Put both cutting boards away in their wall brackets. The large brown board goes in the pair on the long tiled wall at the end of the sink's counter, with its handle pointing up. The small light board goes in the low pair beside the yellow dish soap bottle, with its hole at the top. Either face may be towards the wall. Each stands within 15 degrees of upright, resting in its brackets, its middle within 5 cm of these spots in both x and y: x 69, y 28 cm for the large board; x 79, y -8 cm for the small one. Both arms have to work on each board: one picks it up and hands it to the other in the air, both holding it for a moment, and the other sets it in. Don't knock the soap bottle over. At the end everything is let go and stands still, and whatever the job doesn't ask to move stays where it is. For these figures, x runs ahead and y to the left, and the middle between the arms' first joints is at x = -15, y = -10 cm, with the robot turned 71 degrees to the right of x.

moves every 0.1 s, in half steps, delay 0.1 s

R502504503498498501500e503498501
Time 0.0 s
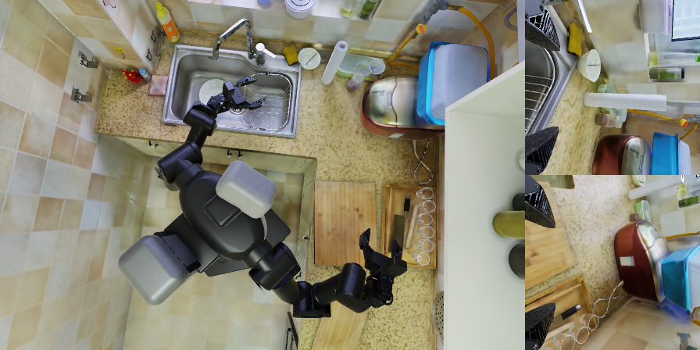C581 R613776240533557575592500460093e539789177 L503808400586524545546500411093e409804296

R508516512497494502500e508496502
R513532523493488507500e517492503
R518550534491482511500e527488504
R520566542486476512500e531482504
R522582541483474514500e537480505
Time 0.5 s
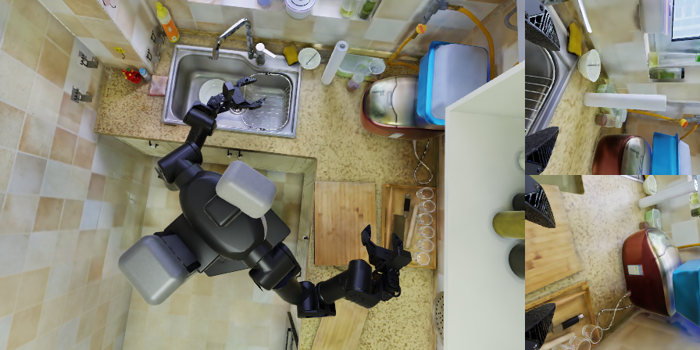C581 R616784246522563575595503469093e543787178 L503808400586524545546500411093e409804296

R521594539482474517500e539476505
R519602533480474518500e541472504
R516608521480476518500e541470504
R513612506480478518500e538468504
R511612491480480518500e537468502
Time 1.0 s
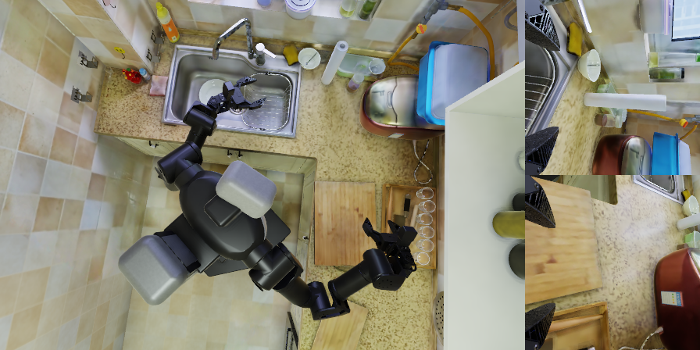C581 R620809253496575566599513491093e552781178 L503808400586524545546500411093e409804296

R512606475479486516500e534466501
R514596462480490513500e530468502
R514584452483492511500e526470500
R514570448487496509500e521474498
R513556451487500506500e516478499
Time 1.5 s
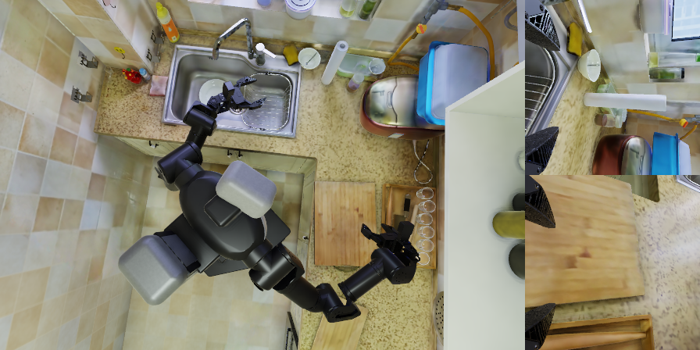C581 R623831247480582553597523500093e559774179 L503808400586524545546500411093e409804296

R510540460491500504500e512484500
R507522474e507490500
R505508489e504494499
R503500498
hold
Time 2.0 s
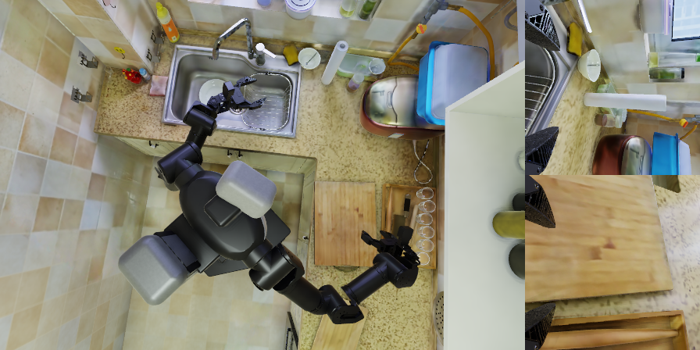C581 R624840239477585548596526499093e561771178 L503808400586524545546500411093e409804296

hold
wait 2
R501506502
R501512504
R499522506
R499528506
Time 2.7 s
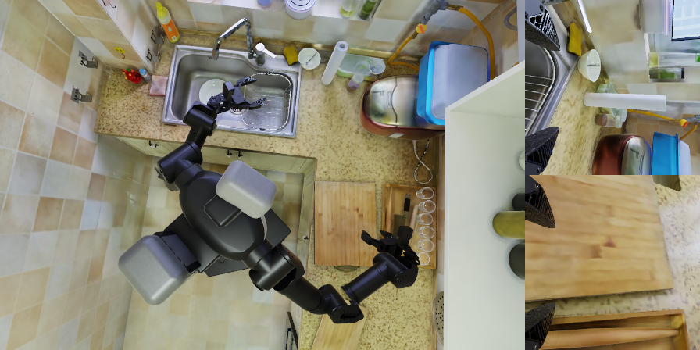C581 R625841239478585548597526499093e562771178 L503808400586524545546500411093e409804296

R501522504
R498522504
R497526502
R496524501
R483526497497504502500
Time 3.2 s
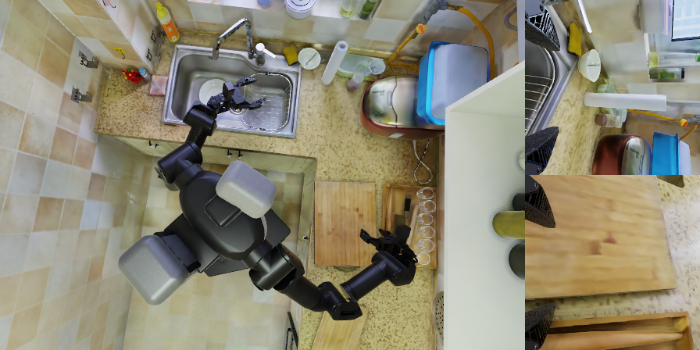C581 R625845240478585549597525500093e561773180 L503808400586524545546500411093e409804296

R472526494497504502500
R467526493
R466520496
R460516498499502506500
R453516498497502507500
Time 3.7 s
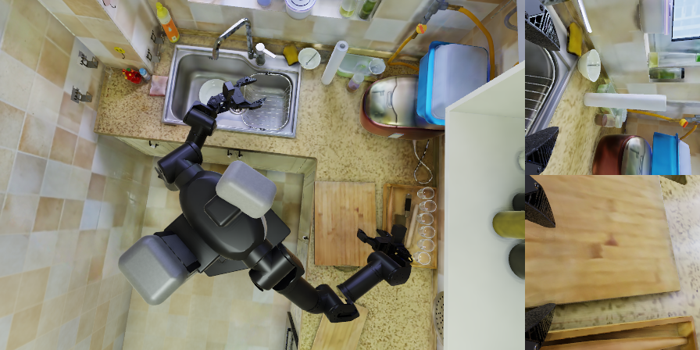C581 R622847241480585549597524498093e559774178 L503808400586524545546500411093e409804296

R500500500500500500500
R500500500500500500500
R503502498
R496502501
hold
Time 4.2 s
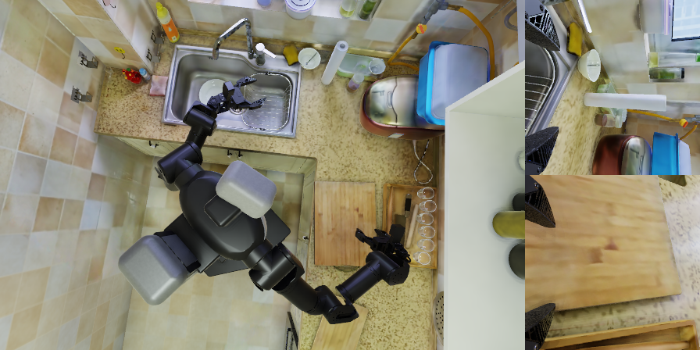C581 R621847241480585548597524497093e558774177 L503808400586524545546500411093e409804296

hold
R499498498
R500492500
R508488497
R517486496499498503500
R518490495
R515494497
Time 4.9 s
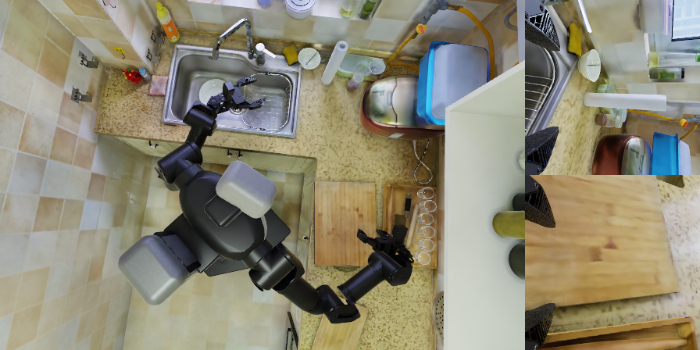C581 R622845240479585548597526497093e559773178 L503808400586524545546500411093e409804296

R512498497499498503500
R511500498
R507502500
R500506500
R498510501
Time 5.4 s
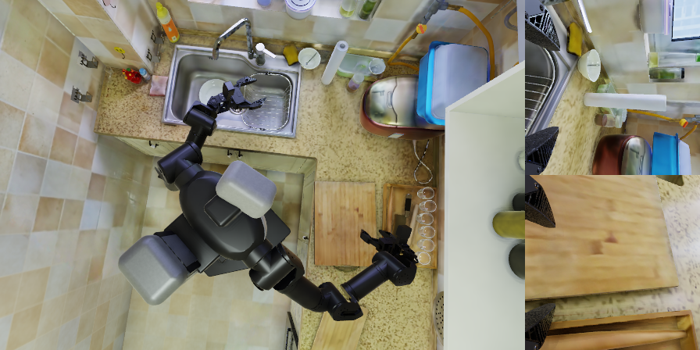C581 R625845240477585548596527498093e562772180 L503808400586524545546500411093e409804296

R498510501
R498508501
R499512498
R499514498
R497516499
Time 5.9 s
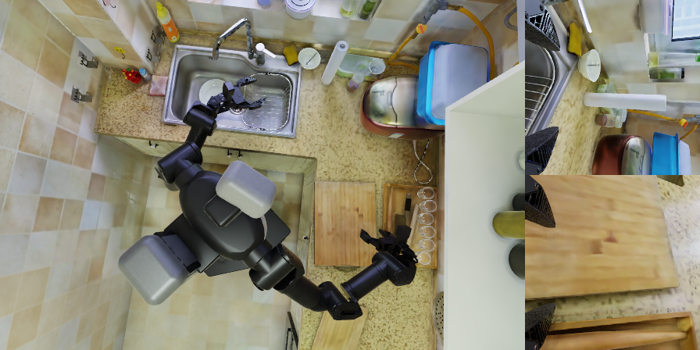C581 R625845240477585548596526499093e562772181 L503808400586524545546500411093e409804296

R496518498
R495520496
R497520495
R497518495
R494518494
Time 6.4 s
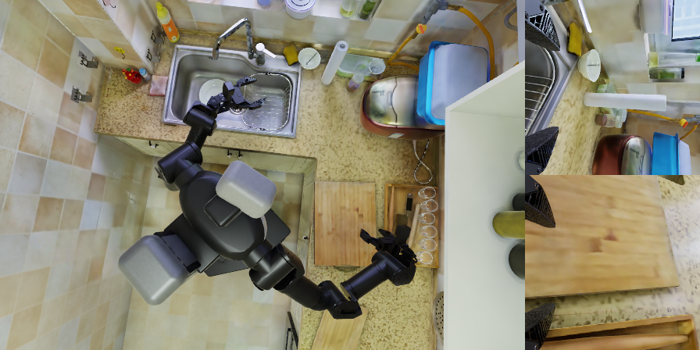C581 R626846240478584549597526499093e562773181 L503808400586524545546500411093e409804296

R494518494
R494516494
R494516494
R494516494
R494516494e501496497
R496516493e502496496
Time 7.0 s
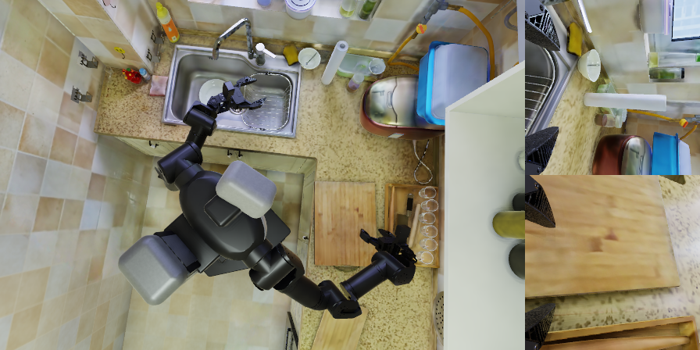C581 R625847241477584549596526499093e562773182 L503808400586524545546500411093e409804296

R496514491
R499512491
R499512491
R499512491
R499512491
R499512491
R499512491
R499512491
R496512491
R493512490
R492512491
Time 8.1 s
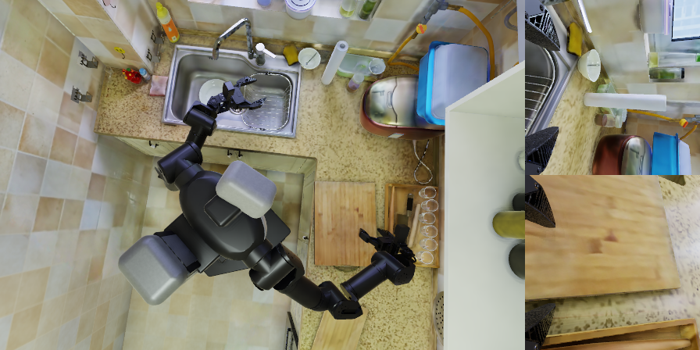C581 R624848241477584549596527499093e562772181 L503808400586524545546500411093e409804296

R491508494
R491504497
R487500499
R477500501
R469500501
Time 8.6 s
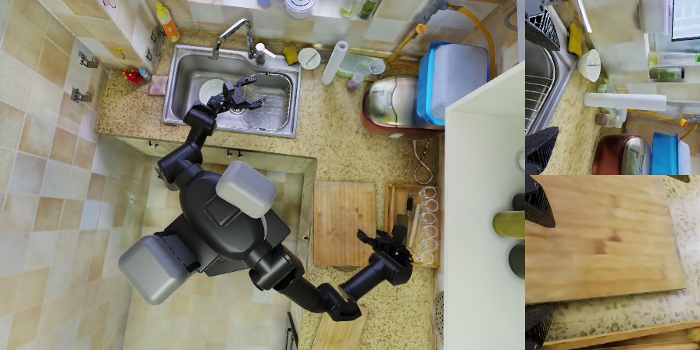C581 R623849240478585548596526497093e560773179 L503808400586524545546500411093e409804296

R465502501
R465504501501502502500
R462504501
R461502502
R461502502499502503500
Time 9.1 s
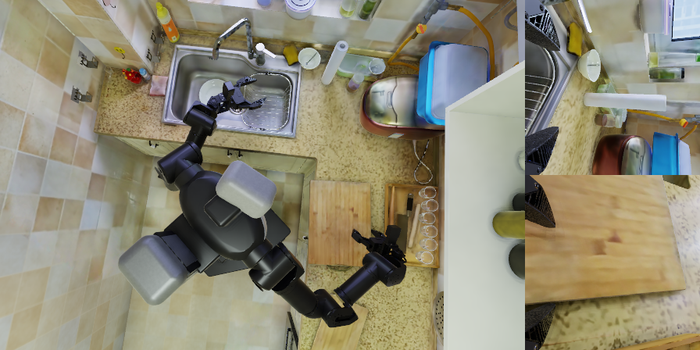C581 R616849240479585548597526496093e556773173 L503808400586524545546500411093e409804296

R462502504
R460504505
R460504505501500502500
R461502502
R472502502
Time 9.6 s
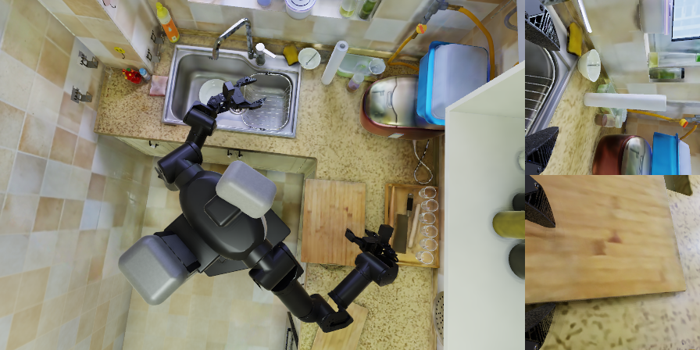C581 R610849240480585548597525494093e552774169 L503808400586524545546500411093e409804296

R473502503499502503500
R469502504
R463502505
R466502503502502503500
R473502503
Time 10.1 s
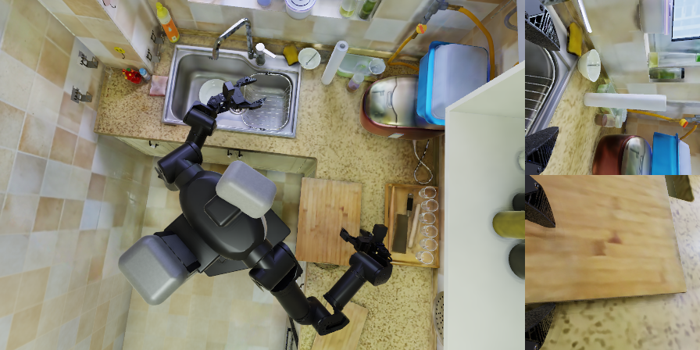C581 R604849241481586548596526493093e548775167 L503808400586524545546500411093e409804296

R478496503
R479486502
R485476503
R492472503
R499468503
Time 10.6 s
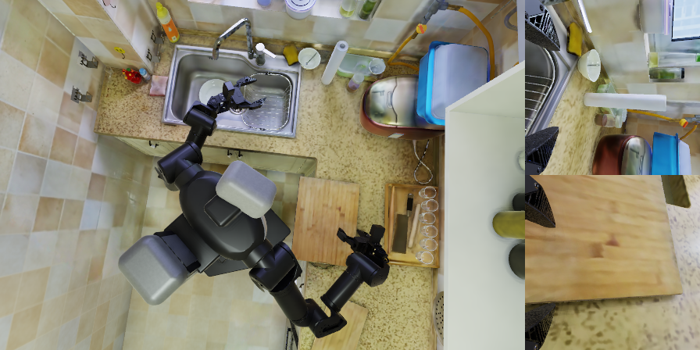C581 R600846241480585549596527492093e545775165 L503808400586524545546500411093e409804296

R503472501
R502478499
R500482500
R499490498
R500496500
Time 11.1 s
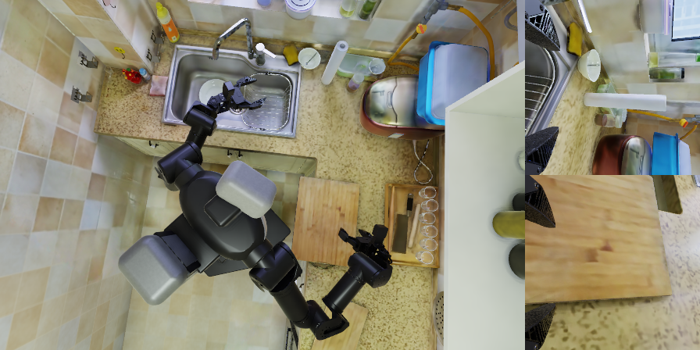C581 R600840241480585549596527492093e546773164 L503808400586524545546500411093e409804296

hold
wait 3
R484498513504496502500e497502499
R443492545514484507500e491504497
R385480583529468515500e482508495
R331462607543456522500e476512492
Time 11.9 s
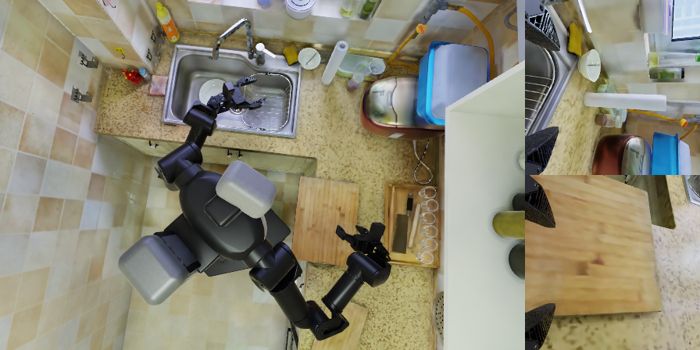C581 R592838248473580554595530502093e545774163 L503808400586524545546500411093e409804296

R292432613554450527500e469514489
R271398603562450533500e465514490
R269362585567452537500e463514488
R291340556569460539500e463512488
R323330530566470538500e463508488
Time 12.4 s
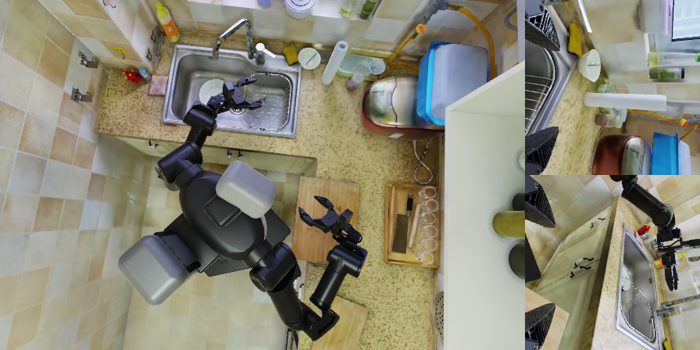C581 R545816272435539565576537554093e539776161 L503808400586524545546500411093e409804296

R364344508556478535500e468506488
R407374497542486527500e476506492
R449424495525492517500e485504495
R481470496510496508500e494502499
R494494499
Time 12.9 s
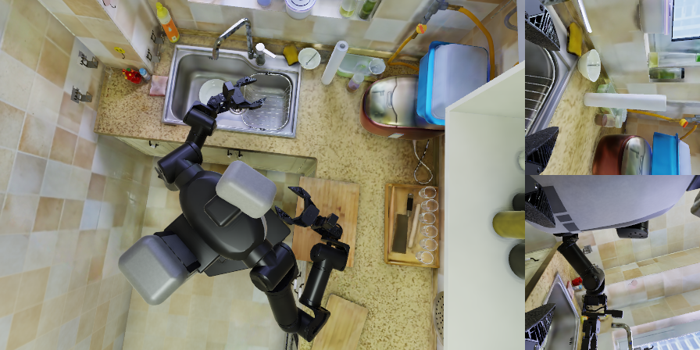C581 R515781275420491559556523580093e532778159 L503808400586524545546500411093e409804296

hold
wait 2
R498496501502502503500e494500499
R496486501505504516500e483504497
R492472498510508534500e468508495
R499464498516514549500e453510490
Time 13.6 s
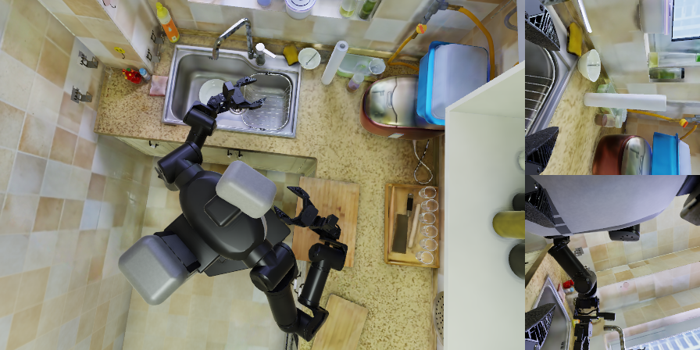C581 R514777275421482559555525580093e530779159 L503808400586524545546500411093e409804296

R512462497517522563500e438512490
R536472493517532573500e426510489
R561492486515542581500e416504488
R580526476511550586500e410500487
R588568463503558589500e404492489
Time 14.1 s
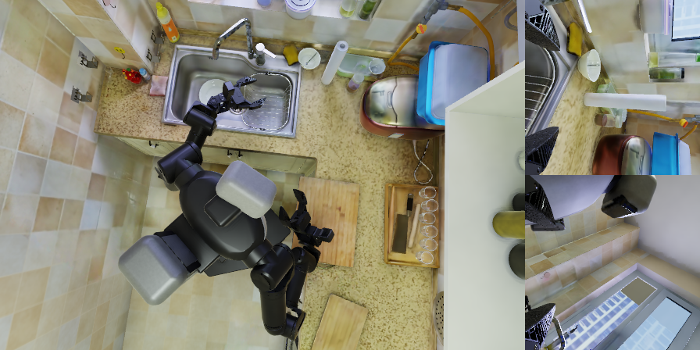C581 R524769273467434568555545571093e513780156 L503808400586524545546500411093e409804296

R586612446493564588500e401484491
R567650427484566585500e401476491
R534678410475564581500e403468494
R497690397469558576500e410464497
R462684391466550568500e421462500
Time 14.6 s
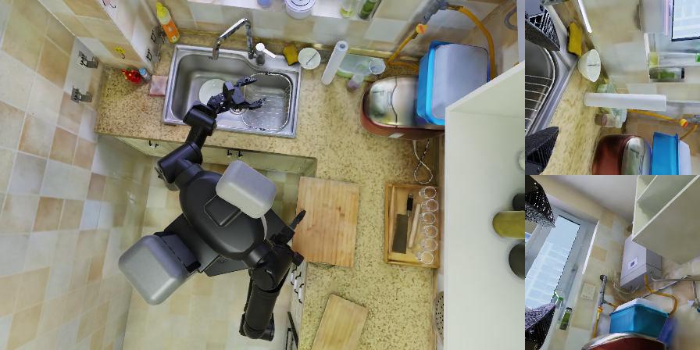C581 R543802255556450566538586534093e490776155 L503808400586524545546500411093e409804296

R438662395465542559500e432464502
R428630409467534548500e445466503
R432592430474524536500e459474503
R454554459485512522500e477484501
R479522483494504509500e490492499
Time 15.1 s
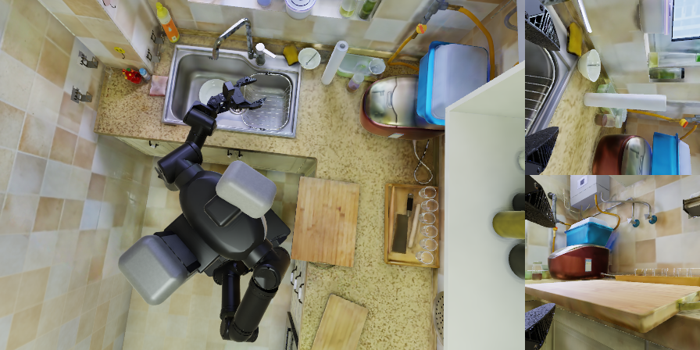C581 R530835233587496550503600502093e476769155 L503808400586524545546500411093e409804296

R496504493
hold
hold
hold
hold
R501508502500500500460
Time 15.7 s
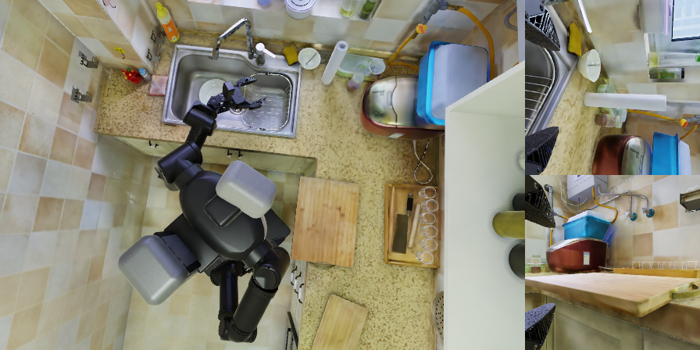C581 R529836232587499549501600500093e475768155 L503808400586524545546500411093e409804296

R502516503500500500460
R502512503500500500460
R504510502502500499476
R504514502502500499490
R507514503
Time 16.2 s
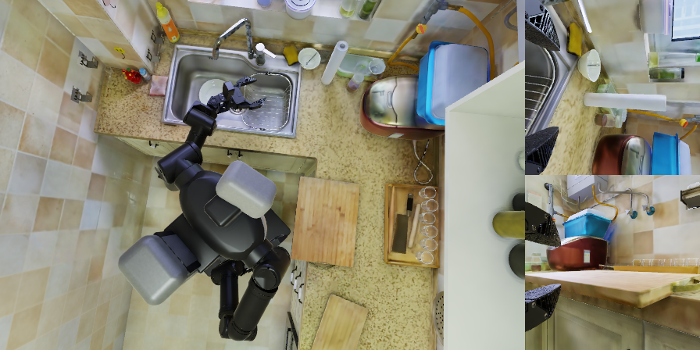C581 R529839232587499549500600500049e475769156 L503808400586524545546500411093e409804296

R505512504e514516503
R504512502e516516502
R502510506
R502510503
R502508503
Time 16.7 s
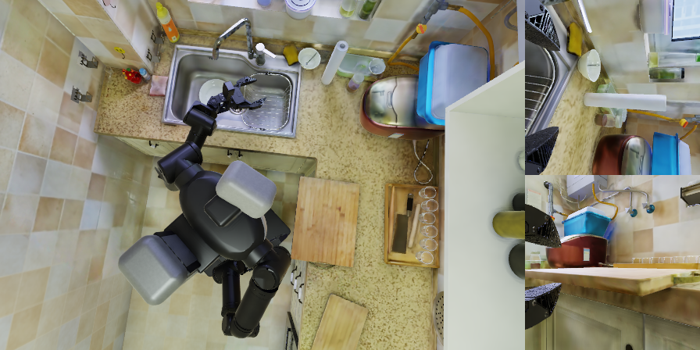C581 R529842232587499549501600500046e477773157 L503808400586524545546500411093e409804296

R502508503
R501504502
R503504501
R503506501e513508501
R504506502e514510500
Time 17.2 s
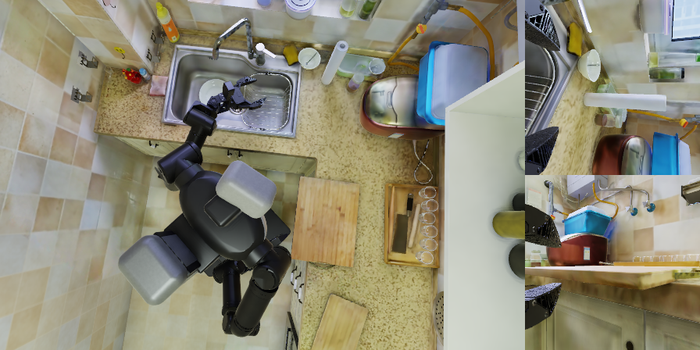C581 R530844233587499549501600500046e477774158 L503808400586524545546500411093e409804296

R501506504
R502506503
R501508502
R502508503
R502508503
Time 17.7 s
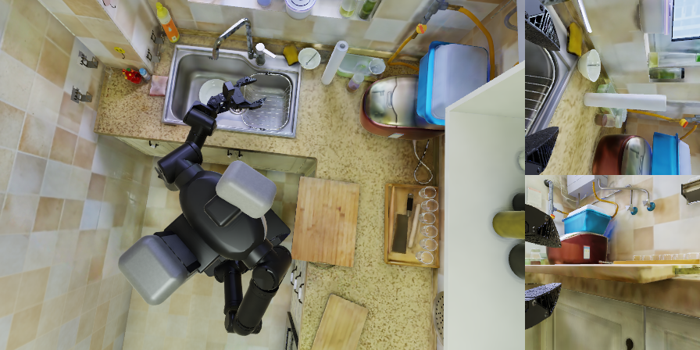C581 R530846233587499549501600500046e479776159 L503808400586524545546500411093e409804296

R502504503
R501502502
hold
Re511504498
Re511504498
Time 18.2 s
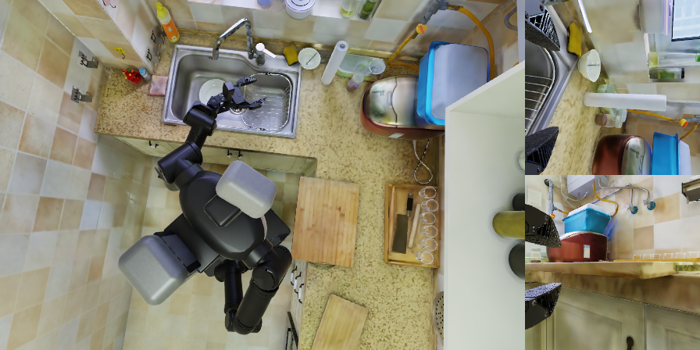C581 R530847233587499549501600500046e479776159 L503808400586524545546500411093e409804296

hold
hold
hold
hold
R507498500
R513498501
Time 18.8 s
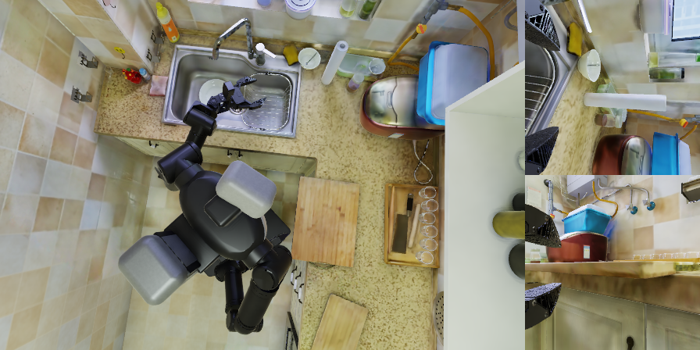C581 R530846233587499549501600501046e480777159 L503808400586524545546500411093e409804296

R521500503498502501500
R529500505498504501500
R530498506
R524500503500502500500
R524502503500504500500
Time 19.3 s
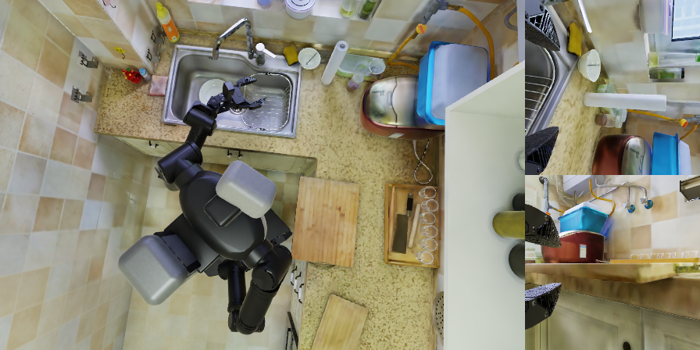C581 R536846235588499548500600500046e482778159 L503808400586524545546500411093e409804296

R528502506
R532502508500504500500
R530502506
R519500504
R521500503499504498500
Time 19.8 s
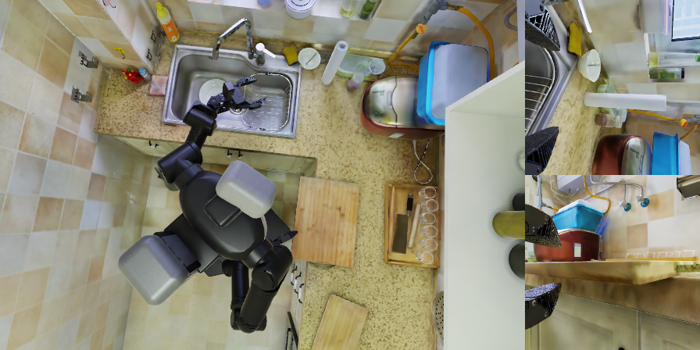C581 R542846236589500545500600500046e484780160 L503808400586524545546500411093e409804296

R524504503
R530504506502504499500
R530502506
R519502504
R519502504500502500500
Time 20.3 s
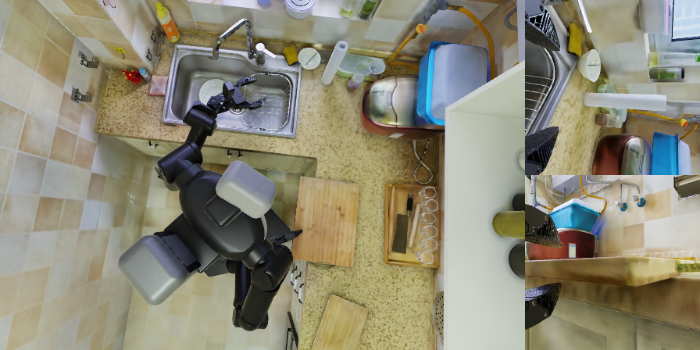C581 R548847237590499543501600501046e485782161 L503808400586524545546500411093e409804296

R525504505498504501500
R530502506
R526500507500504500500
R524500503
R522502505
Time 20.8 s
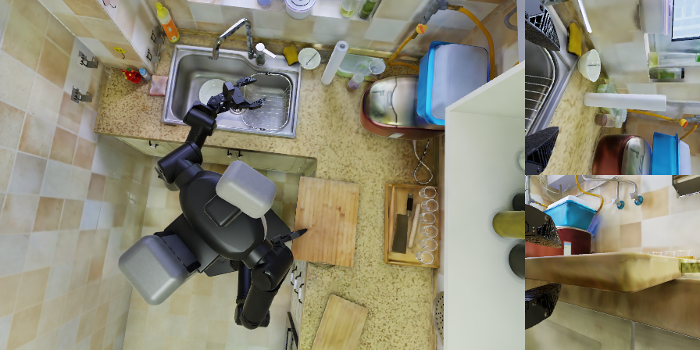C581 R553847239591499541501600500046e487783162 L503808400586524545546500411093e409804296

R513502501
R506500501
R502502499500502500460
R502502499500502500460
R500502500500500500463
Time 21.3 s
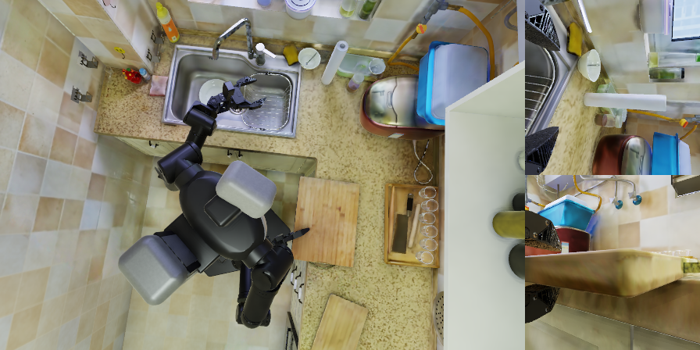C581 R556848239592499540501600500028e488784163 L503808400586524545546500411093e409804296

R499500498500500500483
R500498500500500500483
R500498500500500500483
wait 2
R498492501
R497486502501500497490
R495476503
R494466506503500493490
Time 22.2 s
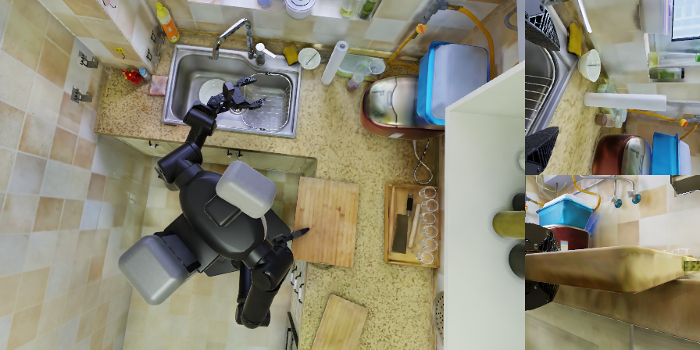C581 R555847239592500540500600500018e487784162 L503808400586524545546500411093e409804296

R494460509504500492490
R499464510504498492490e507498496
R500458512503498491490e508498495
R500452512505498489490
R500446514507500488490
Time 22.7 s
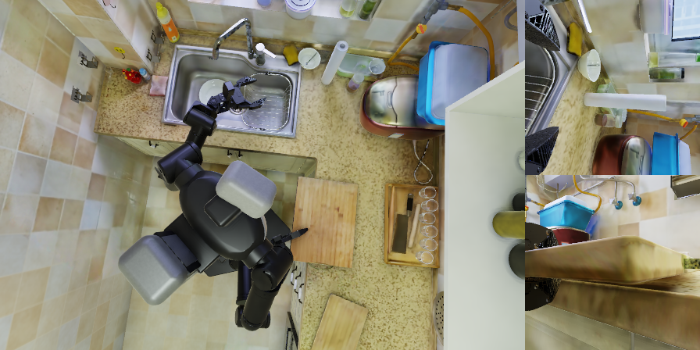C581 R553844239592500539500600499019e487782161 L503808400586524545546500411093e409804296

R502456511505498489490
R502458511505498489490
R502458511505498489490
R503460512505500489490
R507468510503500491490
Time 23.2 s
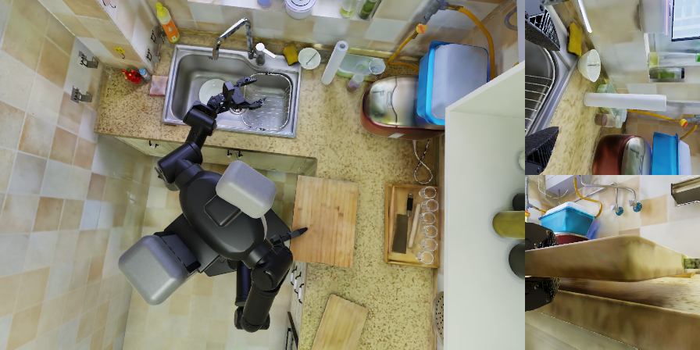C581 R552839240592498539502600500019e487781160 L503808400586524545546500411093e409804296

R505474508504500492490
R507474510504498492490
R507472510504498492490
R507474507503498491490
R505480504503500493490
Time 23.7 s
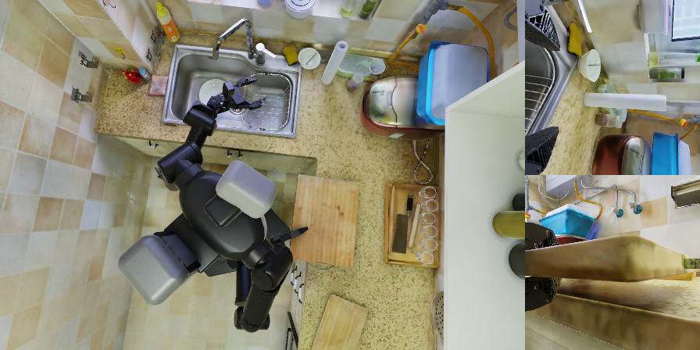C581 R552837240592497540503600501019e486781160 L503808400586524545546500411093e409804296

R504490502
R502494503
R502494503
R501496502
hold
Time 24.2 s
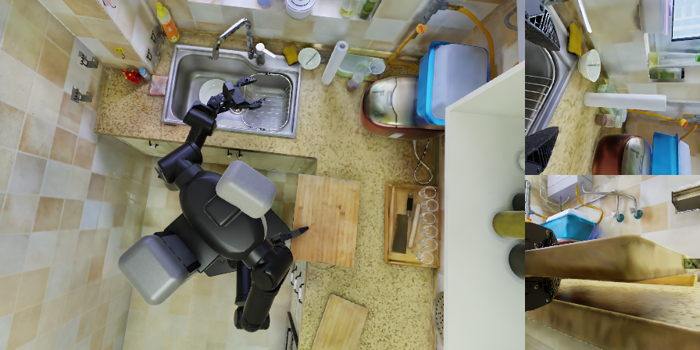C581 R553836241592495540505600502019e487781160 L503808400586524545546500411093e409804296

hold
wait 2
R499498503500496500490 L502498499501502502460
R497498507 L505496497502504503460
R492496517499490498490 L511490491503510508460e460486538
R488496525498484501490 L516486487504514509460e450480552
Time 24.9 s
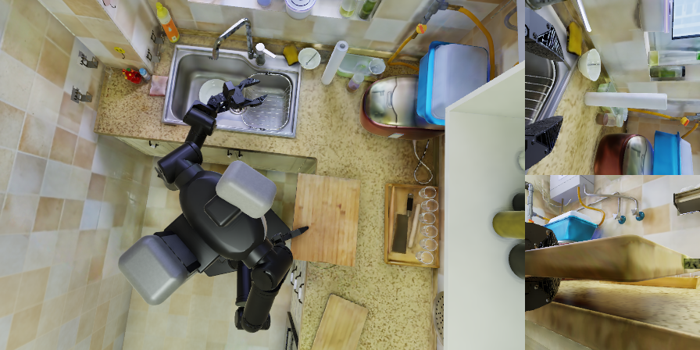C581 R553835242591494541506600502019e488781159 L504808400587525543544501410063e408804298

R487494528498482501490 L514486488506516513460
R487494528498482501490 L516486487504516514470
R489496524498486501490 L516484487504514509483
R489496524498486501490 L517482489504514509494
R488494525497484499490 L517486486503514512500
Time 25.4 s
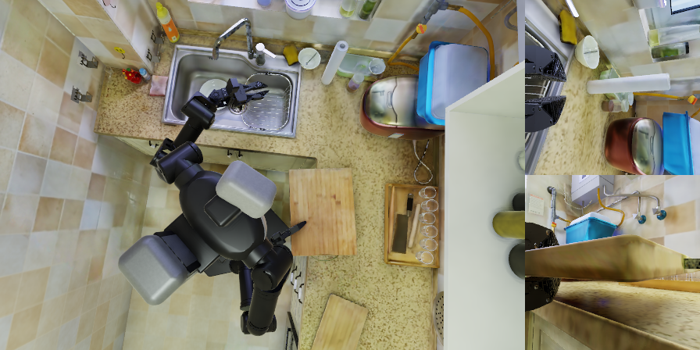C581 R550833248584494553506600501019e493780157 L507804397589532533533507406016e401800309

R489494524497484499490 L515480490505512508500
R489494524498484501490 L516482487505514508500
R488496525498484501490 L516486487505516511500e487478549
R489494524498486501490 L515484490505514511500
R489494524498486501490 L514486488505512511500
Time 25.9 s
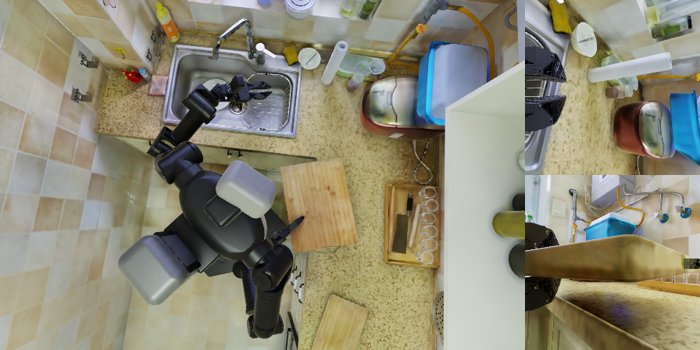C581 R547831254576495564507600501019e499778154 L511801394589539524521513403016e398796320

R489494527498484501490 L517484486505514511500
R488494525498486501490 L516484487504514509500
R489494524498486501490 L514484488504514509500
R489494524498484501490 L516486487505514511500
R490494521497486499490 L513486491504512509500
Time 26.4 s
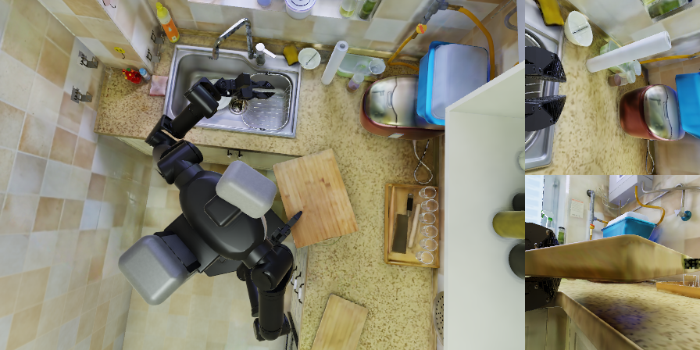C581 R544830260568496574507600500019e505777153 L514798391587546516508518402016e398791330

R491492523497486499490 L515486490504514509500
R490494525498484501490 L514486488503514512500
R489494524498486501490 L512486490504512509500
R489492524498486501490 L515486490504514509500
R490492525498484501490 L516490487503516512500
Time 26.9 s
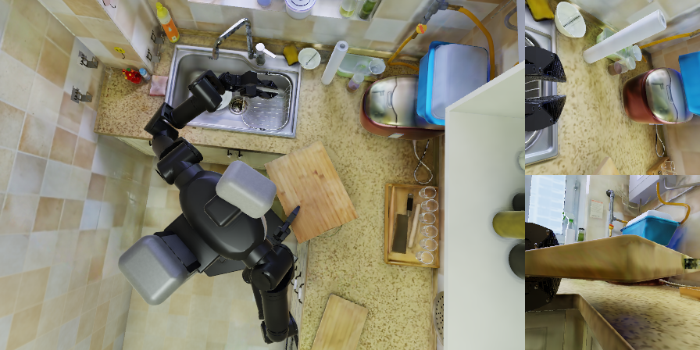C581 R542828265558496582507600499019e512776152 L517794389584553507495521402016e399785340

R491492523497486499490 L513490491505512511500
R491492523497488499490 L514492488505512511500
R489494524498486501490 L516496485503514512500
R489494524498486501490 L515496490504514509500
R492492524498486501490 L517500489504514509500
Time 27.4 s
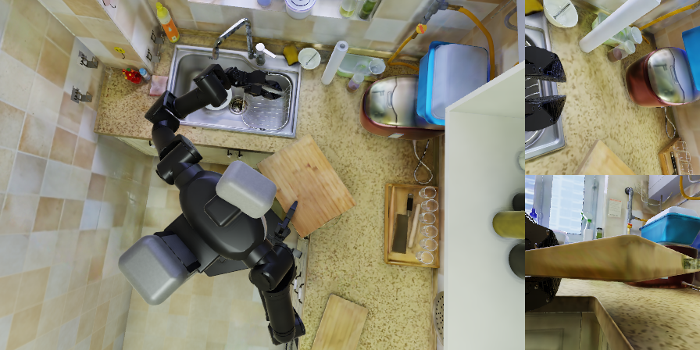C581 R539826270547498588507600498019e518774152 L521792386580560500483523404016e402778349

R492490524498484501490 L517502486505514511500
R491492523498486501490 L516500487504512509500
R494490523497488499490 L516500487504512509500
R490492525497486499490 L517502486503514512500
R491492523500486500490 L516502487505512511500
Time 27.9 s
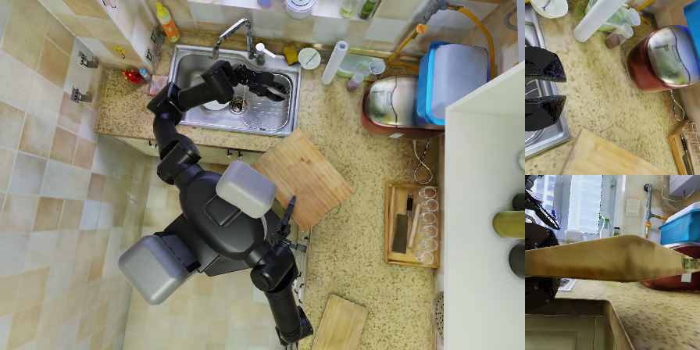C581 R537825276536499593508600498019e525773152 L525792382574567493470524408016e406772356

R492490524498486501490 L515500490505512511500
R493490526498486501490 L517502486503514512500
R495490522498488501490 L515500490504512509500
R497490524498488501490 L517502489504512509500
R496492527498486501490 L517502486505514511500
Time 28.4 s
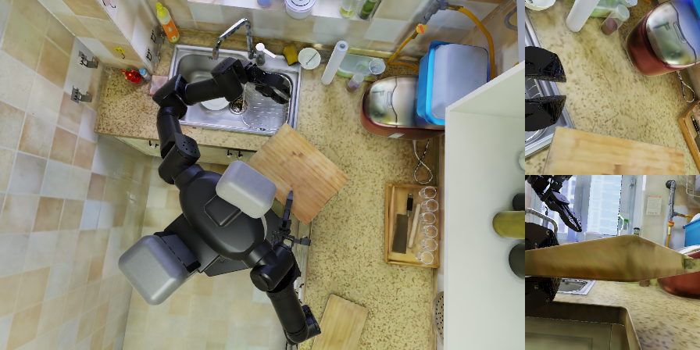C581 R533823282521500598509600498019e532771153 L529793379566574487456523413016e413766361

R497492524498488501490 L517500486504514509500
R500490526498490501490 L519500485504514509500
R500492529498488501490 L519502485505514511500
R498492526500488500490 L519502485504512509500
R500490526500488500490 L519502485504512509500
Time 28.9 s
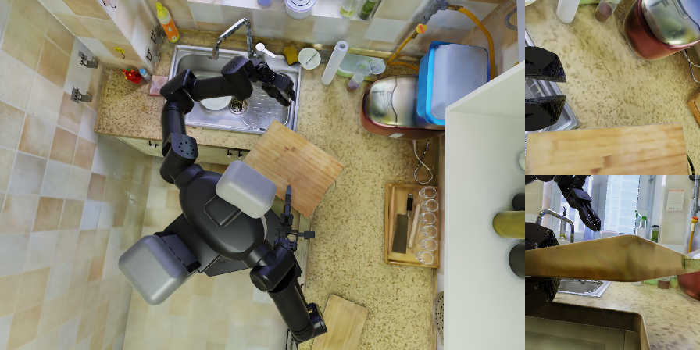C581 R530821288508502600510599497019e538770155 L533793375557581483444522420016e421761365

R502494528498488501490 L521502484503514512500
R501496523496488501490 L519500485504514509500
R502494525497488499490 L517500486504514509500
R500494529498488501490 L517500486503514512500
R502490528499490503490 L519500485504512509500
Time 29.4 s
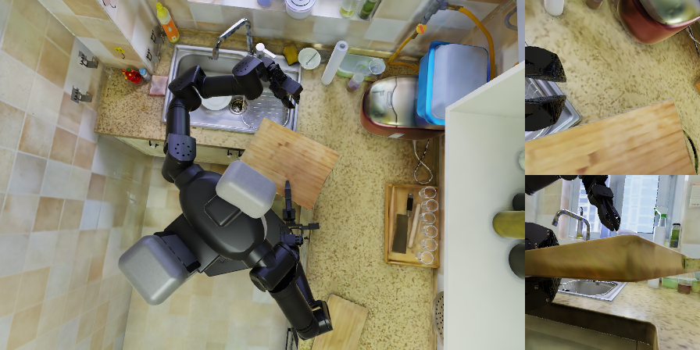C581 R528820294495504600511599497019e543770158 L537793372546586479434518427016e430758367

R503494527498490501490 L520500487504512509500
R503494529498488501490 L519502485505514511500
R500494526498490501490 L517500486504514509500
R504492528498490501490 L517502486504514509500
R502490532498488504490 L518502488505514511500
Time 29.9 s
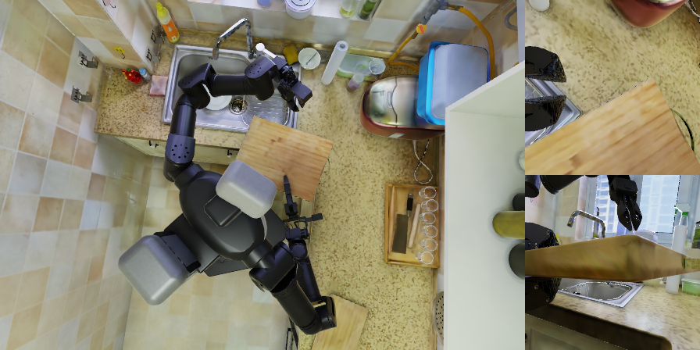C581 R526819299483505598512599497019e546771162 L541793368536590477424514436016e439754368

R503490529498490504490 L517502486504512509500
R504488531499490503490 L517500486504512509500e533468502
R502490532499488503490 L519500485503514512500e537462502
R500488529499490503490 L517500489504512509500
R502486532499490503490 L516502487504512509500
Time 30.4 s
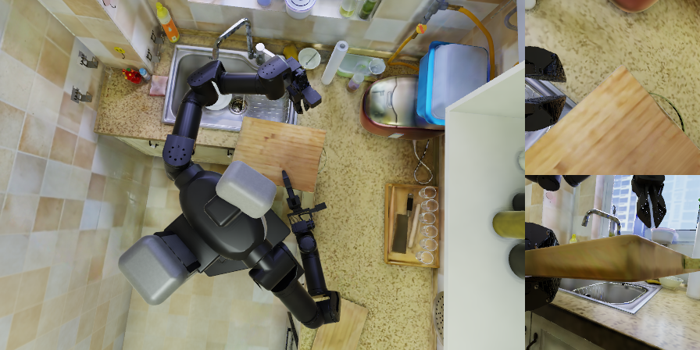C581 R524819305470507595514599497019e550773167 L546794365525594477416509446016e448748367

R498488533498488504490 L517502486503514512500
R498488530498490504490 L517500486504514509500
R501486531499490506490 L518500488504512509500e534462494
R499486534499488506490 L517502486505514511500e538456492
R496486531499490506490 L516498492507512510500
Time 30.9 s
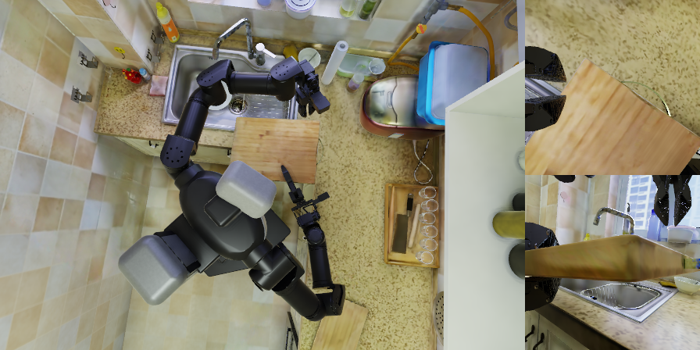C581 R522818311458510590515599496019e553776174 L550794361514596476410502456016e457743366

R499482532499490506490 L515500490505512511500
R499484532499490506490 L517502489504512509500
R498482533499490506490 L517502486504512509500
R499480532500490507490 L514502488504512509500e535464484
R497480528500492507490 L513502491504510509500e532460484
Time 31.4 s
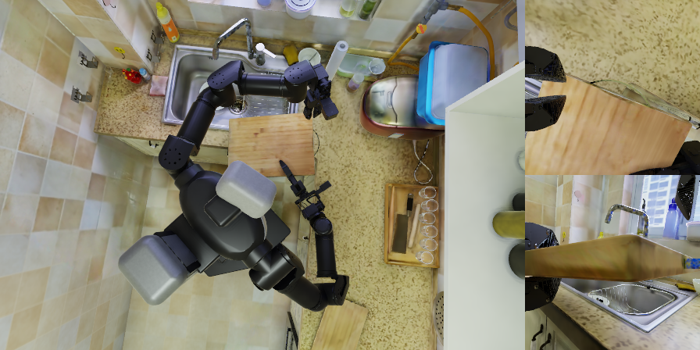C581 R520817316448512584516599496019e557779182 L553794358503598479406496466016e466738362

R497482528500494507490 L512502500505508508500
R498480526500494507490 L509504496504508507500
R499482520500496507490 L507502496502506506500
R499480520500496507490 L508502497501506504500e520476487
R498482518500496507490 L509504496503506505500e522474486
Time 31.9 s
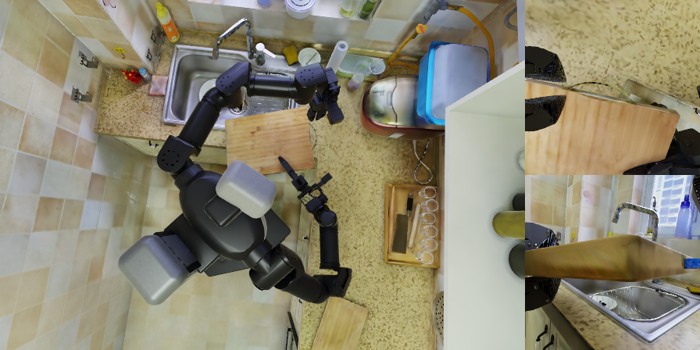C581 R519817320442513580517598497019e559781189 L556795356496598480404491473016e473733358

R496480519500496507490 L507504503506506506500
R498478518501498509490 L507506496503506505500
R498478518501498509490 L505506497502506506500
R497478517501498509490 L507504496501506504500e520484482
R497478517501498509490 L506504498e514480488
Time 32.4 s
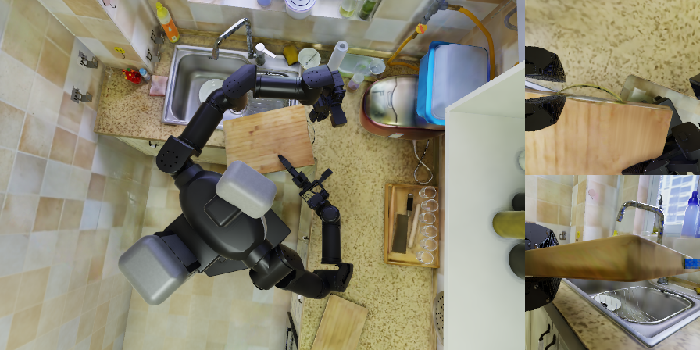C581 R518817322438514577518598497019e560782194 L558796355491598482403487478016e478730355

R498478516501500509490 L503502505505502504500
R499478513501500509490 L504504502503504505500
R499478513501500509490 L505504497502506503500
R497480514500498507490 L504506499502504503500
R497478514501500509490 L503506498501504504500
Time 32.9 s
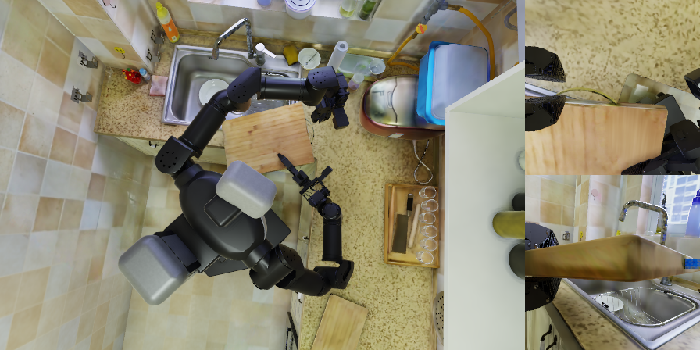C581 R518817323436514576518598497019e561782196 L559797355488598484403486481016e481728352

R497478514501500509490 L504506495501504504500e517490482
R499478513501500509490 L503506498e515488486
R498476511501500509490 L503504505505504504500
R499476510501502509490 L504504502502504503500
R498478508501502509490 L505502497
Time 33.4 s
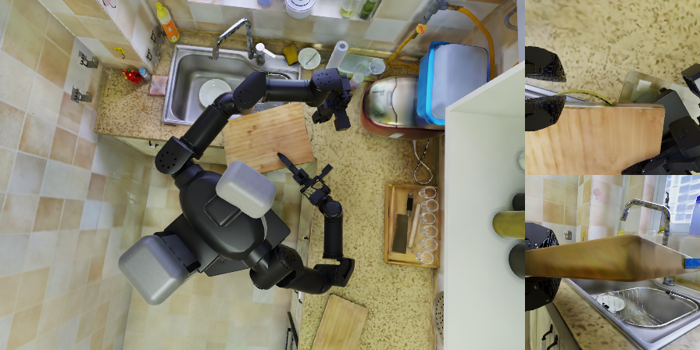C581 R518817324435515574518598497019e561782198 L560798354485598486403483484016e485727348

R498480508501502509490
R498480508501502509490
R498484508
R501490504
R502494503
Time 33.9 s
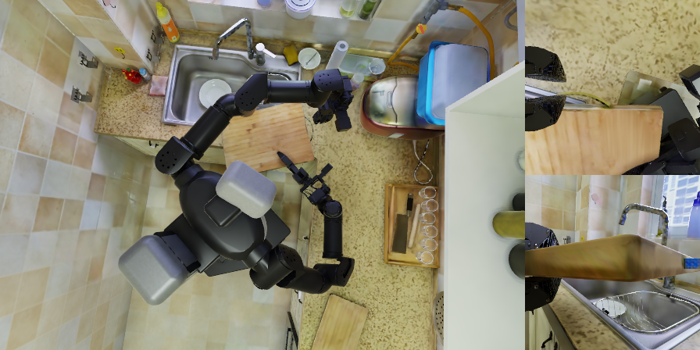C581 R517815325435512575515599497019e561782199 L561798354484598486403482485016e486727347

hold
hold
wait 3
L496508498501500502500
L495516496
L491530494504498502500
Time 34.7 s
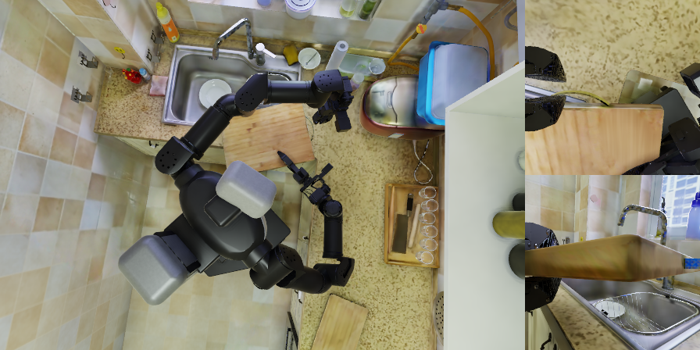C581 R518814325435512575514599497019e561782199 L560799354483598486403481485016e486728347

L489538495505496504500
L491526497
L496524498
L498524497
L495524496
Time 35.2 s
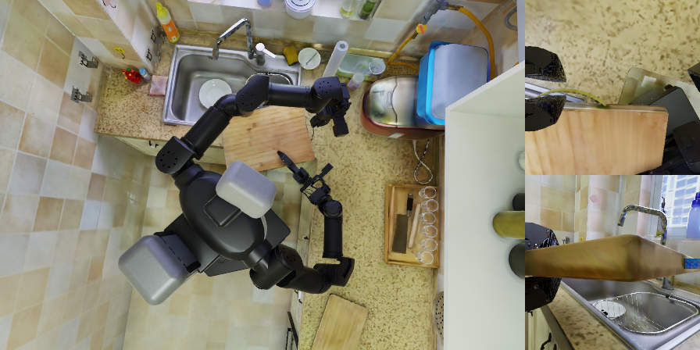C581 R518814325435512575514599497019e561782199 L558806353482598488403480483016e486730347

L496518501
L497516502
L496516501e498496501
L496516501e498494501
L497508507
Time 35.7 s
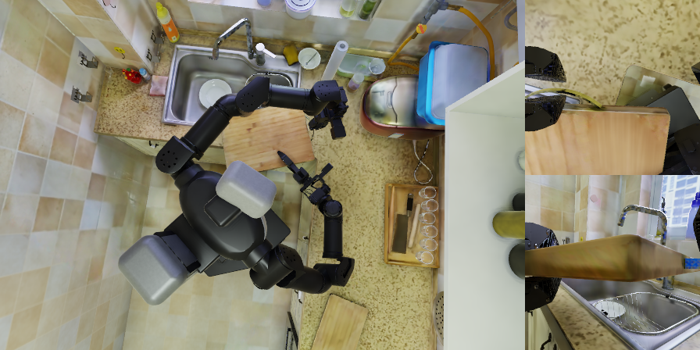C581 R518814325435512575514599497019e561782199 L558810351482597487404480483016e485731348

L498506501
L498508497
L498506497
L498502501
L499500503500500500484
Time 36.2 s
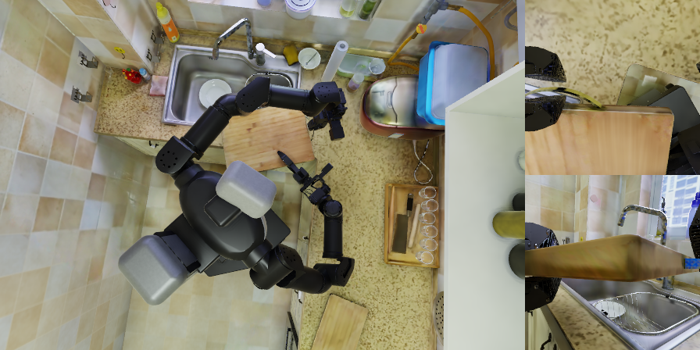C581 R518814325435512575514599497019e561782199 L557812351481598488403480484016e485731348

L499500503500500500484
L499500503500498500490
L501500502499498498495
L501500502499498498494
L501500502500500500494
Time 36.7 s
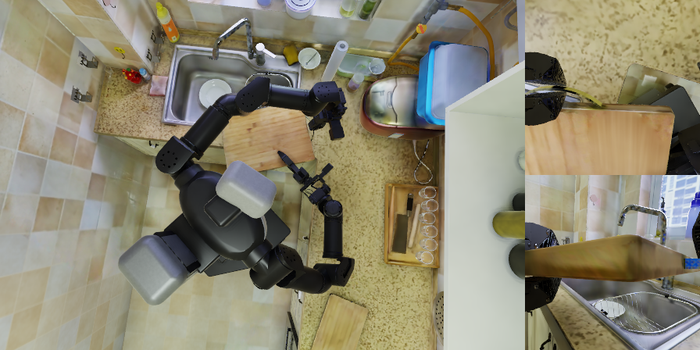C581 R518814325435512575514599497019e561782199 L557812352481598488404479484006e485731348

hold
hold
hold
hold
R497500499501500497490 L498494501501500497494
R496500501501500494490 L498490501501500494494
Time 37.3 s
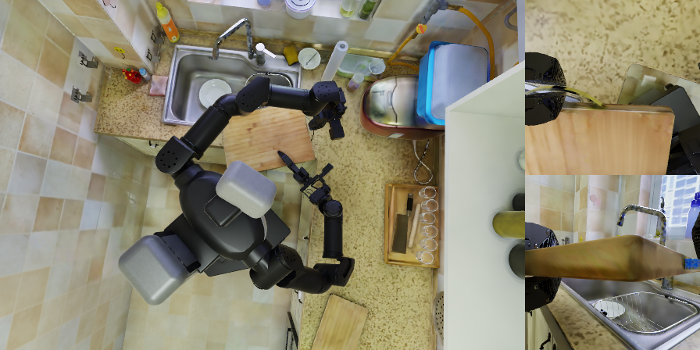C581 R518814325435512575514599497019e561782199 L557812352481598488404480483006e484731349

R494496502502500489490 L496480501502500489494
R494494502503500486490 L494472502503500486494
R496492501504500488490 L494472502501500487494
R496492501502500489490 L496474501502500489494
R497494502501500487490 L496472501501500487494
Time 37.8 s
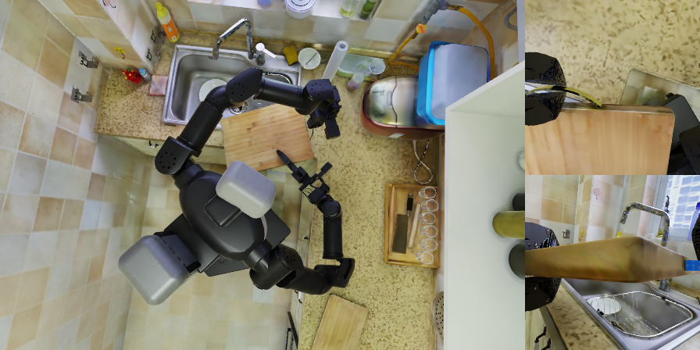C581 R517813326436515575522597499019e561781198 L555808352489599490402488483006e478726354

R497492502503500486490 L495468503503502486494
R498492504505500485490 L495466503503502486494
R499490503503500486490 L496466501501500487494
R499490503503500486490 L496466501501500487494
R499490503503500486490 L497466502501500487494
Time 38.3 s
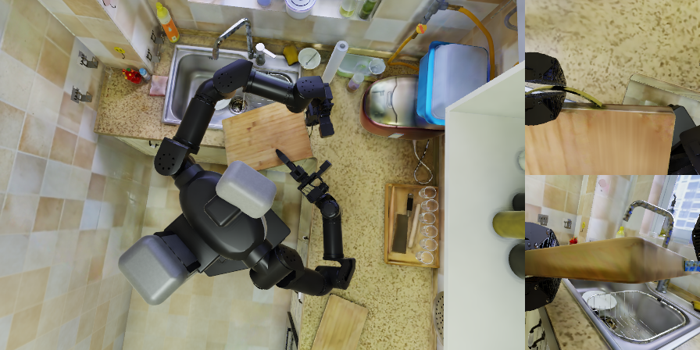C581 R516811327438521576533594501019e562780197 L554801353501600493401499483006e469721360

R501488504504500488490 L497464502501500487494
R502492503502500492490 L498472501501500490494
R502492503502500492490 L500472500501500490494
R504490502502502489490 L500470500502500489495
R505488504501502487490 L498464501502500489495
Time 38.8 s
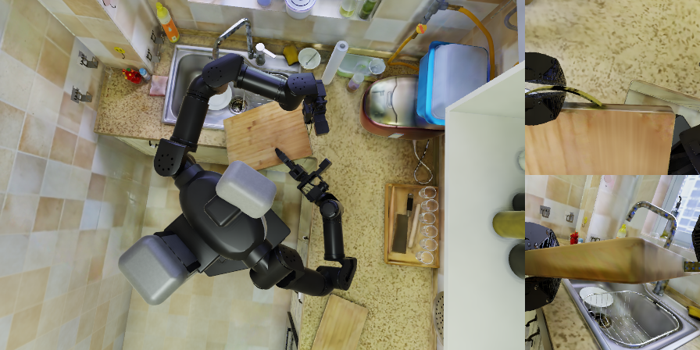C581 R516808327439524576541591503019e563779197 L552795354509599494402508483006e462719363

R503486505501500487490 L498464501502500489495e470498513
R503490505502500492490 L498472501502500492495e478504510
R504490502502502492490 L499472498501500490494
R504490502501502490490 L499470498501500490495
R505486504502502489490 L500464500502502489495
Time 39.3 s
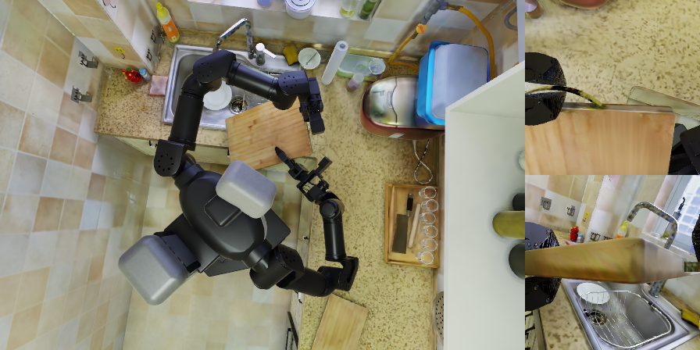C581 R516805328441528576548588504019e564778197 L551789354516599496403515483006e456718366

R506486506502502489490 L500464500502502489495
R505490504502502492490 L500472500501500490495
R508490504503500491490 L501472502501500490495
R508488504502500489490 L499466503501500490495
R509484506501502487490 L498462501502500489495
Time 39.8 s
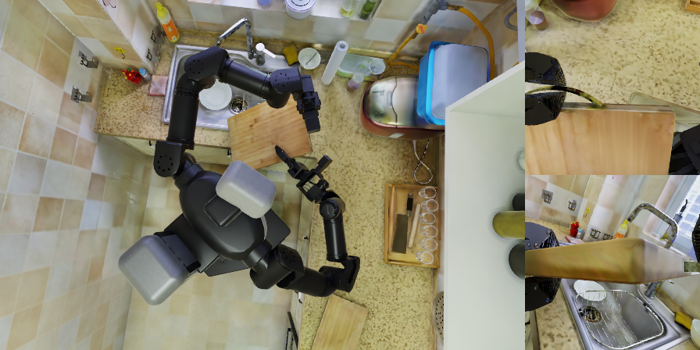C581 R516801329443531576554584506019e565777197 L551782355524597497404523484006e450716367

R506484506502502489490 L498462501502500489495
R506490506502502492490 L500472500501500490495
R509490506503502491490 L500470500501500490495
R509488506502502489490 L500466500502500489495
R510484508503502486490 L500462500503500486495
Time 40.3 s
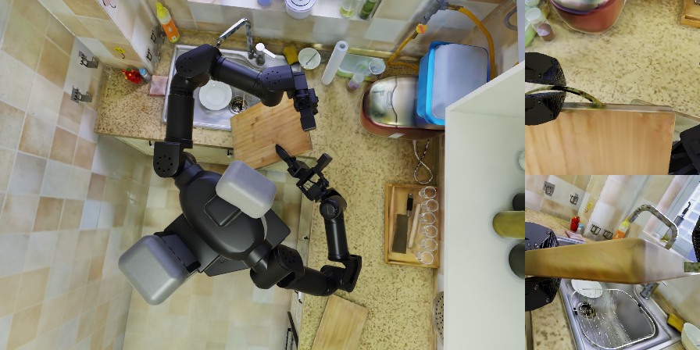C581 R516798329446534577560580507020e567775198 L549776355530595498406530484006e445715368

R512486507503502486490 L500462500503500486495
R509490506502502489490 L500470500502502492495
R509490506502502489490 L500470500501502490495
R510488508502502489490 L498468501502500489495e477508505
R512486507504502488490 L498462501503500486495
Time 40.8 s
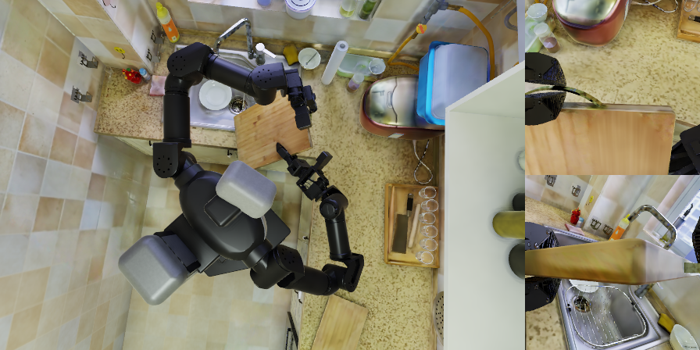C581 R517795330448537577566575508020e568774199 L549770356537593499408537484006e440714369

R513486508503502486490 L498462501503502486495
R512490507502502489490 L500472500502502489495
R513488508502504489490 L500470500502500489495
R511488509503504486490 L498466501503500486495
R514484510503502486490 L497460502502500484495
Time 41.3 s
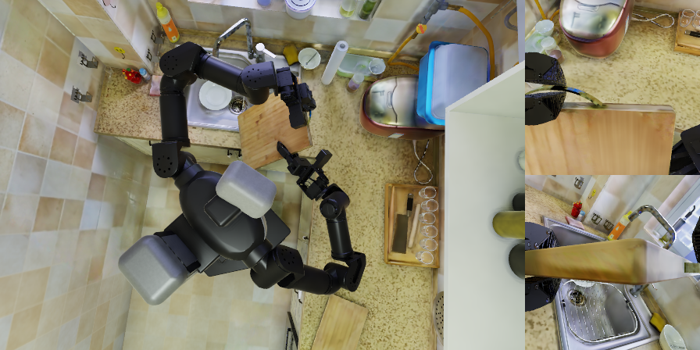C581 R518791331451540578572569510020e569772200 L547764356545589501412545485006e435715370

R514484510503502486490 L497460502502500484495
R514488510502502489490 L500468500502500489495
R514488510504504488490 L500468500504500488495
R515488512505504485490 L498466501505502485495
R519486514505504485490 L497460502505502482495
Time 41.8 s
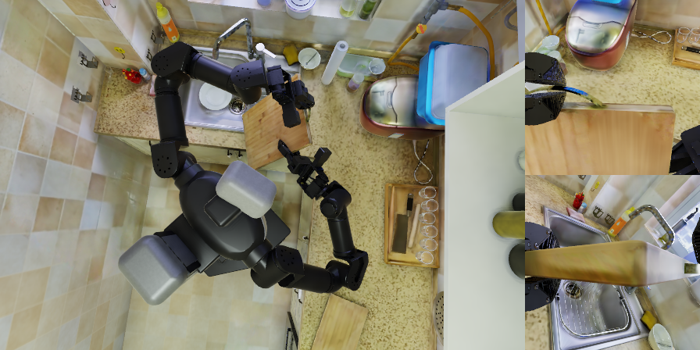C581 R520788332455543578578562511020e571770202 L546758357553585503416553485006e429715370

R519484514503502483490 L497460502503500483495
R517490511504502488490 L498470501501500487495
R518490512504504488490 L498470501503502486495
R519490511505504485490 L497468499503502483495
R523488513504504481490 L496462501504500481495
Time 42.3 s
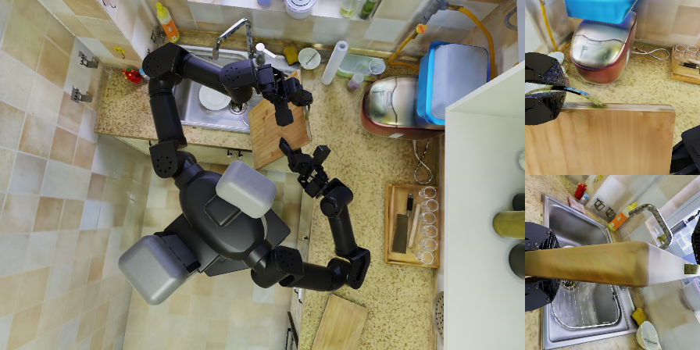C581 R522785333460545580585552513020e573768204 L545751358563577505424563487006e421717370

R520490513503504483490 L496466501503500483495
R522490515505504482490 L494466502505502482495
R524490515506504480490 L494466502506502480495
R527490516504504481490 L494468502506502480495
R523494513505504485490 L496474501503500483495
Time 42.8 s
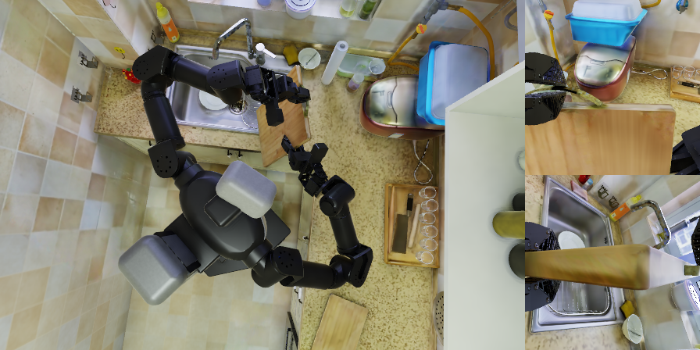C581 R525782335467548581591539515020e574766207 L543744358574567507434574489006e413719369

R524494515503504483490 L496476501503500483495
R526496514504504481490 L494476499503502483495
R530494516505506482490 L494474499505502482495
R529496515505506485490 L495476496503502483495
R528498513505506485490 L495480496505502485495
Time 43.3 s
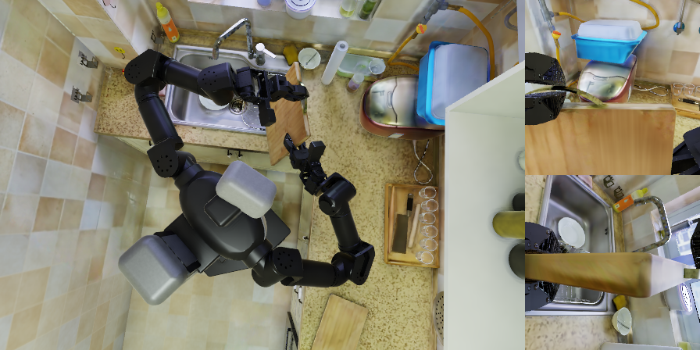C581 R527780337472550582595527516020e575763210 L541741360582557509444582491006e406722367

R529498515505506485490 L495482496505502485495
R528500513503506486490 L496484498503502486495
R528500513503506486490 L496484498502502489495
R528500513504506488490 L498486497502502489495
R527500511502506489490 L498486494503502491495
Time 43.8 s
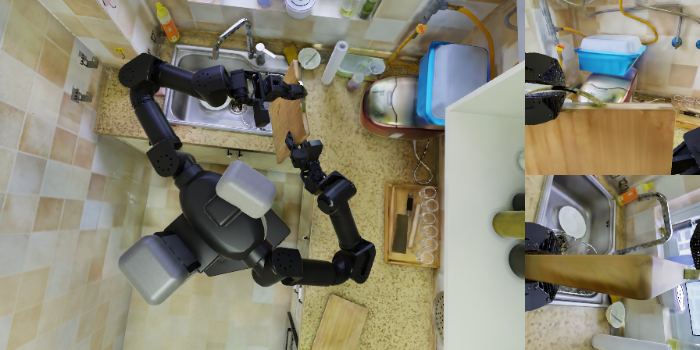C581 R530779338477550583597517517019e576762211 L539738360587549510452587492005e400724365

R524500511502506492490 L498488494504502492495
R525500512502506492490 L499488496503502491495
R528500513503508491490 L499488496502502492495
R528500513503508491490 L498488494502502492495
R529500512503506491490 L500488493503502491495
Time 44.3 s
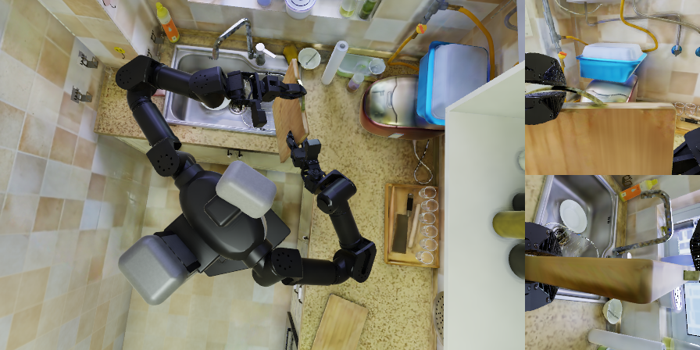C581 R531779339479551584598512517019e576761212 L539737361589544511457590493005e397726364

R529500512502506489490 L500488493503502491495
R529500512502508489490 L498488494503502491495
R525500510503508493490 L500490493503504493495
R525500510503506493490 L499490491503504493496
R528500510503506491490 L499488491502502492496
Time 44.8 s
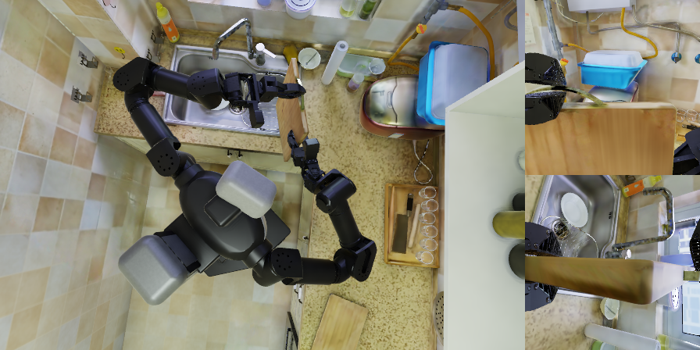C581 R532778340482551584598507518019e577761213 L538737361591539511461592495005e394727363

R529500512503508491490 L499490491502502492496
R527500511503508493490 L502490492501502494496
R525502510502508496490 L502492492
R525500510502508496540 L503490491
R525500510502508496540 L503490491
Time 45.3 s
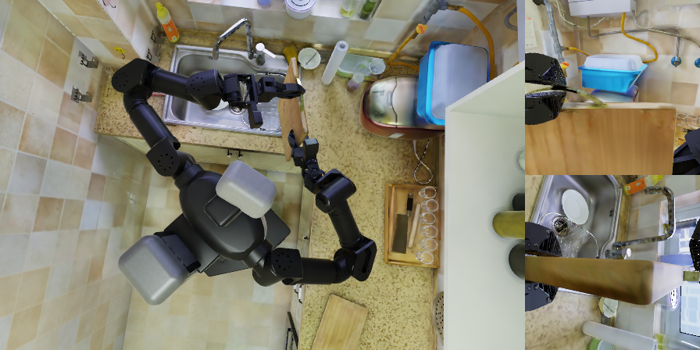C581 R533778340483551584598504518019e577761213 L537736361592536512464593495005e393728362

R528506506501508494540 L503490493
R533516502498508494540 L502484506
R523516502498506497538 L500484507
R514510500499504498528 L500486507
R509506499499502498515 L501490504
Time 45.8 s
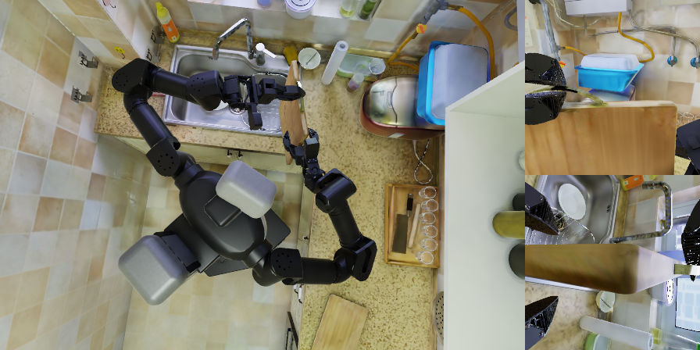C581 R535778341485550586599502516083e577760214 L538737360593536510464593495005e393727362

R504502499500502500505 L499494503
hold
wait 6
L501498504
L500494507
L498488516
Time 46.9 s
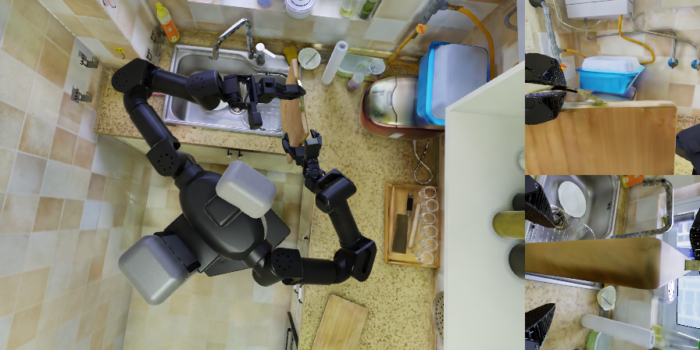C581 R536778341486550586599502514093e577761213 L538735360593535510465594496005e393727362

L497486521
L497480528
L495476532
L490468535
L485464539500496500496
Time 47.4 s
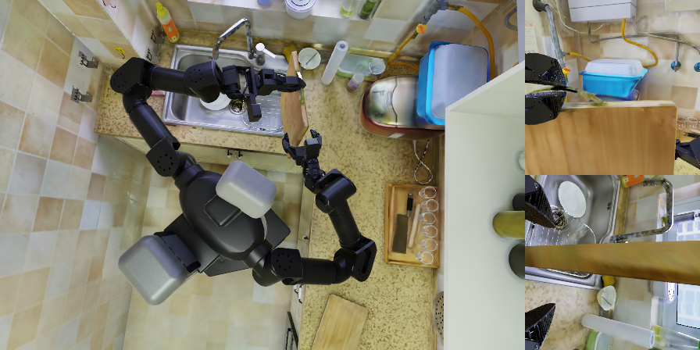C581 R536778341487550586599502514093e577761213 L537730366593535510465594496005e392727362

L475458538500490500496
L467454534500488500496
L457448526500486500496
L449444524499484498496
L439442516501478497496
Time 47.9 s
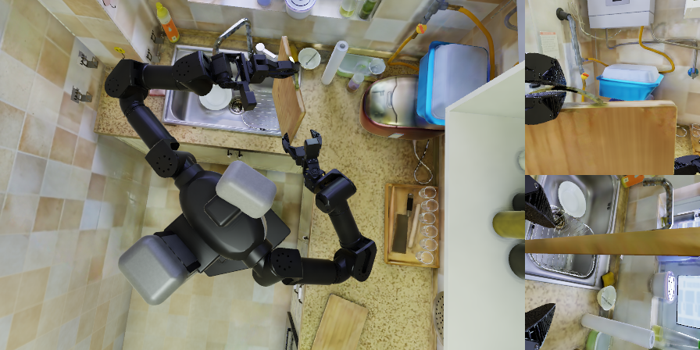C581 R536778341487550586599502514093e577761213 L529720374591536519465593492005e389726359

L433442511502476499496
L422444498502474499496
L414444497502470499496
L419450493503474498495
L430458491503478498495
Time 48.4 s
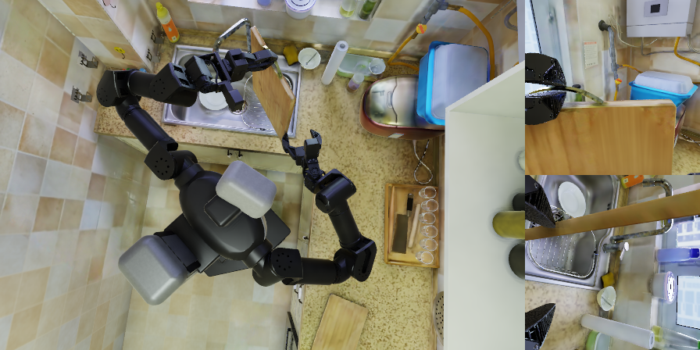C581 R535778341486550586599502515093e577761213 L510707377584535540468594484005e383726356

L433464496502478499496
L460474498502486499496
L462476496503488498496
L447476499502482499496
L433468501502478499496
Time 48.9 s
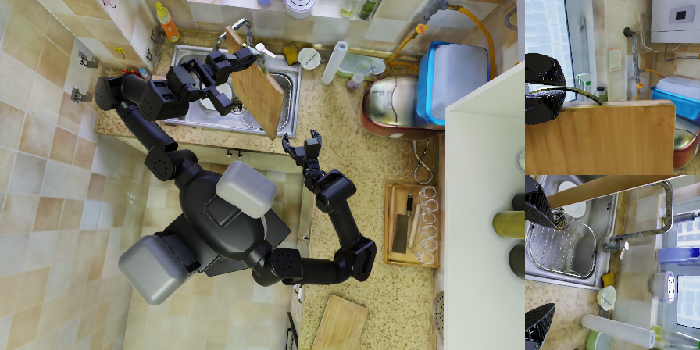C581 R535778341486550586599502514093e577761213 L497701376578534552471594481005e382725355

L461476499502488499496
L461480499502490499496
L445482503500484500496
L432472506502478499496
L460482505500486500496
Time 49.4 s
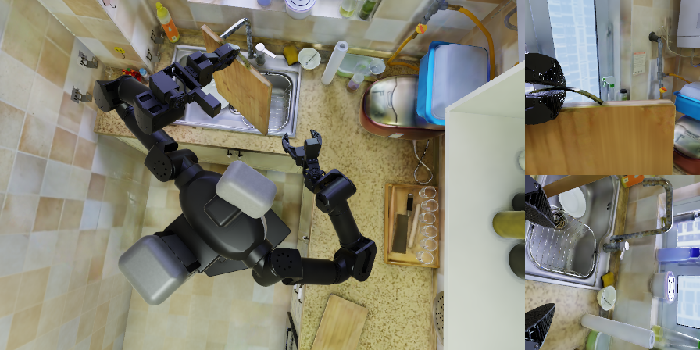C581 R536778341486550586599502514093e577761213 L481694376568533566476594477005e381724354

L463488505498490501496
L444488510498484501496
L429476513502480499496
L458486509500488500496
L457492511497488499496
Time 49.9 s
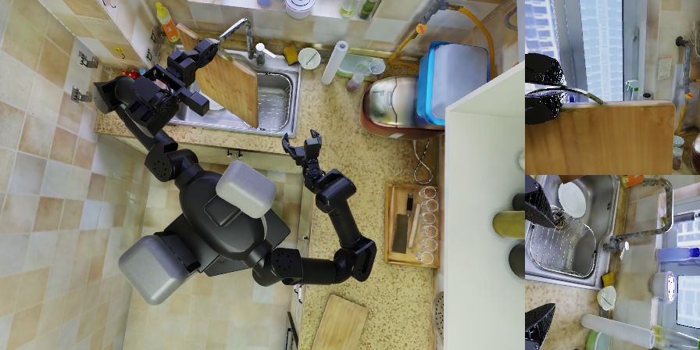C581 R536778341486550586599502514093e577761213 L467689377559532574479595475005e380724353

L441492515500484500496
L426488518500478500496
L454492511498486501496
L456496513498486501496
L442498517497484502496e459498448
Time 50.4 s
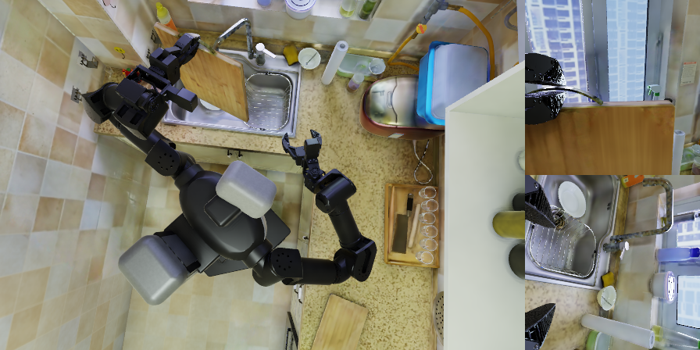C581 R536778341486550586599502514093e577761213 L455685380550531581484595474005e373725346

L426494518498480501496e452500434
L449492514500486500496
L452494515500486500496
L442500517498484501496
L425498521500480500496e459504424
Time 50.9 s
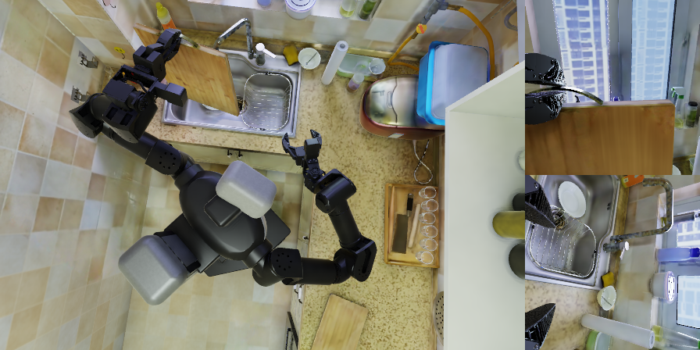C581 R536778341486550586599502514093e577761213 L440683383539530587487595472005e365725334

L453502516498486501496e468496433
L448500515498484501496
L438502519498482501496
L424502523500480500496e477506429
L452502517500486500496e482500440
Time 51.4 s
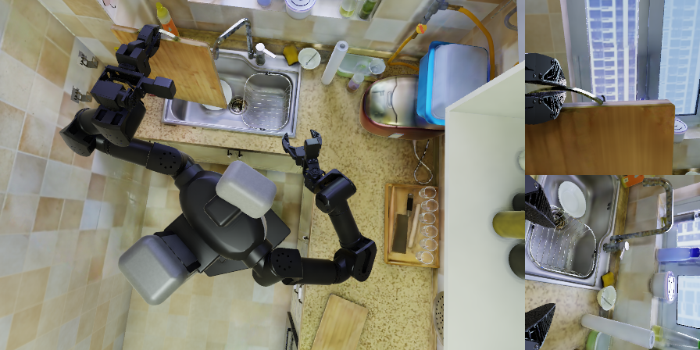C581 R536778341486550586599502514093e577761213 L425683386526530592491595472005e358726320

L448506515497486499496
L438508519497484499496
L424506523500478500496
L450504519500486500496e493498457
L452508517498486501496e496496457
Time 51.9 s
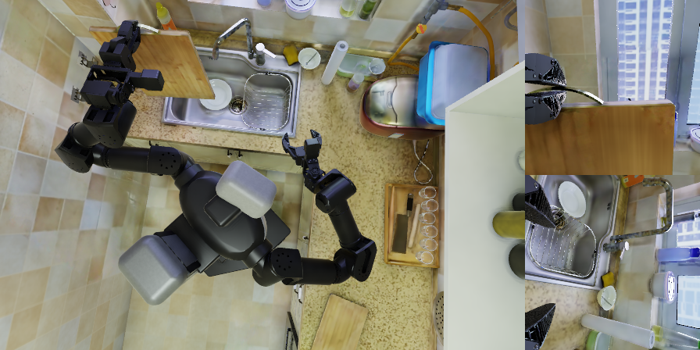C581 R536778341486550586599502514093e577761213 L410682389513528595496596472005e355728308

L436510518498482501496
L423506522500478500496
L453506516498486501496
L455510515498486501496
L440512518498480501496
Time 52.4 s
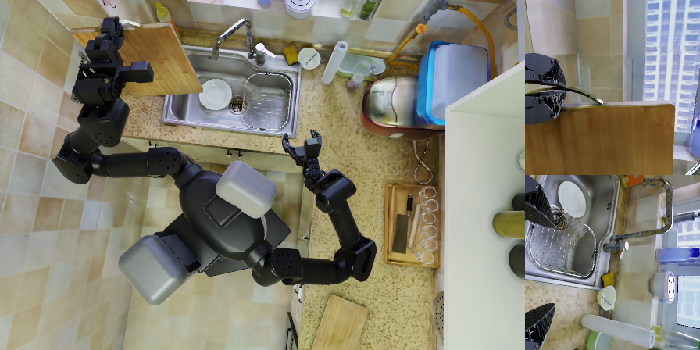C581 R536778341486550586599502514093e577761213 L396683392500527596500596473004e354728299

L424510519500476500496
L425510521500476500496
L425514521498476501496
L428514518498476501496
L427514517499474503496
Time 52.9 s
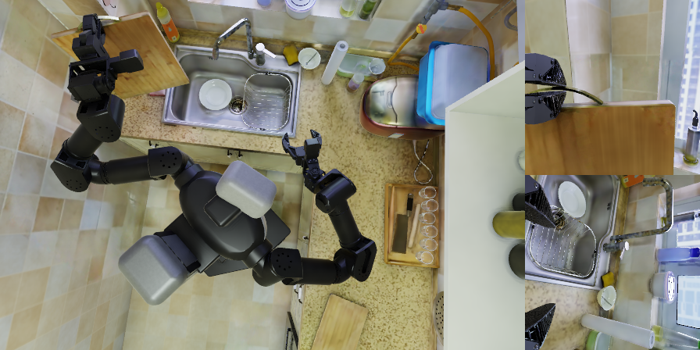C581 R536778341486550586599502514093e577761213 L379684395481525595505597475004e354727292

L427516517499474503496
L433514515499476503496
L432516513499474503496
L428516514499472503496
L434514512499474503496
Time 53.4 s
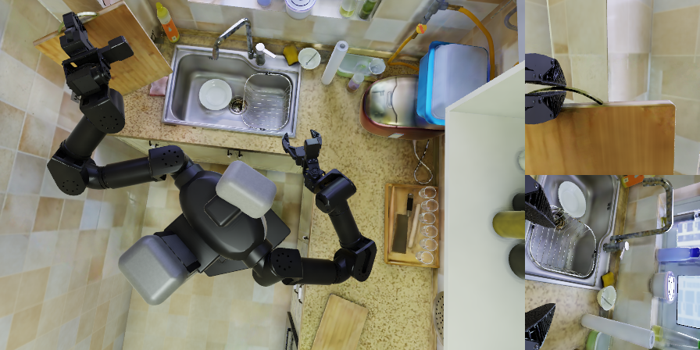C581 R536778341486550586599502514093e577761213 L361686398461523589510597479004e355721288

L434514512499474503496
L428514511499470506496
L437512510499474506496
L440512511499474506496
L431512512501470504496
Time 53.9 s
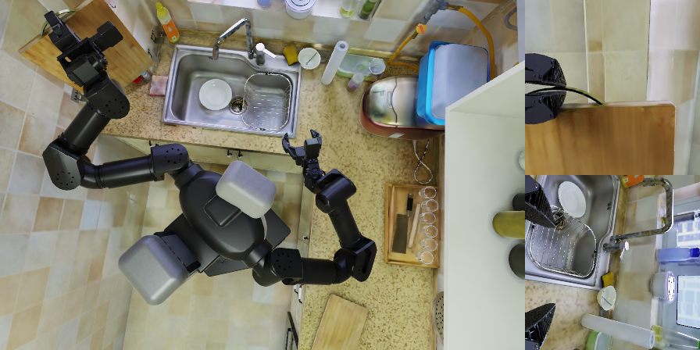C581 R536778341486550586599502514093e577761213 L344688400441522578514598483004e356713290

L443510511499474506496
L444510510499474506497
L436508511499470506497
L447506511499476506497
L447506511499474506497
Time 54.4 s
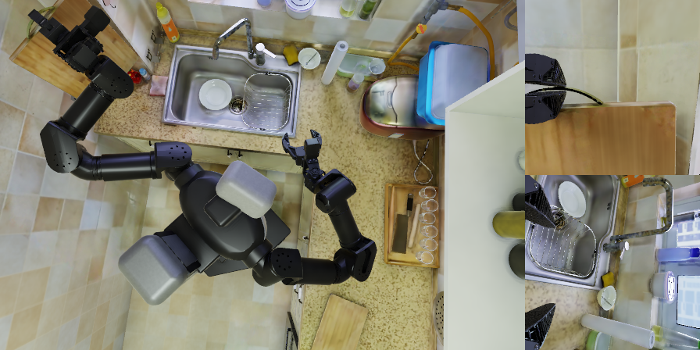C581 R536778341486550586599502514093e577761213 L330690401425520563516598488004e359705297

L436506511500468507497
L441516512498472504497e499526568
L438524512497472502497
L434512510499468506497
L433508511500466507497
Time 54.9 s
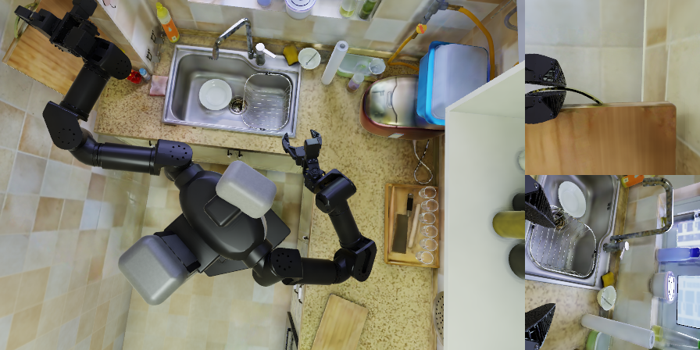C581 R536778341486550586599502514093e577761213 L315691403411517543516599494004e359709312

L442512510497470507497
L465510509496482505497
L473506506498484504497
L473502506498484504497
L474500505498486504497
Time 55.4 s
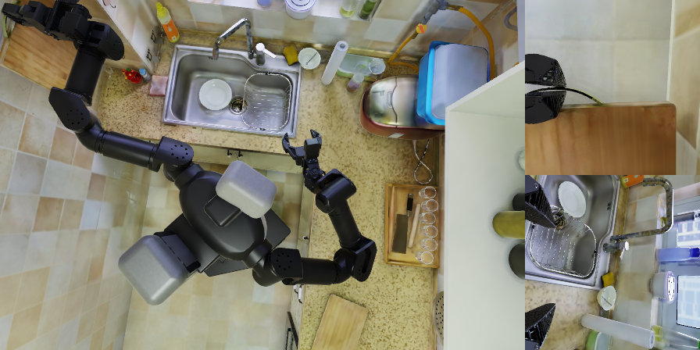C581 R536778341486550586599502514093e577761213 L304693405405515526515599497004e362711324

L479498504497488507497e507528529
L483498504497490507497e505532526
L482506502497492502497
L488506503497494502497
L489500505498494504497
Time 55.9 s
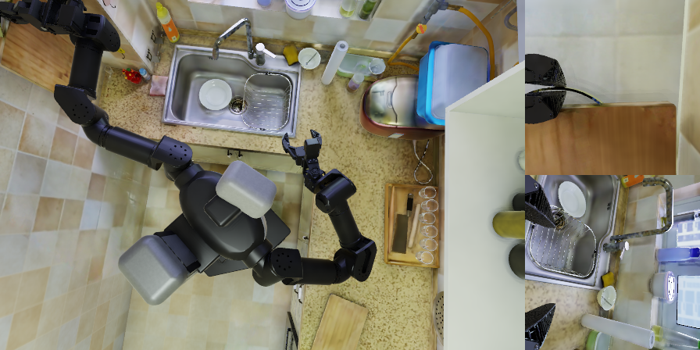C581 R536778341486550586599502514093e577761213 L298693405402514517514599499004e364717332

L489498505499492506497e508526523
L493498504496494505497e505528518
L497504502
L501504504
L503500505
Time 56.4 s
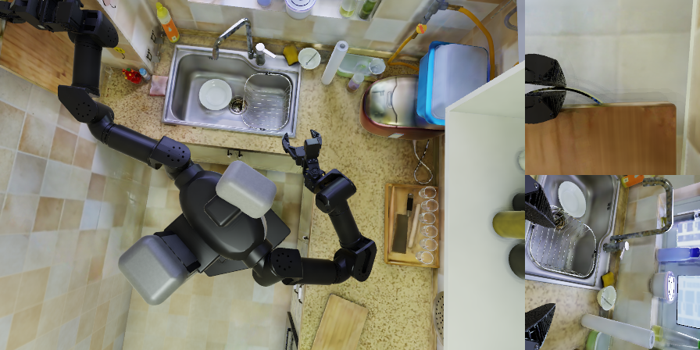C581 R536778341486550586599502514093e577761213 L296693405402513513513599500003e366721335

L503498505e501510504
L505498504e499510503
L504500502
L502502503
hold
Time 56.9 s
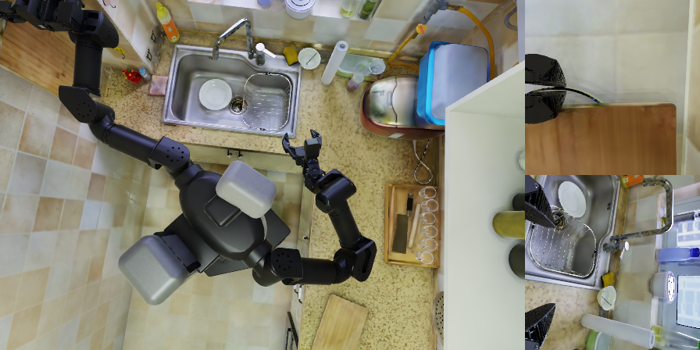C581 R536778341486550586599502514093e577761213 L296693406401512513512599499003e366722335

hold
hold
hold
hold
hold
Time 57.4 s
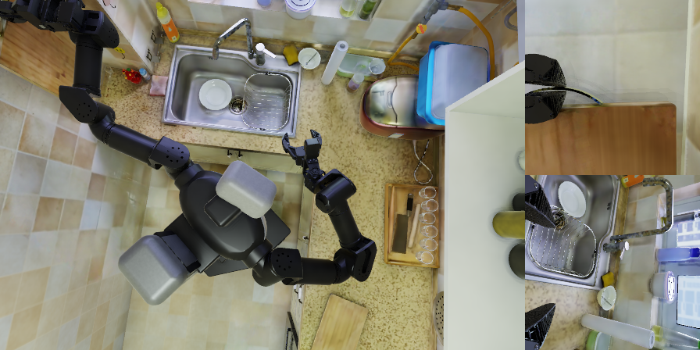C581 R536778341486550586599502514093e577761213 L296693406401512513512599498003e366722336

L497500499501502502497
L494500499
L489504495501506502497
L485504495502508503497
L487504494502506503497e487530484
L489504495501504502497e491532489
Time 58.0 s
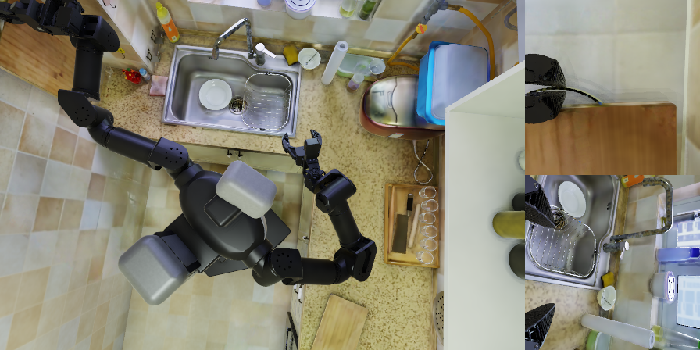C581 R536778341486550586599502514093e577761213 L294694406402509517509600498003e364724333

L489506498501506502497
L496504501
hold
hold
Le502512503
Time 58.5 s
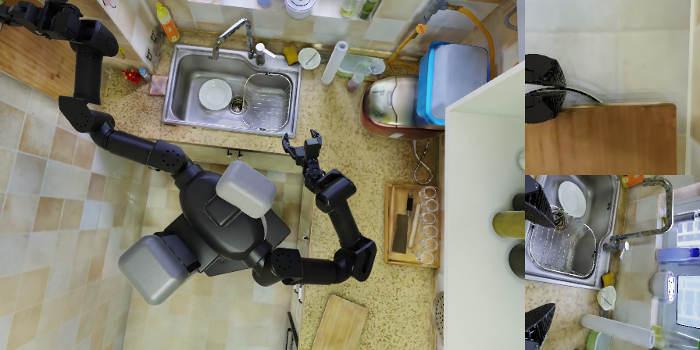C581 R536778341486550586599502514093e577761213 L293694405402507519507600499003e362728330

Le502512503
hold
L503502505
hold
hold
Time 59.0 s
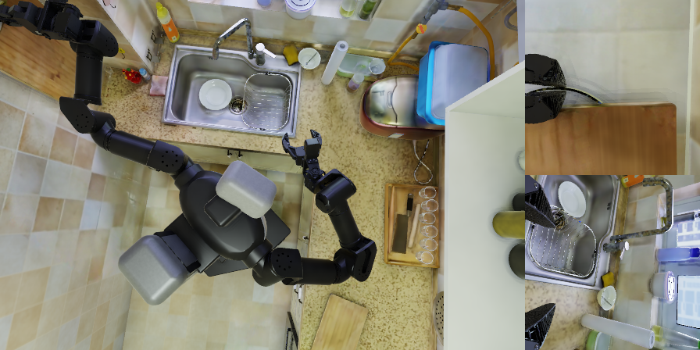C581 R536778341486550586599502514093e577761213 L293694405402507519507600499003e362729331

hold
hold
hold
hold
L498504497
L497508495
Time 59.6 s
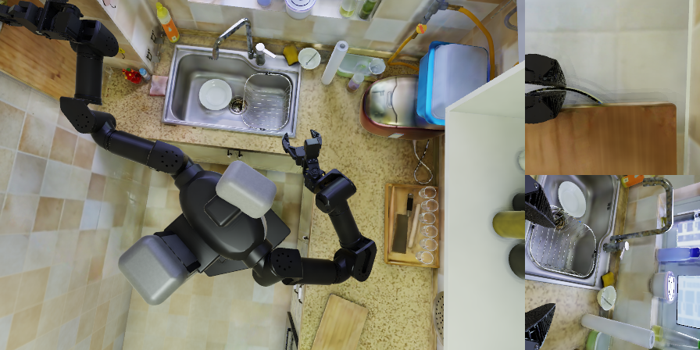C581 R536778341486550586599502514093e577761213 L293694405402508520507600499003e362729331

L494522494500502500497
L493536493
L494544494
L496542498e498536494
L499526498e502536499
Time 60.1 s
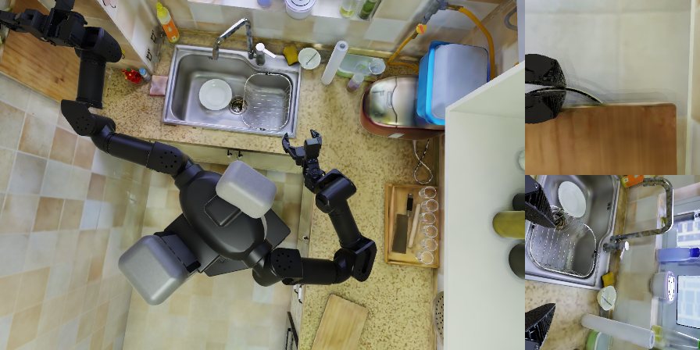C581 R536778341486550586599502514093e577761213 L292701405402508521507600498003e361732328

L498524497
L499526498
L499524498
L498518501e503528501
L498514501e504532502
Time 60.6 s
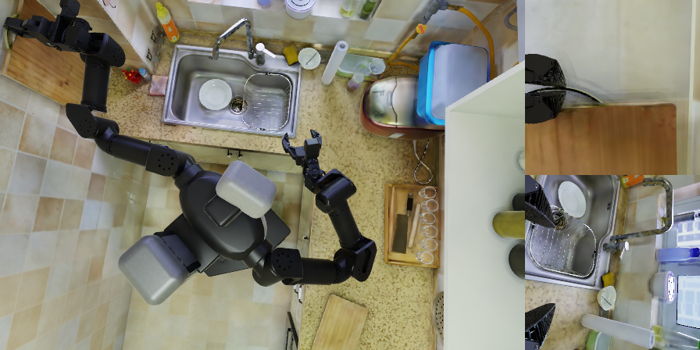C581 R536778341486550586599502514093e577761213 L292708404402508520507600498003e361738328

L500510500
L502508499
L504506499
L504508499e504522502
L507506500e507526503
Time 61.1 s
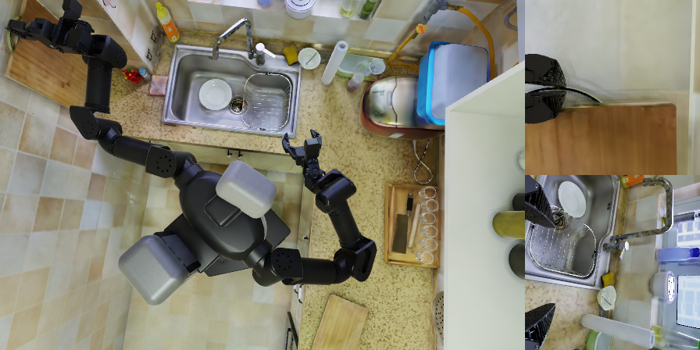C581 R536778341486550586599502514093e577761213 L292710404402507520507600498003e362742328

L507508500
L507508503
L505508504
L504508502
L502508503e505516504
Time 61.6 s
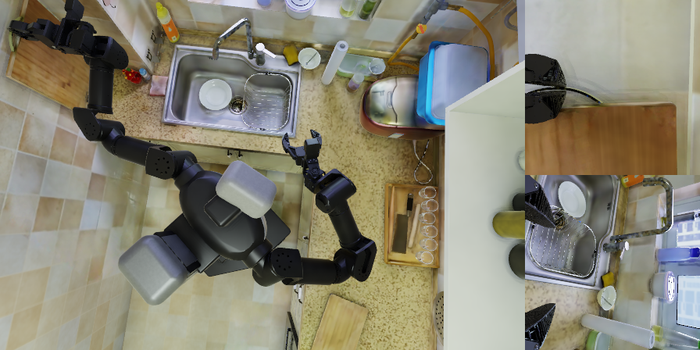C581 R536778341486550586599502514093e577761213 L293710404402506520506600499003e363745329

L502508503e505516504
L501508504
L501508504
L499506503
L501506502
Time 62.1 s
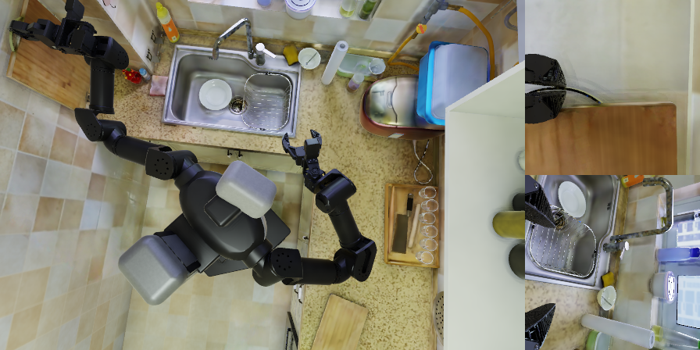C581 R536778341486550586599502514093e577761213 L294710404402506520506600499003e363746329

L501506502
L498506501
L498506501
L500504500
L500504500
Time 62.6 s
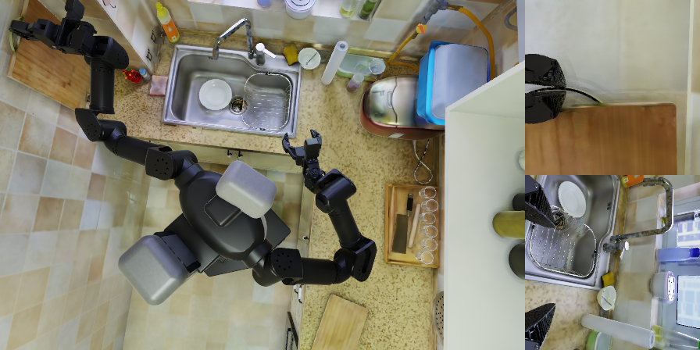C581 R536778341486550586599502514093e577761213 L294710404402506520506600499003e363746329

L500504500
L498504501
L498504501
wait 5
L500504500499500498521
L500504500499500498522
L500502500500500500518
L498496497501500502507
L498496497
L498498497
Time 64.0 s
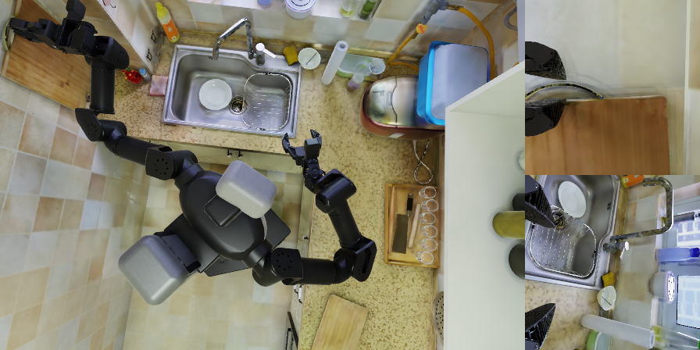C581 R536778341486550586599502514093e577761213 L294711405403507521507600498023e363746329

L499496498
hold
L506498498
L513500498
L527500497
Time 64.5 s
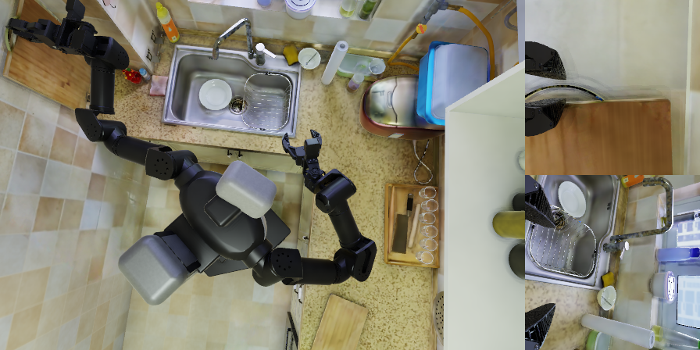C581 R536778341486550586599502514093e577761213 L294711404402507521507600499023e363747329

L537500497
L526500500e506518506
L523500502e511522509
L523502502
L526500502
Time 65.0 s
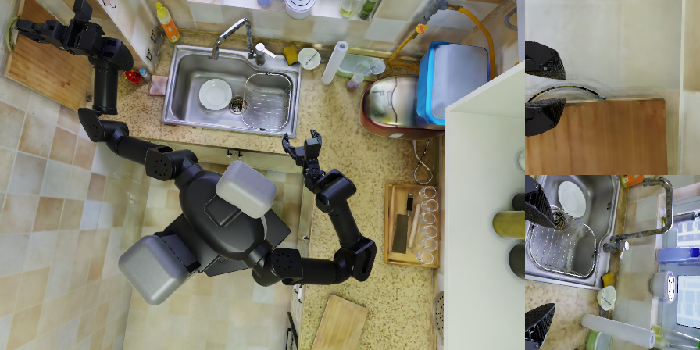C581 R536778341486550586599502514093e577761213 L300710403402507521506600499023e364749330

L522498505
L520498506e512520511
L518498505e514524515
L515502505
L514502503
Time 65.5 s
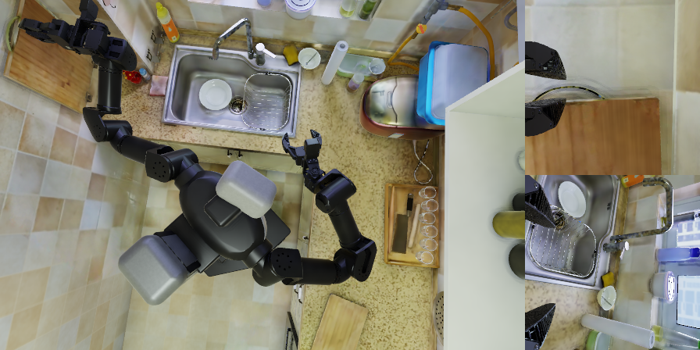C581 R536778341486550586599502514093e577761213 L305710403402507521507600499023e366752331

L514500503
L509498503e511516509
L508498504e511516509
L504502502
hold
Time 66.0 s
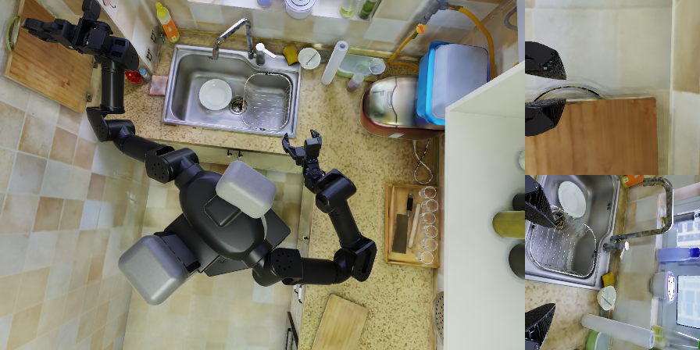C581 R536778341486550586599502514093e577761213 L308710404402507521507600499023e367754333

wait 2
Re500500500
R497500499501500504500e496506498
R495500496500500512500e493516493
R491500494500500519500e488526489
R493498493501502523500e483534485
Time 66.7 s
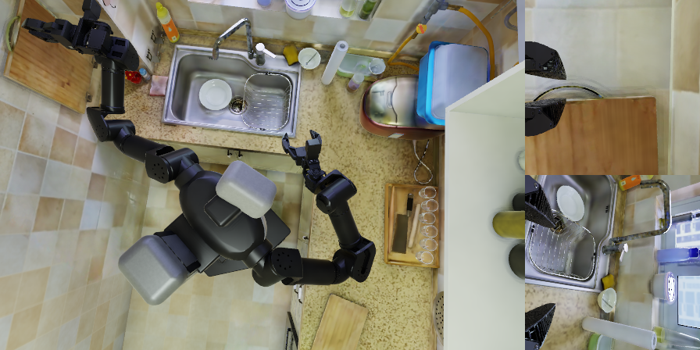C581 R535778341484549586599507515093e576763212 L308710404402507521507600499023e367754333

R492498491500504529500e478542481
R496498486500506533500e472546475
R501498483503506537500e466552467
R510500479503508541500e461554459
R520500475503512544500e455554453
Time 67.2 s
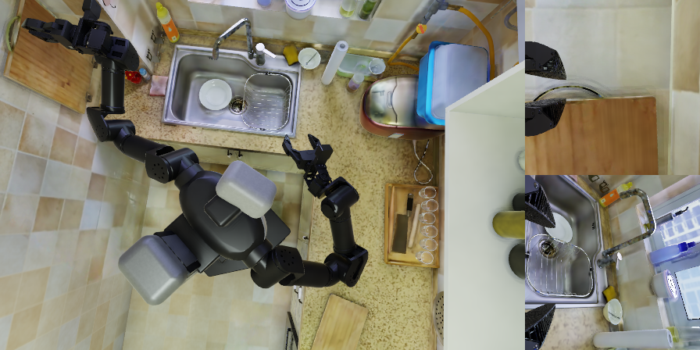C581 R534777337474542587594533511093e569773206 L308710404402507521507600499023e367754333

R530504469504514546500e449552448
R540506462504516546500e442550440
R551514454504520546500e437544436
R560516446504522546500e431538431
R570526435503524544500e426530427
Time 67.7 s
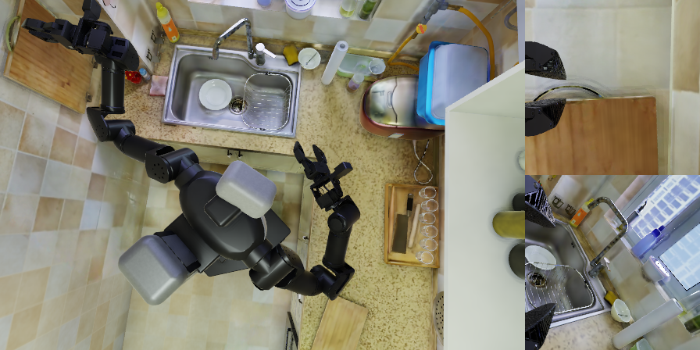C581 R542778328472528592575566502093e556784192 L308710404402507521507600499023e367754333

R579530424501528542500e423520424
R584538413499530539500e420510419
R585542403500530536500e420500419
R584542392499532532500e418490420
R583544383497534528500e418478420
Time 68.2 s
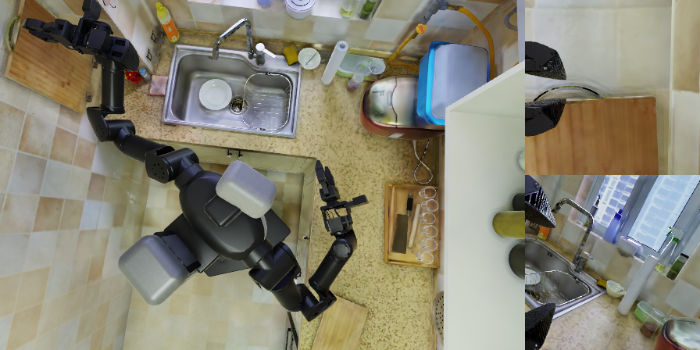C581 R562785308486519597547588489093e537787173 L308710404402507521507600499023e367754333

R579542376496534527500e422468422
R573540371494532523500e427458426
R566534368492530517500e432450432
R560526369492530513500e438444438
R552520375491528511500e442440445
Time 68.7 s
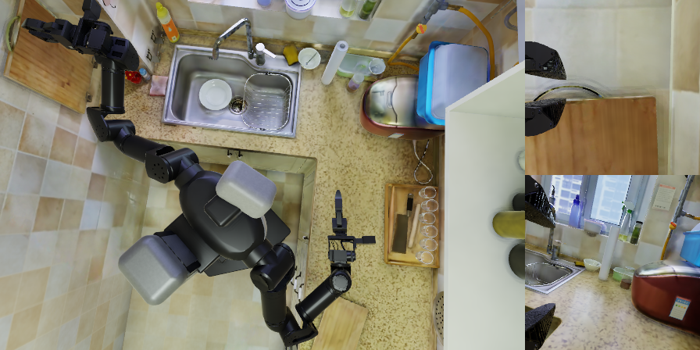C581 R580793278509522597524594477093e520778156 L308710404402507521507600499023e367754333

R544514382489524509500e449440452
R538506391490520507500e456440459
R533500401491518504500e462442465
R525498414492516503500e467446472
R520496429494514502500e473452477
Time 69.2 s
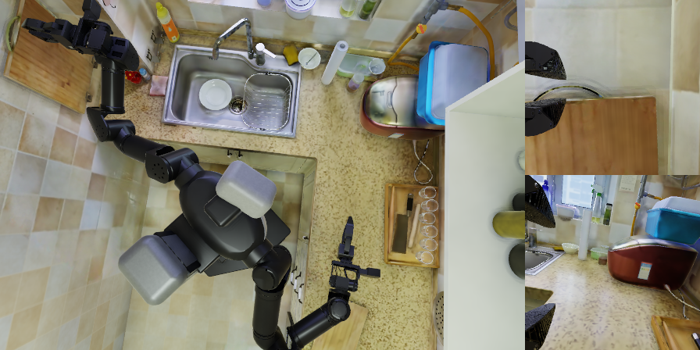C581 R589794253523529593514593467093e509765145 L308710404402507521507600499023e367754333

R516496444493510500500e479460483
R511494459494506499500e488472489
R507496474e491484494
R502498489e495492496
R502500496
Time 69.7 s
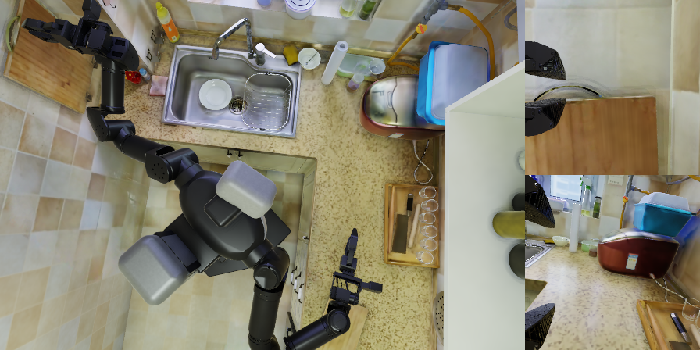C581 R592793241530533589511592462093e505757141 L308710404402507521507600499023e367754333

hold
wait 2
R509530463484504501500e497486495
R531600358445512503500e495454484
R549656211402518507500e499414477
R538600281431514505500e502438484
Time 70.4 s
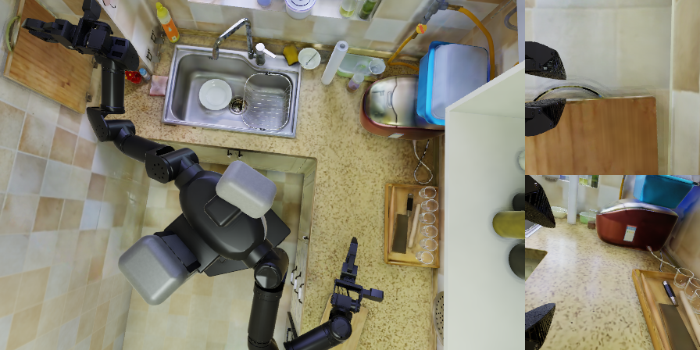C581 R596807222533556576508579439093e505751140 L308710404402507521507600499023e367754333

R528564223421518507500e504426488
R507542122390522515500e511404488
R511508215423520507500e507430493
R497466284443514509500e511444498
R487466320450512511500e514454500
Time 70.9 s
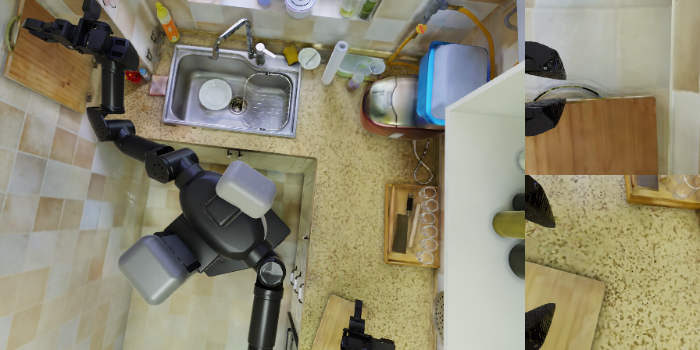C581 R600820151533593515491518402093e506733137 L308710404402507521507600499023e367754333

R500468383469510504500e506470501
R498492479
hold
hold
hold
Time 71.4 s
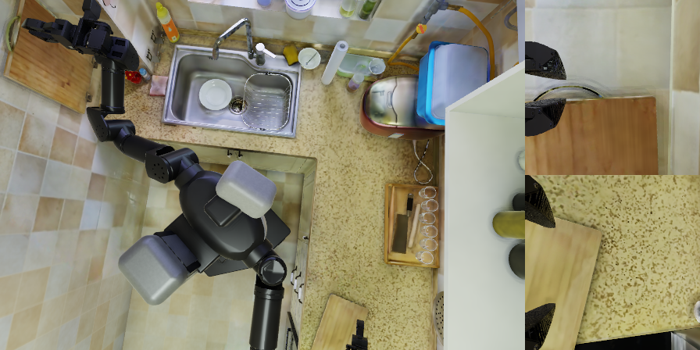C581 R599816132531595496486500401093e509729137 L308710404402507521507600499023e367754333

R507514493502504499500e507508500
R524552475504516499500e527526501
R542592451507530500500e553544504
R543612434503534501500e568552508
R531602427497530502500e563546511
R517568446495520503500e545530511
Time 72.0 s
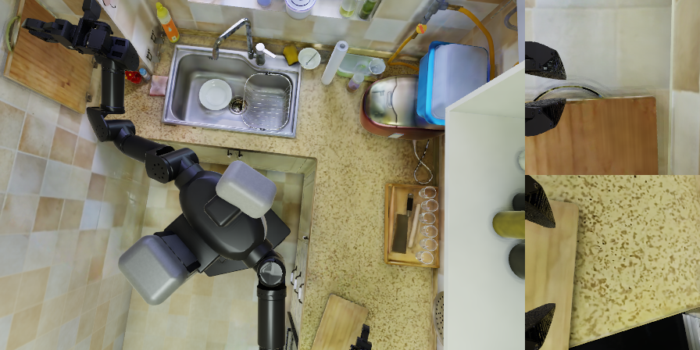C581 R607833121531595492468503405093e517736138 L308710404402507521507600499023e367754333

R507530478497510502500e522514505
R502508496
hold
hold
hold
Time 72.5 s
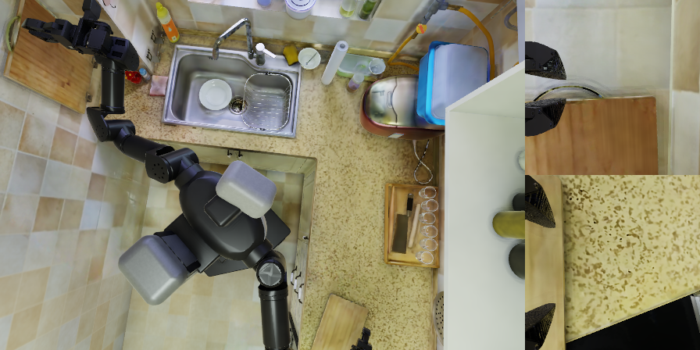C581 R608840116529595488461500408093e522739139 L308710404402507521507600499023e367754333

R507504500
R512508497
R517516496
R517520493500498500500
R517522493
R513524494
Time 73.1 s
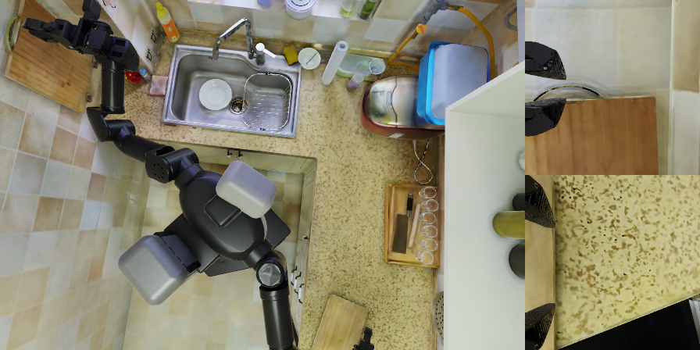C581 R612843115529595489462501407093e526740140 L308710404402507521507600499023e367754333

R509526496
R508528497
R502528499
R494528502
R492524503
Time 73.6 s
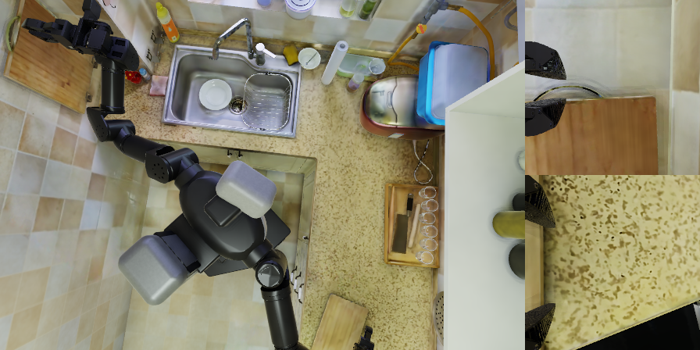C581 R614849115529595489462500407093e530742141 L308710404402507521507600499023e367754333

R485516510500496500500
R478510514500492500500
R473508518501492502500
R481506510
R480504513501492502500
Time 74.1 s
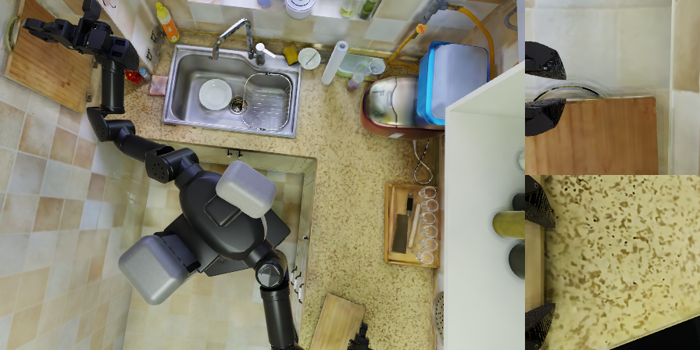C581 R611852118530595490466501406093e527743140 L308710404402507521507600499023e367754333

R478502517500488500500
R473502520500486500500
R473502520500486500500
R473502520501488502500
R472502519501488502500
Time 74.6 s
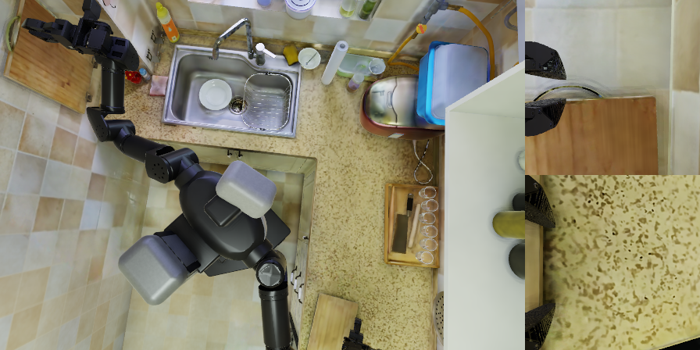C581 R606853122531595493476501403093e522742139 L308710404402507521507600499023e367754333

R472500519499488503500
R471500517499488503500
R470502513500490500500
R466502506
R463502505499496503500
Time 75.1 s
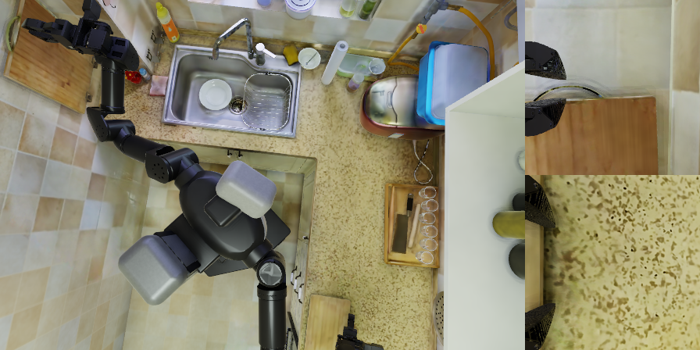C581 R601852127532595496486501401093e516740138 L308710404402507521507600499023e367754333

R464502504
R467500500
R465502497
R463502495
R462502496
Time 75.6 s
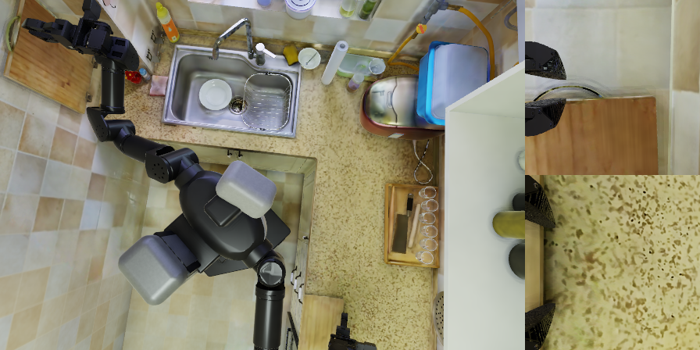C581 R594852128531595497487501401093e510738137 L308710404402507521507600499023e367754333

R462502496
R462502496
R463502498
R461504499
R461504502
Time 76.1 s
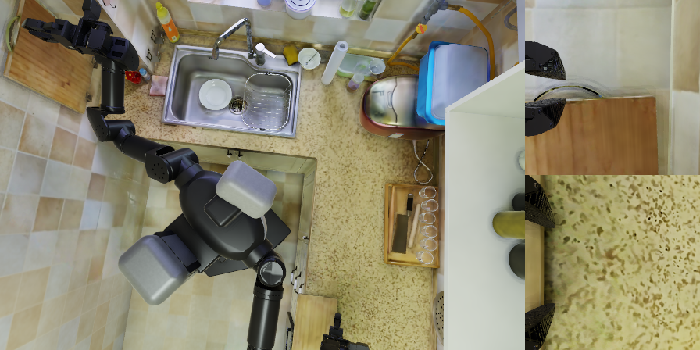C581 R586852127531595497487501401093e503737137 L308710404402507521507600499023e367754333

R459504503
R462502504
R472496502
R483490499
R492480498500500500460
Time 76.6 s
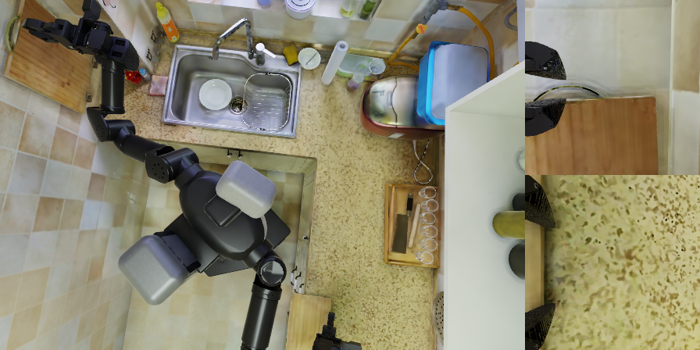C581 R580852128531595497487501401093e498735137 L308710404402507521507600499023e367754333

R496472498500500500460
R501468497500500500462
R502476499500500500479
R493478500505502497493
R485478503510506493500
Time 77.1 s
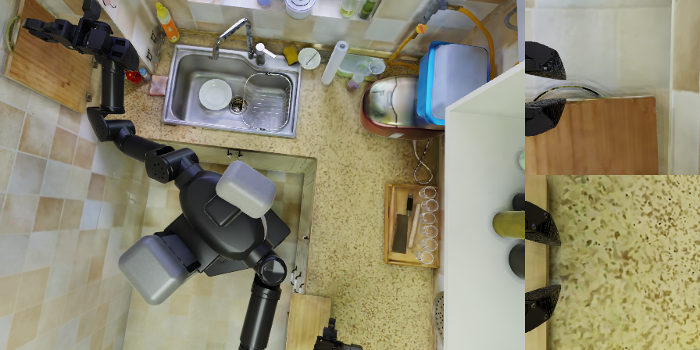C581 R579846129531595498487502401051e495732138 L308710404402507521507600499023e367754333

R482476498509508492500
R479482504511508491500
R474488505514508488500
R470494505515510490500
R473496506513508491500
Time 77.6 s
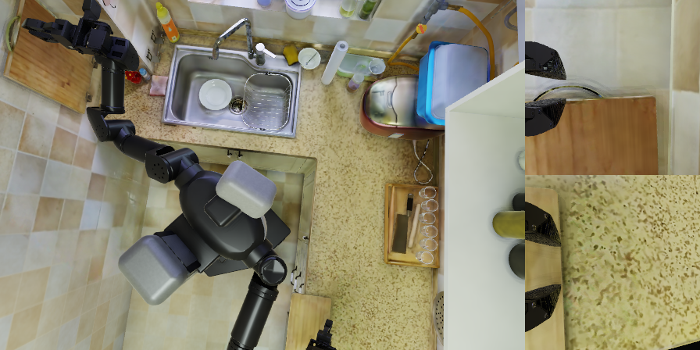C581 R575842130538592505482512402050e486730140 L308710404402507521507600499023e367754333

R475496509514508488500
R473496506514510488500
R468496506515510490500
R474494508513508491500e471490514
R474496508515510490500e473486513
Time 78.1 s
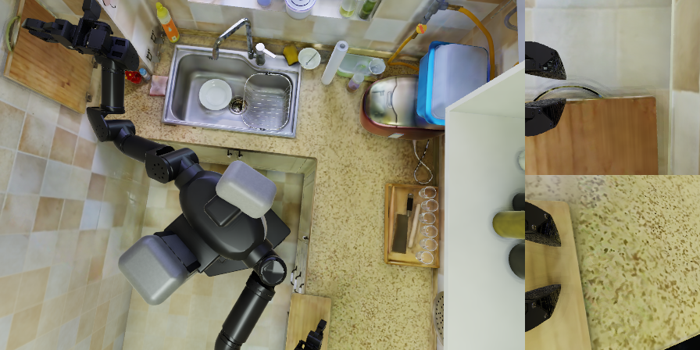C581 R568840131549586514476528407050e474732144 L308710404402507521507600499023e367754333

R468496506515510490500
R463498503515510490500
R469496504513510491500
R473496506513510491500e483482511
R473494506514510488500e488476508
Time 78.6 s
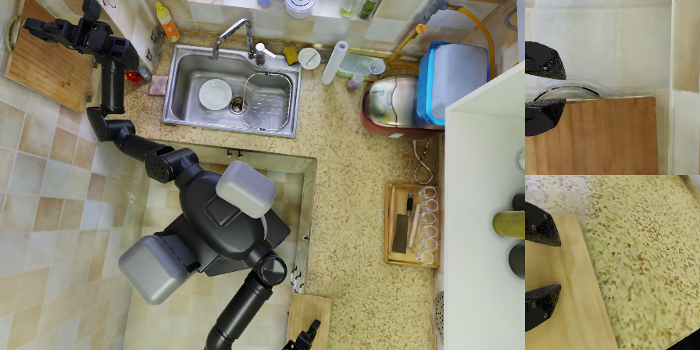C581 R562839134558579520473543414050e467731148 L308710404402507521507600499023e367754333

R462500504514508493500
R464500504514508493500
R471496503513510491500
R472496504515512490500e493484504
R469496504517512489500e500478500
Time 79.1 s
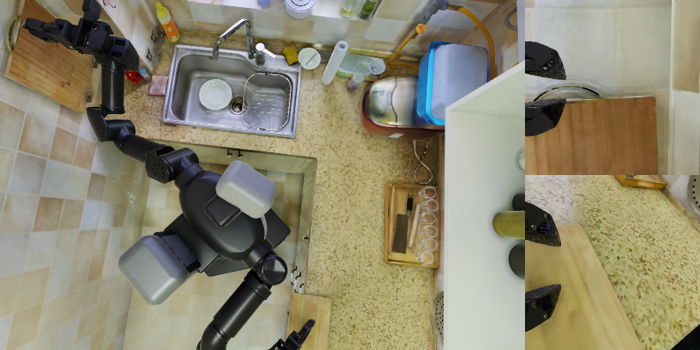C581 R556837135567570525471556422050e463729151 L308710404402507521507600499023e367754333

R462502504513508494500
R465500501512508492500
R470496498514510488500e500494500
R470498498517510489500e507492496
R462504501514508496500
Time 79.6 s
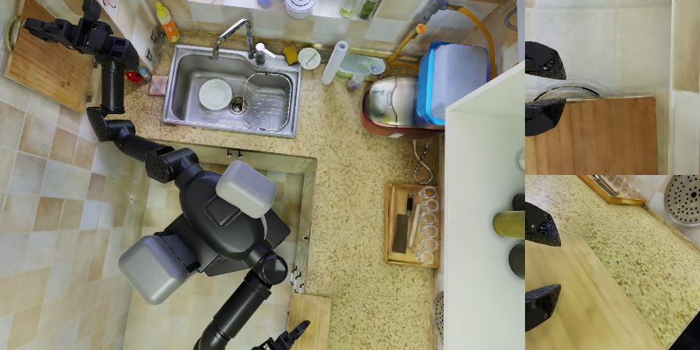C581 R550835136576559528472568432050e462727152 L308710404402507521507600499023e367754333

R467502498512510492500
R472498497514510488500e505504497
R469500496517510489500e514502488
R466504499514508493500
R466502496514508493500
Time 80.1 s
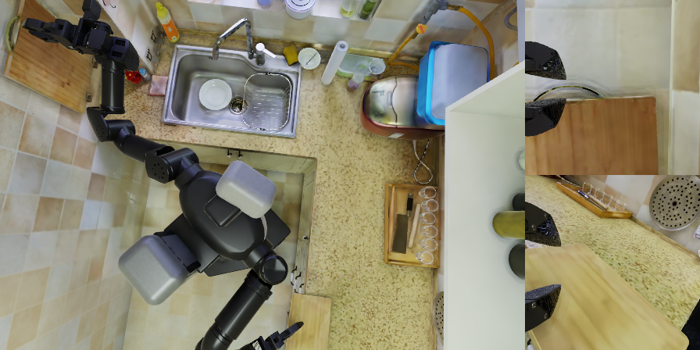C581 R542834136583548529474579445050e463728151 L308710404402507521507600499023e367754333

R472498497515510490500e508510495
R471498495515510490500e513508491
R467504500514508493500
R469504496513510491500
R470502498515510490500e510522493
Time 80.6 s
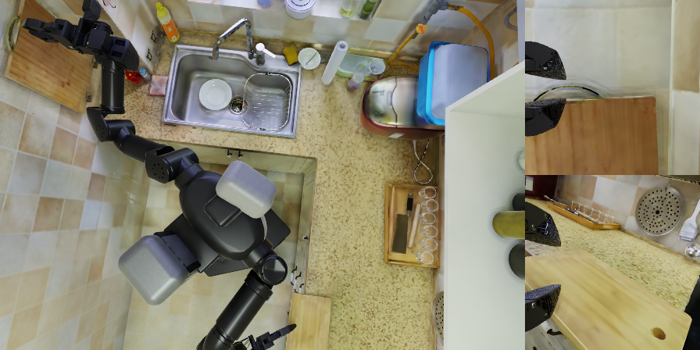C581 R535834135588538528477587456050e463731151 L308710404402507521507600499023e367754333

R469502496517510489500e518522488
R474506500514506493500
R477514498515510490500
R481516496517512486500
R481522496518512488500e521554496
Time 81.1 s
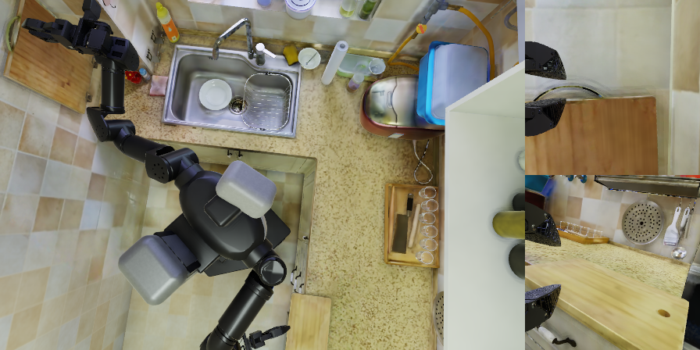C581 R528834134594523525484595472050e465739150 L308710404402507521507600499023e367754333

R488516496512506492500e527532490
R493520500509502496500
R493520497508506495500
R496522498510506493500
R496518498510506493500
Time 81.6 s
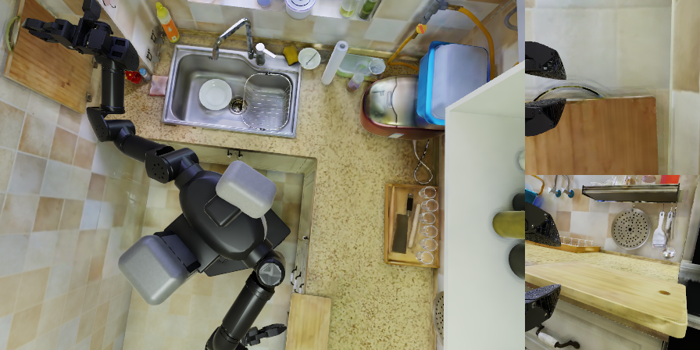C581 R526838133597514521490598483050e468749150 L308710404402507521507600499023e367754333

R497516495508506495500
R498514497507506496500
R496514498507504496500
R496512498506504494500e515528505
R498512497505504497500
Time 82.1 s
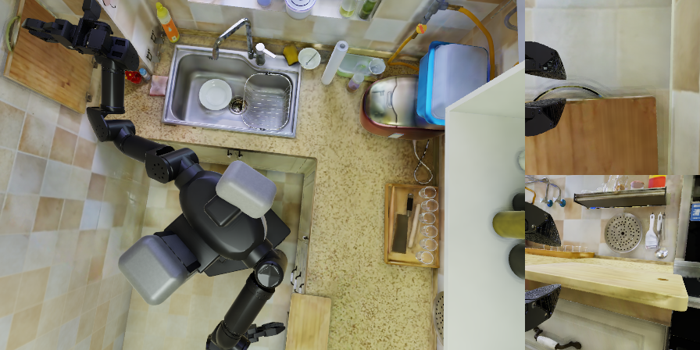C581 R525841132598507517494599490050e470758152 L308710404402507521507600499023e367754333

R499512503505502497500
R497508499
R499510498505502497500
R497508499505502497500
R500508500503502498500
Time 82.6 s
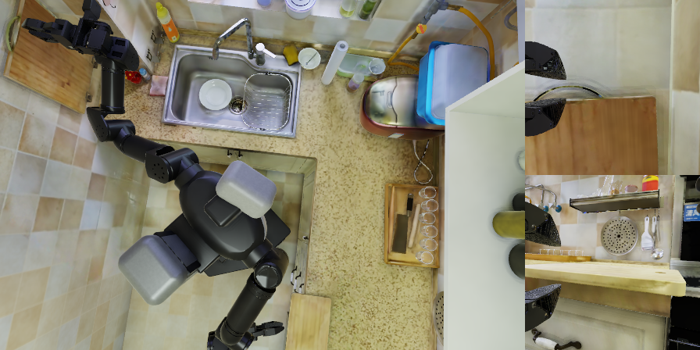C581 R524843131599504515497600494050e473764154 L308710404402507521507600499023e367754333

R499508498503504498500
R498508497505504497500
R497508499505502497500
R499508498
R500508500503502498500
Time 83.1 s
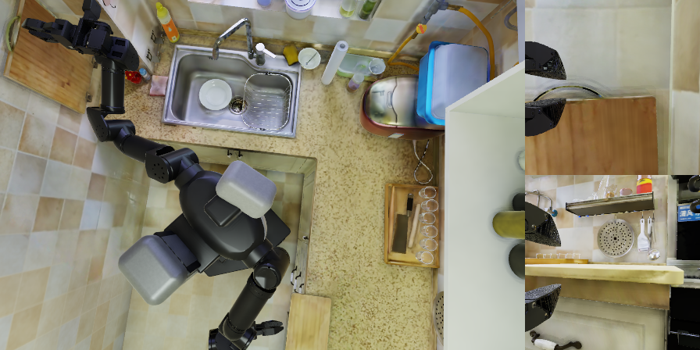C581 R524845131599501513499600498050e475769156 L308710404402507521507600499023e367754333

R500508500505504497500
R500508500
R497504499
hold
hold
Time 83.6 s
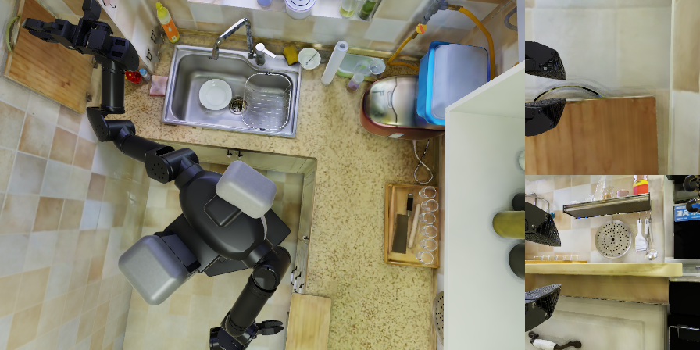C581 R524846131599499512501600500050e477772157 L308710404402507521507600499023e367754333

hold
R505502497
R513504491
R523504487
R527502487
R527504487
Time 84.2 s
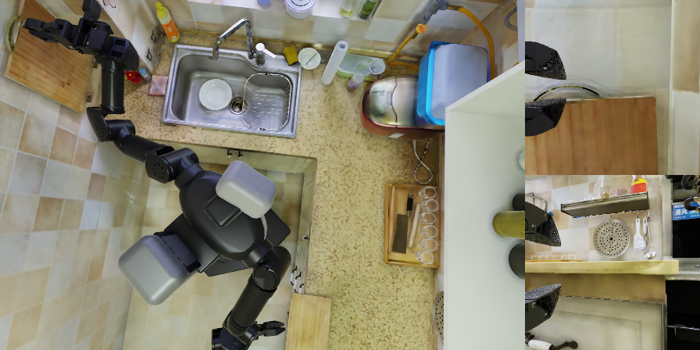C581 R526847129599500511501600500050e478774157 L308710404402507521507600499023e367754333

R524504489
R527502494
R529502497
R532498498e505500497
R528498496e504500499
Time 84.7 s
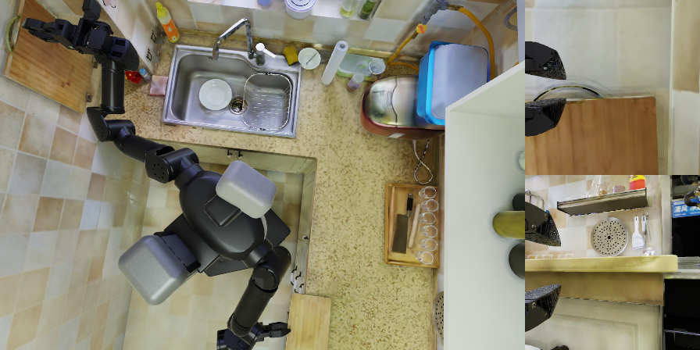C581 R533848128599500512500600500050e481775157 L308710404402507521507600499023e367754333

R527496497e503498498
R527498501
R530498502
R526496500
R522496500
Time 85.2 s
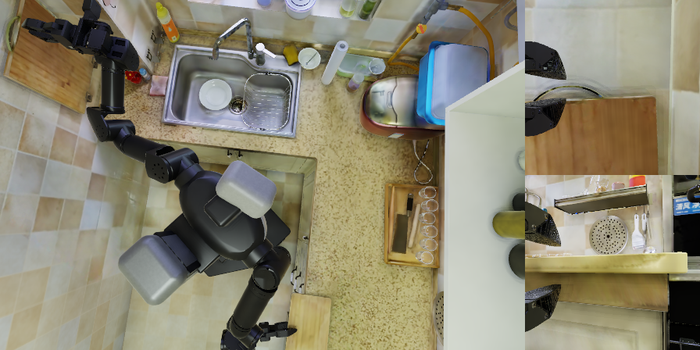C581 R540848128599499511501600500050e481773155 L308710404402507521507600499023e367754333

R520498501
R514498500500498500460
R506498498500498500460
R501498497500498500460
R501500502500500500478
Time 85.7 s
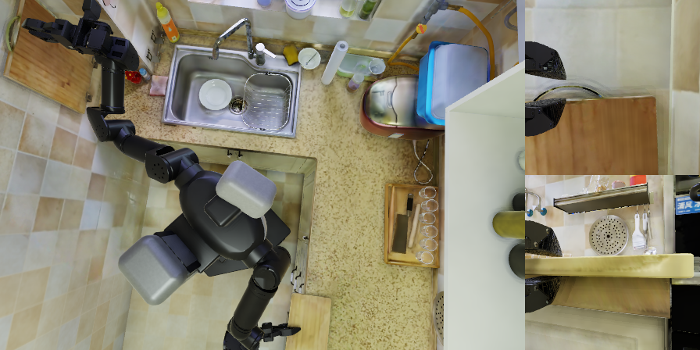C581 R543848128599499512501600500022e482772154 L308710404402507521507600499023e367754333

R503500501500500500485
R501500502500500500485
R500500500500500500485
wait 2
R498492501
R498484501
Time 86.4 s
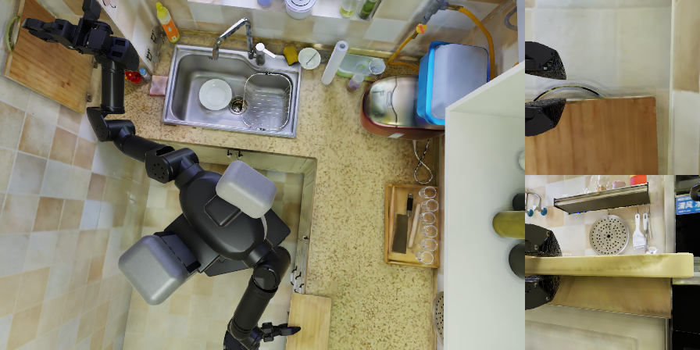C581 R543848128599500512500600500017e481771154 L308710404402507521507600499023e367754333

R497474502
R497466499
R496460498
R498466497e473470496
R499466498e476472497
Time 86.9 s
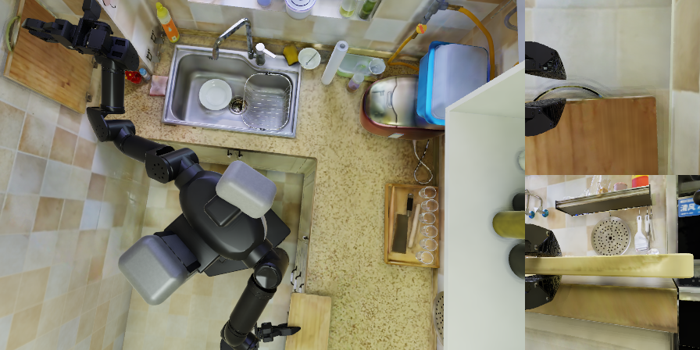C581 R542843130599501513499600500017e477764152 L308710404402507521507600499023e367754333

R499462498
R499460498
R496462498
R498462497
R498462497
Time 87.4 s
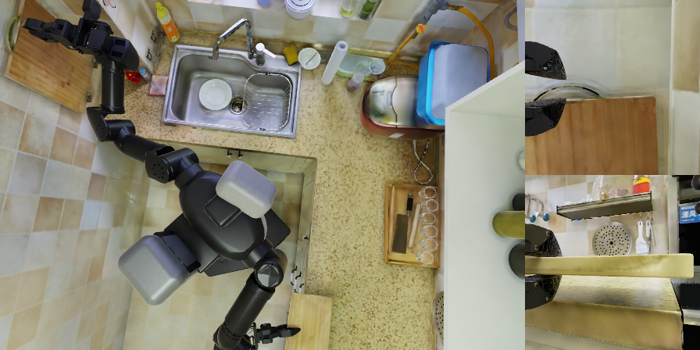C581 R541836131599501513499600501017e472756151 L308710404402507521507600499023e367754333

R499466498
R501476497e507478488
R502484496e513486487
R500490500
R499492498
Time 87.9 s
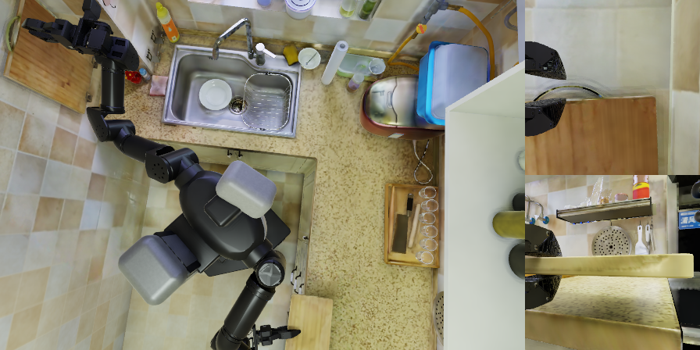C581 R541831131599501512499600500017e471750149 L308710404402507521507600499023e367754333

R502492496
R502492496
R502492496
R502494496
R502496499
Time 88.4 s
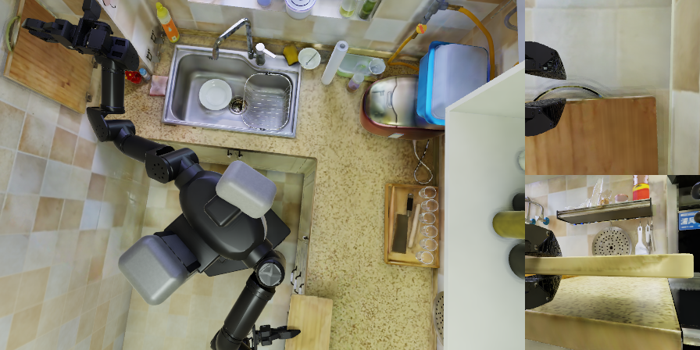C581 R541831131599500512500600500017e471750149 L308710404402507521507600499023e367754333

hold
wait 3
R505502511502496499490e500504500
R519506547506488498490e499506503
R539510599511478498490e498510504
R556506647514466496490e496512508
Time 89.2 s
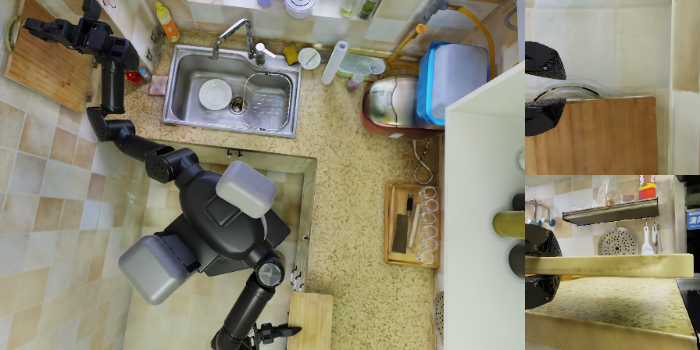C581 R542830134599499516501600501017e471750149 L308710404402507521507600499023e367754333

R563492683513456494490e494516509
R565474704508450490490e492516510
R558454718502446482490e493520512
R546440716495444477490e493522512
R533432706487446473490e494522513
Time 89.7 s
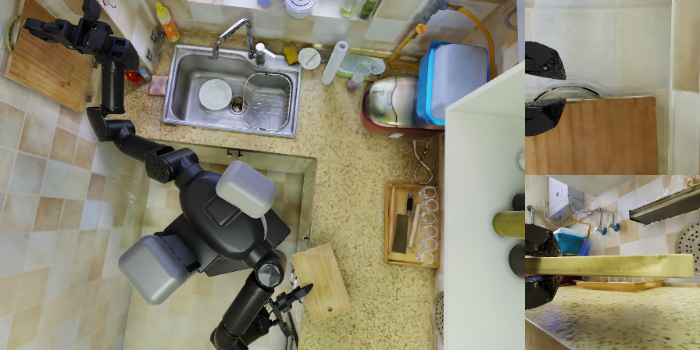C581 R556827186581492558505600507017e470754151 L308710404402507521507600499023e367754333

R520428683479450468490e494520513
R514432659475456466490e494520513
R508440629475464466490e496518512
R507450601477474469490e497516509
R506462570482482476490e496512508
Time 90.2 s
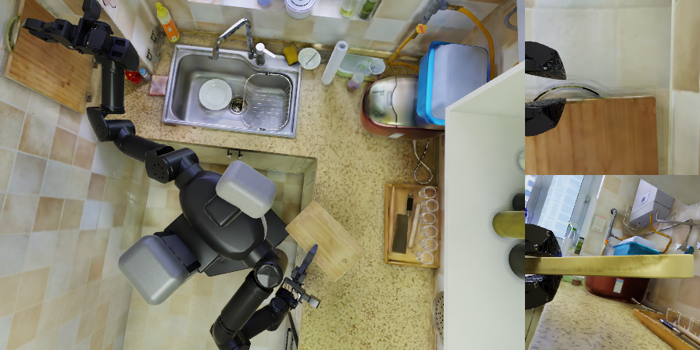C581 R559813226549491586530595492017e468758154 L308710404402507521507600499023e367754333

R506476542490490485490e497508507
R505488518496498493490e498506504
R503496508
R503496505
R502496503
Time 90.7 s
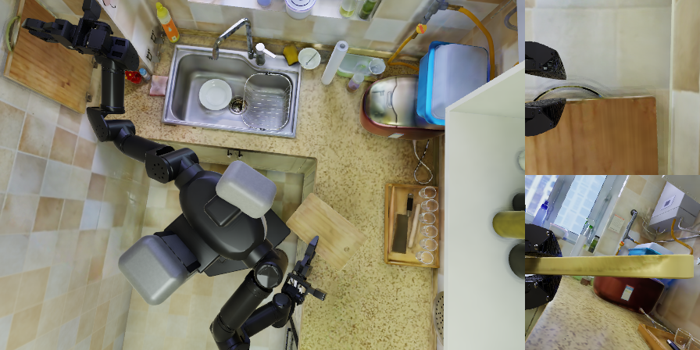C581 R559810232543494590539591487017e468759155 L308710404402507521507600499023e367754333

R501496504
R502496503
hold
R498498516502496499490e506508501
R490494550504486492490e518526502
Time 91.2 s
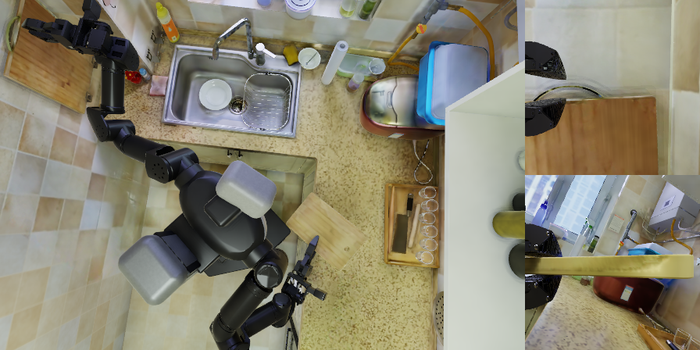C581 R559809233543493590539591488017e469761155 L308710404402507521507600499023e367754333

R479486595506472484490e535550506
R467472635508460476490e553570511
R457460660507450467490e571584518
R446452669505444456490e589592525
R441446666504444447490e604592534
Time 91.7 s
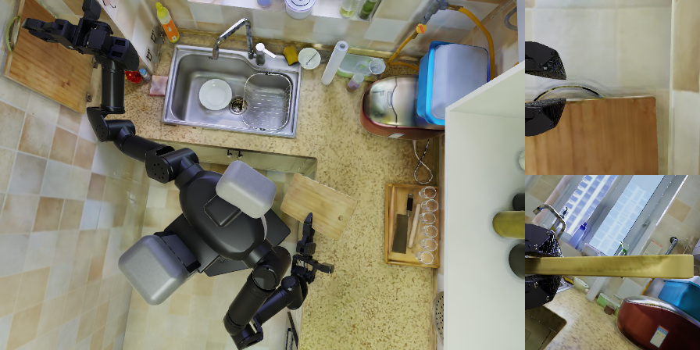C581 R551806261511487598558582504017e480774158 L308710404402507521507600499023e367754333

R440448652501446440490e615584544
R446454636499448433490e622572551
R458460618497454430490e627560555
R475464600496464428490e624542557
R491468580495472431490e613526552
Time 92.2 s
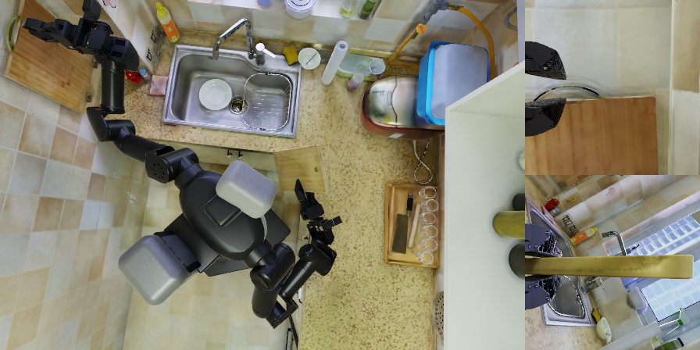C581 R538798295463500593584541534017e508792168 L308710404402507521507600499023e367754333

R505472566497480437490e601512548
R515476552498486446490e585504542
R517480537497492459490e564500532
R514484522498496475490e539498520
R507490510501498490490e515498509
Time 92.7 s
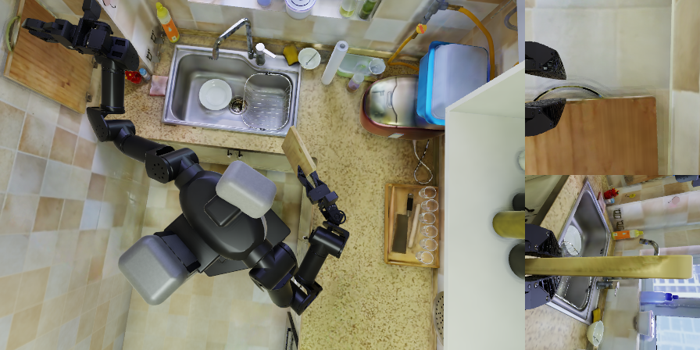C581 R540794307455523586589504545017e528794178 L308710404402507521507600499023e367754333

R503496505
R504500502
R504500502
R504500502
R504500502
R504500502
hold
L503498501499504498500
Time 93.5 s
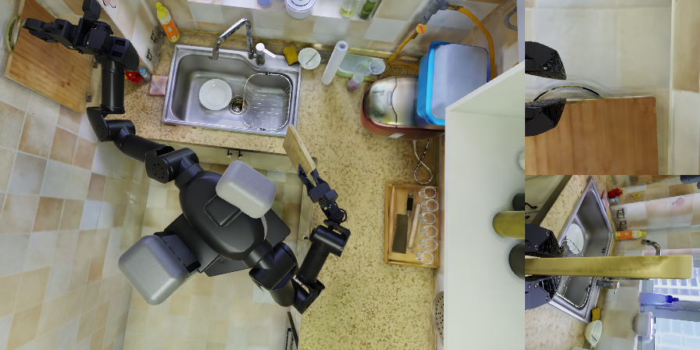C581 R540793308455524586589501546017e531794179 L308710404402507521507600499023e367754332

L507494503498506497500
L516486502498514494500
L522482505497520492500e502518492
L531472504496526491500e502520489
L537470505498532487500
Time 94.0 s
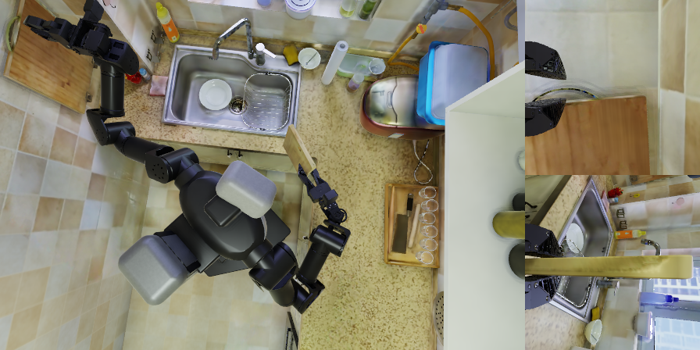C581 R540793308455524586589501546017e531794179 L311708405406513532511599494023e367756330

L543464503498536487526
L544464502497536488526
L553468501497536488520
L560474501500536488507
L567480499501534490500
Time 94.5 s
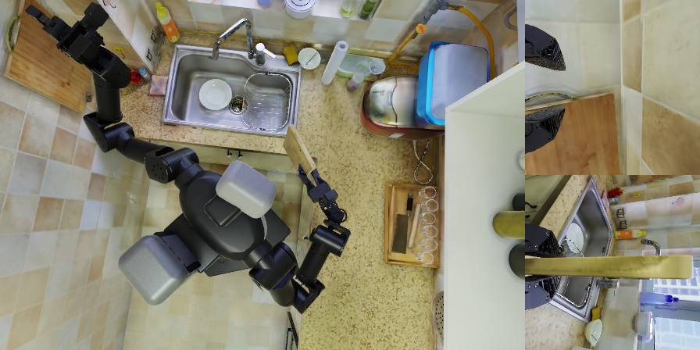C581 R540793308455524586589501546017e531794179 L324701408424526559520597484048e366756328

L569486500502534492500
L550490500501524494500e491494487
L550494496501520494500e489490483
L564498499501524494500
L562496500501524494500
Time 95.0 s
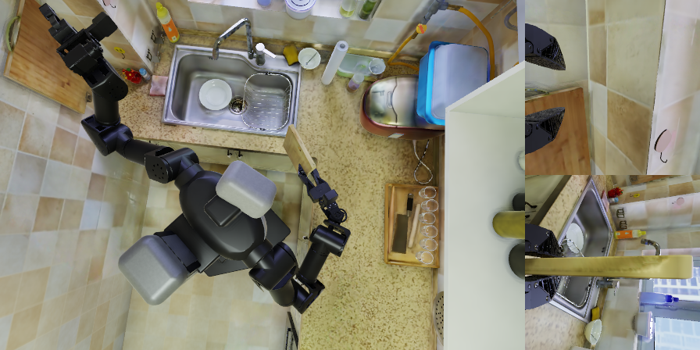C581 R540793308455524586589501546017e531794179 L338700409441530575522595479048e365756326

L563498497502524492500
L569496495502526492500e487488480
L566494495503524493500e485484477
L564496491503522493500
L570498490501524490500
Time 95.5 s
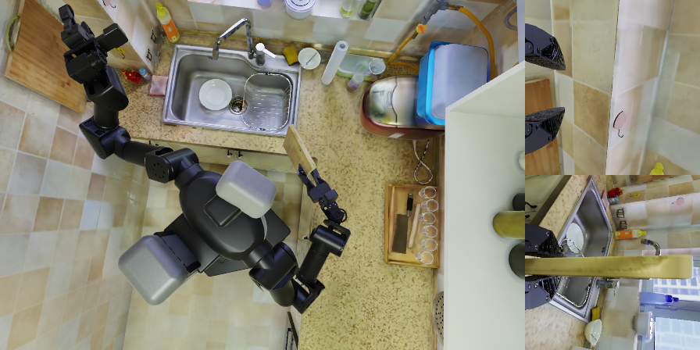C581 R540793308455524586589501546017e531794179 L356700408464533587523594474048e363754323

L572496489501524490500e487480484
L569494488501522490500
L572496489502522489500
L577496490502524489500
L548496493501514494500e490484485
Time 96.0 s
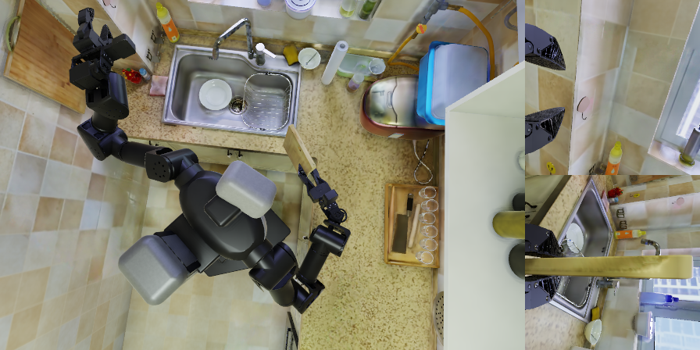C581 R540793308455524586589501546017e531794179 L375700406487535593527591469048e362752322

L545496492501514494500e488480482
L559500488500518493500
L572498486501522490500
L546496494500514493500
L548498493500516493500e492484488
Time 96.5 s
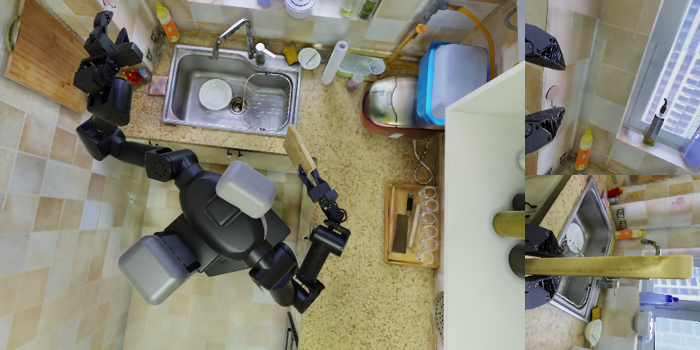C581 R540793308455524586589501546017e531794179 L389700404503536593529589465048e361750322

L564502489498520489500e490480488
L568500484499520491500
L545498492499514496500
L548500490498514494500e498486501
L564504484493520490500e497482502
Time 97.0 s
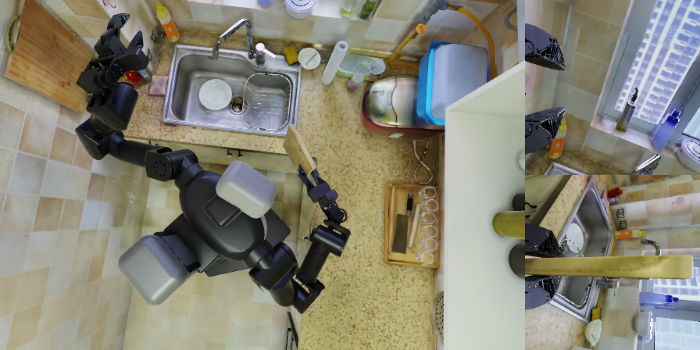C581 R540793308455524586589501546017e531794179 L403700401520536591530586459048e361748322

L572502482495522492500
L546496489498514494500
L548500490498514494500
L564506484495520492500e502488511
L579506482493524490500e503486515
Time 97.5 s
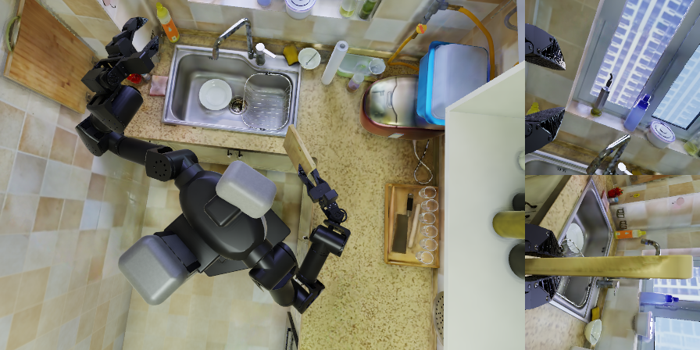C581 R540793308455524586589501546017e531794179 L417702398537539584529582450048e361746326

L544498487497512492500
L547500488497514492500
L562502485495520492500
L576504481493524490500
L549502487496514493500e508494516
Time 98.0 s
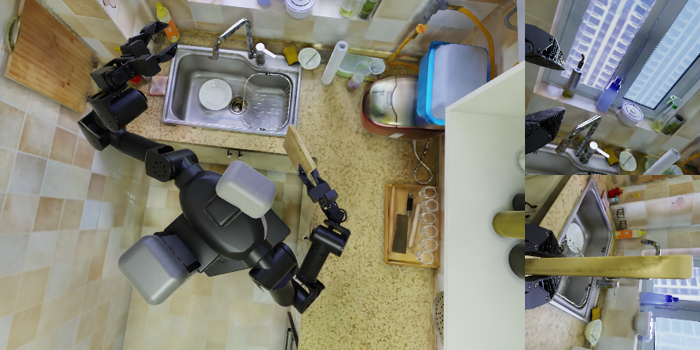C581 R540793308455524586589501546017e531794179 L432703394553539575526577441048e363744331

L549504487496514493500e506494513
L559506485493520493500
L571508480493524493500
L571510480490524492500
L571514480488524493500
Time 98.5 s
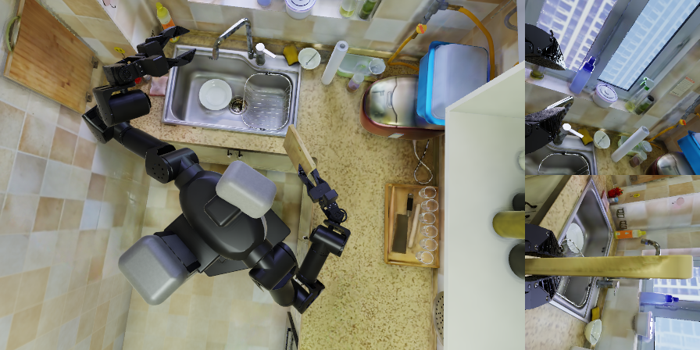C581 R540793308455524586589501546017e531794179 L447705390568540562520571432048e367744337

L563514483488522493500
L562516481488522496500
L563520480486526497500
L556518483487522499500e504496507
L554520484486522497500e503492505
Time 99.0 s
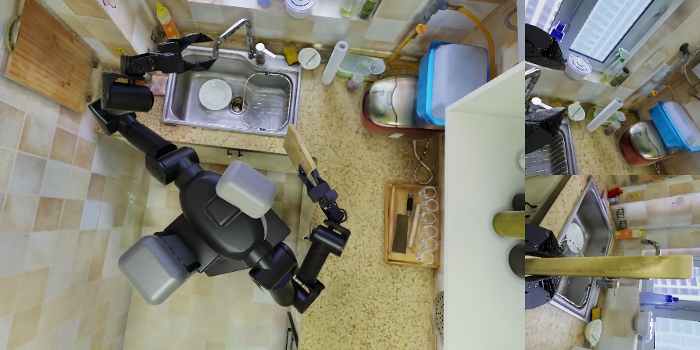C581 R540793308455524586589501546017e531794179 L464710384580543541507562422048e372745343

L560522482484524498500
L552522485484522498500
L554520484487522499500
L559524480484524498500
L553524482486522500500
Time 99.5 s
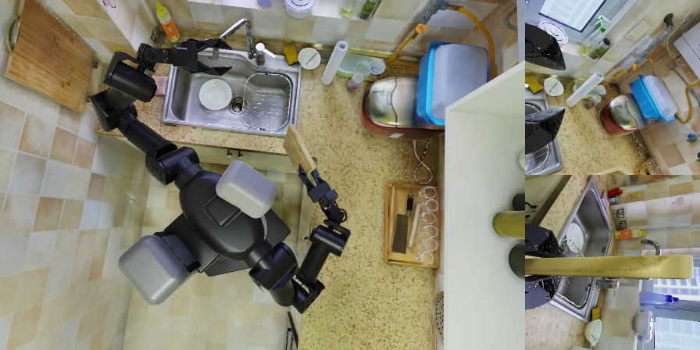C581 R540793308455524586589501546017e531794179 L478715380588545519492552415048e373743345

L554522484486522500500
L562524481484524498500
L552526485486522500500
L551530483486522500500
L557534474484526501500
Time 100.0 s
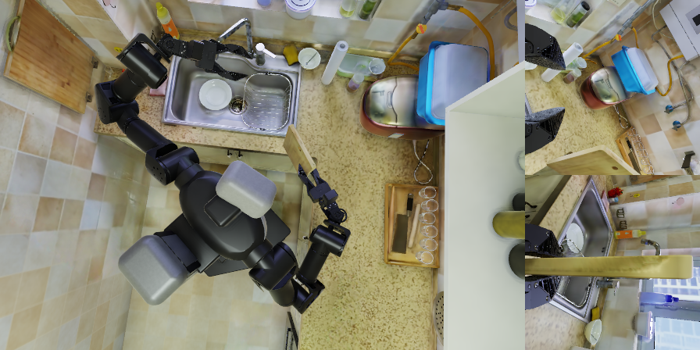C581 R540793308455524586589501546017e531794179 L490720375590544498477543413048e375741348

L547532481485520503500
L542536480486522504500
L545540470484528505500
L536538474487522506500
L531542475489522509500
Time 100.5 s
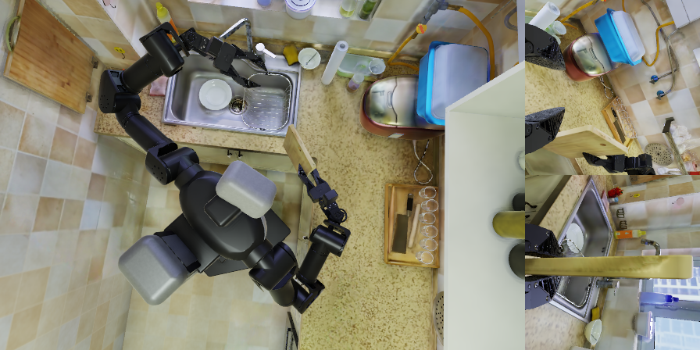C581 R540793308455524586589501546017e531794179 L503728368585543471456531416048e380735353

L533546464488528510500
L527542472489522509500
L526544471489522509500
L531548463488526510500
L525544469489522509500
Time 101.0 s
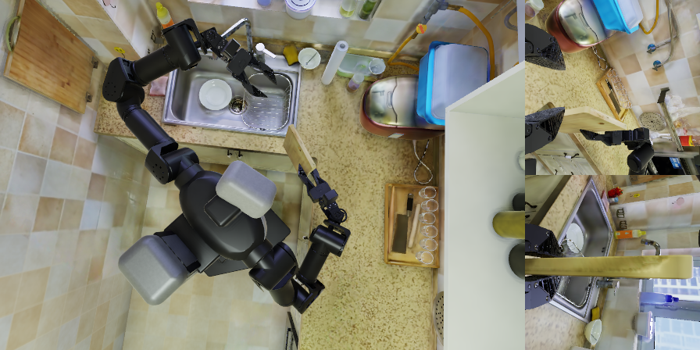C581 R540793308455524586589501546017e531794179 L510737360574545450437521425048e386729358

L525544472489522509500
L529548464488528510500
L525546469491522511500
L522540476491518508500e549496523
L521534477492518505500e549502523
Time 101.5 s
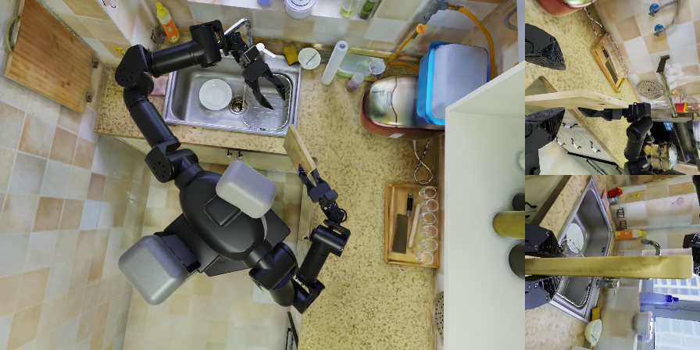C581 R540793308455524586589501546017e531794179 L516747352559545432422509438048e397722364

L521532474493518507500
L516522480494514506500
L513518484495512503500
L511518488495510503500
L509518489498508504500
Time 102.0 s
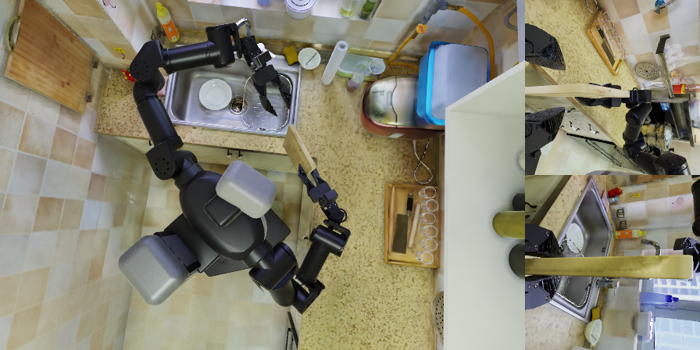C581 R540793308455524586589501546017e531794179 L520752347548543423414503448048e407722368

L508514490498506504500
L508512490497506502500
L506510494
L504510492497506502500
L504510492498506504500
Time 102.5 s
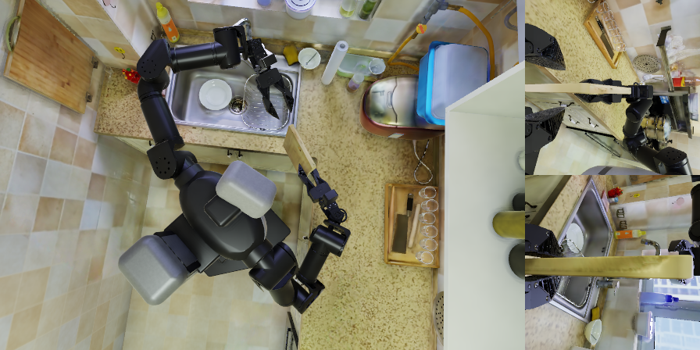C581 R540793308455524586589501546017e531794179 L522755345543542420412501453048e411721369

L506508494
L502504496
hold
hold
L505506489
L511510481
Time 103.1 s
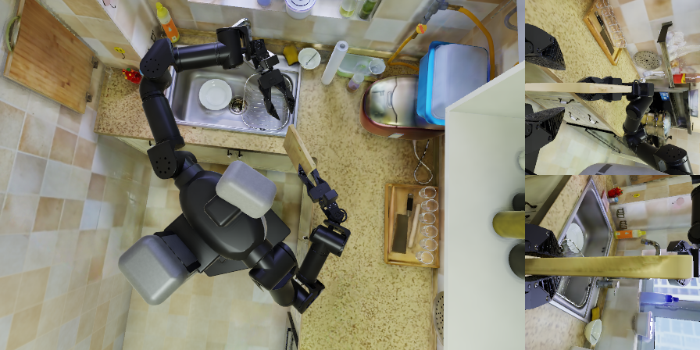C581 R540793308455524586589501546017e531794179 L522756345541542419411500454048e413721369

L522520461501502502500
L530526447
L529532435
L526532437
L516524456
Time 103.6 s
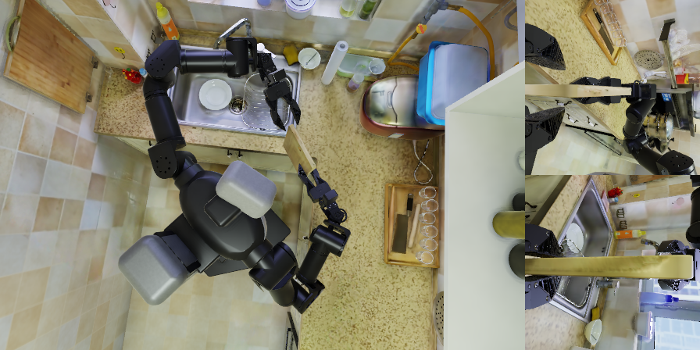C581 R540793308455524586589501546017e531794179 L528760335541543420411500454048e417721370

L514520462
L517520465
L515520461e518514505
L512516471e514516503
L511510476
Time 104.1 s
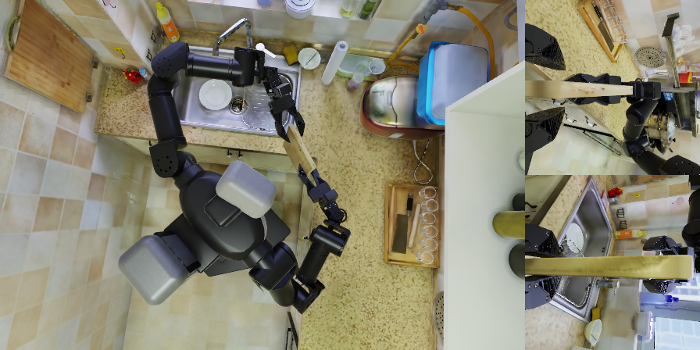C581 R540793308455524586589501546017e531794179 L533766325541543419411499454048e421722371

L508508480
L508508483
L507508486
L506508484
L505506485
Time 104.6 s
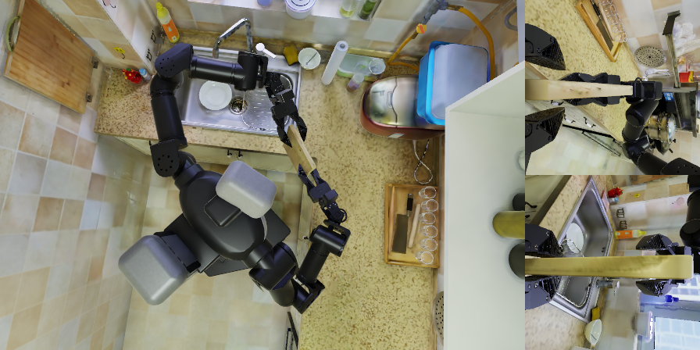C581 R540793308455524586589501546017e531794179 L535768321541543419411499455048e423724371

L504506488
L504504492
L501502494500502500460
L501502497500502500460
L502500499500502500460
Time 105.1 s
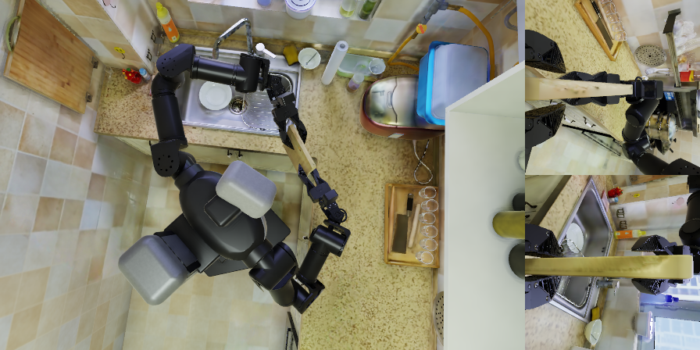C581 R540793308455524586589501546017e531794179 L536769319540543419411499455040e424724371

L502500499502500499479
L499500498502500499484
L499500498500500500484
L499500498500500500484
hold
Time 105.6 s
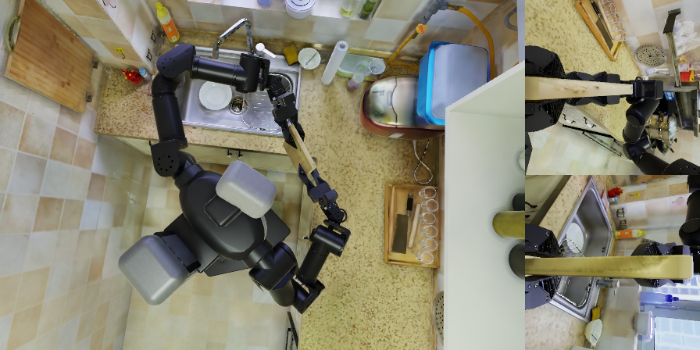C581 R540793309455524586589501546017e531794179 L536769319541543419411500455017e424724371

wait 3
R500500500500500500540
R500500500500500500540
R503504498500502500534
R504510499498502501516 L504492502
R502510499498502501505 L504494502
R502506499 L504494502
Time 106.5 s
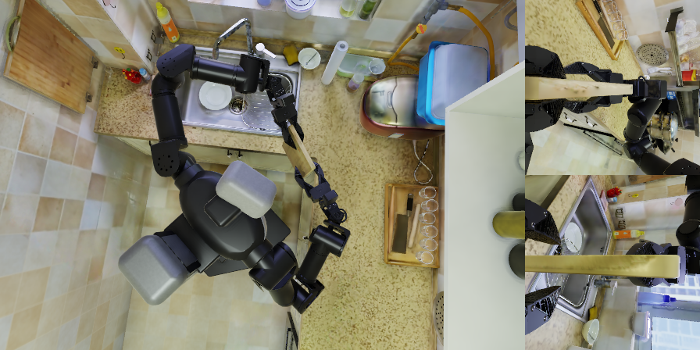C581 R540792309455524586589500546055e530795179 L535770319540543419411499455017e424724371

L503494501
hold
hold
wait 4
L495496511
L488494522
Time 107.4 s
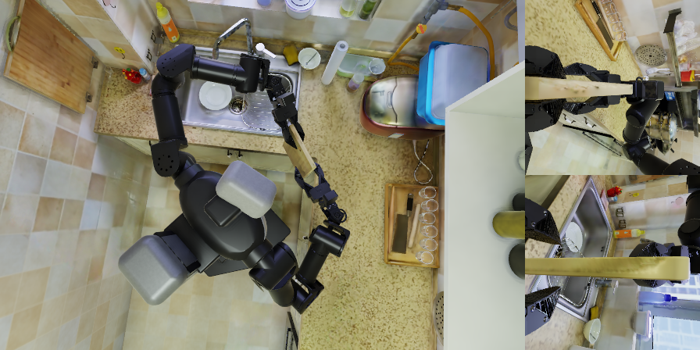C581 R540792308455524586589500546055e530795179 L535769319540543419411499455017e424724371

L479486545
L471482562
L480484554
L476486551500494500490
L466484554500492500490
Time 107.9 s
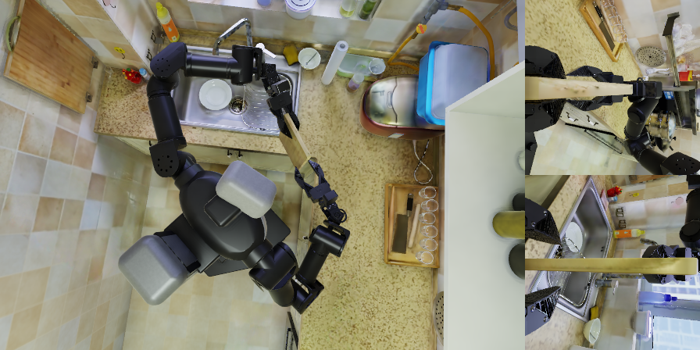C581 R540792308455524586589500546055e530795179 L530765329540543419411499455017e418724370

L462482563500488500490
L459484561501482502490
L451486556501476502490
L456488546500478500490e428522478
L454488542500474500490e424526471
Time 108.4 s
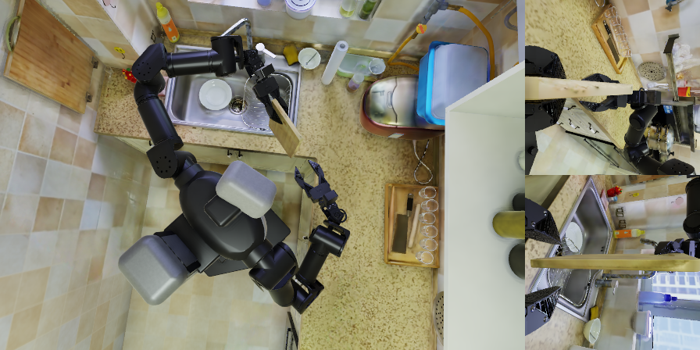C581 R540792308455524586589500546055e530795179 L520761343550543425417499444017e404725367

L449486543500470500490
L453490538502474499490
L453488538502474499490
L448488541500470500490
L456488539500472500490
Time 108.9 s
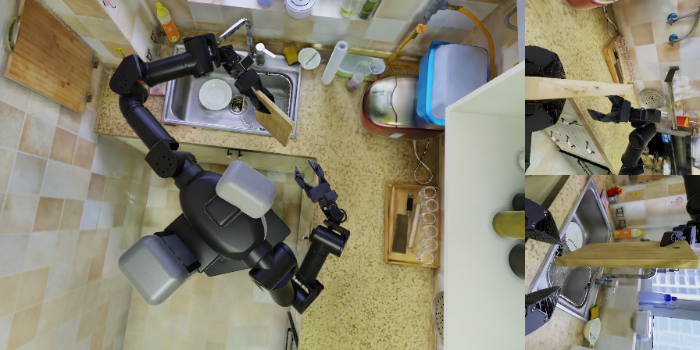C581 R540792308455524586589500546055e530795179 L508758352566543439432499426017e387731358

L455486537500472500490
L448486541500470500490
L454488540502472499490
L451490535502472499490
L442490531500470500490
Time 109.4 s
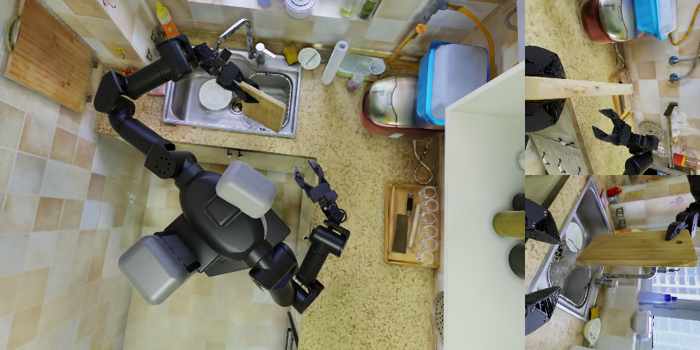C581 R540792308456524586589500546055e530795179 L497755362579543457452499412017e374736346

L449492531500474500490e458510444
L447492525500474500490e459506438
L436498523500470500490
L441500522500472500490
L441500520500472500490
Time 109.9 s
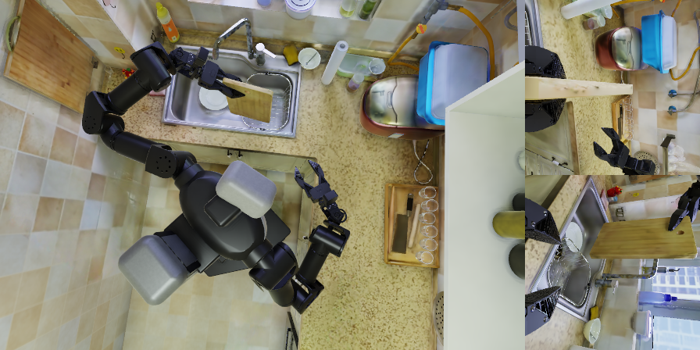C581 R540792308456524586589500546055e530795179 L483753369587543477474499403017e363741331

L434498520501470502490
L439500521501472502490
L441498520500472500490
L434498520500470500490
L439498521501472502490e484502429
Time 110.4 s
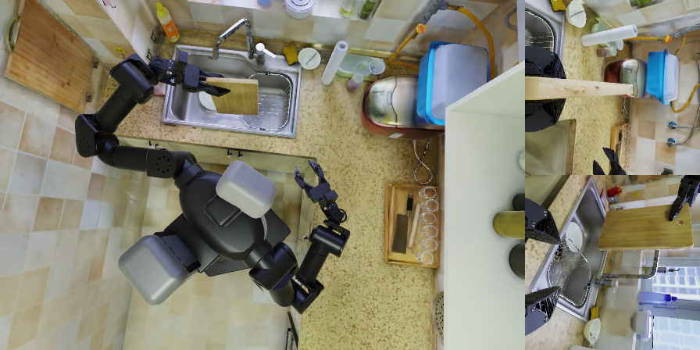C581 R540792308456524586589500546055e530795179 L468752373590543497498499400017e358745315

L439498521500472500490e487498429
L431502519500470500490
L435502521501472502490
L438502522499472503490
L434502524498470501490
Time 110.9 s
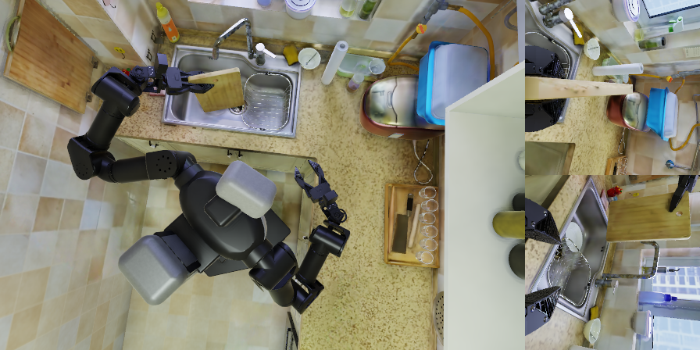C581 R540792308456524586589500546055e530795179 L453751378588543519522499402017e355746298

L437504525500472500490
L438502526500472500490
L435502528498470501490
L439502528499472503490
L437504527501472502490
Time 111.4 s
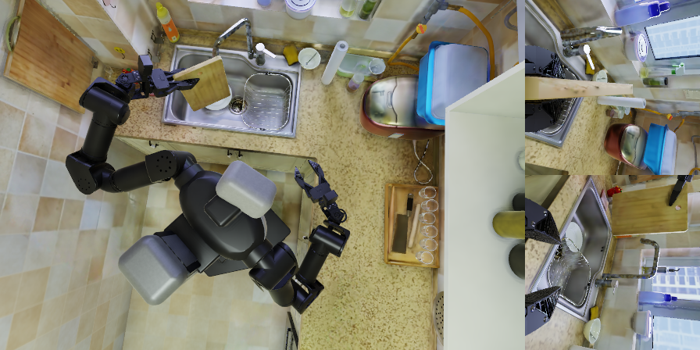C581 R540792308456524586589500546055e530795179 L438751384581543540545499410017e356748288

L432504531500470500490
L435504528500472500490
L437502527498472501490
L433502530498468501490e504494473
L437502527501472502490
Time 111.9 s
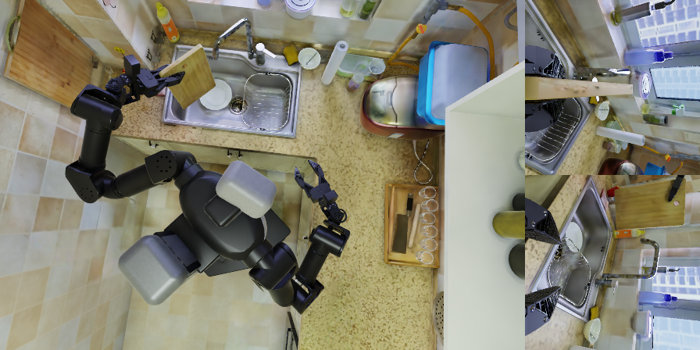C581 R540792308456524586589500546055e530795179 L424751391569543558565499424017e357748281

L435504528499474503490
L431504533498470501490
L435502533499472503490
L442504536499474503490
L443504545499474503490
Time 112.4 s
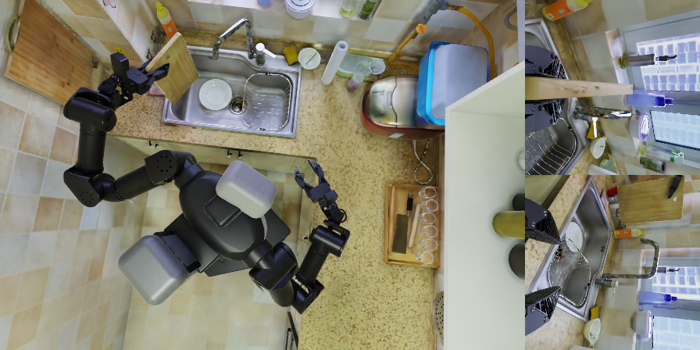C581 R540792308456524586589500546055e530795179 L408750399553543573581500441017e358747279

L444504549501474504490
L449504550499478506490
L453504555499478506490
L450504559499476506490
L469504540499484503490
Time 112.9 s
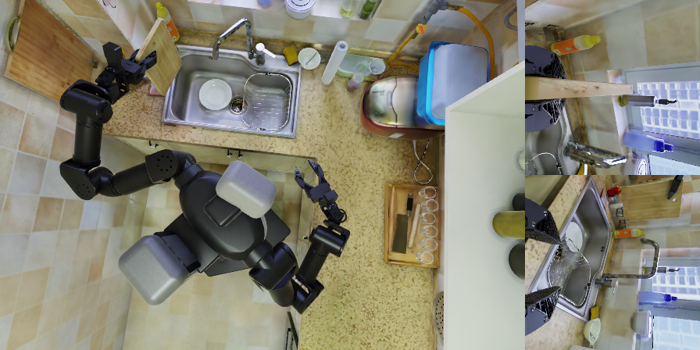C581 R540792308456524586589500546055e530795179 L395750411534544583592502461017e356745285

L469502540501486504490
L459504551499480506490
L450502562500476507490
L470502541501486504490
L471504543499488503490
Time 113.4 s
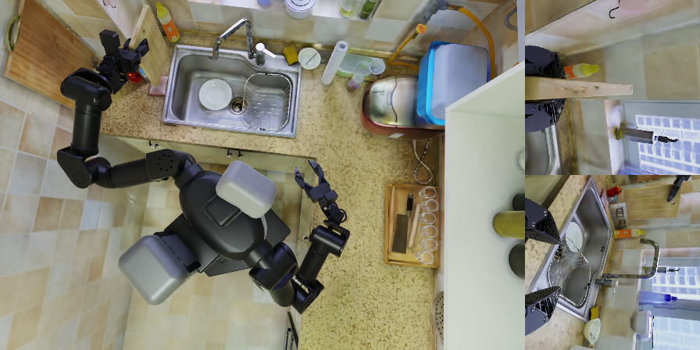C581 R540792308456524586589500546055e530795179 L386750423519544587597505476017e355742293

L461504554499484506490
L454504564499480506490
L473504539501488504490
L477506541499494503490
L472508556499494503490
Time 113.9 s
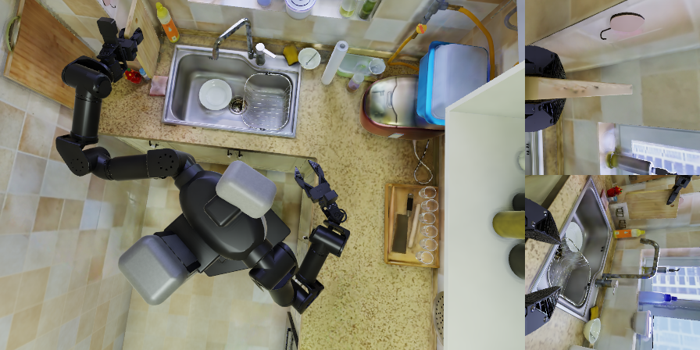C581 R540792308456524586589500546055e530795179 L378750435508545589599507487017e355739303

L469508561501492504490
L479514562
L483518569
L490514550
L493520543
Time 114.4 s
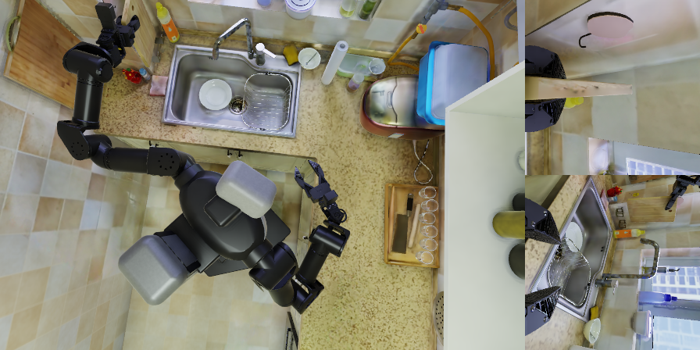C581 R540792308456524586589500546055e530795179 L373752450505545589599508490017e356737314

L493526550
L494540545
L498548533
L495556515497500499490
L497556507
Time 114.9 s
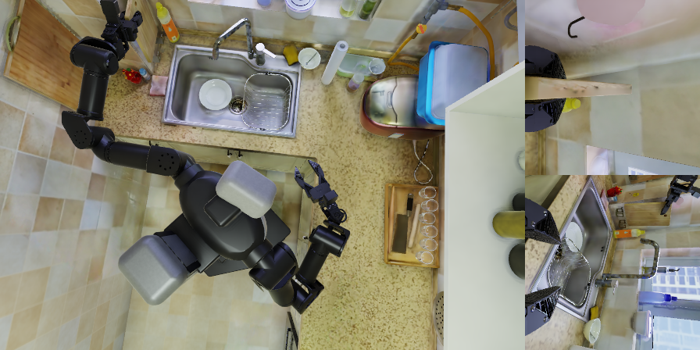C581 R540792308456524586589500546055e530795179 L372760459505545589599508490017e358737320

L496538501
L492532498500498500490
L494528499
L496534498500500500490e497500492
L496530498499500498490e498496494
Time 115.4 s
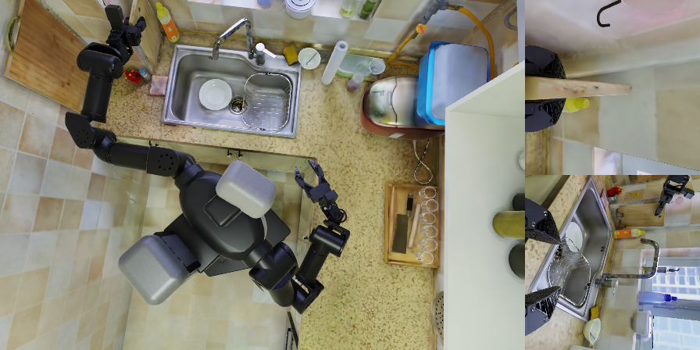C581 R540792308456524586589500546055e530795179 L372769460506545589599506491017e358740319

L494524499
L492522498
L494518499500500500490
L497516499
L497518499
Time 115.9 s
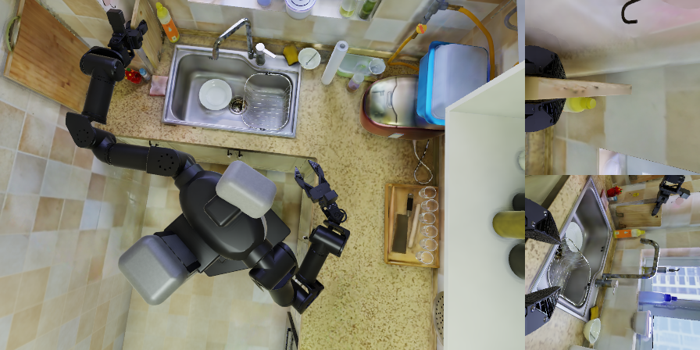C581 R540792308456524586589500546055e530795179 L371774460507545589599504491017e358740319

L499512498
L499508498
hold
hold
hold
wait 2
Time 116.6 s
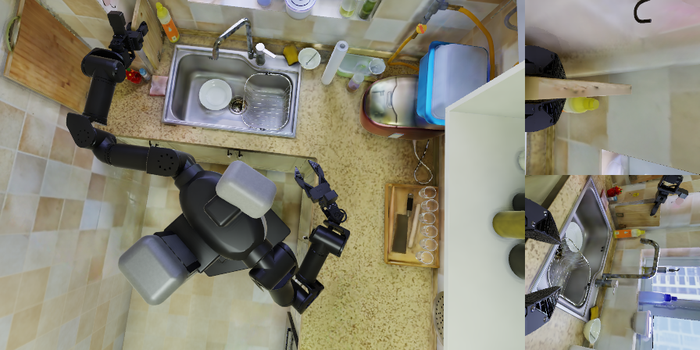C581 R540792308456524586589500546055e530795179 L371776460507545589599504491017e358741318

hold
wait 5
L499500498499500498514
L500500500499500498508
L497502499499500498506
L497506499
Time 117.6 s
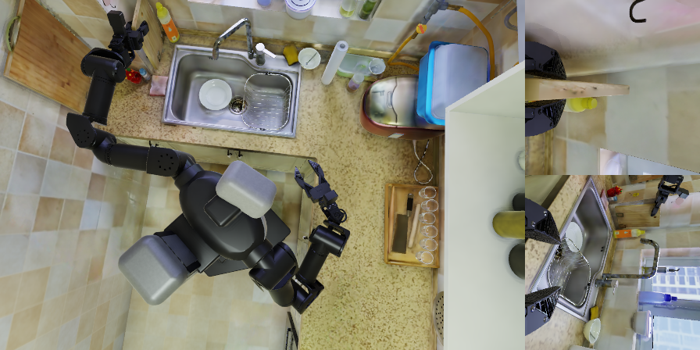C581 R540792308456524586589500546055e530795179 L371775460507544589599503490023e358741318

L499506498
L502506499
L499502491
L495498482
L487492463
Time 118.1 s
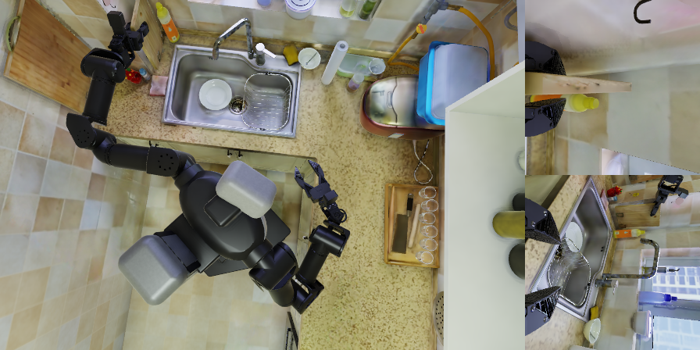C581 R540792308456524586589500546055e530795179 L371775459507545589599503490024e358741317

L481490450
L479488442
L478486441
L480482437
L481480438
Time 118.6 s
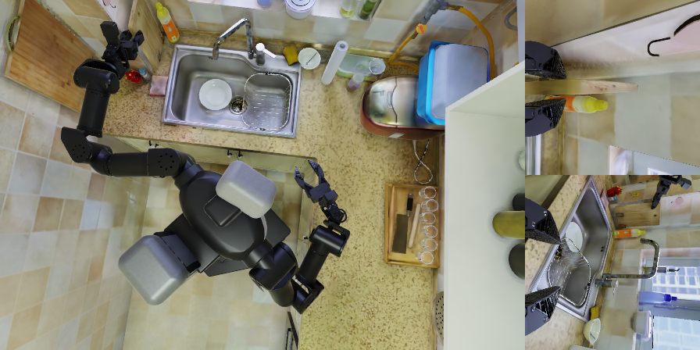C581 R540792308456524586589500546055e530795179 L368773448507545589599503490024e355741307

L488486460
L492486467
L499486465
L494486466
L497488473
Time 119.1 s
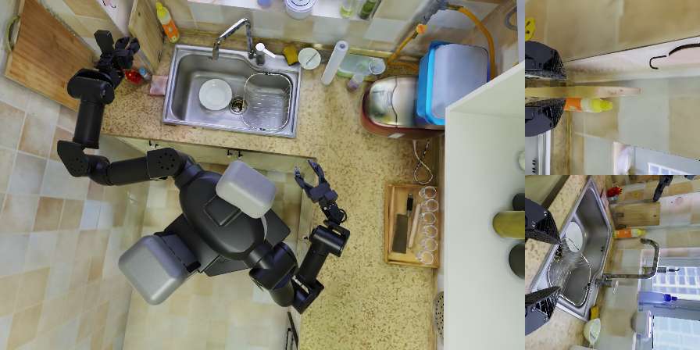C581 R540792308456524586589500546055e530795179 L366770437507545589599503490024e354740296

L496490479
L498492482
L496494483
L497494485
L497492485
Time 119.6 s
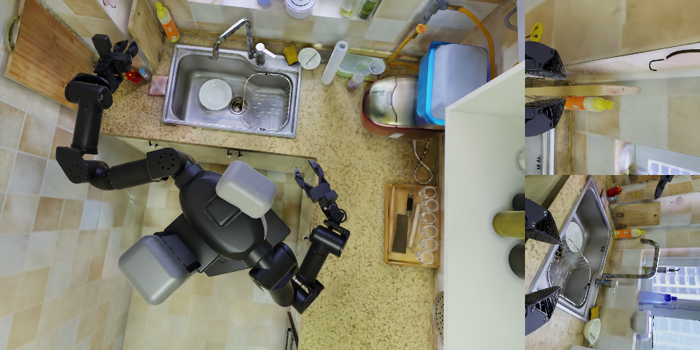C581 R540792308456524586589500546055e530795179 L365768431507545589599503490024e355740291

L498492487
L498494489
L498498494
hold
hold
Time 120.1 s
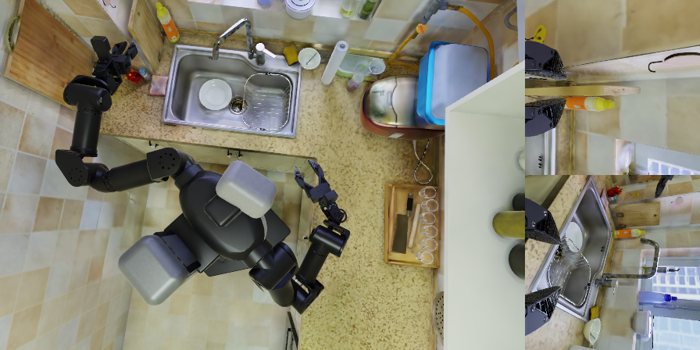C581 R540792308456524586589500546055e530795179 L365767429507545589599503490024e355739289

hold
hold
hold
hold
hold
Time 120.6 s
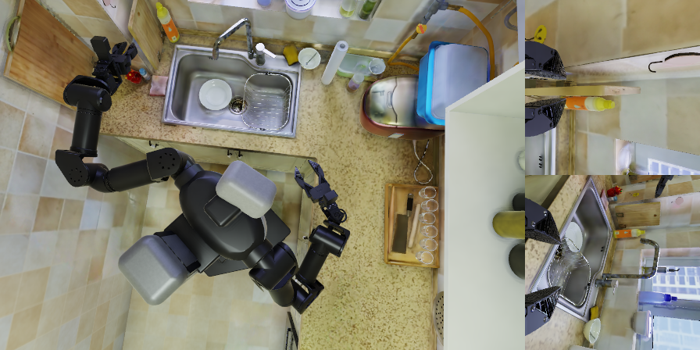C581 R540792308456524586589500546055e530795179 L365767429507545589599503490024e355739289

hold
hold
hold
hold
hold
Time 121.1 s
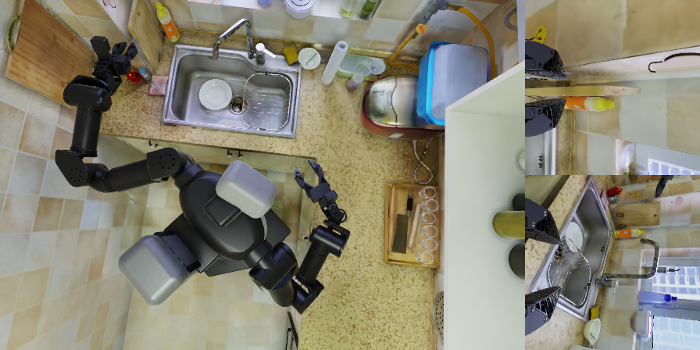C581 R540792308456524586589500546055e530795179 L365767429507545589599503490024e355739289

done
